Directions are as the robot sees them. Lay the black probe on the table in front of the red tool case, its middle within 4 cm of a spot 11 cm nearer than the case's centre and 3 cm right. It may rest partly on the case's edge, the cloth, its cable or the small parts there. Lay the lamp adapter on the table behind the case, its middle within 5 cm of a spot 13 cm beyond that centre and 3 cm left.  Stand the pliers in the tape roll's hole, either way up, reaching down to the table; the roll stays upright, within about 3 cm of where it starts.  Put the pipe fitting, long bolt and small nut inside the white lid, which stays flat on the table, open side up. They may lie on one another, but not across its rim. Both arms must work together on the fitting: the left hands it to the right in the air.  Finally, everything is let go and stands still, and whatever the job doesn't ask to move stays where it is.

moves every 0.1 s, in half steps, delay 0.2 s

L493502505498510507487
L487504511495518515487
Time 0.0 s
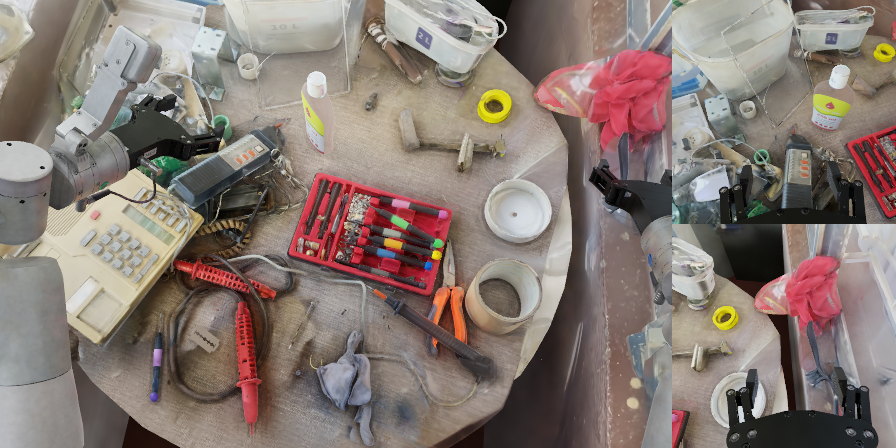C569 R590677335513559580599501483071e568668210 L454677354545558567583500444071e425671239

L476506522493530526491
L471508526491540533500
L464508530490544538500e379412588
L464508530490544538500e394398588
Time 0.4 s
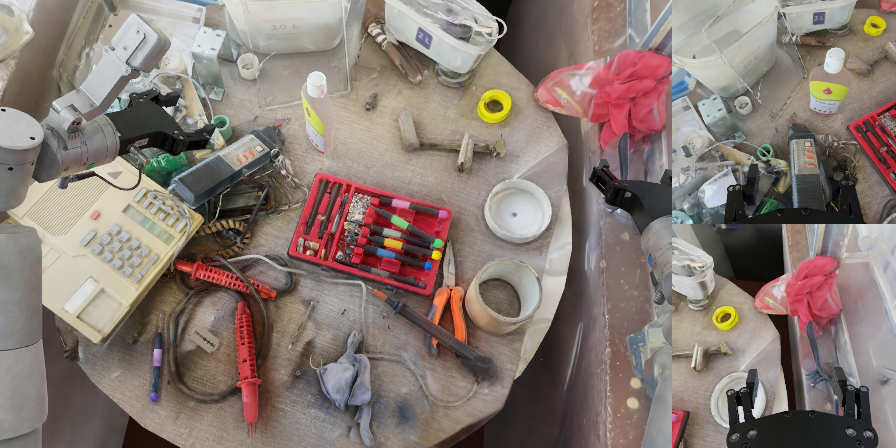C569 R590677335513559580599501483071e568668210 L451678356548567556571507430059e414665248

L456510531489542540500
L462508529489542538500
L462504531490542536500
L465504532490544536500e475388582
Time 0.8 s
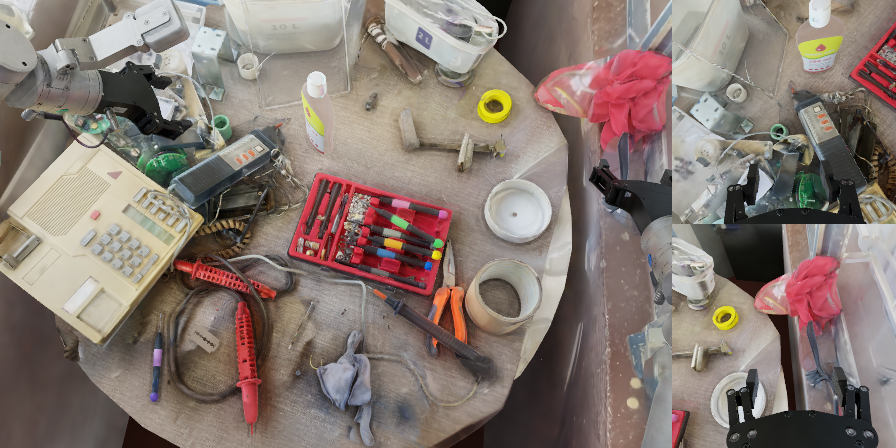C569 R590677335513559580599501483071e568668210 L445681361543583535542516411058e396647265

L461504532490542538500
L455502534491542540500
L459500534490542538500
L456498536490542538500e546394573
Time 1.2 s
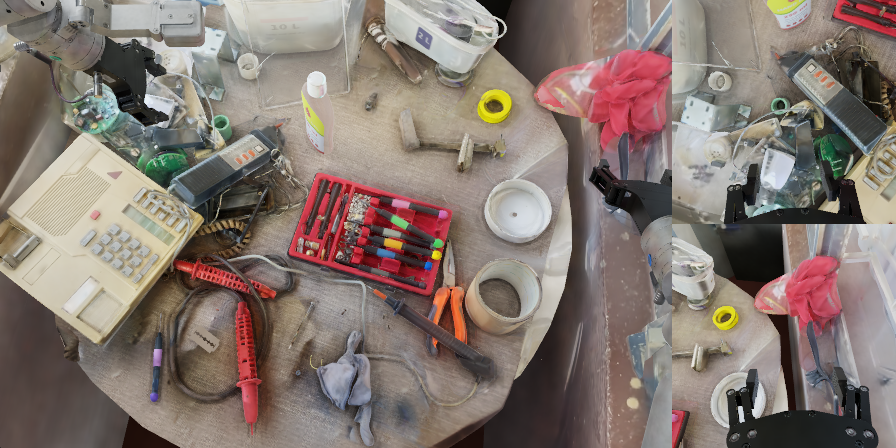C569 R590677335513559580599501483071e568668210 L439683366529594516507514401058e394627282

L462496531493536533500e552416560
L468494529495530527500
L480496520498518518500
L491498510499508509500
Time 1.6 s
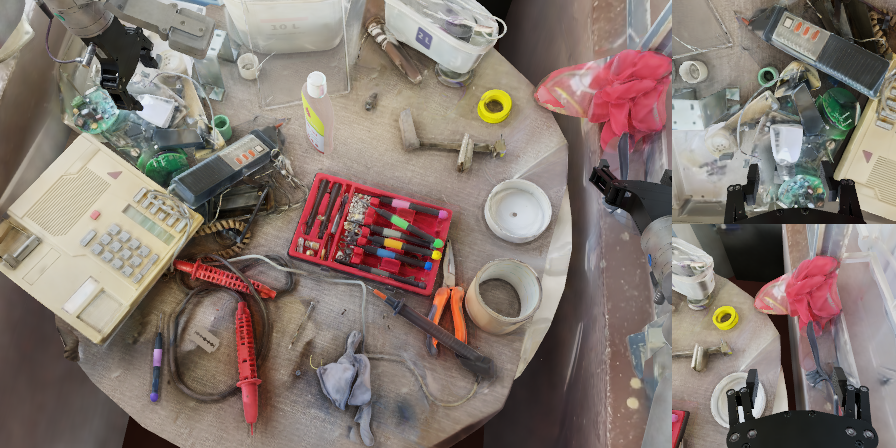C569 R590677335513559580599501483071e568668210 L432685371510599504477506403058e401610294

L494500502
hold
hold
hold
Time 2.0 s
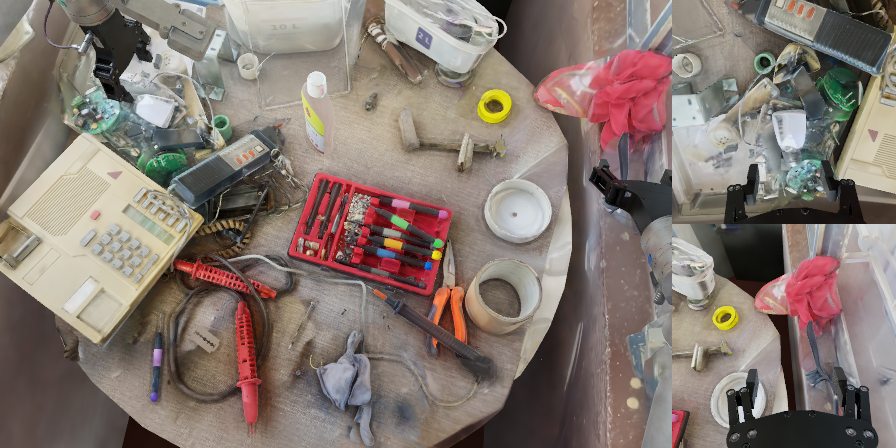C569 R590677335513559580599501483071e568668210 L430684373505600502471504404058e405607297

L498524501497500499495
L496550500496500500495
L495564498494500500500
L495560498494498500500
L497554497494498500500
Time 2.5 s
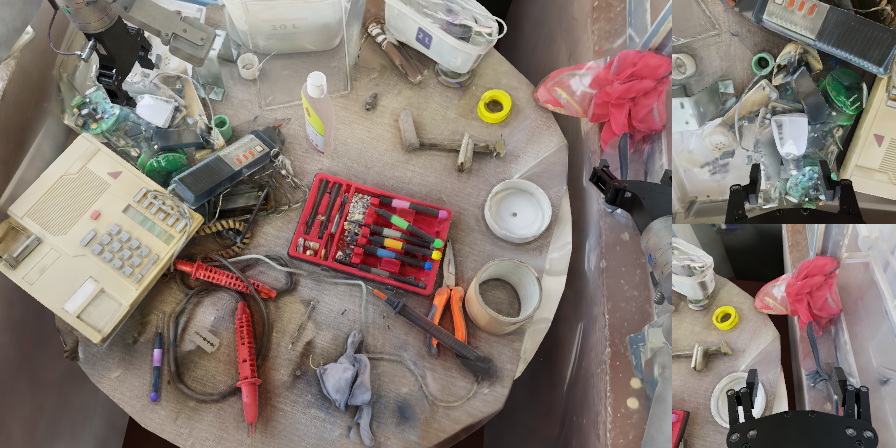C569 R590677335513559580599501483071e568668210 L429690373505600501471502404054e408609298

L499550496493498498500
L501542497e534510511
L501536497e531508510
L494518500499500503460
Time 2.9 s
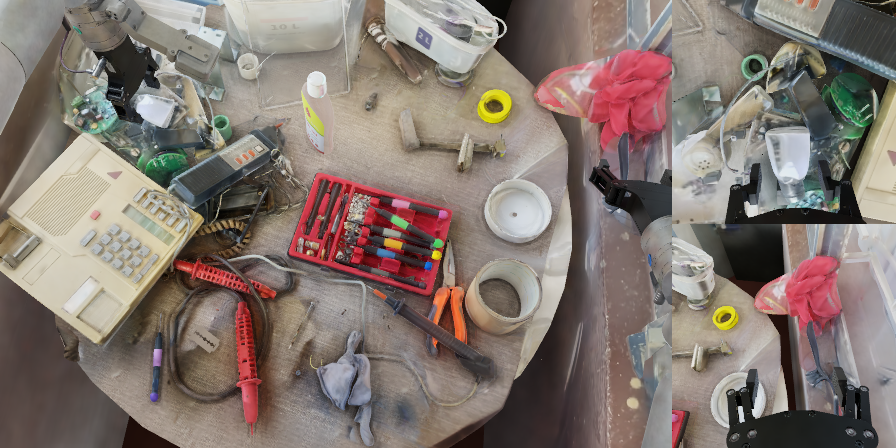C569 R590677335513559580599501483071e568668210 L429700373507600497472499404054e414613300

L498508501498500501460e512506504
L499504498498500501460
L499502498500500500464
L499502498500500500464
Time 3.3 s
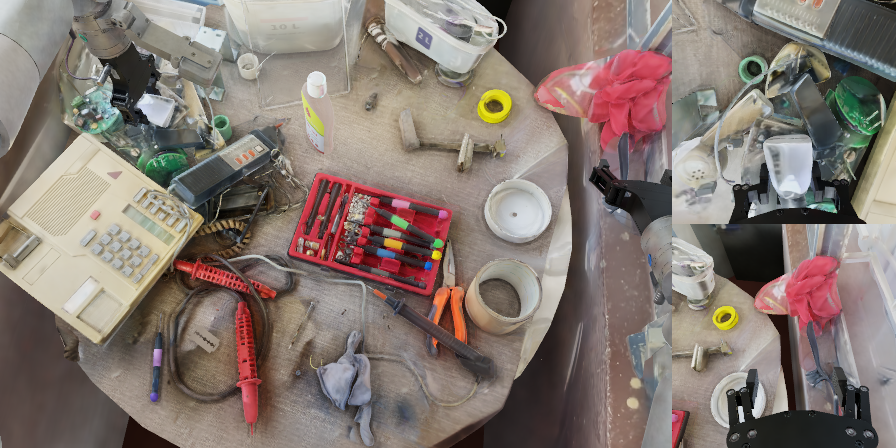C569 R590677335513559580599501483071e568668210 L429703373506600496472498404037e418614301

L499502498500500500464
L501476497
L501448497
L513426501515500494490
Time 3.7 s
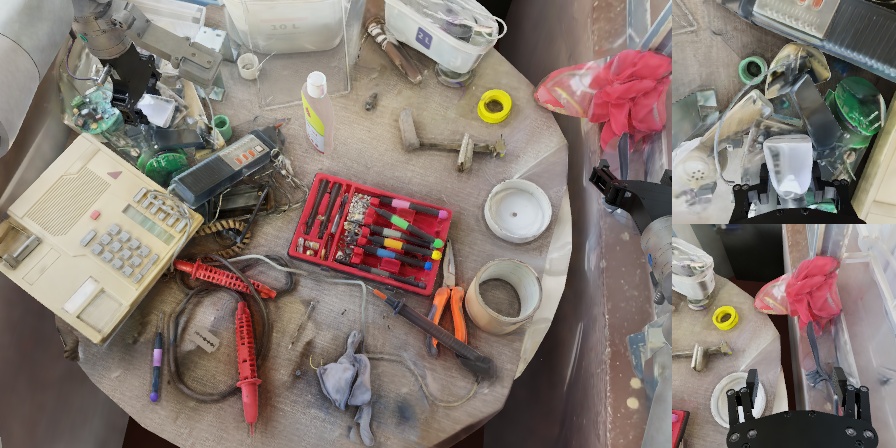C569 R590677335513559580599501483071e568668210 L429703373506600495472497404037e416613301

L523424500530500489490
L521438494527502488490
L521452494520502490490
L514474497511502496490
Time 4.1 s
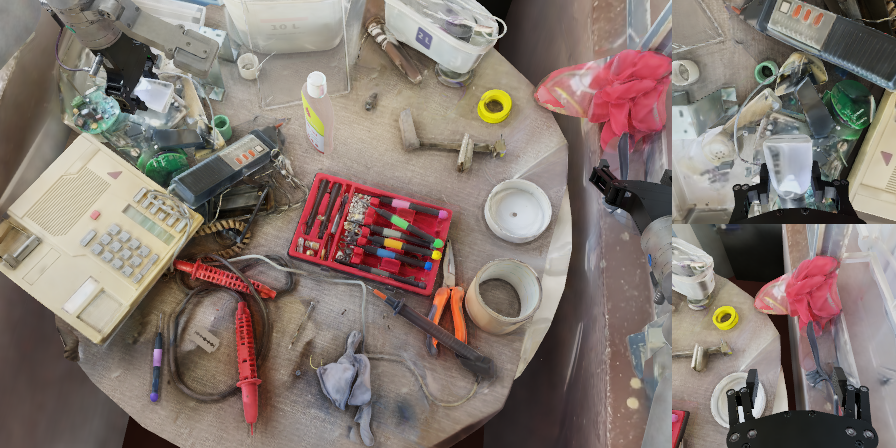C569 R590677335513559580599501483071e568668210 L432691372510599507473510404037e403607295

L504486500e491484493
L503494501e498488501
L501496502
hold
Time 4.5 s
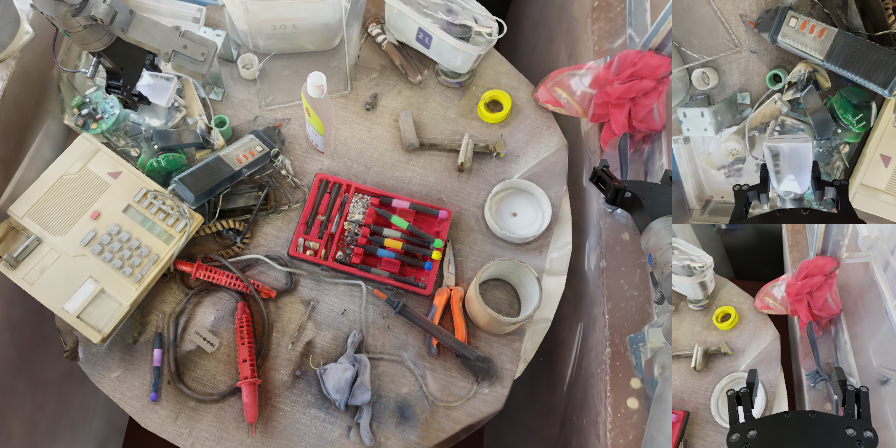C569 R590677335513559580599501483071e568668210 L434687372513598514473517405037e397604291

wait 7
L525504487501498497490
L549508476501496497490
L583516459500494496490
L605518450502494493490
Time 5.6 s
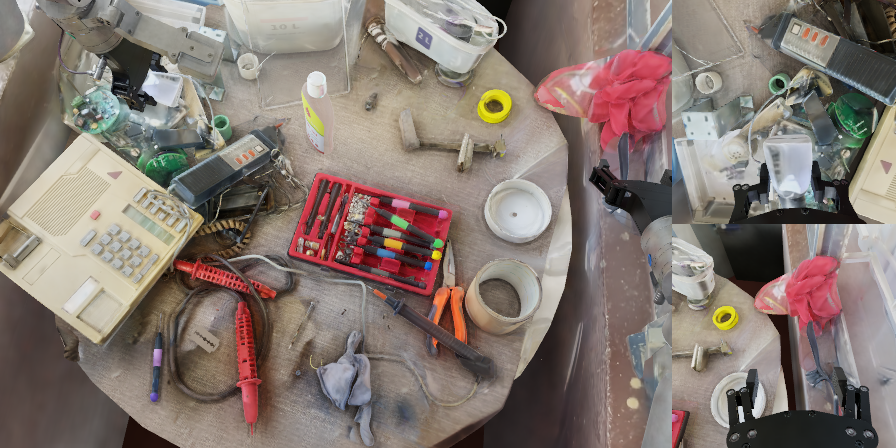C569 R590677335513559580599501483071e568668210 L438687370514598515474518405037e396604291

L617520442504496492490
L617520442504494492490
L619522441502494493490
L620522443502494493490
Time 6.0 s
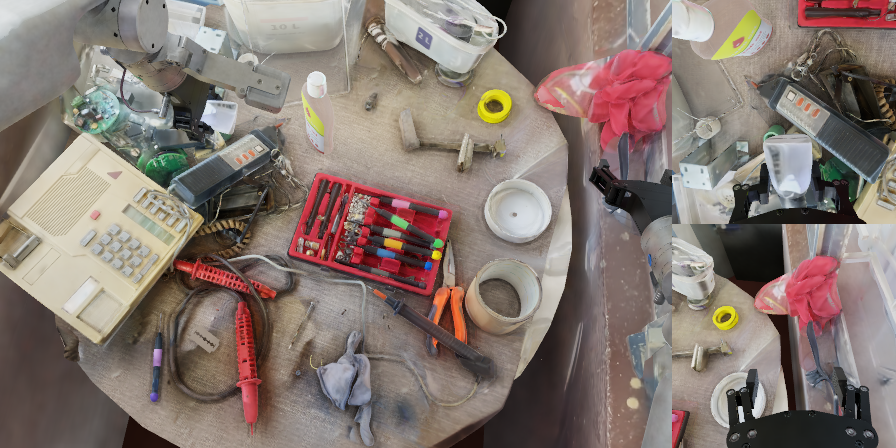C569 R590677335513559580599501483071e568668210 L458690361517597518481521404037e397606292

L620522445502494493490e539550518
L621524447502494493490e547560519
L627532464500490489490
L626536479500488489490
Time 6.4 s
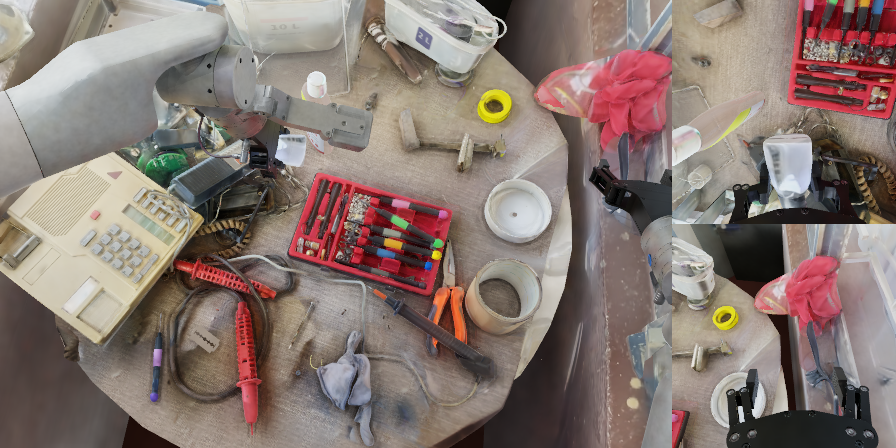C569 R590677335513559580599501483071e568668210 L482694351520596522488525404037e405613295

L608544522501484491490
L595552554499480492490
L566552563500480494490
L547550553499484496490
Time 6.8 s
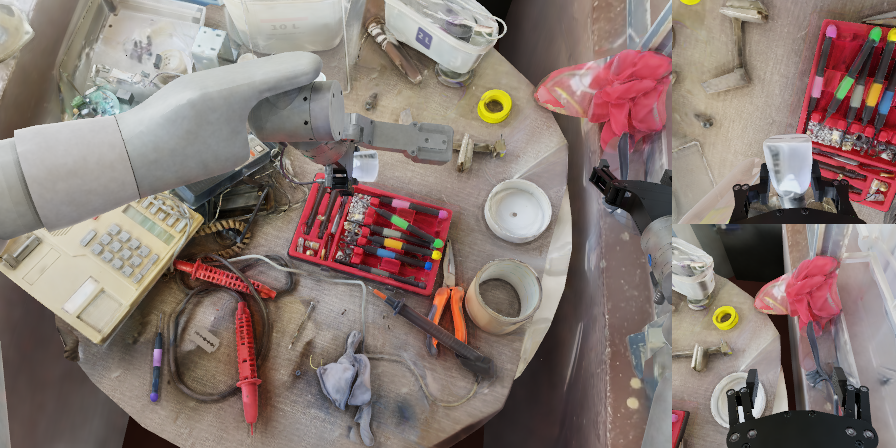C569 R590677335513559580599501483071e568668210 L505702351523594525499526404037e421624299

L522554541499490498490
L510554528
L498552518
L497546514
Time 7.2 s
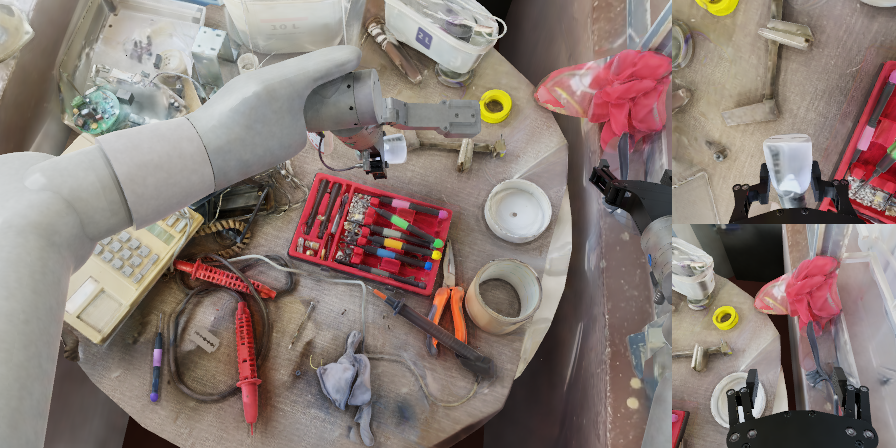C569 R590677335513559580599501483071e568668210 L514712361524593527508526404037e435630300

L496528508498500501514
L496512501498500501512
L498502501500500500510
hold
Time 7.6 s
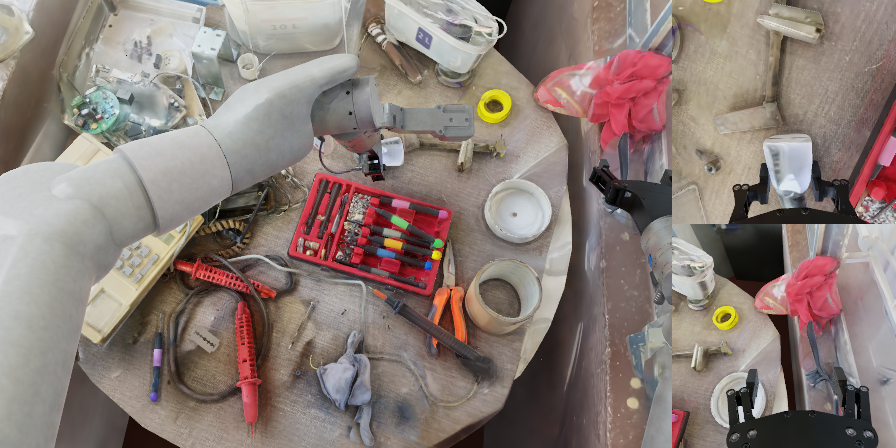C569 R590677335513559580599501483071e568668210 L514719364524593527509526404042e440632299

hold
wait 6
L495464498
L492428495
L487426483501518502474
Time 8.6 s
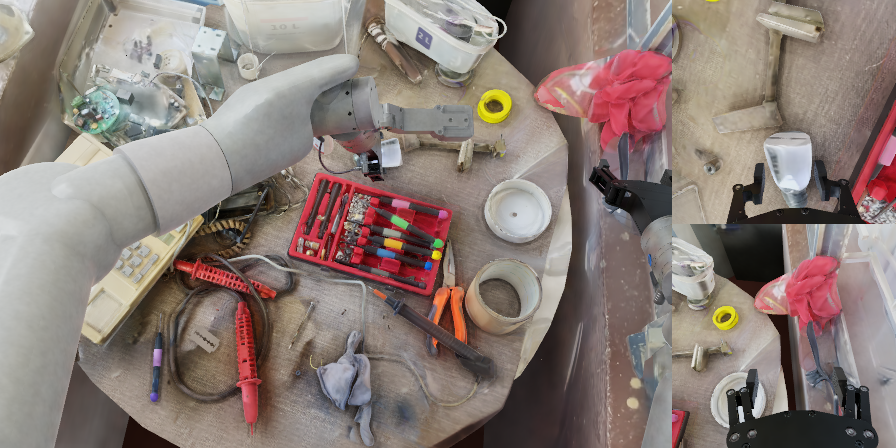C569 R590677335513559580599501483071e568668210 L513719363524593527508526404047e439631300

L485444465500536504474
L474478452499546509482
L474494448501552508500
L472506442500554511500
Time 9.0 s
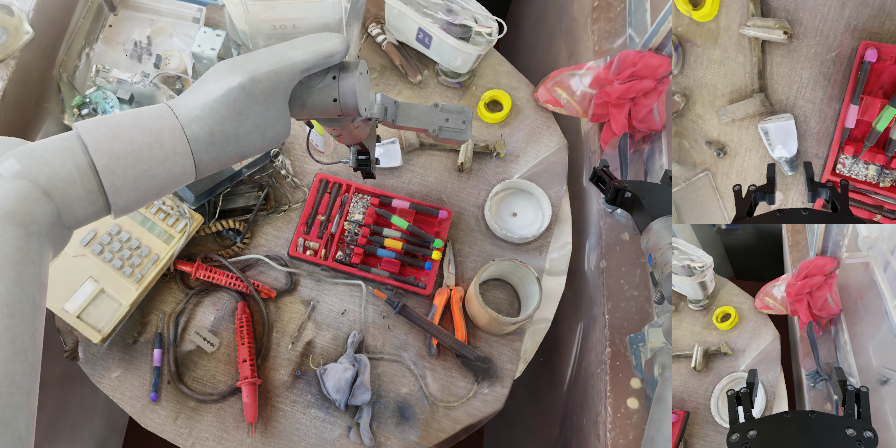C569 R590677335513559580599501483071e568668210 L511707357526594522491525404024e430625302

L473504444500554511500
L475504443499554509500e473488497
L472506442497554510500e477494496
L473508440497554510500
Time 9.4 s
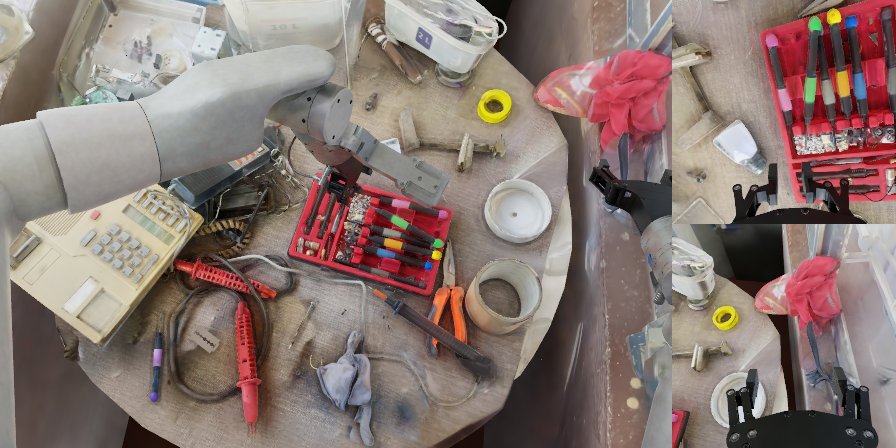C569 R590677335513559580599501483071e568668210 L506708346526596511453523415022e423619302

L474506441500554511500
L475504443500554511500
L475504443497554510500
L475504443497554510500
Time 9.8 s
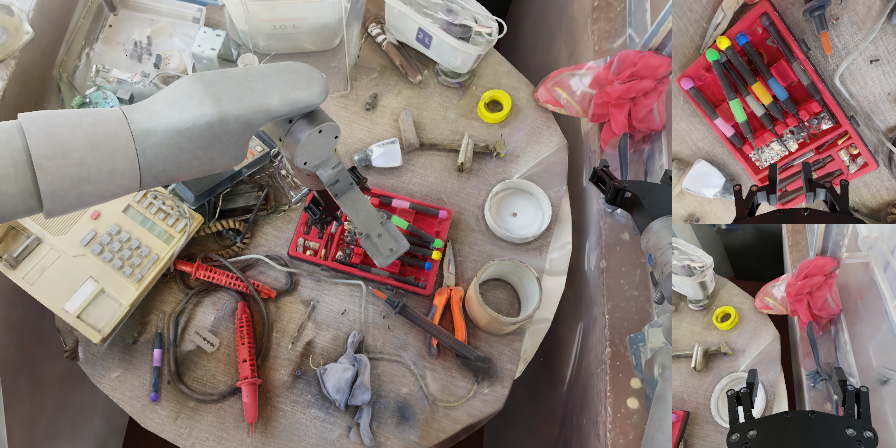C569 R590677335513559580599501483071e568668210 L501709333521598500421517441022e420617302

L472506442499554509500
L474506441499554509500
L474506441499554509500
L477504443499554509500
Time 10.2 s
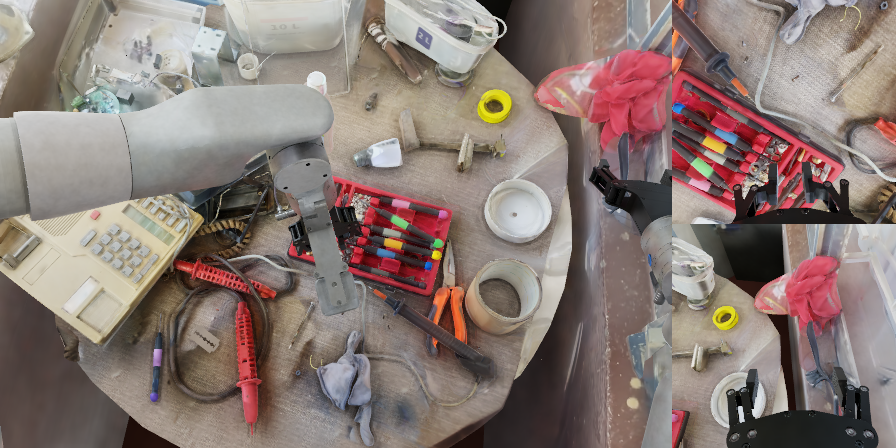C569 R590677335513559580599501483071e568668210 L495710321513599492403511476022e419614302

L474504441498556511500
L477504443497554510500
L480504446499550509500
L483504459500536506500e515480507
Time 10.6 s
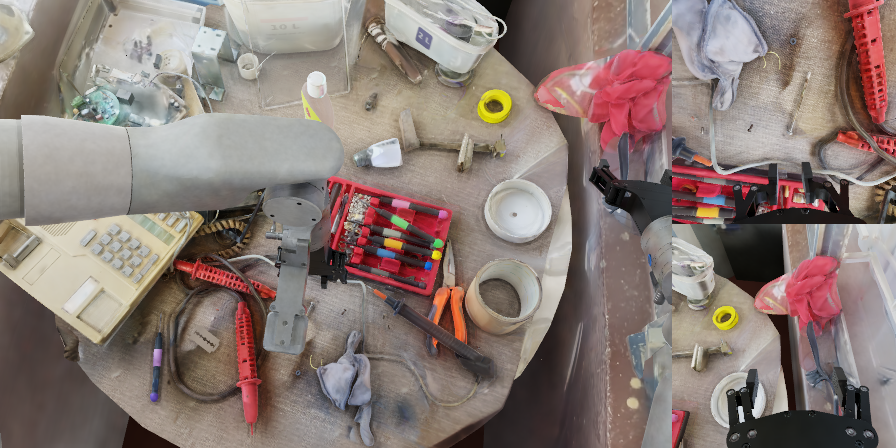C569 R590677335513559580599501483071e568668210 L490711309502599487401504516022e419612302

L490502472500526504500e516476509
L493500488501516504500
L497500491501510502500
L498500494
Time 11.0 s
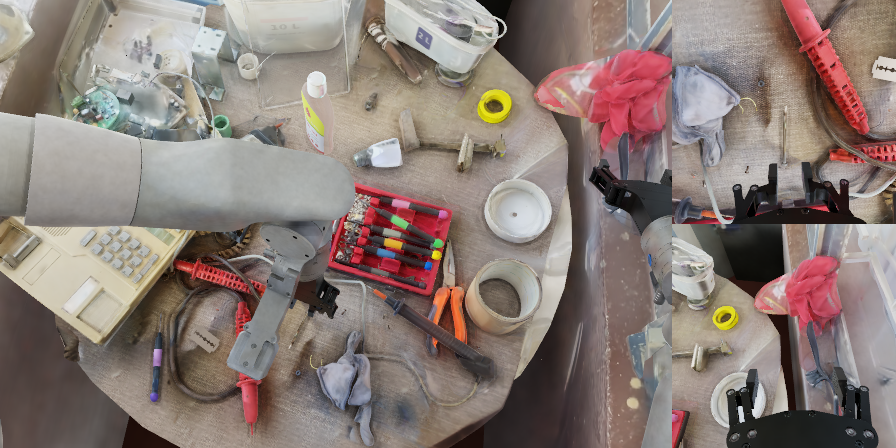C569 R590677335513559580599501483071e568668210 L487712302495599487408500539022e422610303

hold
hold
hold
L502528495500500500489
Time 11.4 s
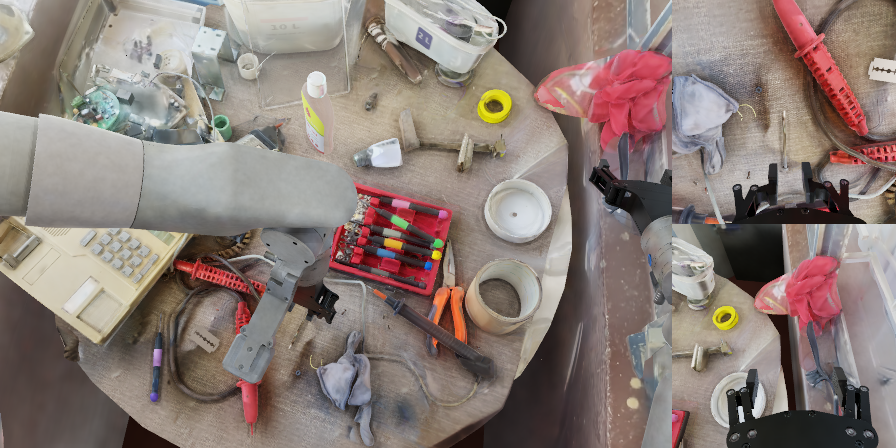C569 R590677335513559580599501483071e568668210 L486712301494599488409500542022e422610304

L504558492500502500489
L498558488498500501492
L497542491
L499530498
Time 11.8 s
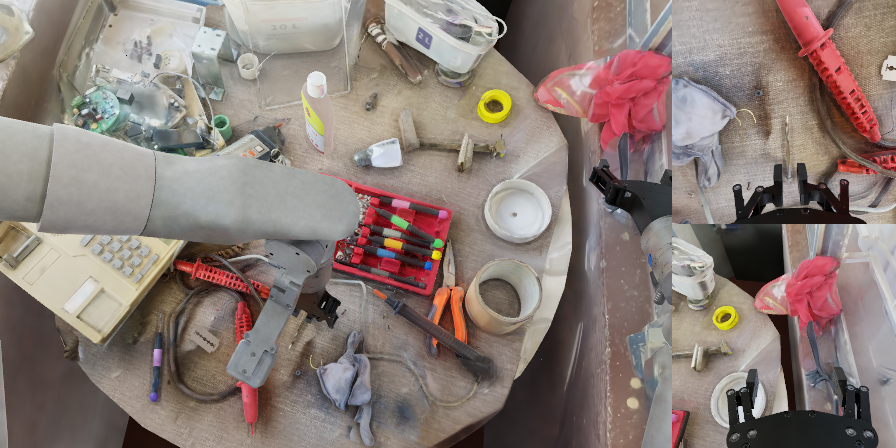C569 R590677335513559580599501483071e568668210 L487719300494599488410500543013e424613304

L499526498
L498516501
L497506499
L499506498500500500489
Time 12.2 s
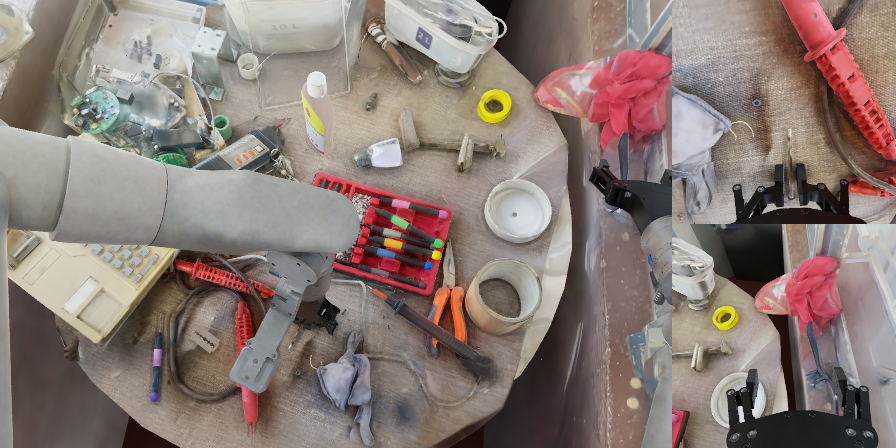C569 R590677335513559580599501483071e568668210 L487724300494599488409500543011e425616303

L499506498500500500489
hold
hold
hold
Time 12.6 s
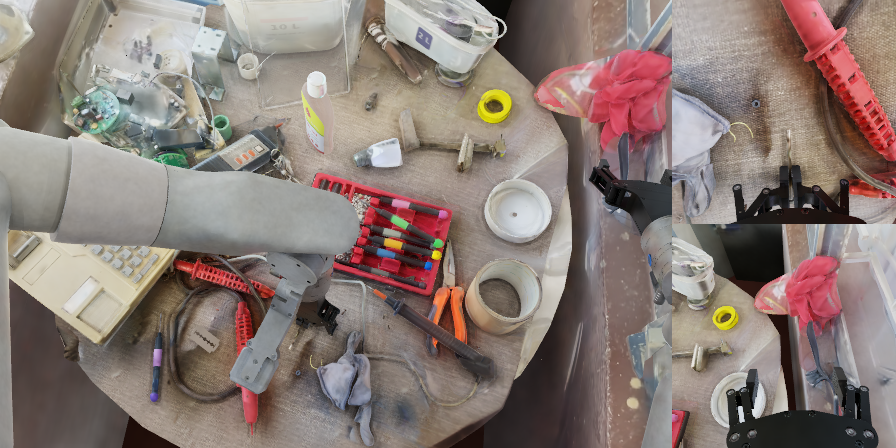C569 R590677335513559580599501483071e568668210 L487725300494599488410500543003e425616303

hold
L498484501
L498468501
L501448504
L503436503
L504444505
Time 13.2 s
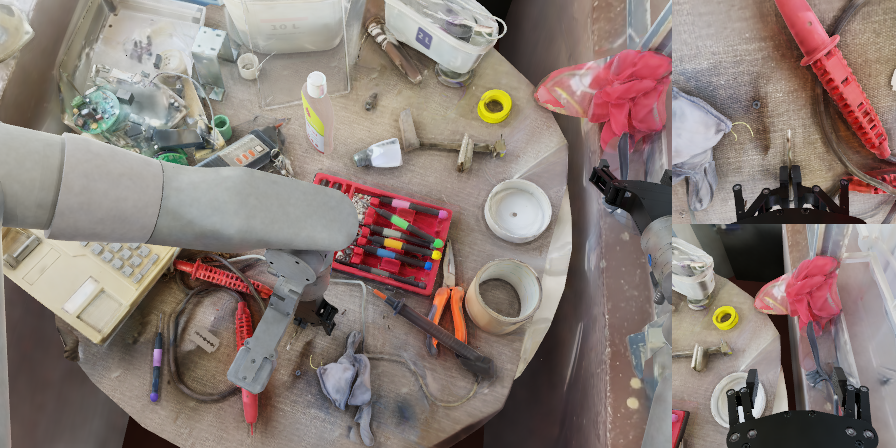C569 R590677335513559580599501483071e568668210 L486721299494599487409500542003e424614303

L504460505
L503478503e503476503
L503490503e506482504
L500496504
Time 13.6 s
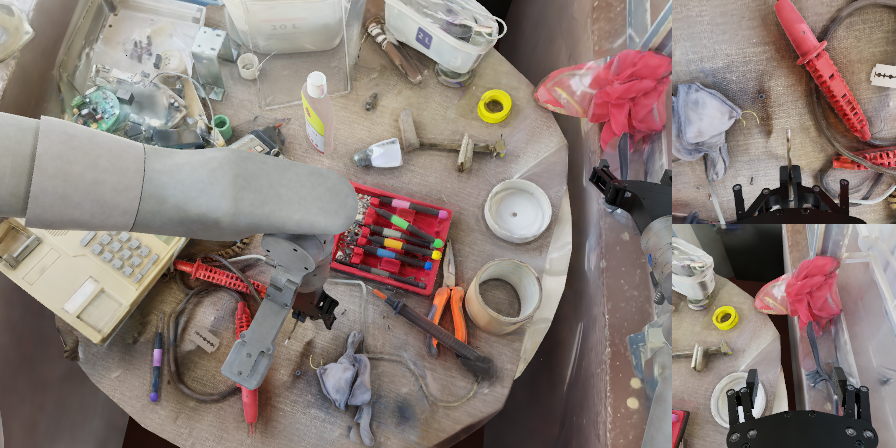C569 R590677335513559580599501483071e568668210 L486712299494599487409500542003e422609304

hold
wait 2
L526496514502492495498
L551494528504482488498
L586490549507472478498
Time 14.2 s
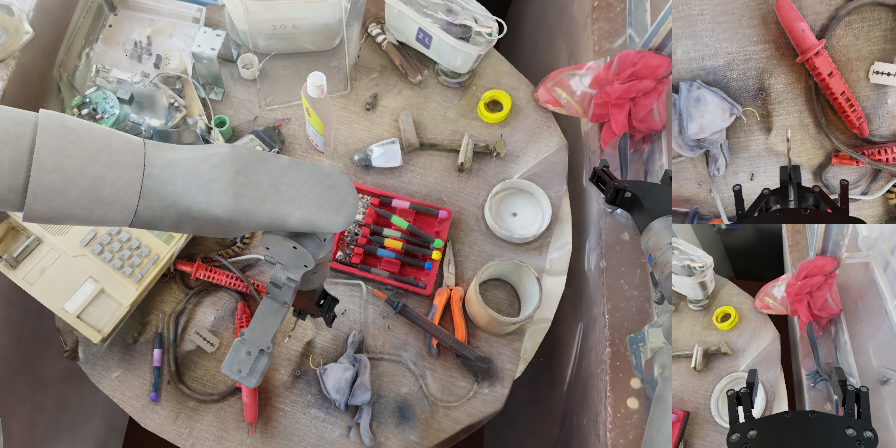C569 R590677335513559580599501483071e568668210 L487711300495599488409500542003e423607304

L607490558507464474498
L617488563509462473498
L615488564509462473498
L615488564509464473498
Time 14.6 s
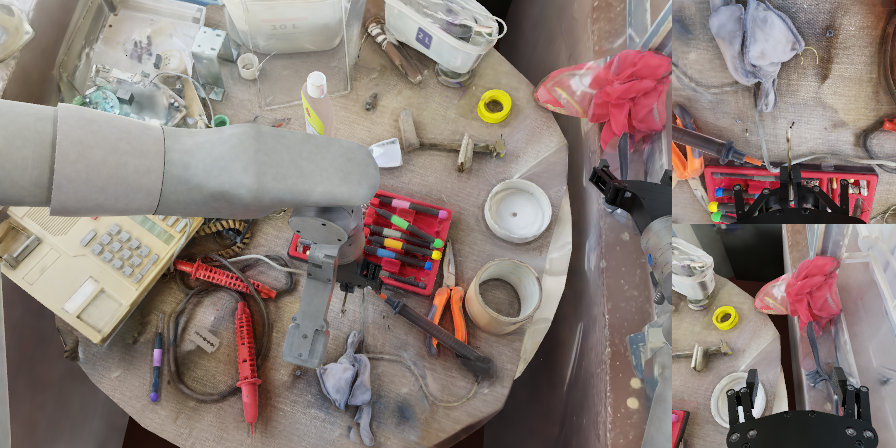C569 R590677335513559580599501483071e568668210 L505709310512599494403513522003e427610305

L615488564507464474498
L617488561507462472498e549544495
L615488562509462471498e552548491
L616490559509462471498
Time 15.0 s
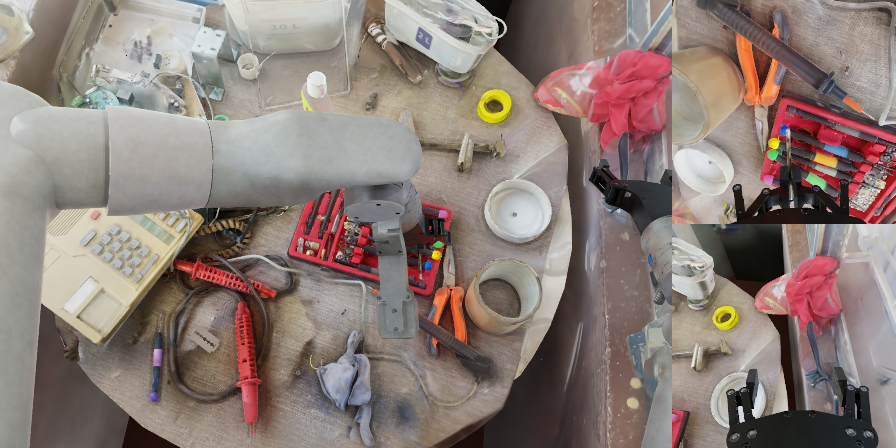C569 R590677335513559580599501483071e568668210 L529706324531595506405532497003e437615305

L617488561509462473498
L604514549503472484498
L589540539498480494498
L558552523496488501498
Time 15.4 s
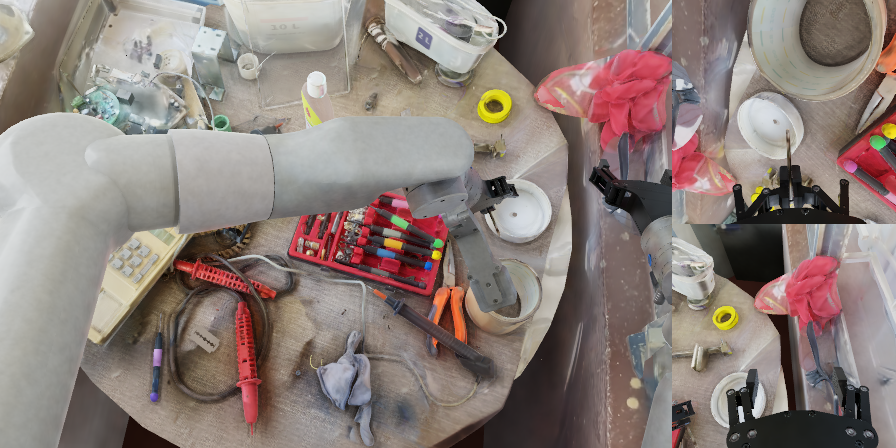C569 R590677335513559580599501483071e568668210 L552704337545586522417550475003e450623302

L533552509498496505498
L510548505
L504544499
L498526501501500502514
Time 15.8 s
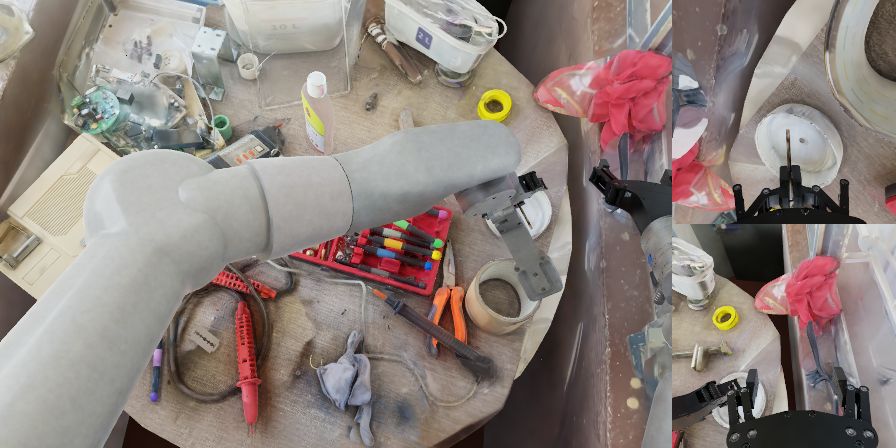C569 R590677335513559580599501483071e568668210 L563713341543587524419549469003e466628297

L497510499500500500510
L498502501500500500507e499510496
hold
hold
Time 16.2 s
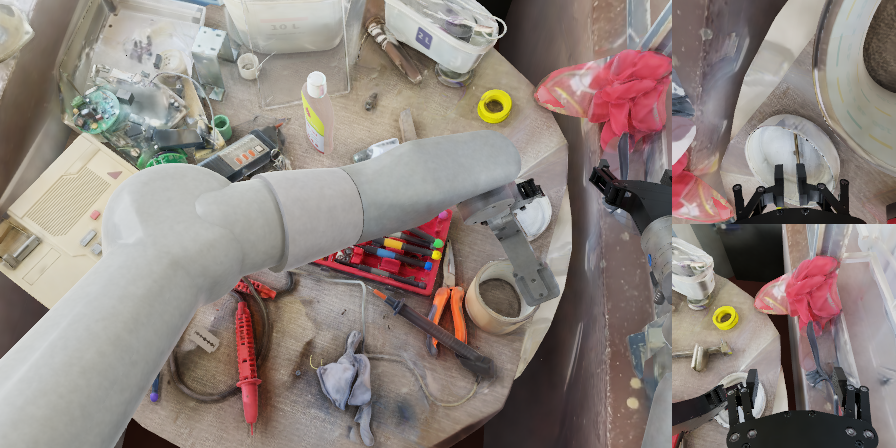C569 R590677335513559580599501483071e568668210 L563717341543587524418549469012e469630295

hold
hold
hold
hold
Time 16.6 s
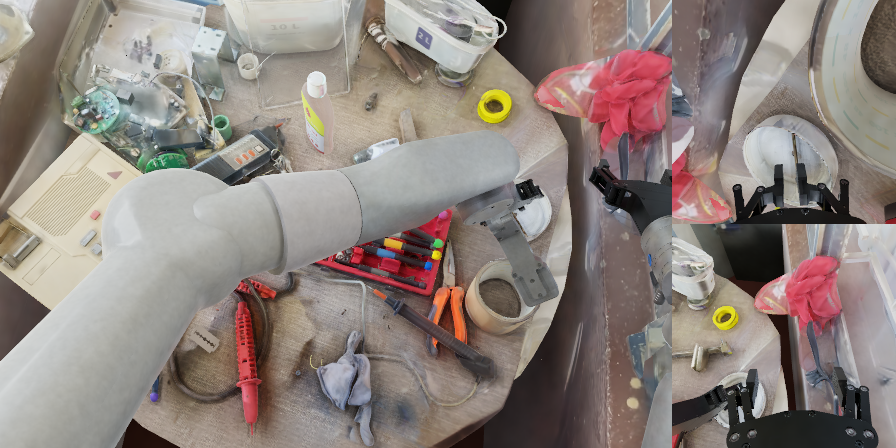C569 R590677335513559580599501483071e568668210 L563718341543587524418548469012e468631294

hold
hold
hold
L497474499
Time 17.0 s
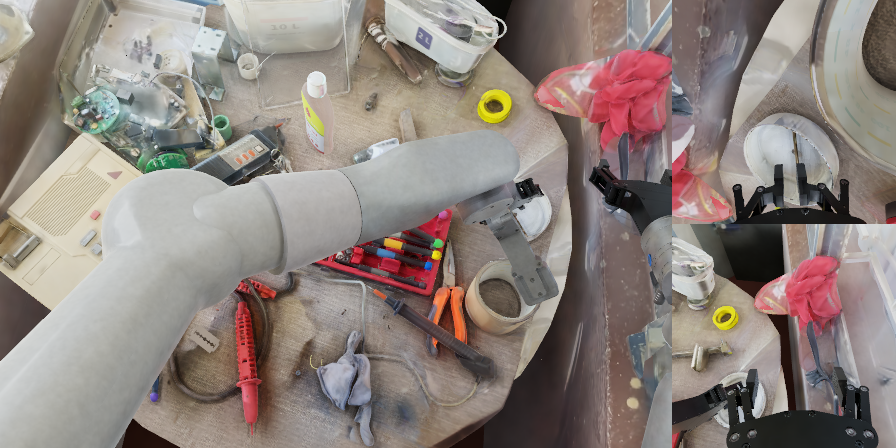C569 R590677335513559580599501483071e568668210 L563718341543587524418549469012e467630295

L496448500
L473424495505500492500
L449420485507500485500
L416456457494492496512
L401486430481482505512
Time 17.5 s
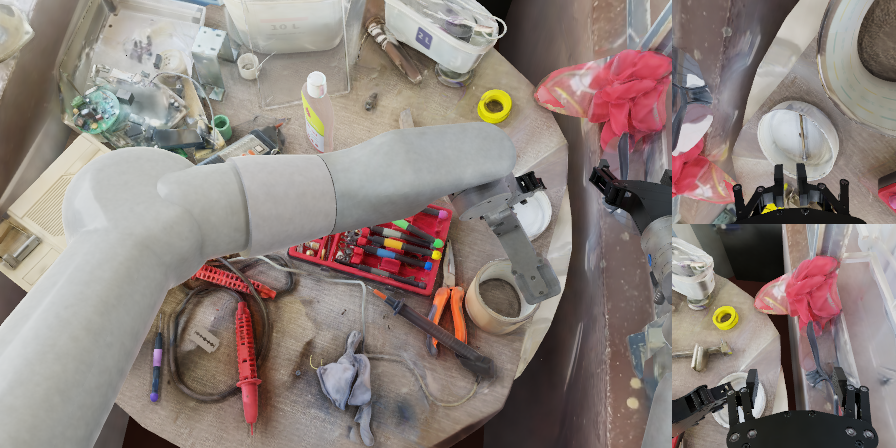C569 R590677335513559580599501483071e568668210 L559707340545585525420552469012e458628299

L398506414473480508509e408520494
L397514417474480510500e412526486
L400516413476480509500
L400514413475480507500
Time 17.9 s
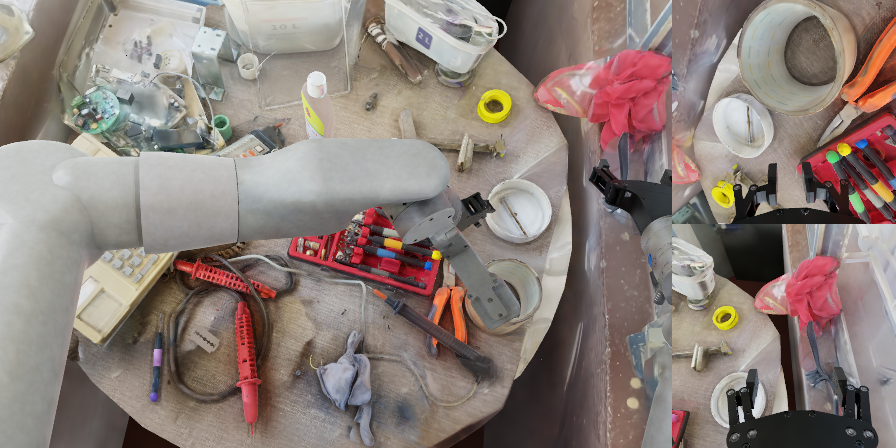C569 R590677335513559580599501483071e568668210 L539705326540590519423544453023e437628301

L398516414473480508500
L397516417474480510500
L398514414476480509500
L396514415476480509500
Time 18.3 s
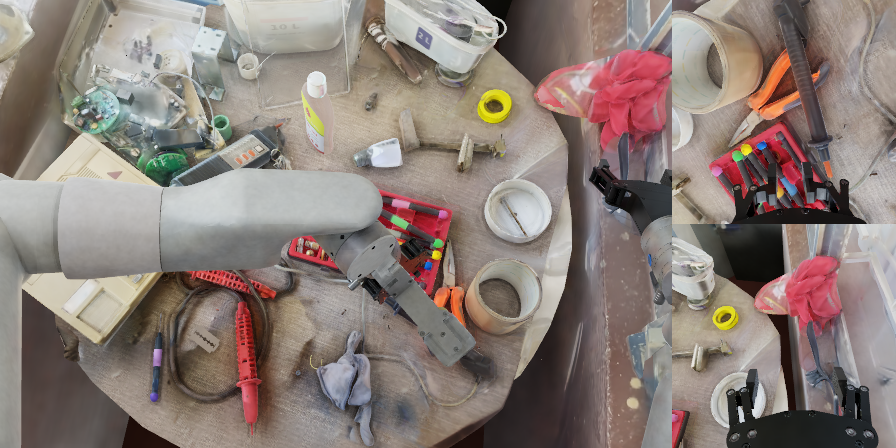C569 R590677335513559580599501483071e568668210 L519708309532595507429529435023e421631297

L399516416474480510500
L399514418474480512500e423504447
L415512431480484510500e435504452
L432510442483486506500
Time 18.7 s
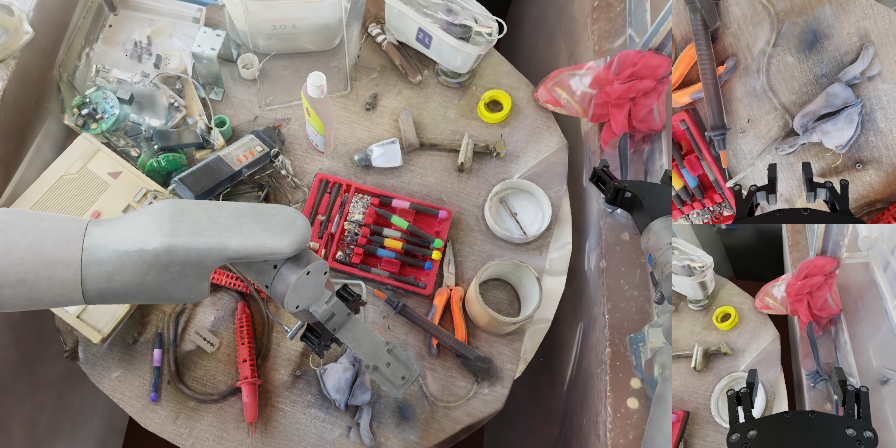C569 R590677335513559580599501483071e568668210 L498711292525597494438511422023e406631290

L457506465491490503500
L476504481494494502500
L492500490
L497500497
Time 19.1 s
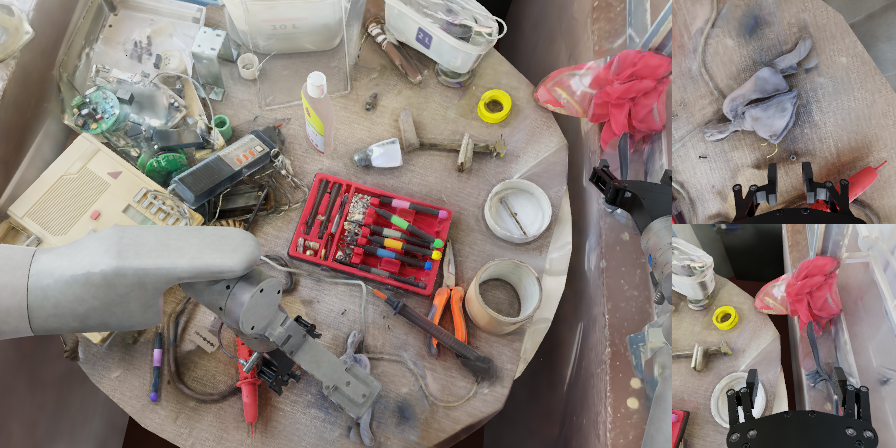C569 R590677335513559580599501483071e568668210 L486713282522597486445500417023e396631283

hold
hold
hold
L500524500500500500490
L503552501500500500490
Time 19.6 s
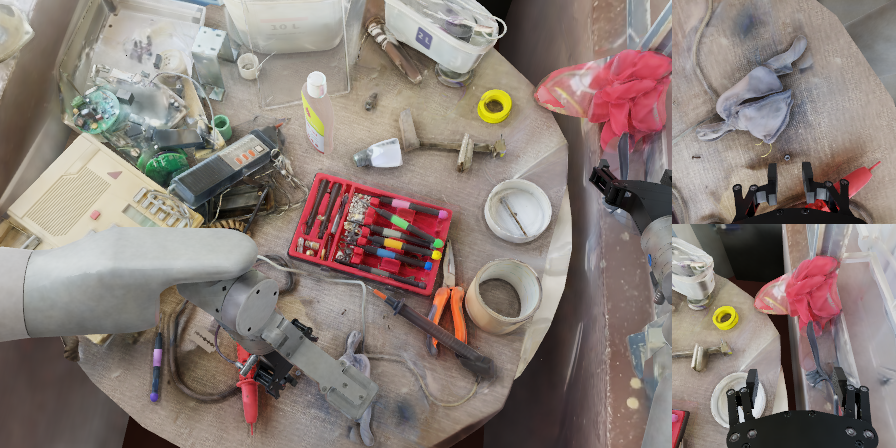C569 R590677335513559580599501483071e568668210 L486713281521597485445499416023e396631282

L500554496500500500493
L500542494
L499530496
L499524496
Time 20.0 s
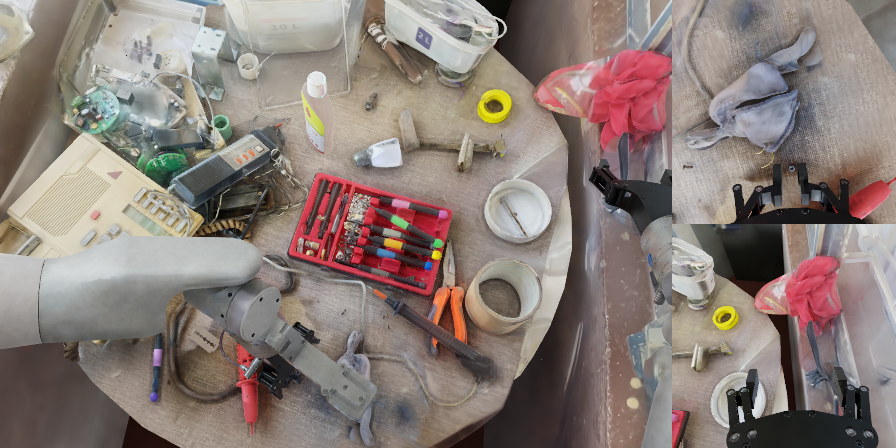C569 R590677335513559580599501483071e568668210 L486721282522597486446501416015e397633281

L499514496
L499506496
L499506498498502501486
L499506498499502503486
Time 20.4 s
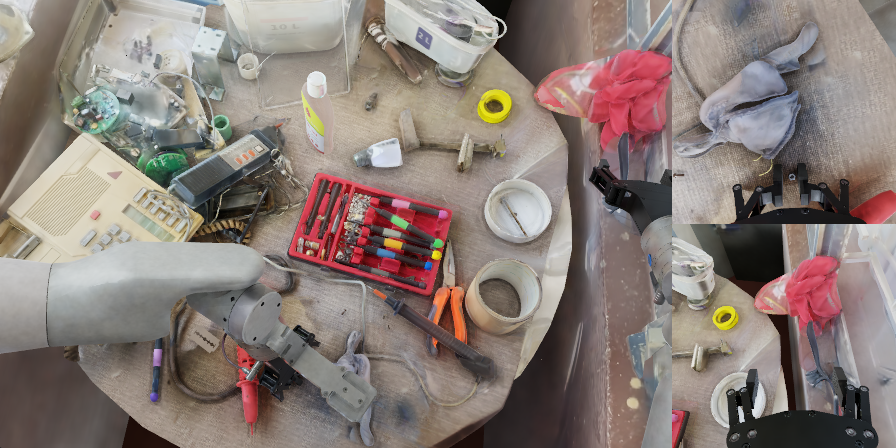C569 R590677335513559580599501483071e568668210 L486724281522596486446501416014e398635281

L497504499501500502493
L499502498500500500495
L499502496500500500495
L497502497500500500495
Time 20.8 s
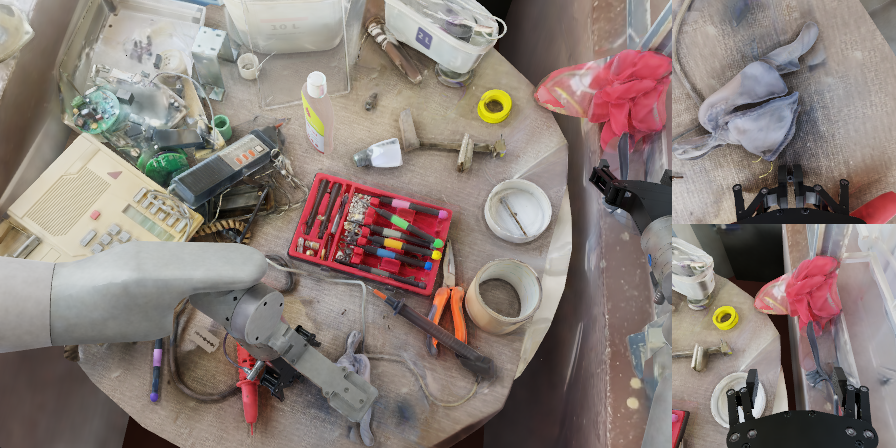C569 R590677335513559580599501483071e568668210 L486724281522597486445500416006e398635281

L497474497
L497446497
L504440505
L505448507
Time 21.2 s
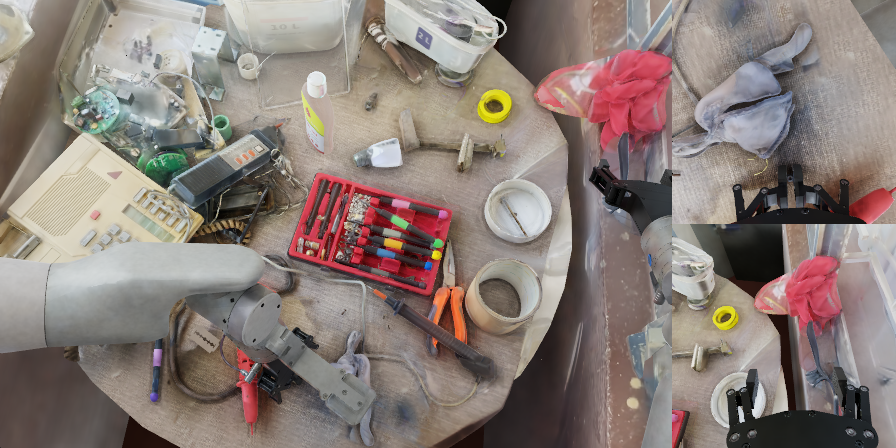C569 R590677335513559580599501483071e568668210 L486721280521597485445499416006e397634281

L501470504
L502488506
L501496504
L503498501
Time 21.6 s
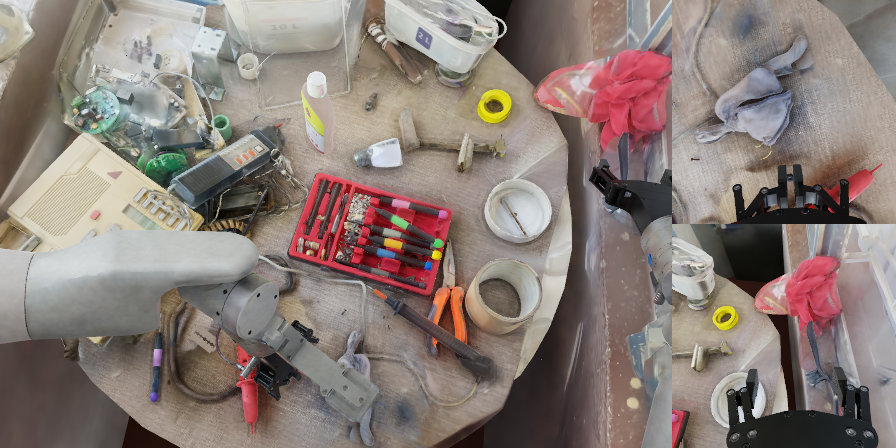C569 R590677335513559580599501483071e568668210 L486714281522597486445500416006e396631282

L503498501
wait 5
L521496516503502497495
L540494532504506494495
L570490557509510490495
L591488573514510486495
L602484580515512484495
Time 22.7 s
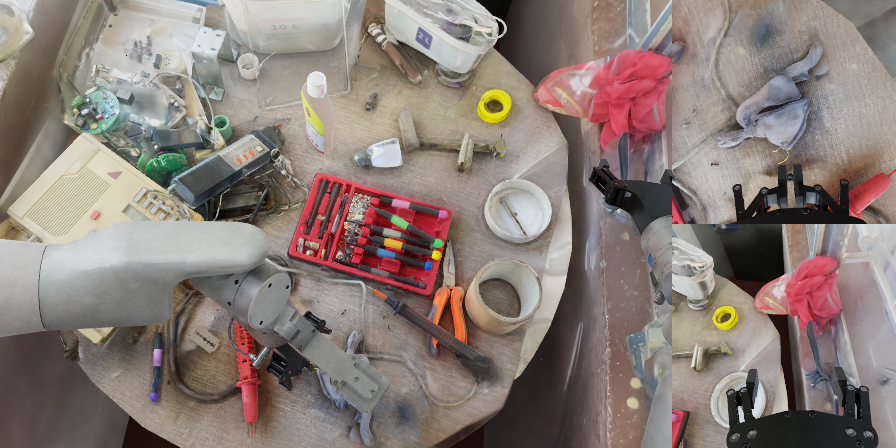C569 R590677335513559580599501483071e568668210 L492713285524596487443504418006e400632284

L600486580515512484495
L601486582515512484495
L602486580513512484495
L600486580513510484495e575518517
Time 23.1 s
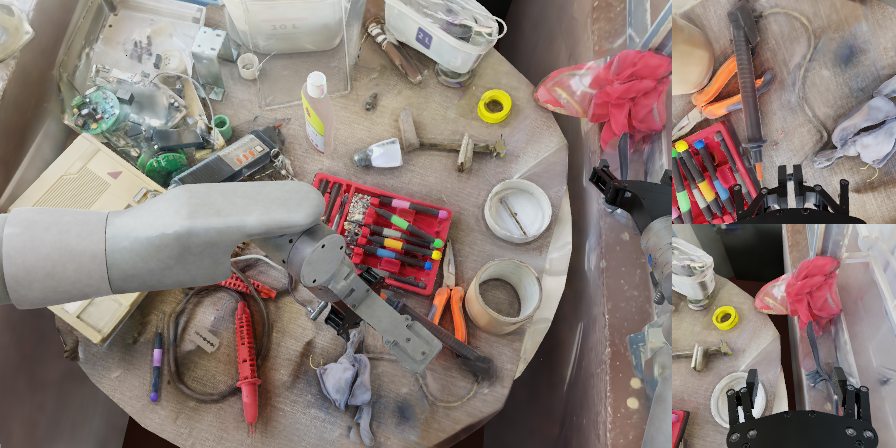C569 R590677335513559580599501483071e568668210 L512710301534594494437518424006e413635291

L600484580515510484495e578516514
L600488574513510484495
L601486578514512486495
L600486580514512486495
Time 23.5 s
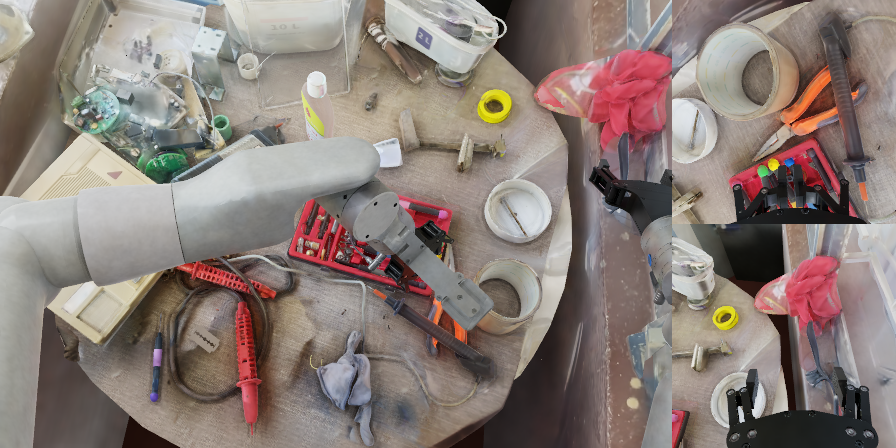C569 R590677335513559580599501483071e568668210 L532707317545589500434533432006e428637295

L600486580513510484495
L588514565509508495495
L576542551506504504495
L550552526503502508495e602498477
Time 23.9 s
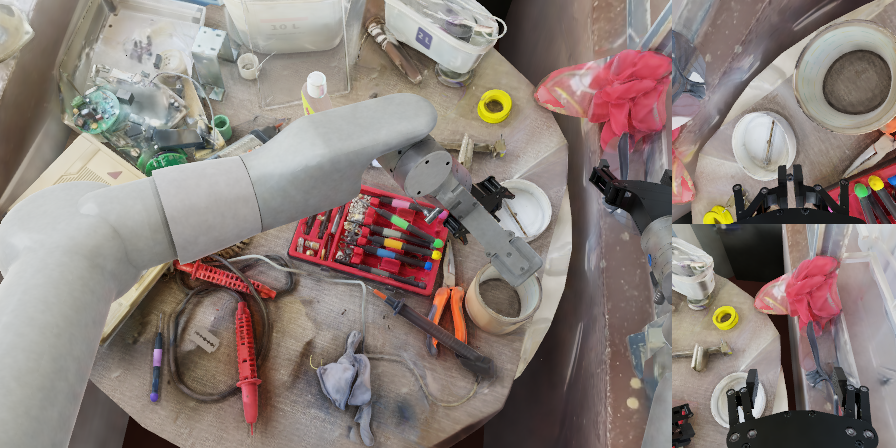C569 R590677335513559580599501483071e568668210 L553705332554584504433546442006e446636297

L523552511501500508495
L507546502
L502540499
L496526500501500502514
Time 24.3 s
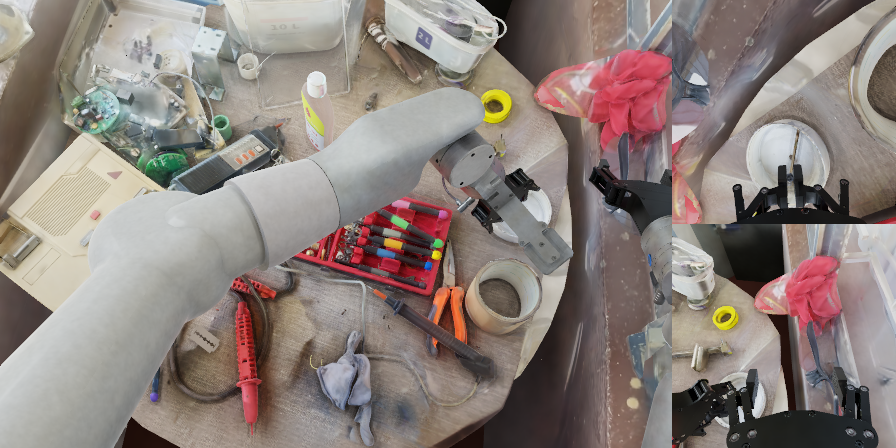C569 R590677335513559580599501483071e568668210 L562714338551586505430544443006e464635293

L495512498501500502508
L497506499500502500505
L496506500
L496506501
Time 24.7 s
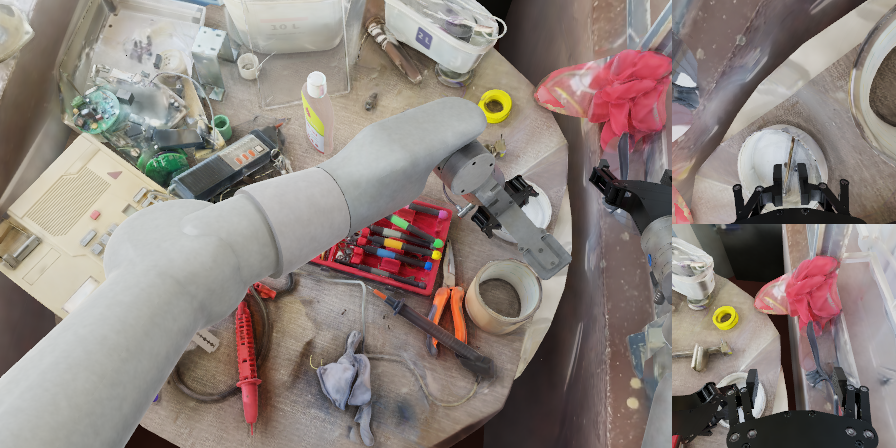C569 R590677335513559580599501483071e568668210 L562717337550586505430544444014e467636292

L497504499
hold
hold
hold
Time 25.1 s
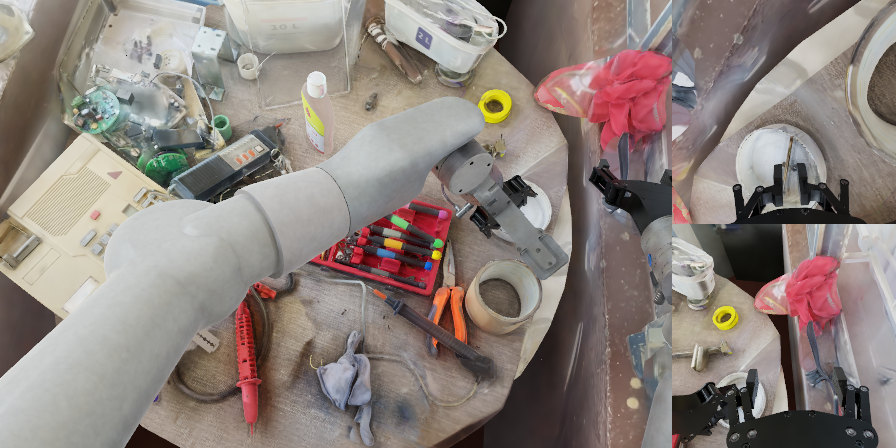C569 R590677335513559580599501483071e568668210 L562718337550586505430544444013e467636292

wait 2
L498476501
L496452501
L482428496502500493500
L466420489501500487500
L435446462491490499531
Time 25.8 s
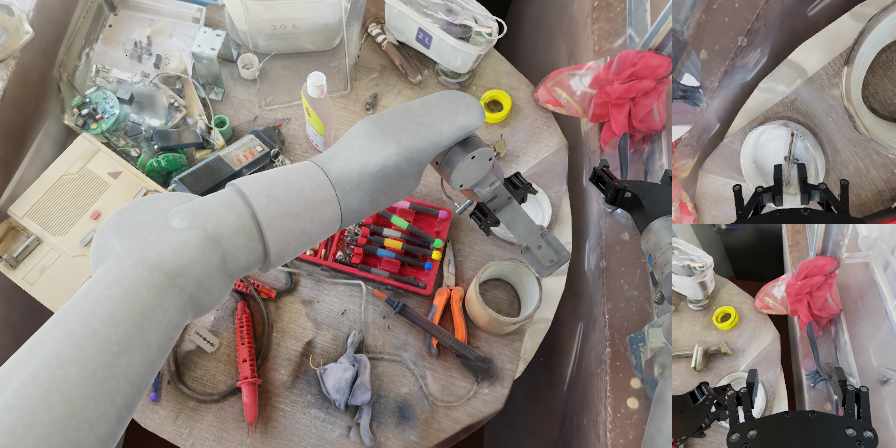C569 R590677335513559580599501483071e568668210 L561712337550586505430544444013e462635294

L420470434481484513531
L417484415478482521522
L417490415477480524505
L419494413476480526500
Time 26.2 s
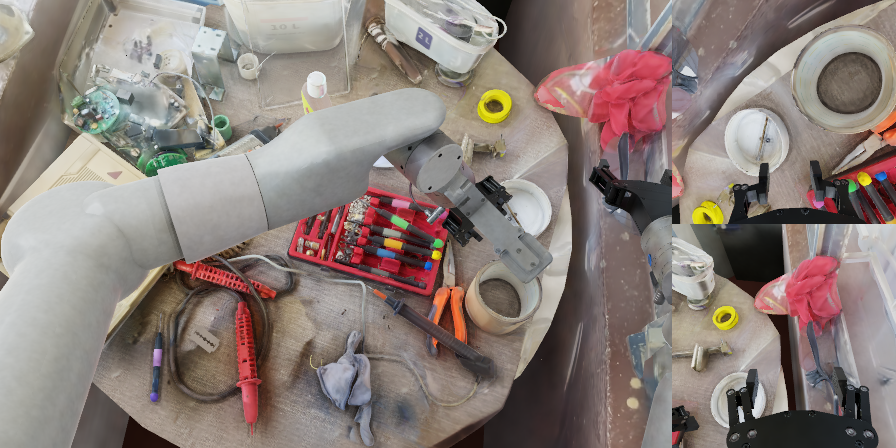C569 R590677335513559580599501483071e568668210 L547703328546589502434536435041e444636297

L417496414476480526500
L427498425479484523500
L438498436482486520500
L458498456488490513500e478474510
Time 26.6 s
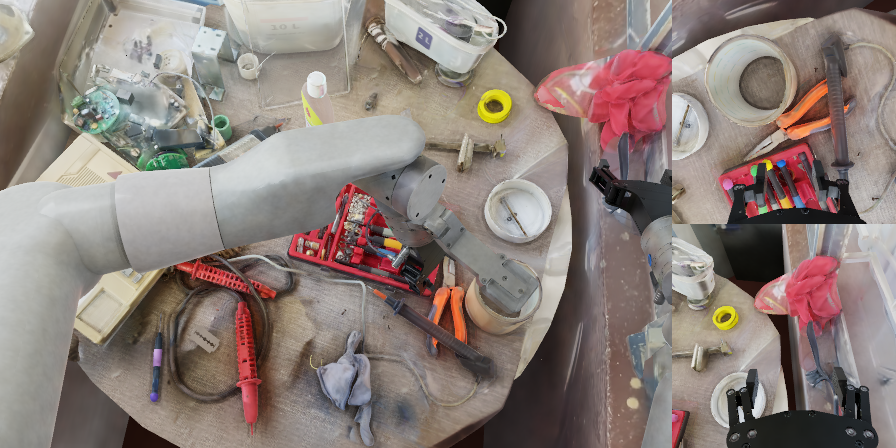C569 R590677335513559580599501483071e568668210 L530702310529595492440512421043e435635297

L474498471492494507500e486470514
L485496495
L497498499
hold
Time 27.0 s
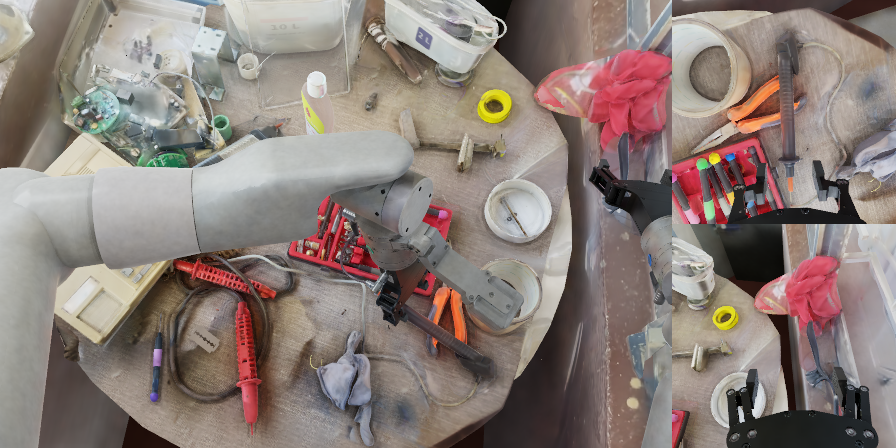C569 R590677335513559580599501483071e568668210 L522702302522596485445500416043e431632298

hold
L509526497500500500489
L516556492500500500489
L515566484498500501493
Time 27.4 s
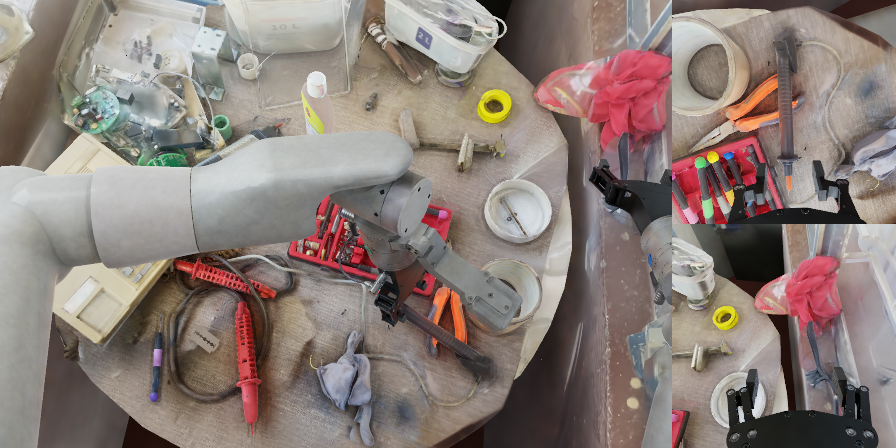C569 R590677335513559580599501483071e568668210 L522703302522597486445500416042e431633298

L513560484
L511550490e518512496
L509542490e514506497
L504522499501500502467
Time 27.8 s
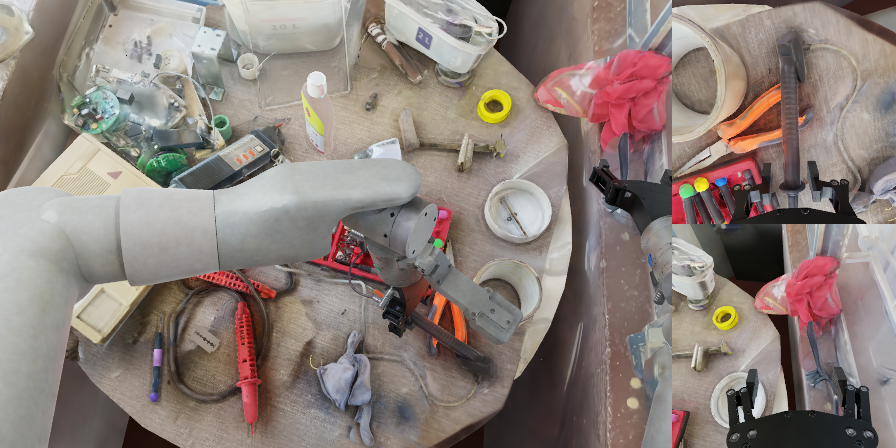C569 R590677335513559580599501483071e568668210 L525715300522596486446500416034e434637296

L503506497500500500467
L501500497500500500478
L501500497500500500484
L501500497500500500484
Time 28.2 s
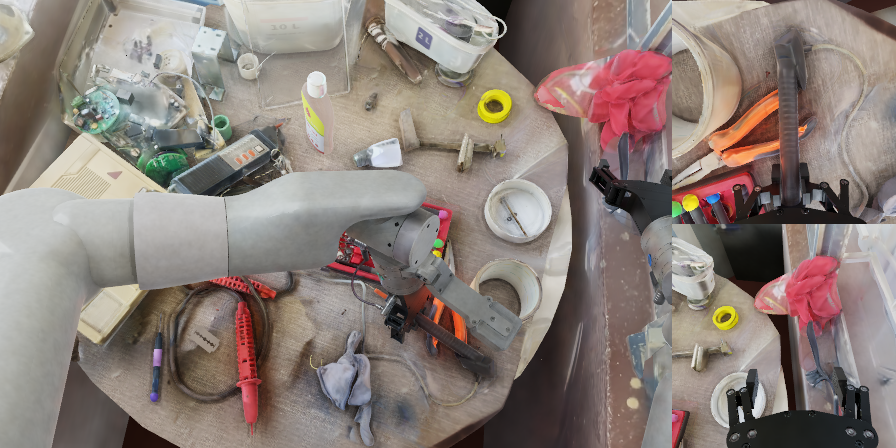C569 R590677335513559580599501483071e568668210 L526719300522597486446500416017e436638296

L501500497500500500484
L502474499
L501446502
L500422513
L499412515
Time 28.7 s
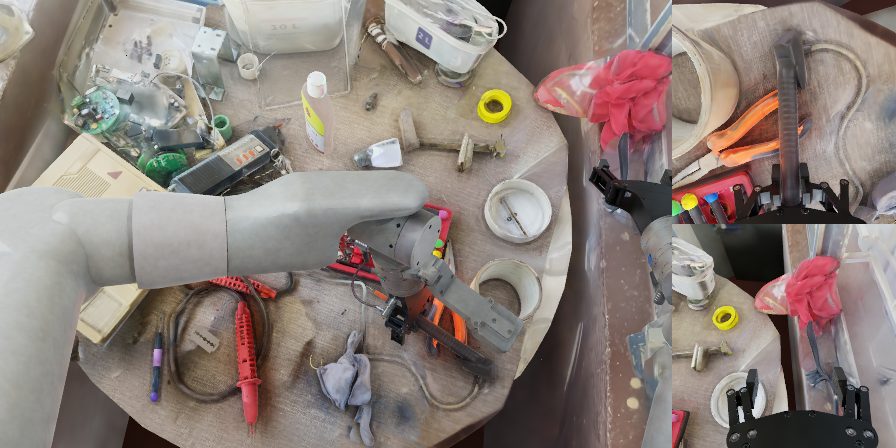C569 R590677335513559580599501483071e568668210 L525716299521597485446499416017e436637297

L499424515
L499440513
L498468507e494468513
L501486504e497478510
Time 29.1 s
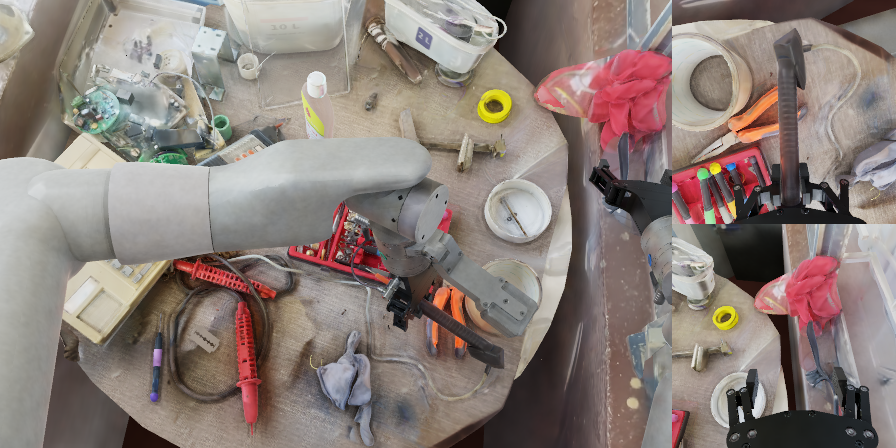C569 R590677335513559580599501483071e568668210 L525702301521597485446499416017e434630300

L498498505
hold
hold
hold
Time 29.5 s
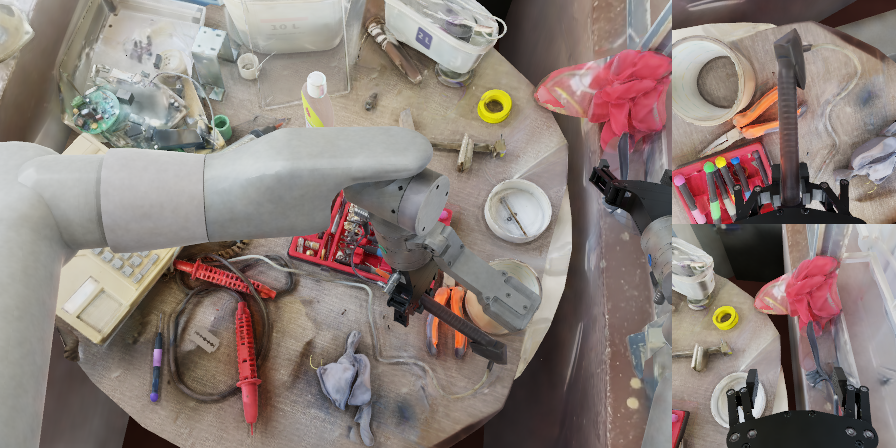C569 R590677335513559580599501483071e568668210 L525699301521597486446500416017e433627301

hold
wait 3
L478500515499484498490
L457500529499470496490
L434508540499456496490
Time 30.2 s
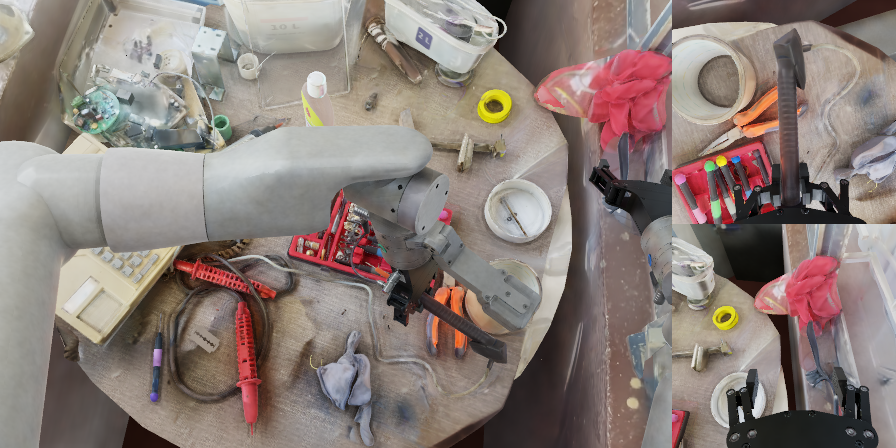C569 R590677335513559580599501483071e568668210 L524699302522597486447500415017e432627301

L425512540498448494490
L423526533498446494490
L428538525496446495490
L443554489495466498490
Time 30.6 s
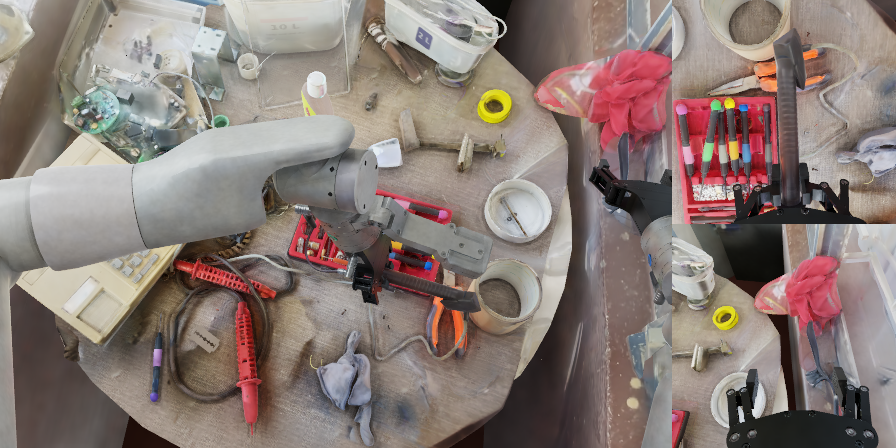C569 R590677335513559580599501483071e568668210 L512700310529596495477501403017e418632295

L453564464497486499490
L469564450
L477560455
L489552470
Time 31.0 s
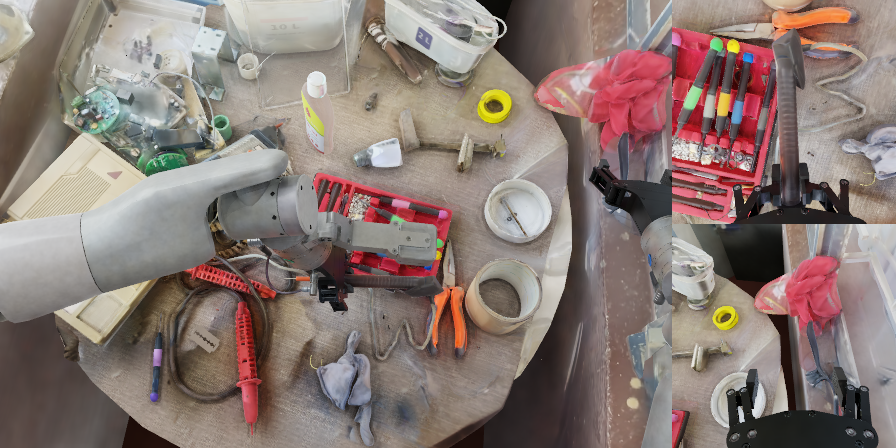C569 R590677335513559580599501483071e568668210 L501711309531595500498501400017e407640284

L494546483
L498528494498500501514
L500512494498500501511
L501504497500500500509
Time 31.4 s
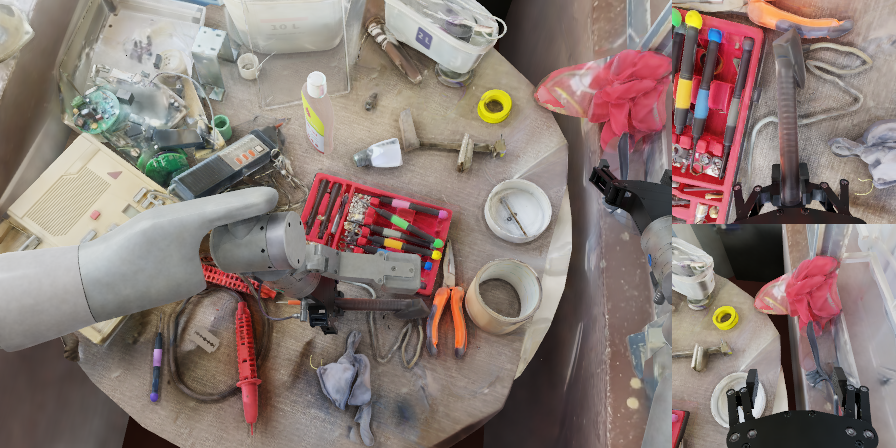C569 R590677335513559580599501483071e568668210 L498720304531595500498500400017e405644279

hold
hold
hold
hold
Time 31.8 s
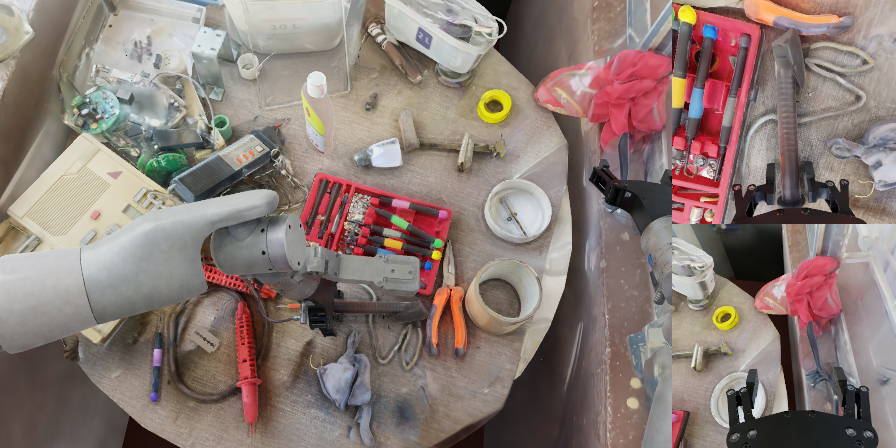C569 R590677335513559580599501483071e568668210 L498721304531595499498500400026e405644280

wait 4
L500464500
L499430498
L515430499505518502536
L528452494508538505536
L539472490509550507525
L541484491509552507507
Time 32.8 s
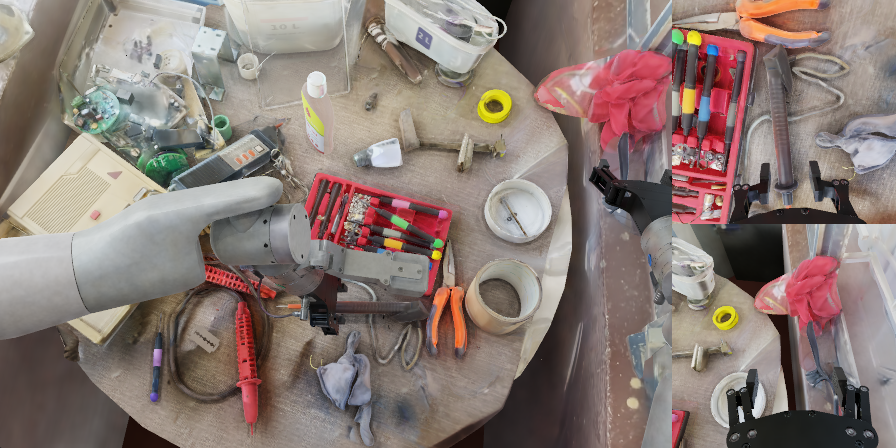C569 R590677335513559580599501483071e568668210 L500711302529596498489501401046e406640284

L543490490509552507500
L543492488509552507500
L545492488512552508500
L543492488512552508500
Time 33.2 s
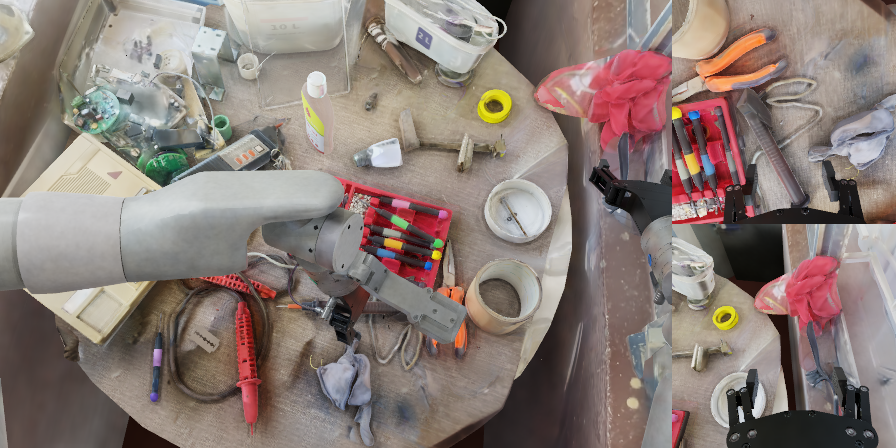C569 R590677335513559580599501483071e568668210 L509708299523597493453505412061e417632295

L545492488509554507500
L543494488509554507500
L543492488510552509500
L545492488510552509500e584450520
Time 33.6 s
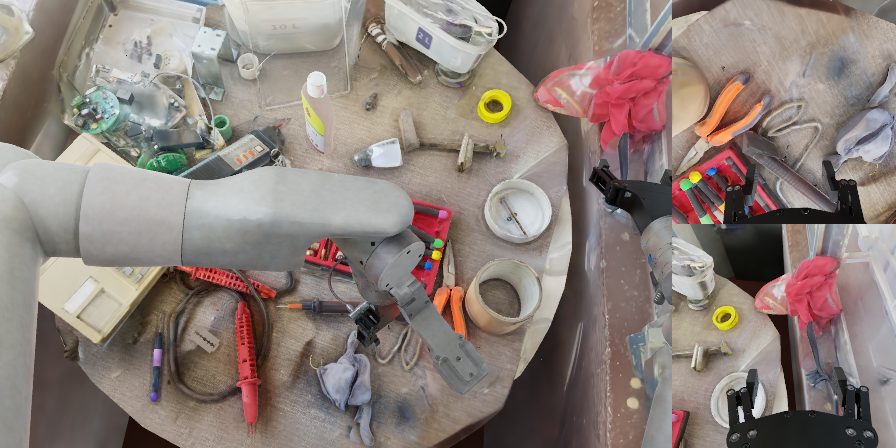C569 R590677335513559580599501483071e568668210 L518707296515598492423507437061e431625301

L545492488509552507500e585444516
L542492493512552508500
L541492491512552508500
L543492488511550507500
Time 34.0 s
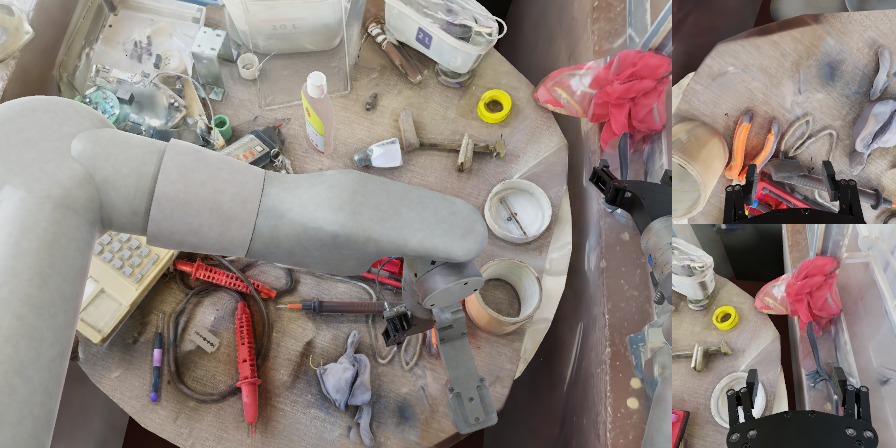C569 R590677335513559580599501483071e568668210 L527705292507600494404505471061e447617304

L533494492508538505500e564460493
L524496495507528506500e553458493
L513496506506518504500
L507498502503510501500
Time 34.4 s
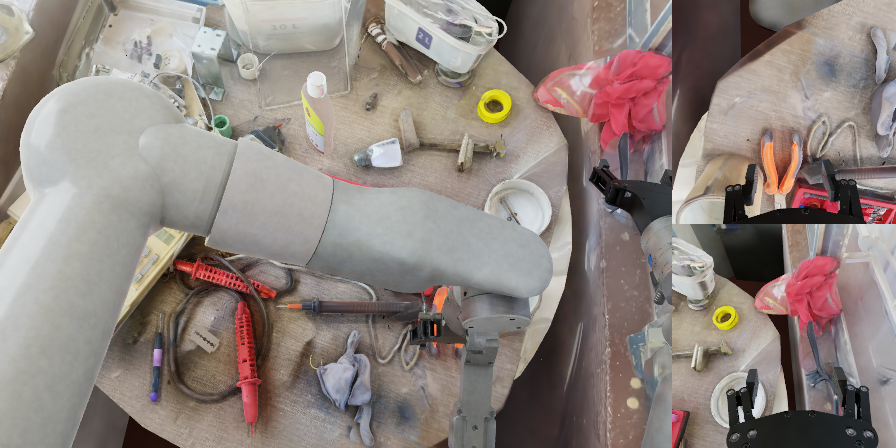C569 R590677335513559580599501483071e568668210 L534704289502600498400502503061e460612303

hold
Le508486499
Le506486500
L498498507
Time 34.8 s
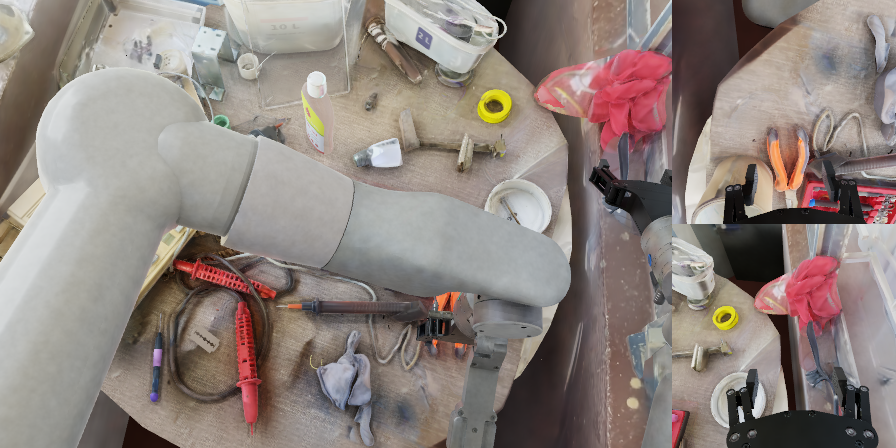C569 R590677335513559580599501483071e568668210 L536704289501600499400501510061e464609303

L499500503
hold
hold
hold
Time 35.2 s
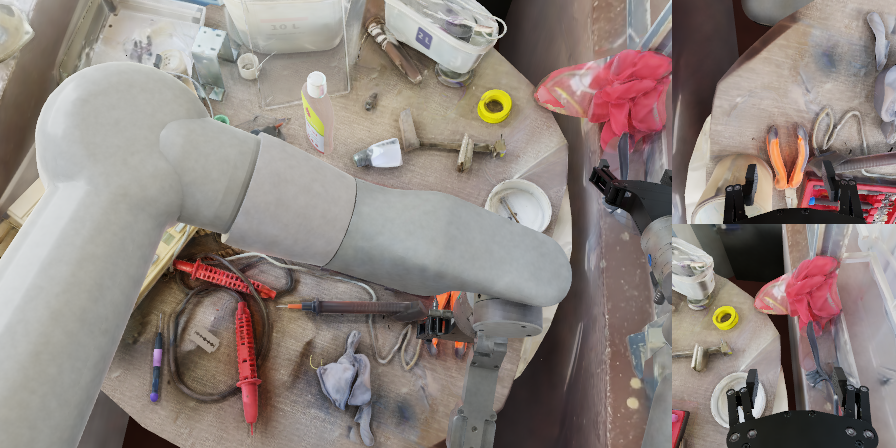C569 R590677335513559580599501483071e568668210 L536704290500600500401500510061e464608303

hold
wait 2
L502534506505500502500
L502566512512500504500
L498572507510500505500
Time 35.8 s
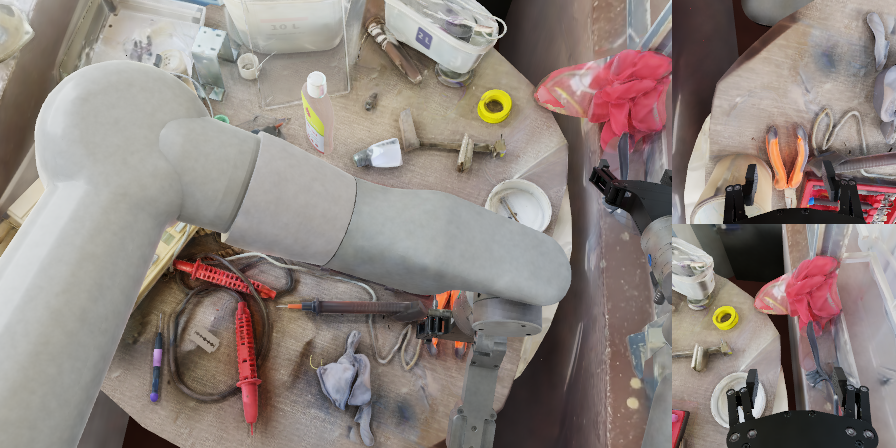C569 R590677335513559580599501483071e568668210 L536705290500600501400500510061e465608302

L498560505505502502500
L500550506
L500546504
L498528501501500502460
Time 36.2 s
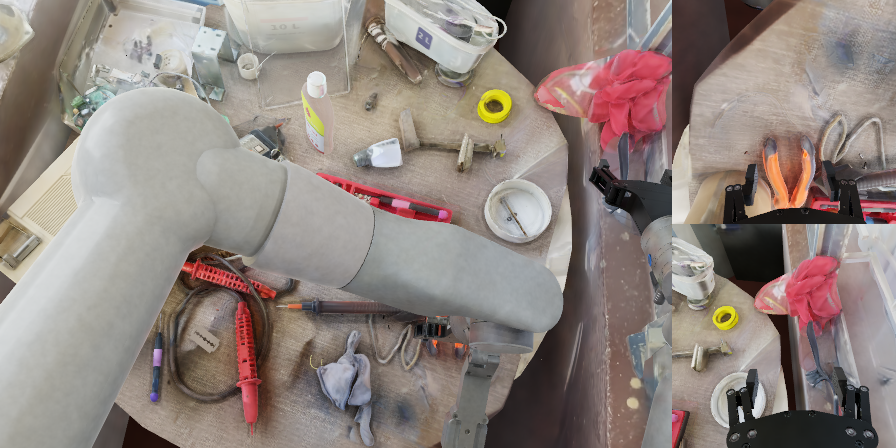C569 R590677335513559580599501483071e568668210 L536717293499600507401498511061e469614300

L497510499501500502460
L501502497500500500460
L501502497500500500460
L499502498500500500460
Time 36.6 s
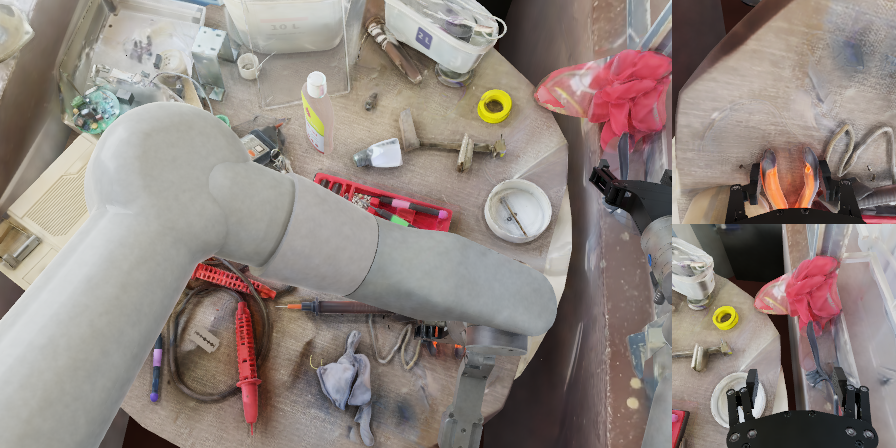C569 R590677335513559580599501483071e568668210 L536722293498600507401497511054e470616299

L500476496
L499450492
L502422495
L503410497
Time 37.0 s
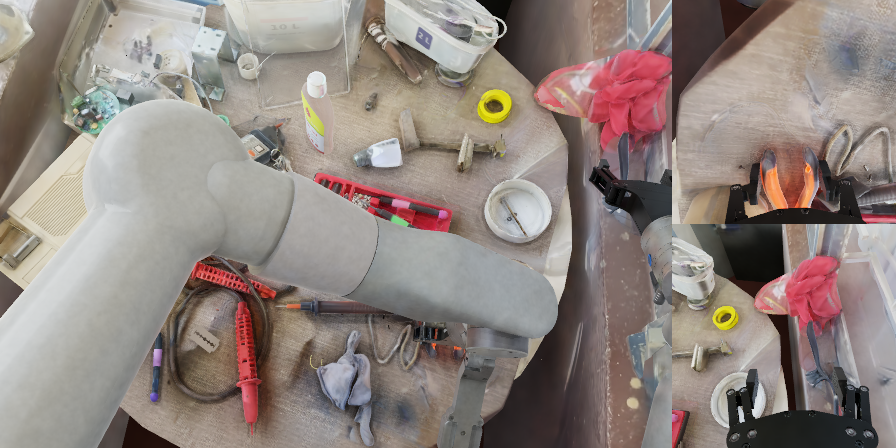C569 R590677335513559580599501483071e568668210 L536719292497600507401497511054e470615299

L504422499
L504442499
L502470499
L503488501
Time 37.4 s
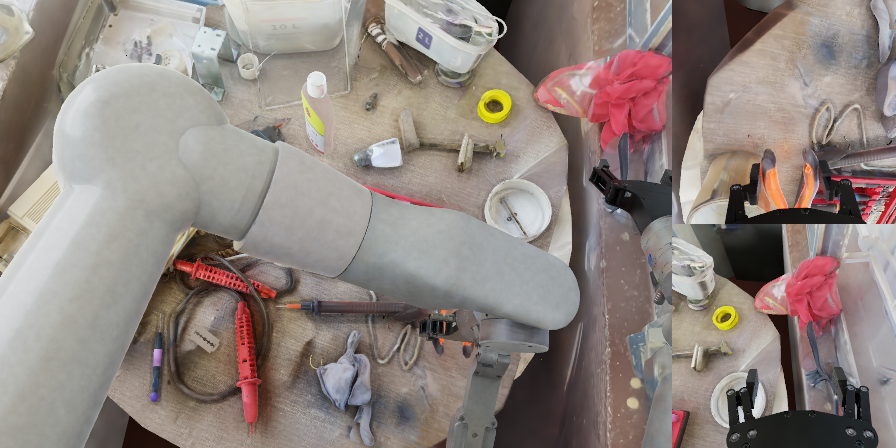C569 R590677335513559580599501483071e568668210 L536704291498600507401497511054e467607302

L501496502
L501496502
hold
hold
hold
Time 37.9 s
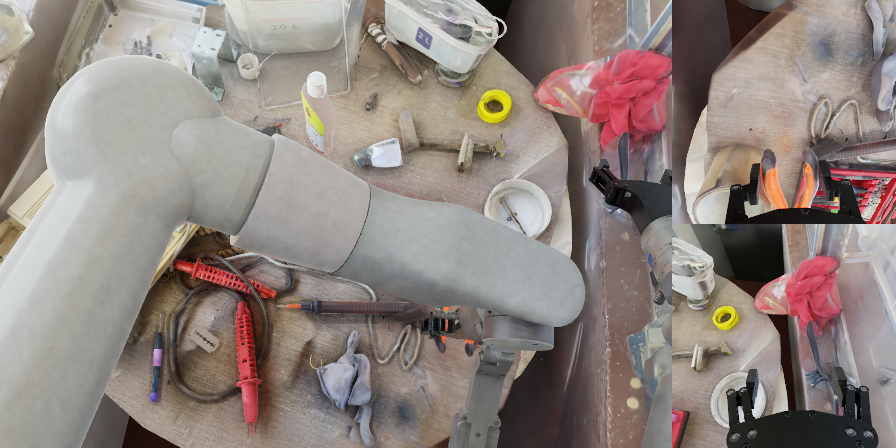C569 R590677335513559580599501483071e568668210 L536702291498600507401497511054e466605302

hold
L507480502490490491490
L516460503482482481490
L525438510475472473490
L529426509471468468490e428488518
L535428508470466464490e428496514
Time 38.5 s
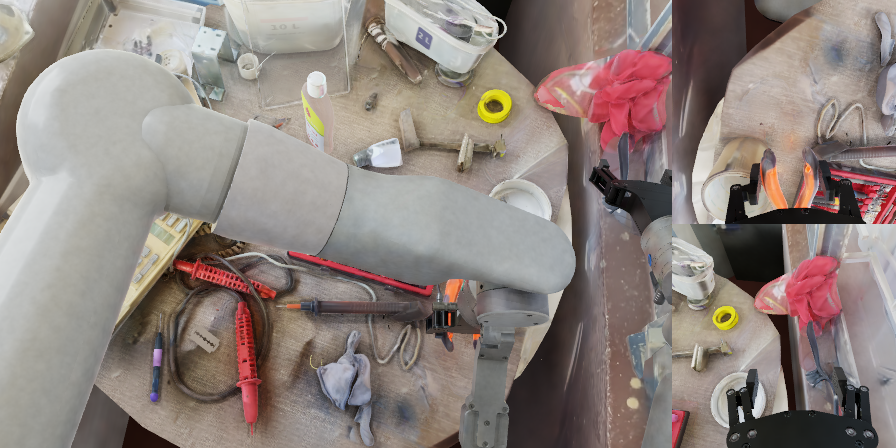C569 R590677335513559580599501483071e568668210 L538696291506600498400506501054e460605304

L539432507470466464490
L537448501468466465490
L532462499468466465490
L530472495467466468490
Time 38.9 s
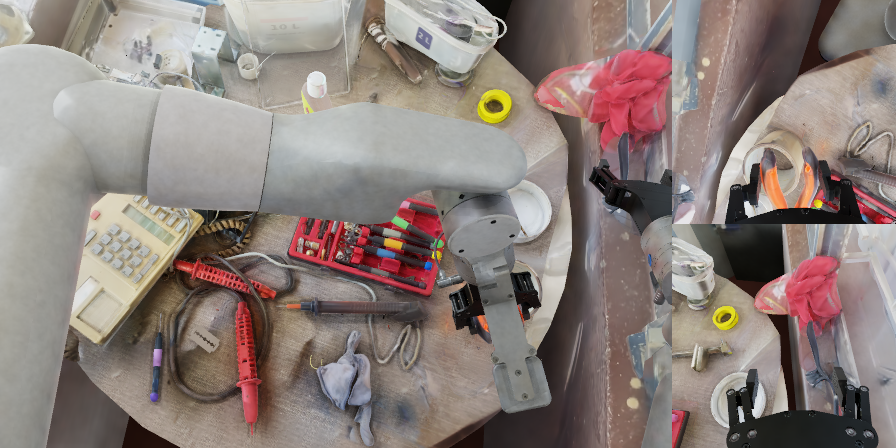C569 R590677335513559580599501483071e568668210 L546682292534592481408528474054e447606306

L532472495467466468490
L535474491468466465490
L535476491468466465490
L533480490467468468490
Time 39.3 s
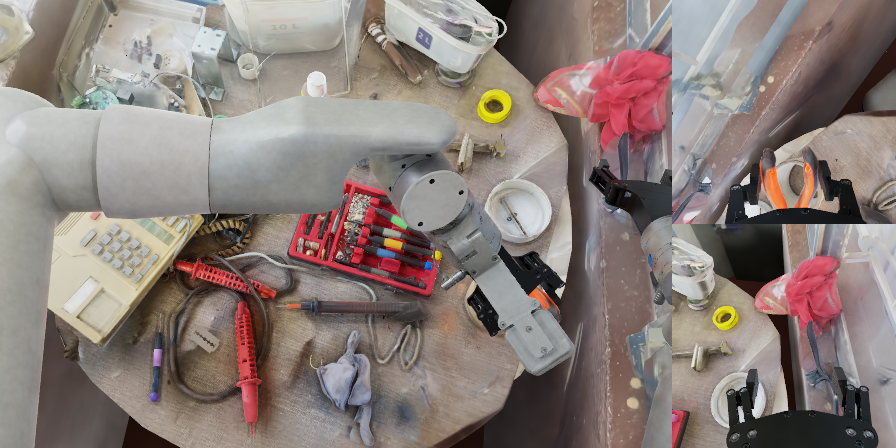C569 R590677335513559580599501483071e568668210 L553675291561575473427540445054e435616305

L531482493467468468490e467582463
L523502500468474471490e475580460
L515524507469480475490
L500550523480488486490
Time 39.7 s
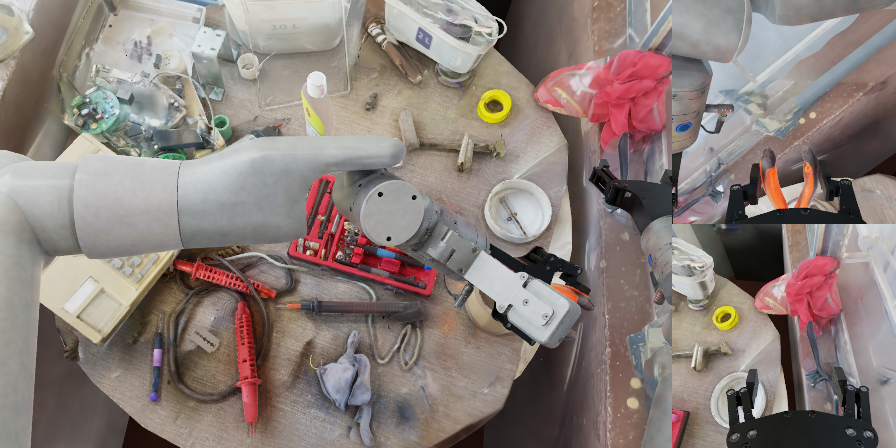C569 R590677335513559580599501483071e568668210 L560670291582551475452539422054e428629299

L489568528487496494490
L488570524493498498490
L489566517
L493554511496500500490
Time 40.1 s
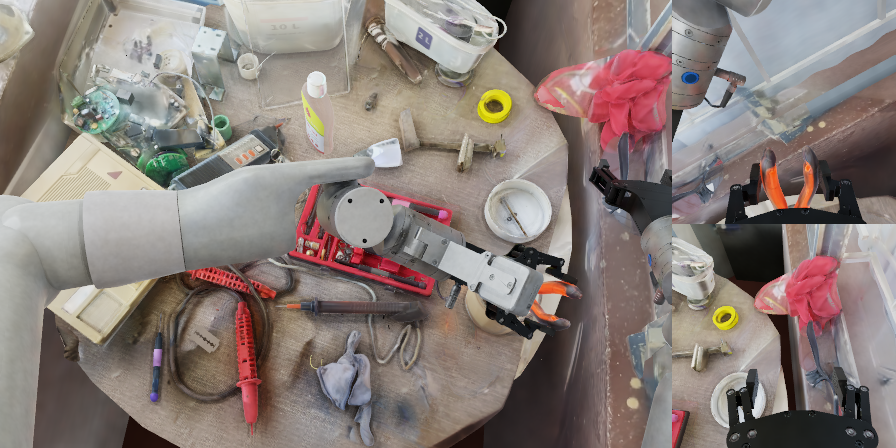C569 R590677335513559580599501483071e568668210 L560679295589540476462533414054e426638294

L493550511e512526485
L497532503498500501517e507520489
L502510499497500499517
L503498497499500498515
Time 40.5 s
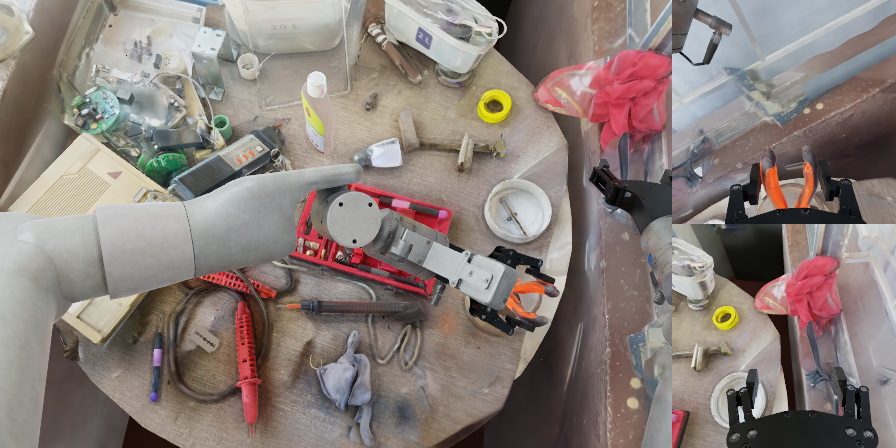C569 R590677335513559580599501483071e568668210 L558689298588540475462531413054e427642292

hold
hold
hold
hold
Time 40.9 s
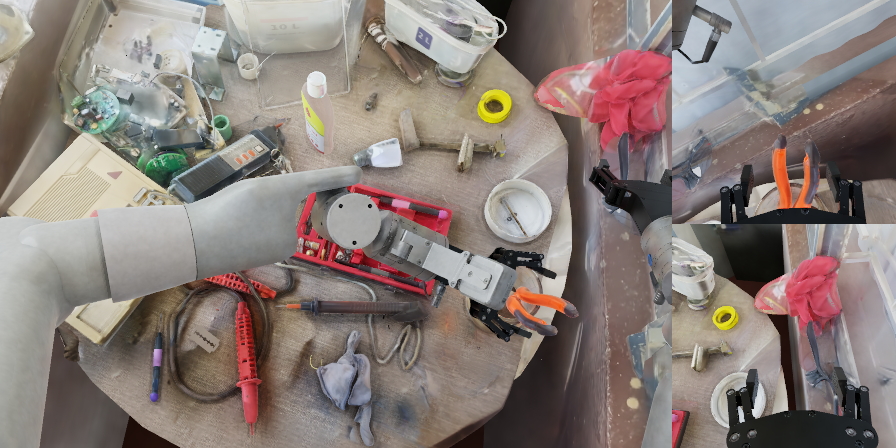C569 R590677335513559580599501483071e568668210 L559689298589539475462531413069e427642292

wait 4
L469482509
L437466519
L409468553499488515479
L396478571498478529479
L390486583498472535485e426460489
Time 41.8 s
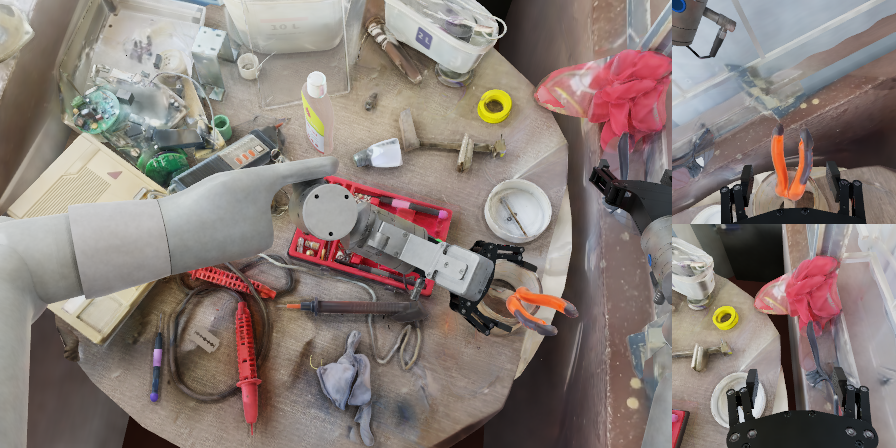C569 R590677335513559580599501483071e568668210 L550687301588541476462529412066e420639291

L393494586497468537500e439466486
L395496586495466538500
L395496586495468538500
L395494590497468537500
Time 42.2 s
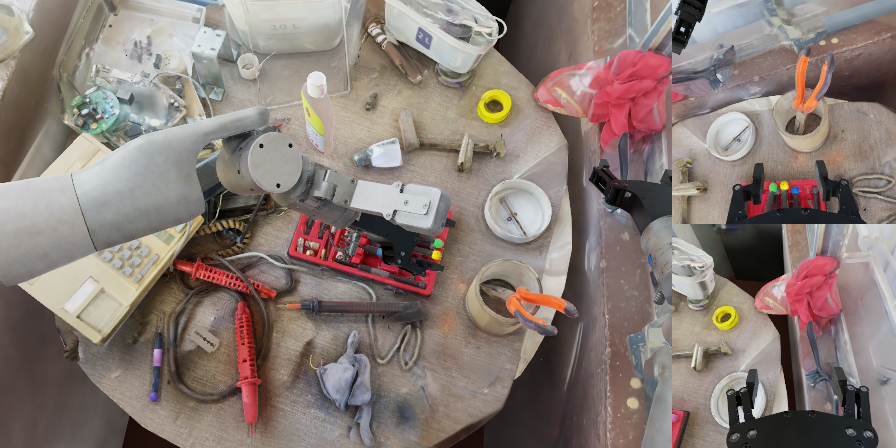C569 R590677335513559580599501483071e568668210 L527686317577563492476518405049e406631290

L397494589496468540500
L395496590496468540500
L395498590498468539500e507478512
L394502588496466542500e518480519
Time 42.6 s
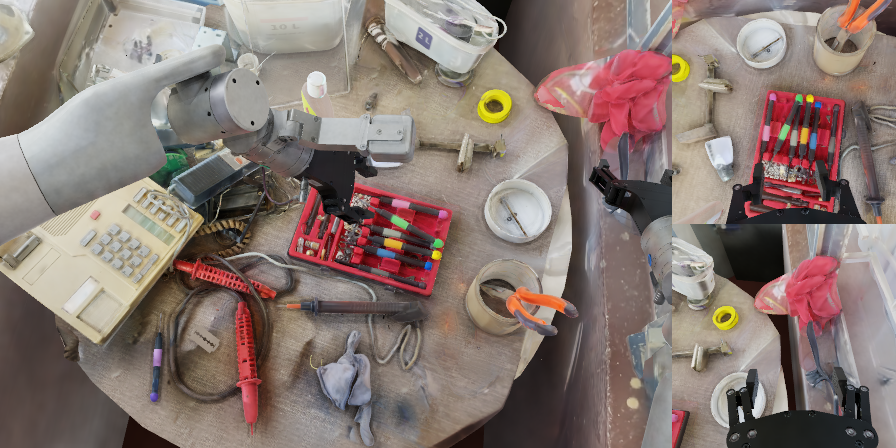C569 R590677335513559580599501483071e568668210 L505687335556583505495509401049e402623291

L404500587494464541500
L412506584496466540500
L415512581496466540500
L417530582494472536500
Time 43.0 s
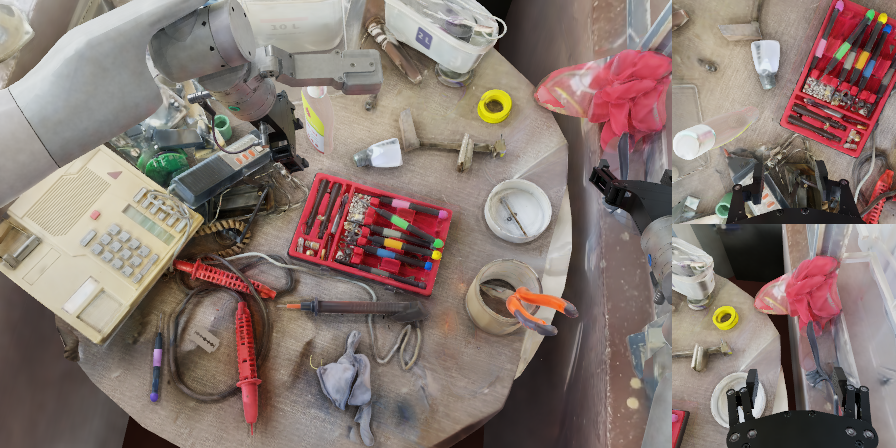C569 R590677335513559580599501483071e568668210 L483688352525596512518507402049e407618295

L418542590497476531500
L429556584496476529500
L442564575496476529500
L466550551498484522500
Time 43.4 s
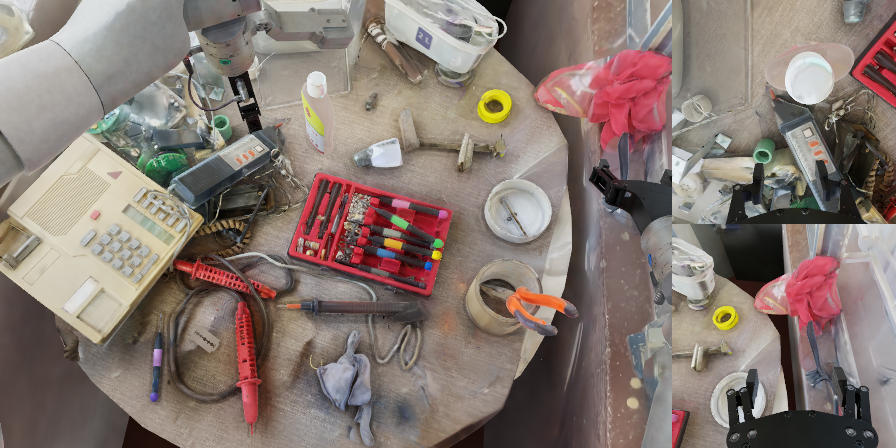C569 R590677335513559580599501483071e568668210 L465696370498599511536511407049e420614302

L478534532497488516500
L488516515498494507500
L501504502
hold
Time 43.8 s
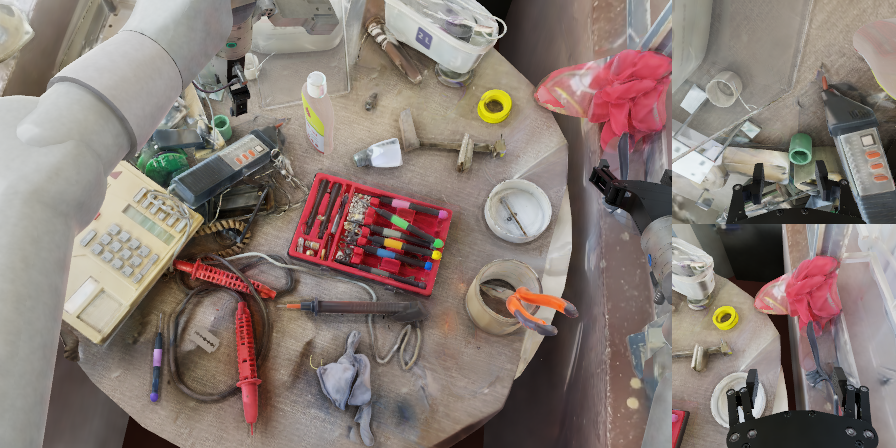C569 R590677335513559580599501483071e568668210 L458705379483598508544514411049e440617305

hold
hold
L494522496
L486544492
L482552487
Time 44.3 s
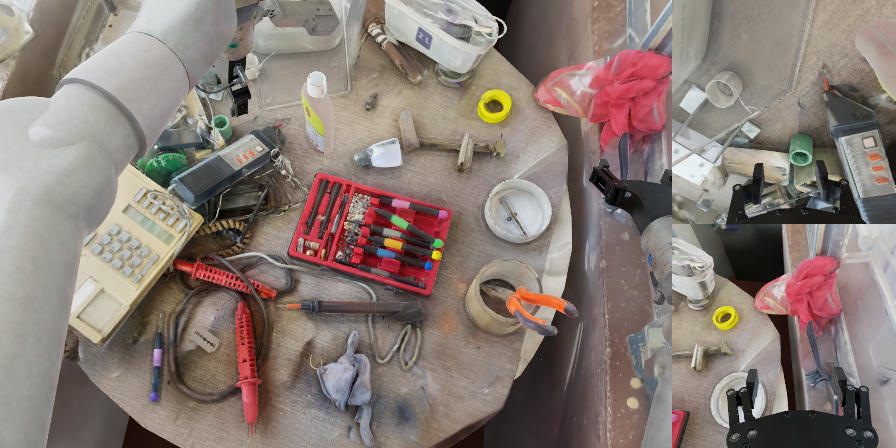C569 R590677335513559580599501483071e568668210 L458706380483598508544515411049e442618305

L485548488
L490536491
L495526491
L496520495
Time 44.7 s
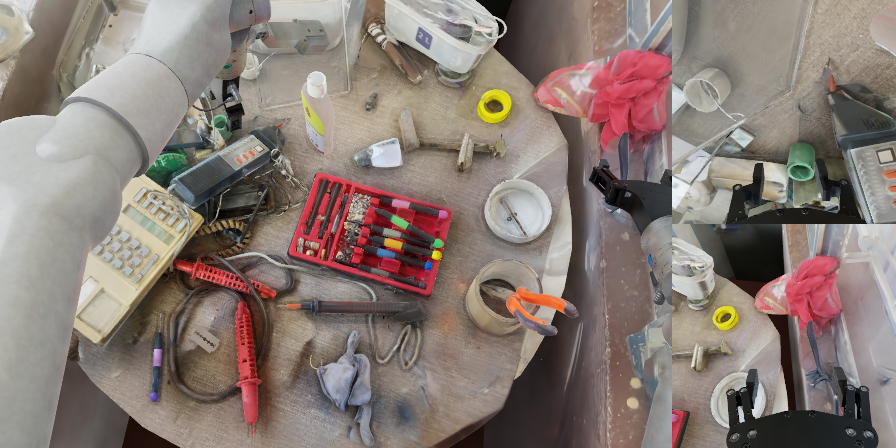C569 R590677335513559580599501483071e568668210 L454715378482598508544515411049e442622303

L496520495
L499512496
L503506497
L504500500
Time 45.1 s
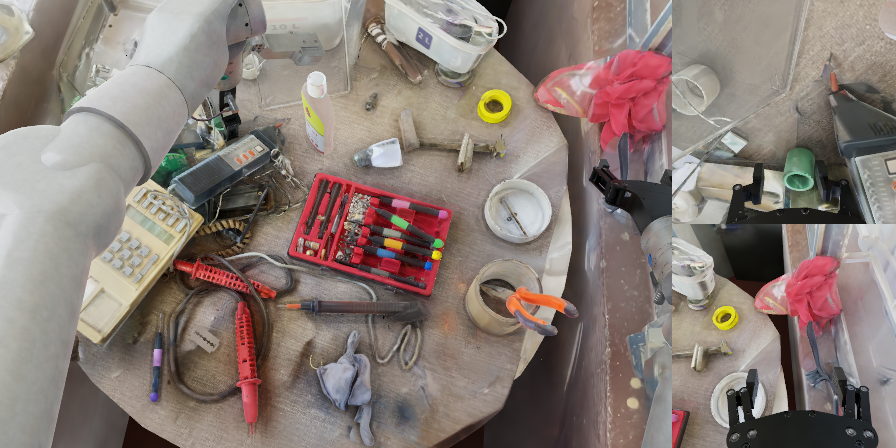C569 R590677335513559580599501483071e568668210 L453719377482598508544515411049e442624303

L503500501
L503500501500500500460
L504500499500500500460
L502500499500500500463
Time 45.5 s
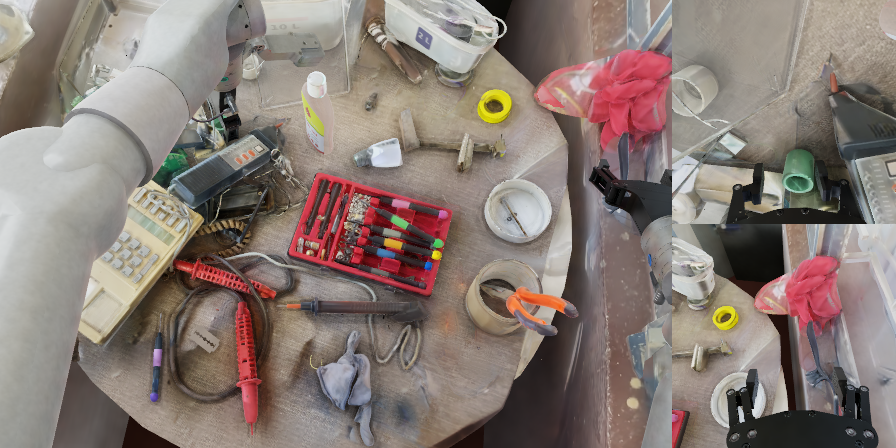C569 R590677335513559580599501483071e568668210 L453719377482598508544515411043e442625303

L500500500500500500472
L498500501500500500472
L500500500500500500472
L508486504
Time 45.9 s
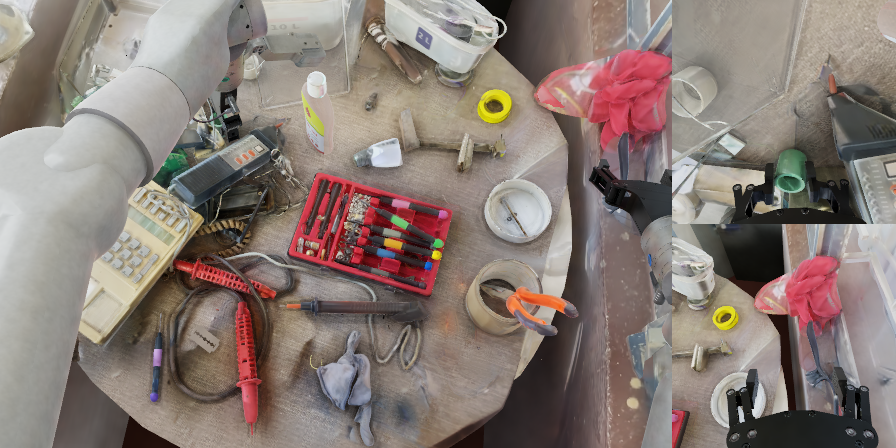C569 R590677335513559580599501483071e568668210 L453719377482598507544515411029e443625303

L514472508
L519458512
L519454510
L516446509
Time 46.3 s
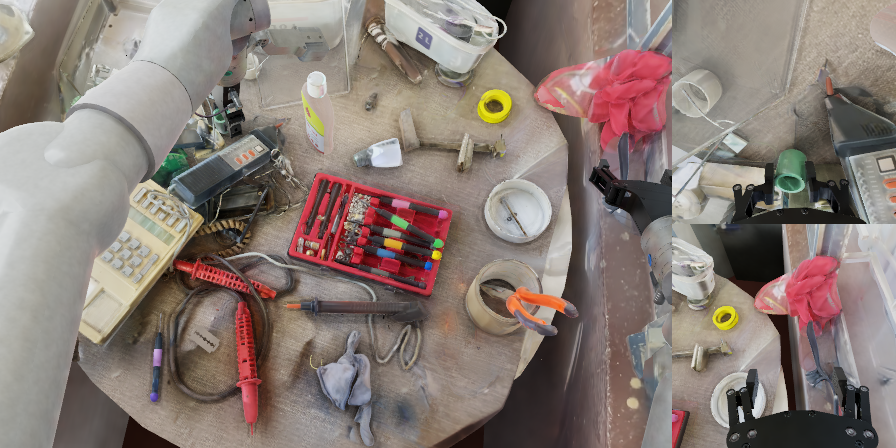C569 R590677335513559580599501483071e568668210 L455715377483598507544514411029e443623303

L510440509
L505446509
L502456506
L499476503
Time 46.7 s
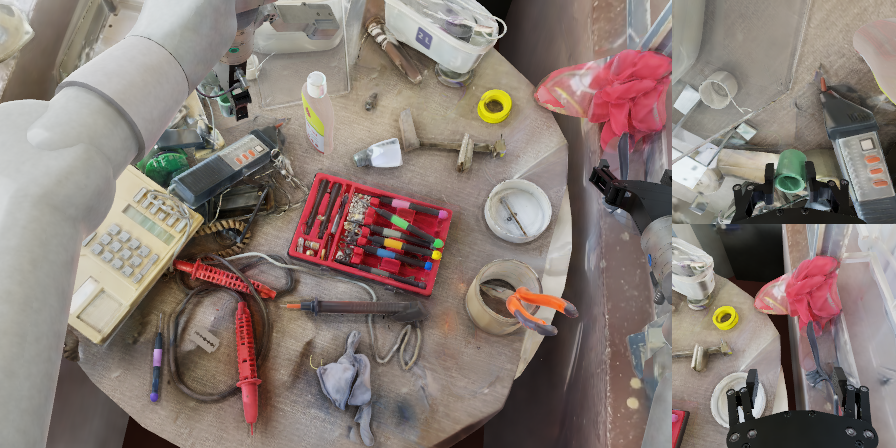C569 R590677335513559580599501483071e568668210 L458705379483598507544514411029e441618305

L496492501
hold
hold
hold
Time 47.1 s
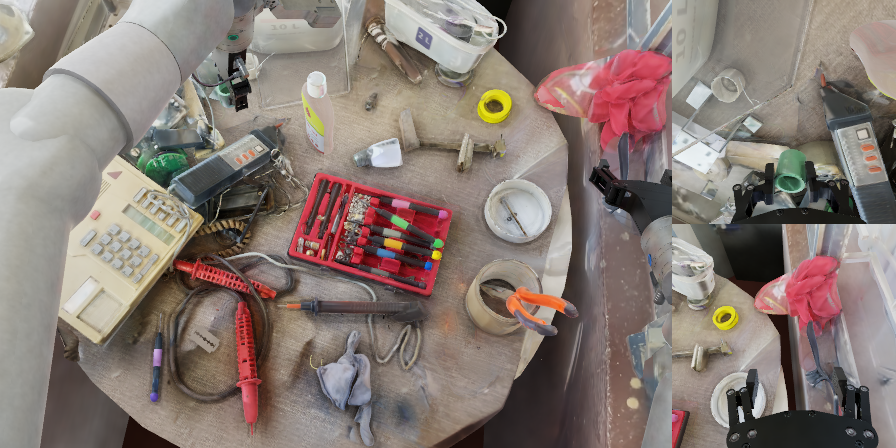C569 R590677335513559580599501483071e567668209 L458701379483598507544514411029e439615305

hold
R465498492508500499474 L509482479499506496490
R432496483516500496474 L523462457497512492490
R384502470520498497483 L534438436496520489490
R365502465525498497500 L547426421493526488490
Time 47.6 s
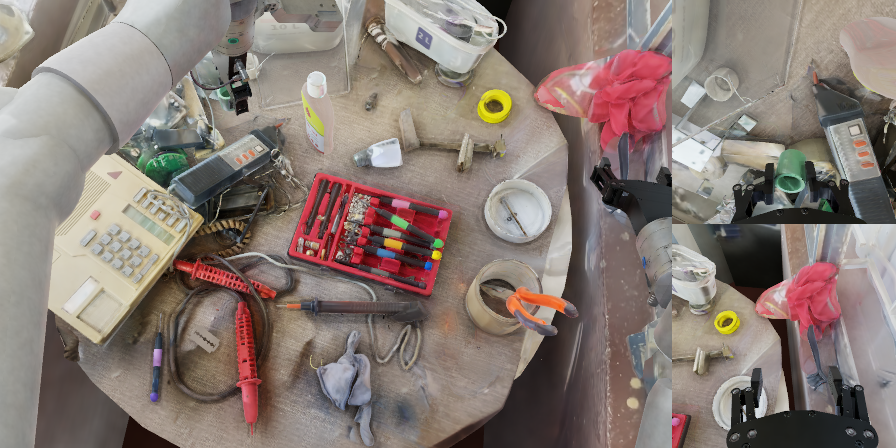C569 R586675335514555583598500483056e564669206 L459699376484598507542513410029e435613305

R351508466527496498500 L565430423493526486490
R353512467525498497500e453498419 L582440429494526485490e480452499
R351520483518492485500e486496456 L602456441491534482490e510460505
R353524499512486470500 L606466459491542482490
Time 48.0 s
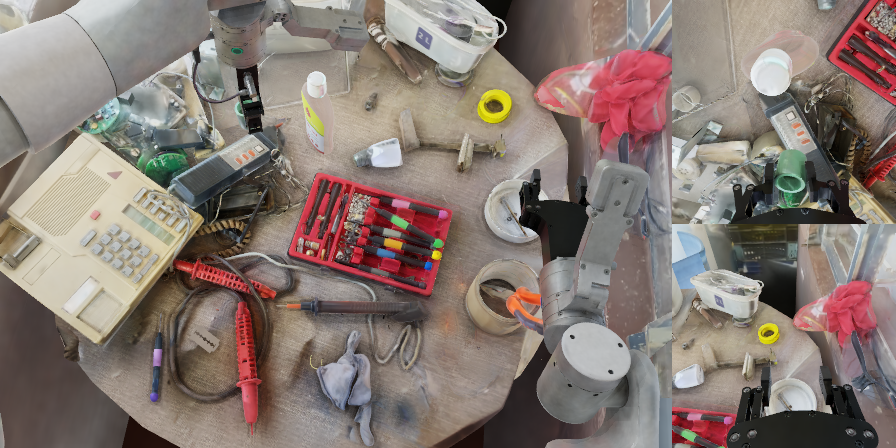C569 R561673330516536592599499483046e551672193 L471686361495600503527505404029e422606304

R368530517508484465500 L617482465490542480490
R378528528506484466500 L622490472490538480490
R414516528505488475500 L627494474491536482490
R441508520505492483500e513502540 L627496474491534482490e593498508
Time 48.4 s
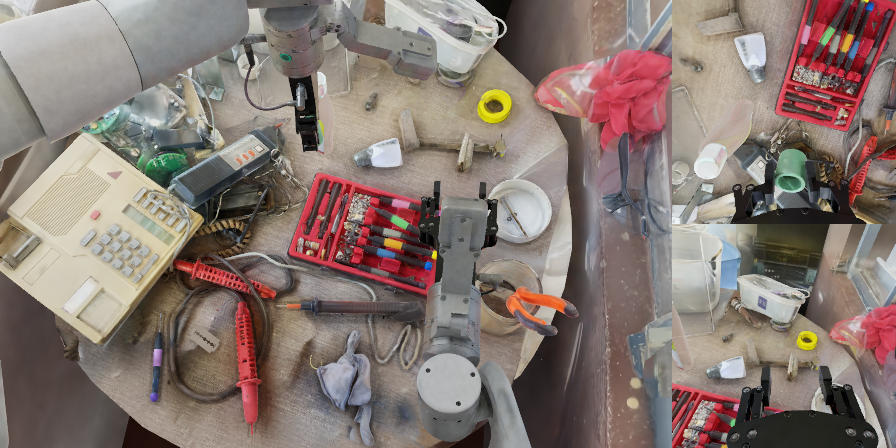C569 R534678330514524596597480490046e549672190 L493681352508600496499496400029e428602305

R476502511501498491500e521500528 L611498478490530485490e588496502
R491500505 L589498488494524489490
R501498504 L560498490497516492490
R500500500 L540500492498510494490
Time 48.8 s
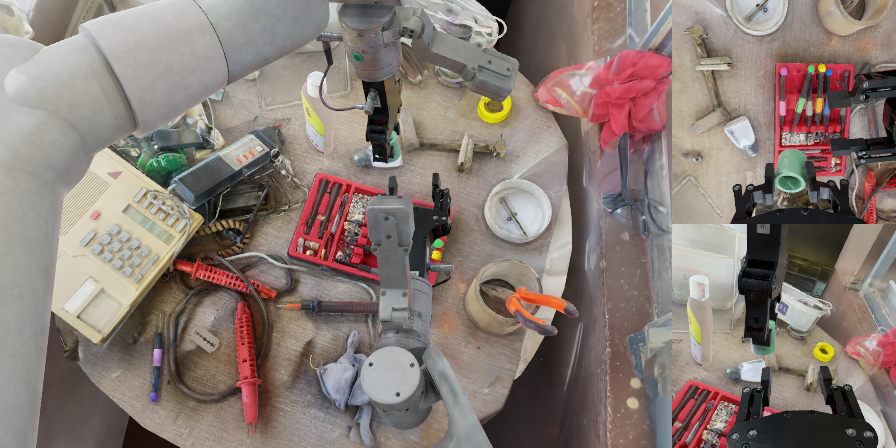C569 R523680333512522597595470494046e550672197 L517680347518597487475491404029e444602307

L518498497
Re513498506 L509498497e510492498
Re513498506 Le504490500
hold
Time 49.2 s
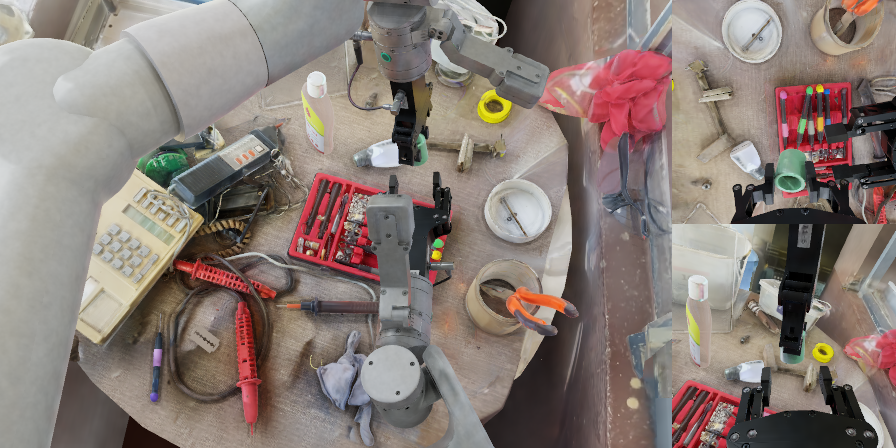C569 R523681333513522597595470494046e551672197 L523680346520597484469491405029e451603306

hold
hold
hold
hold
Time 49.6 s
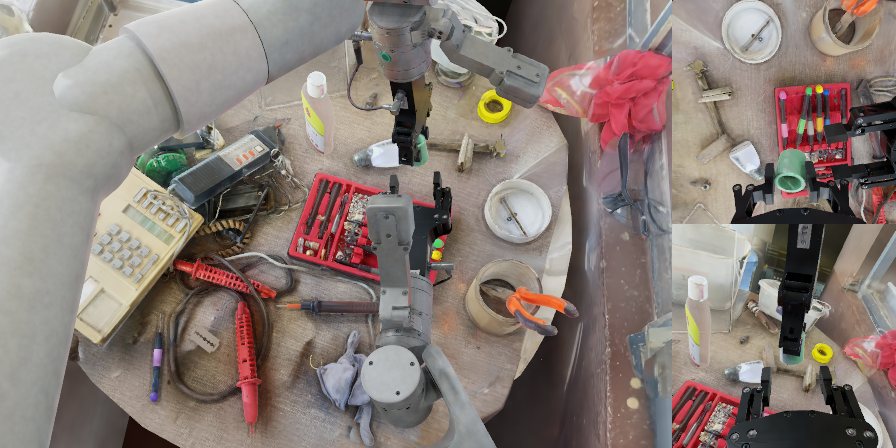C569 R523680333513521597595469494046e552672198 L523680346520597484469491405029e451602306

hold
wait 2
R502504516
R504508535
R506506545
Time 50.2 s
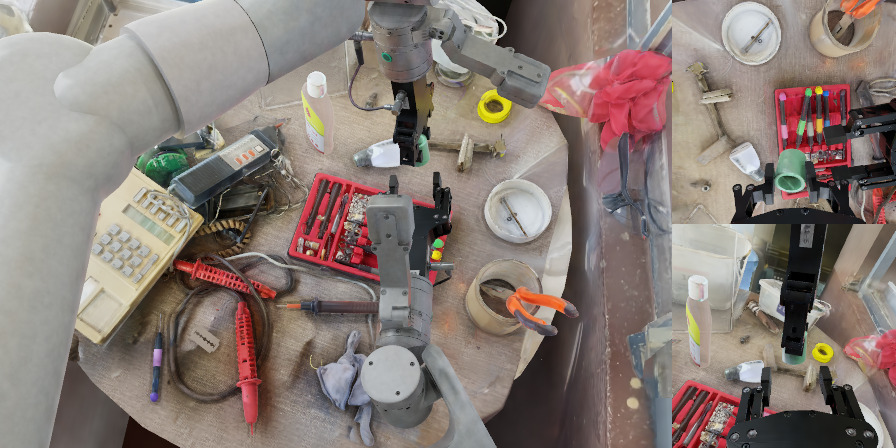C569 R523681334513522597595469494046e552672199 L524680346520597484469491405029e451602306

R505504547
R505506541e513494542
R502504535e519494540
R503498520504498499460
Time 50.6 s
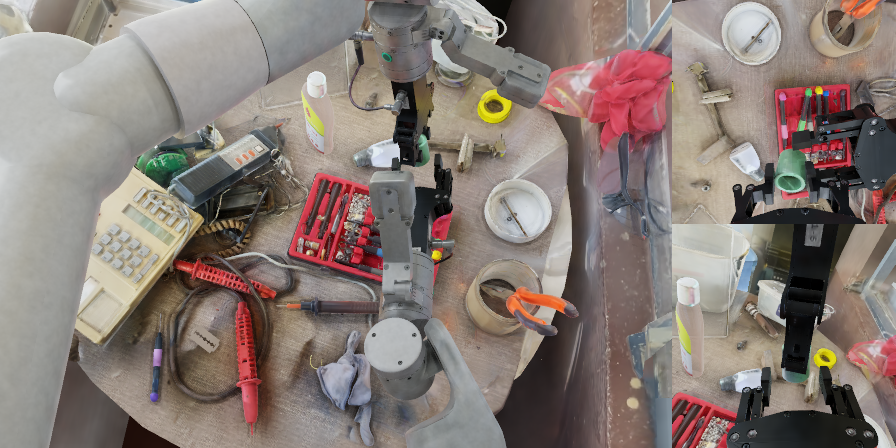C569 R524683341513522597595470494046e552672205 L524680346520597484469491405029e451602306

R501498508502498499460
R500504500500500500465
R500504500498500501474
R500504500498500501474
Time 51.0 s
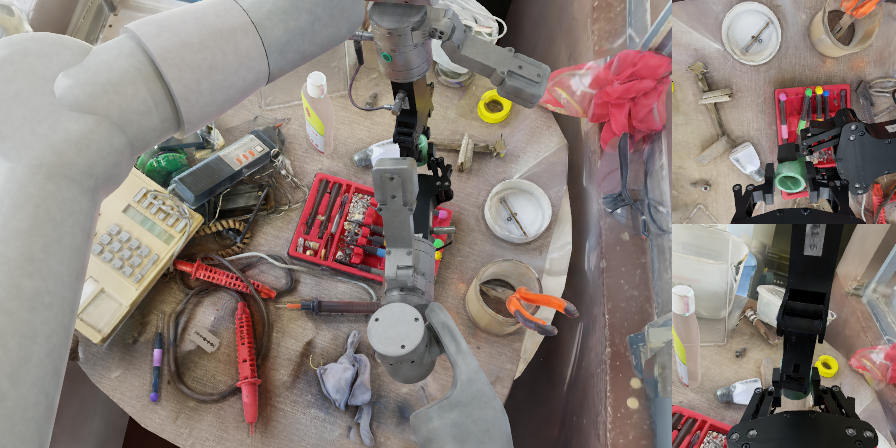C569 R525682345512520597595470494026e554671209 L524680346520597484469491405029e451602306

R500504500500500500474
hold
hold
hold
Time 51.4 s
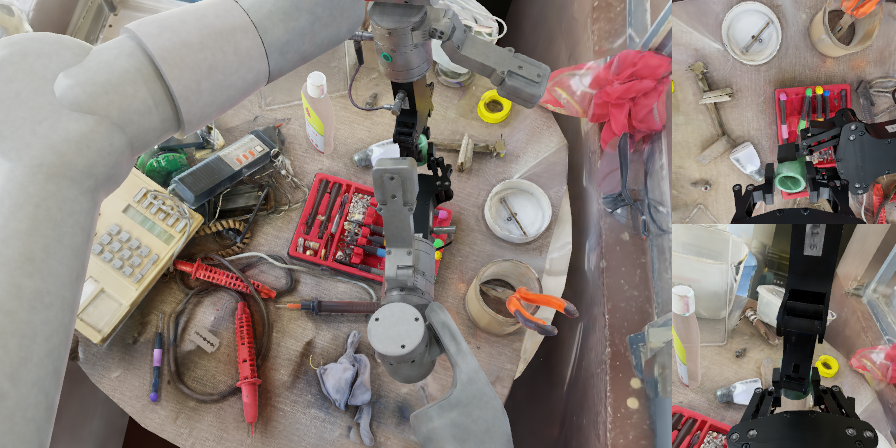C569 R525682345512520597595470494026e554671209 L524680346520597484469491405029e451602306

hold
L500500500500500500516
L500500500500500500516
L500500500500500500514
R498494501
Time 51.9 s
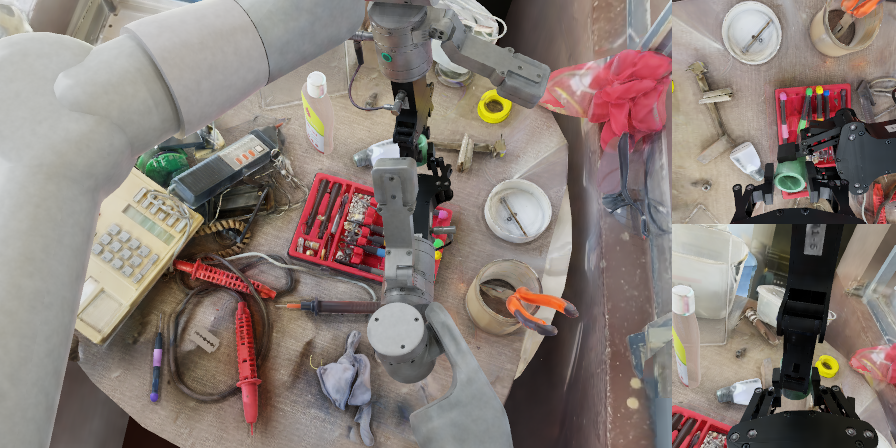C569 R525683345512521597595470494026e554671209 L523680346520597484469491405035e451602306

R498496501
R498496501
hold
L495474504
L488448509
L458432520
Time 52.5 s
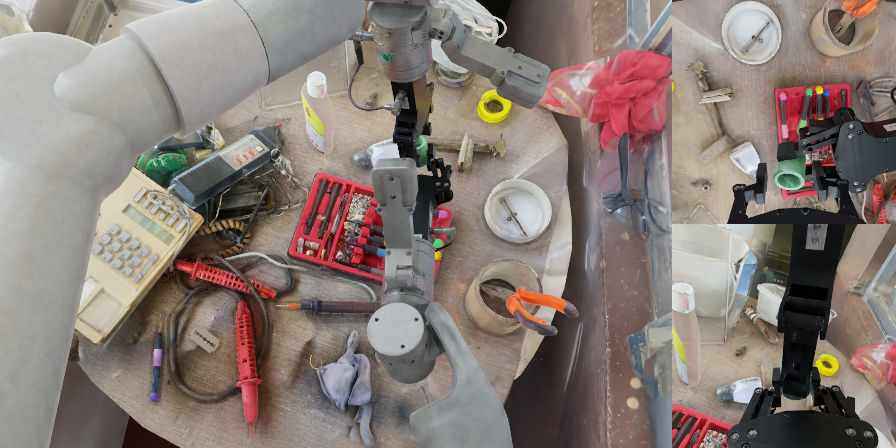C569 R525683345512521597595470494026e554671209 L523679346520597484469491406043e451601306

L432432523
R535506502488506507490e518496508 L420450525
R567512503478514515490e521496511 L420466521
R610512508471522519490 L439482514
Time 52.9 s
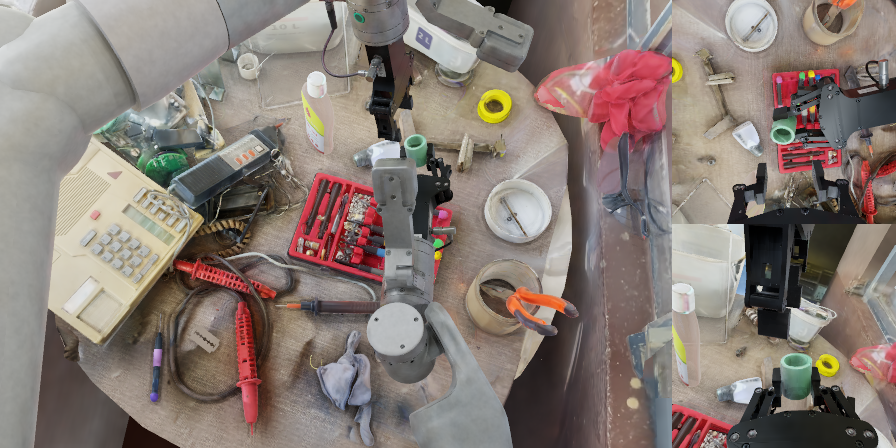C569 R525684345512523596596471495026e554671209 L514667349521596484469491406043e444594306

R622522508465524526490 L457488512
R620528502464524528490 L480496503
R610534498462524529490 L490500502e505478496
R596546490462524529490 Le509476497
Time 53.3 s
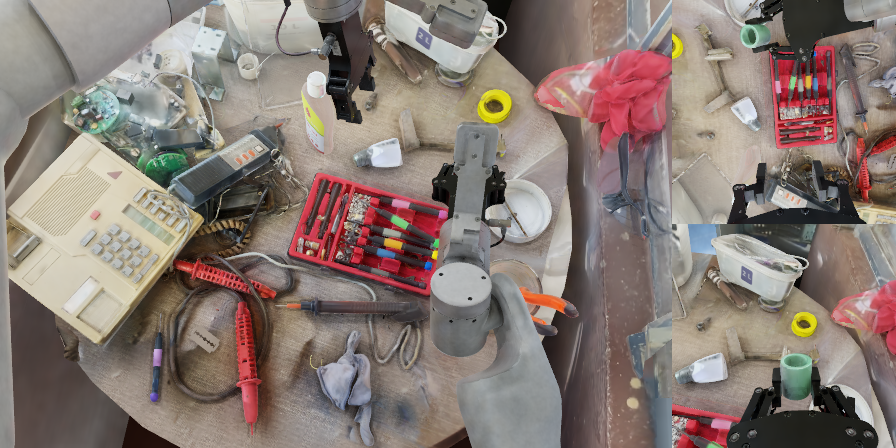C569 R546690345520548585598485486026e556670213 L504663351521597484469491405043e437589306

R588552489462524529490e504484552 L495500504
R562570490465516521490e522482547
R552576496472508510490
R530572495481504505490
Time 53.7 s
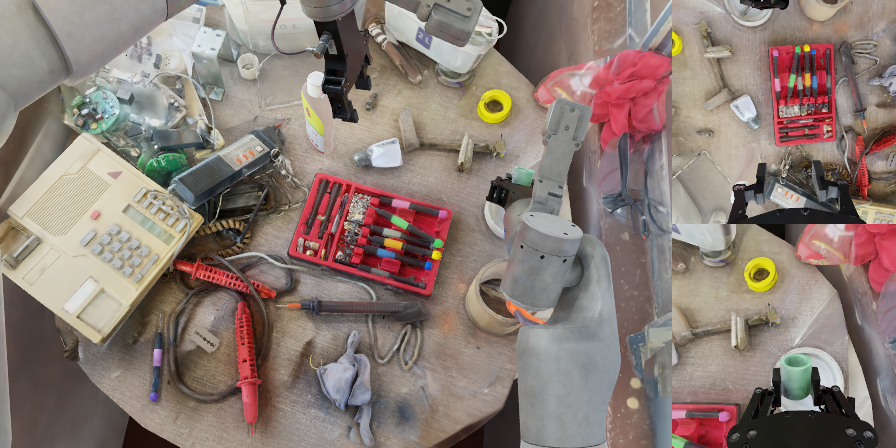C569 R563702342518574564596500473026e555668221 L503662351520597484469491405043e437585305

R517554500488502502490 Le511480496
R507542502492500501490e531488514 Le513476495
R504538500492500501490e535488513 L494498507
R515520499
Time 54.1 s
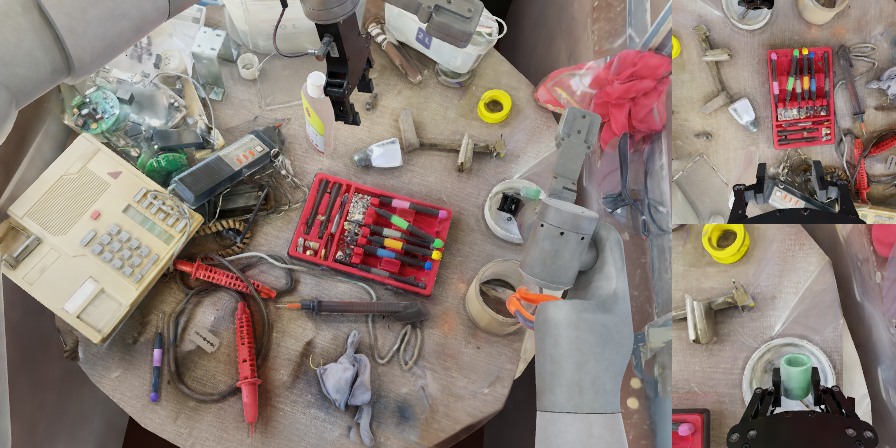C569 R567715341516583554596501471026e558666226 L504663351521596483469490405043e438584305

R509504501
R505498502
R504498500
R504498500
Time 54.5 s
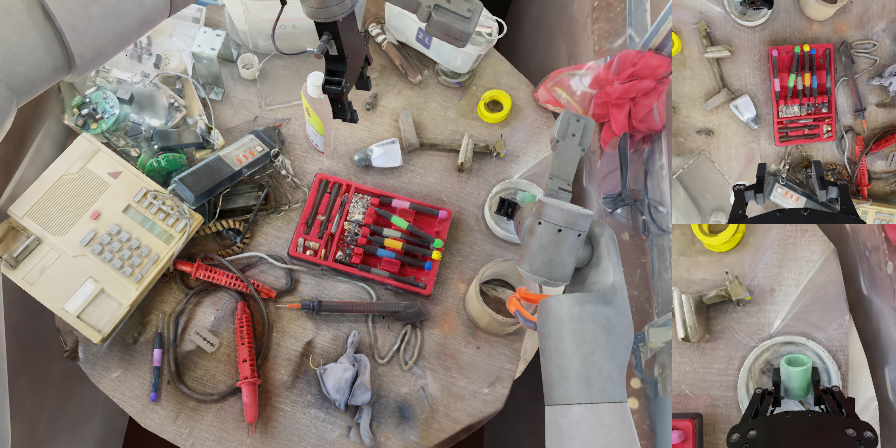C569 R568719341516584552596500471026e561665227 L503663351520597484469491405043e438583305

hold
hold
hold
hold
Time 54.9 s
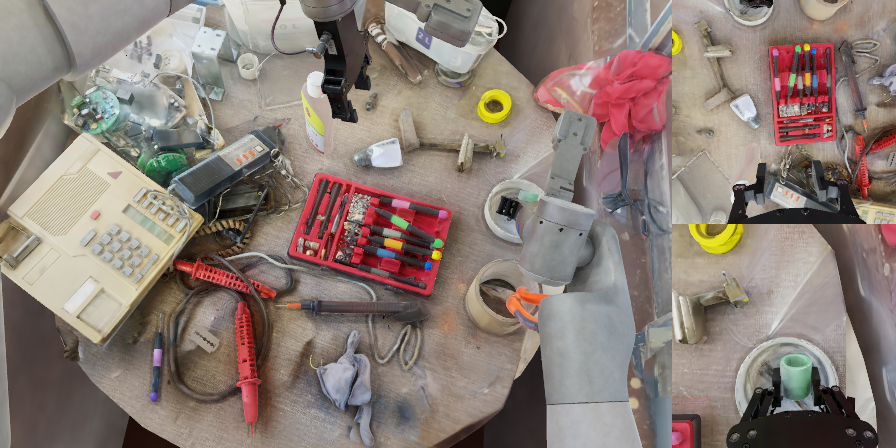C569 R568719341516584551596500470026e562665227 L503663351520597484469491405043e439583305

R500500500500500500514
R500500500500500500510
R500500500500500500508
hold
hold
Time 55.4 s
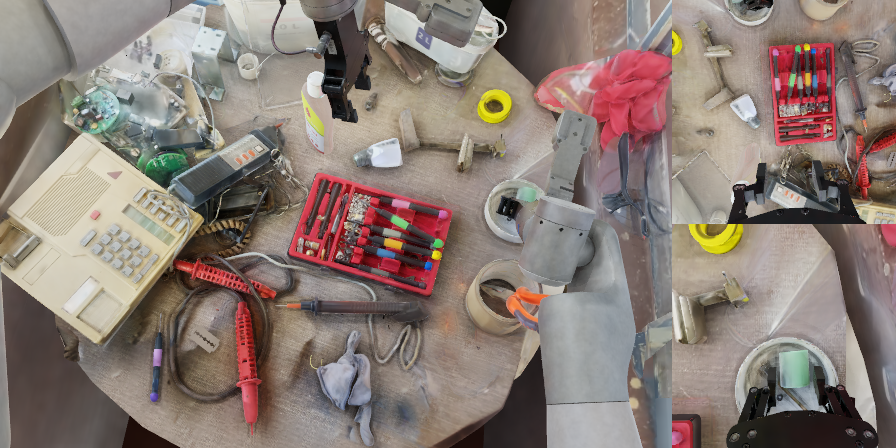C569 R568719341516584551596500470035e562665227 L503663351520597484469491405043e439583305

hold
R500468500506500500500
R500434500512500498500
R504416499523498494500
R505412496531498491500e537508450
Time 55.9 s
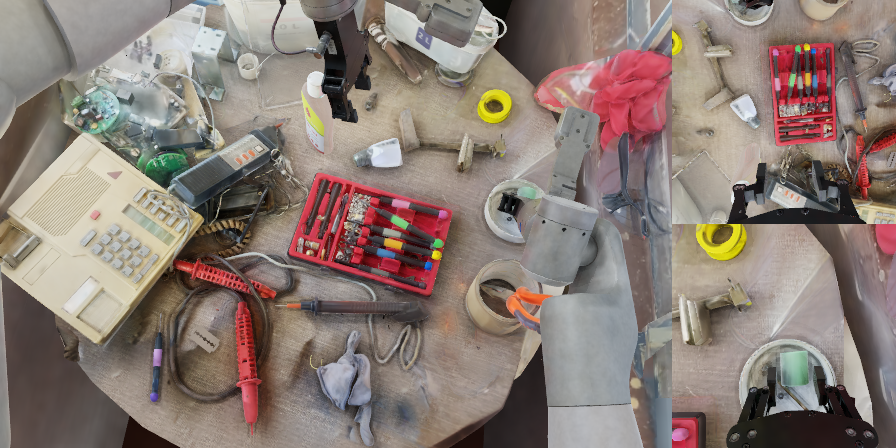C569 R569714342517583554596500471035e562665226 L503663351520597484469491405043e439583305

R507434491526498490500e542504452
R510452492522498490500
R504478494511498496500
R498498494
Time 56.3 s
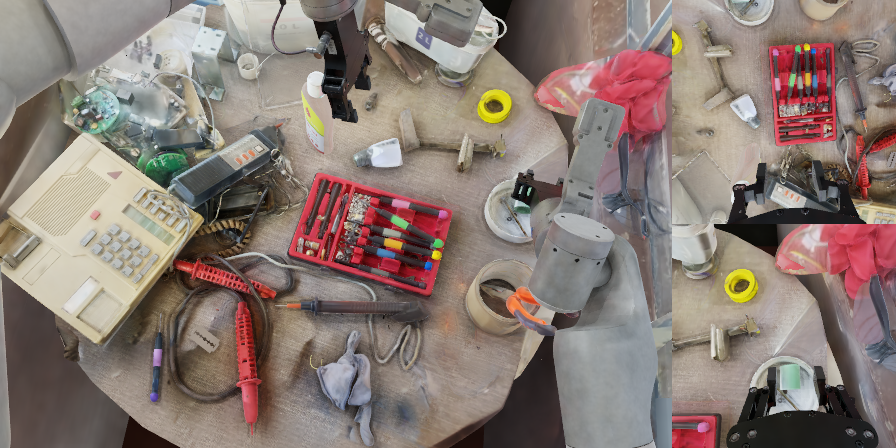C569 R570697342521569569596500472035e567666219 L503663351520597484469491405043e439583305

R497504497
R497504499
R497504499
hold
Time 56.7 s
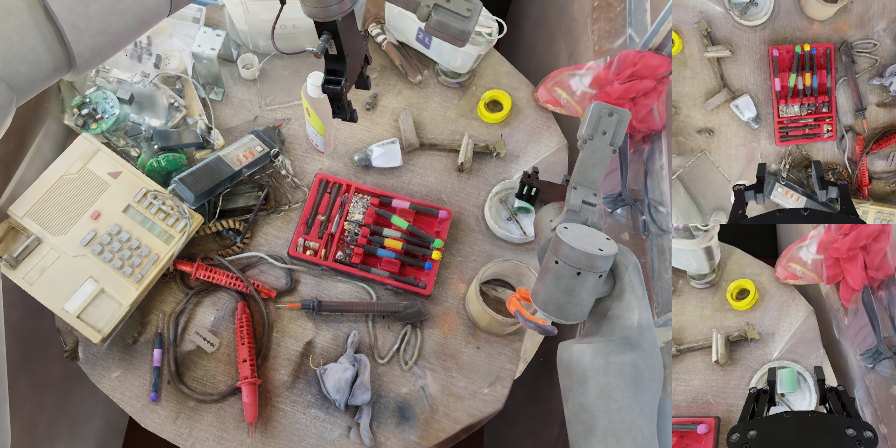C569 R570696342521567571596500472035e569666217 L503663351520597484469491405043e439583305

hold
hold
hold
hold
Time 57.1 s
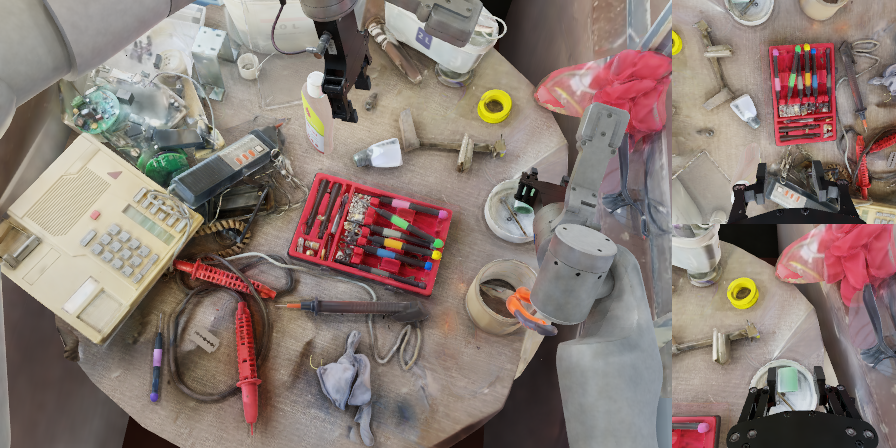C569 R570696341521567571596500472035e569666217 L503663351520597484469491405043e439583305

hold
hold
hold
hold
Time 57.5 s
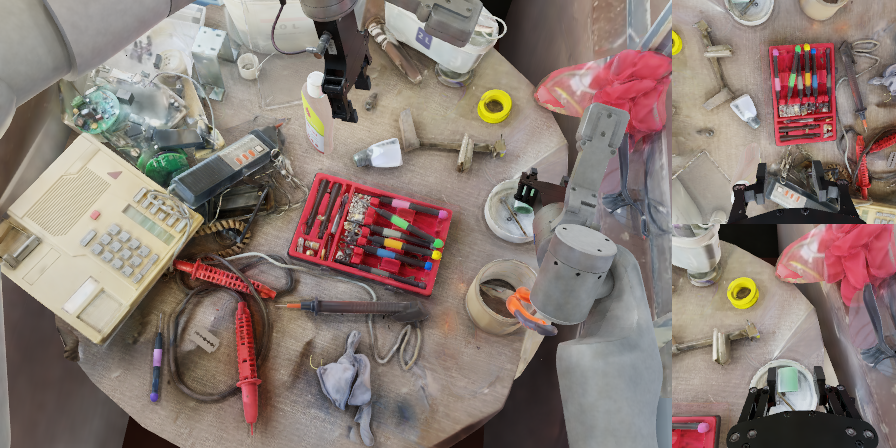C569 R570696341521567571596500472035e569666217 L503663351520597484469491405043e439583305

hold
hold
hold
hold
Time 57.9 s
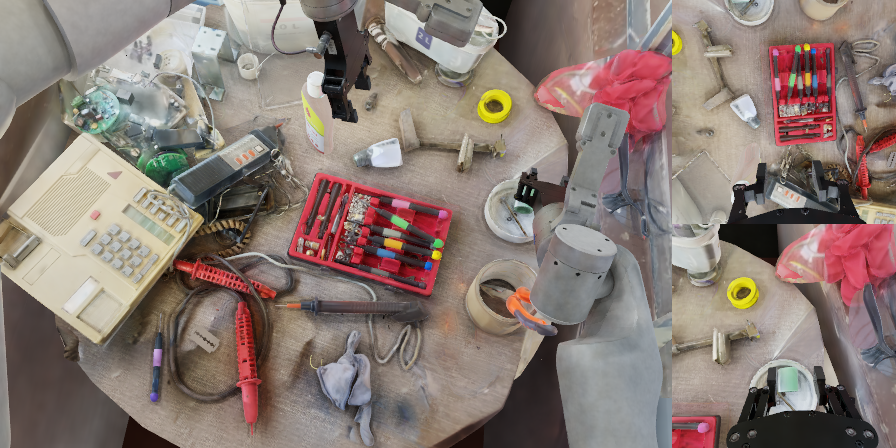C569 R570696341521567571596500472035e569666217 L503663351520597484469491405043e439583305

done
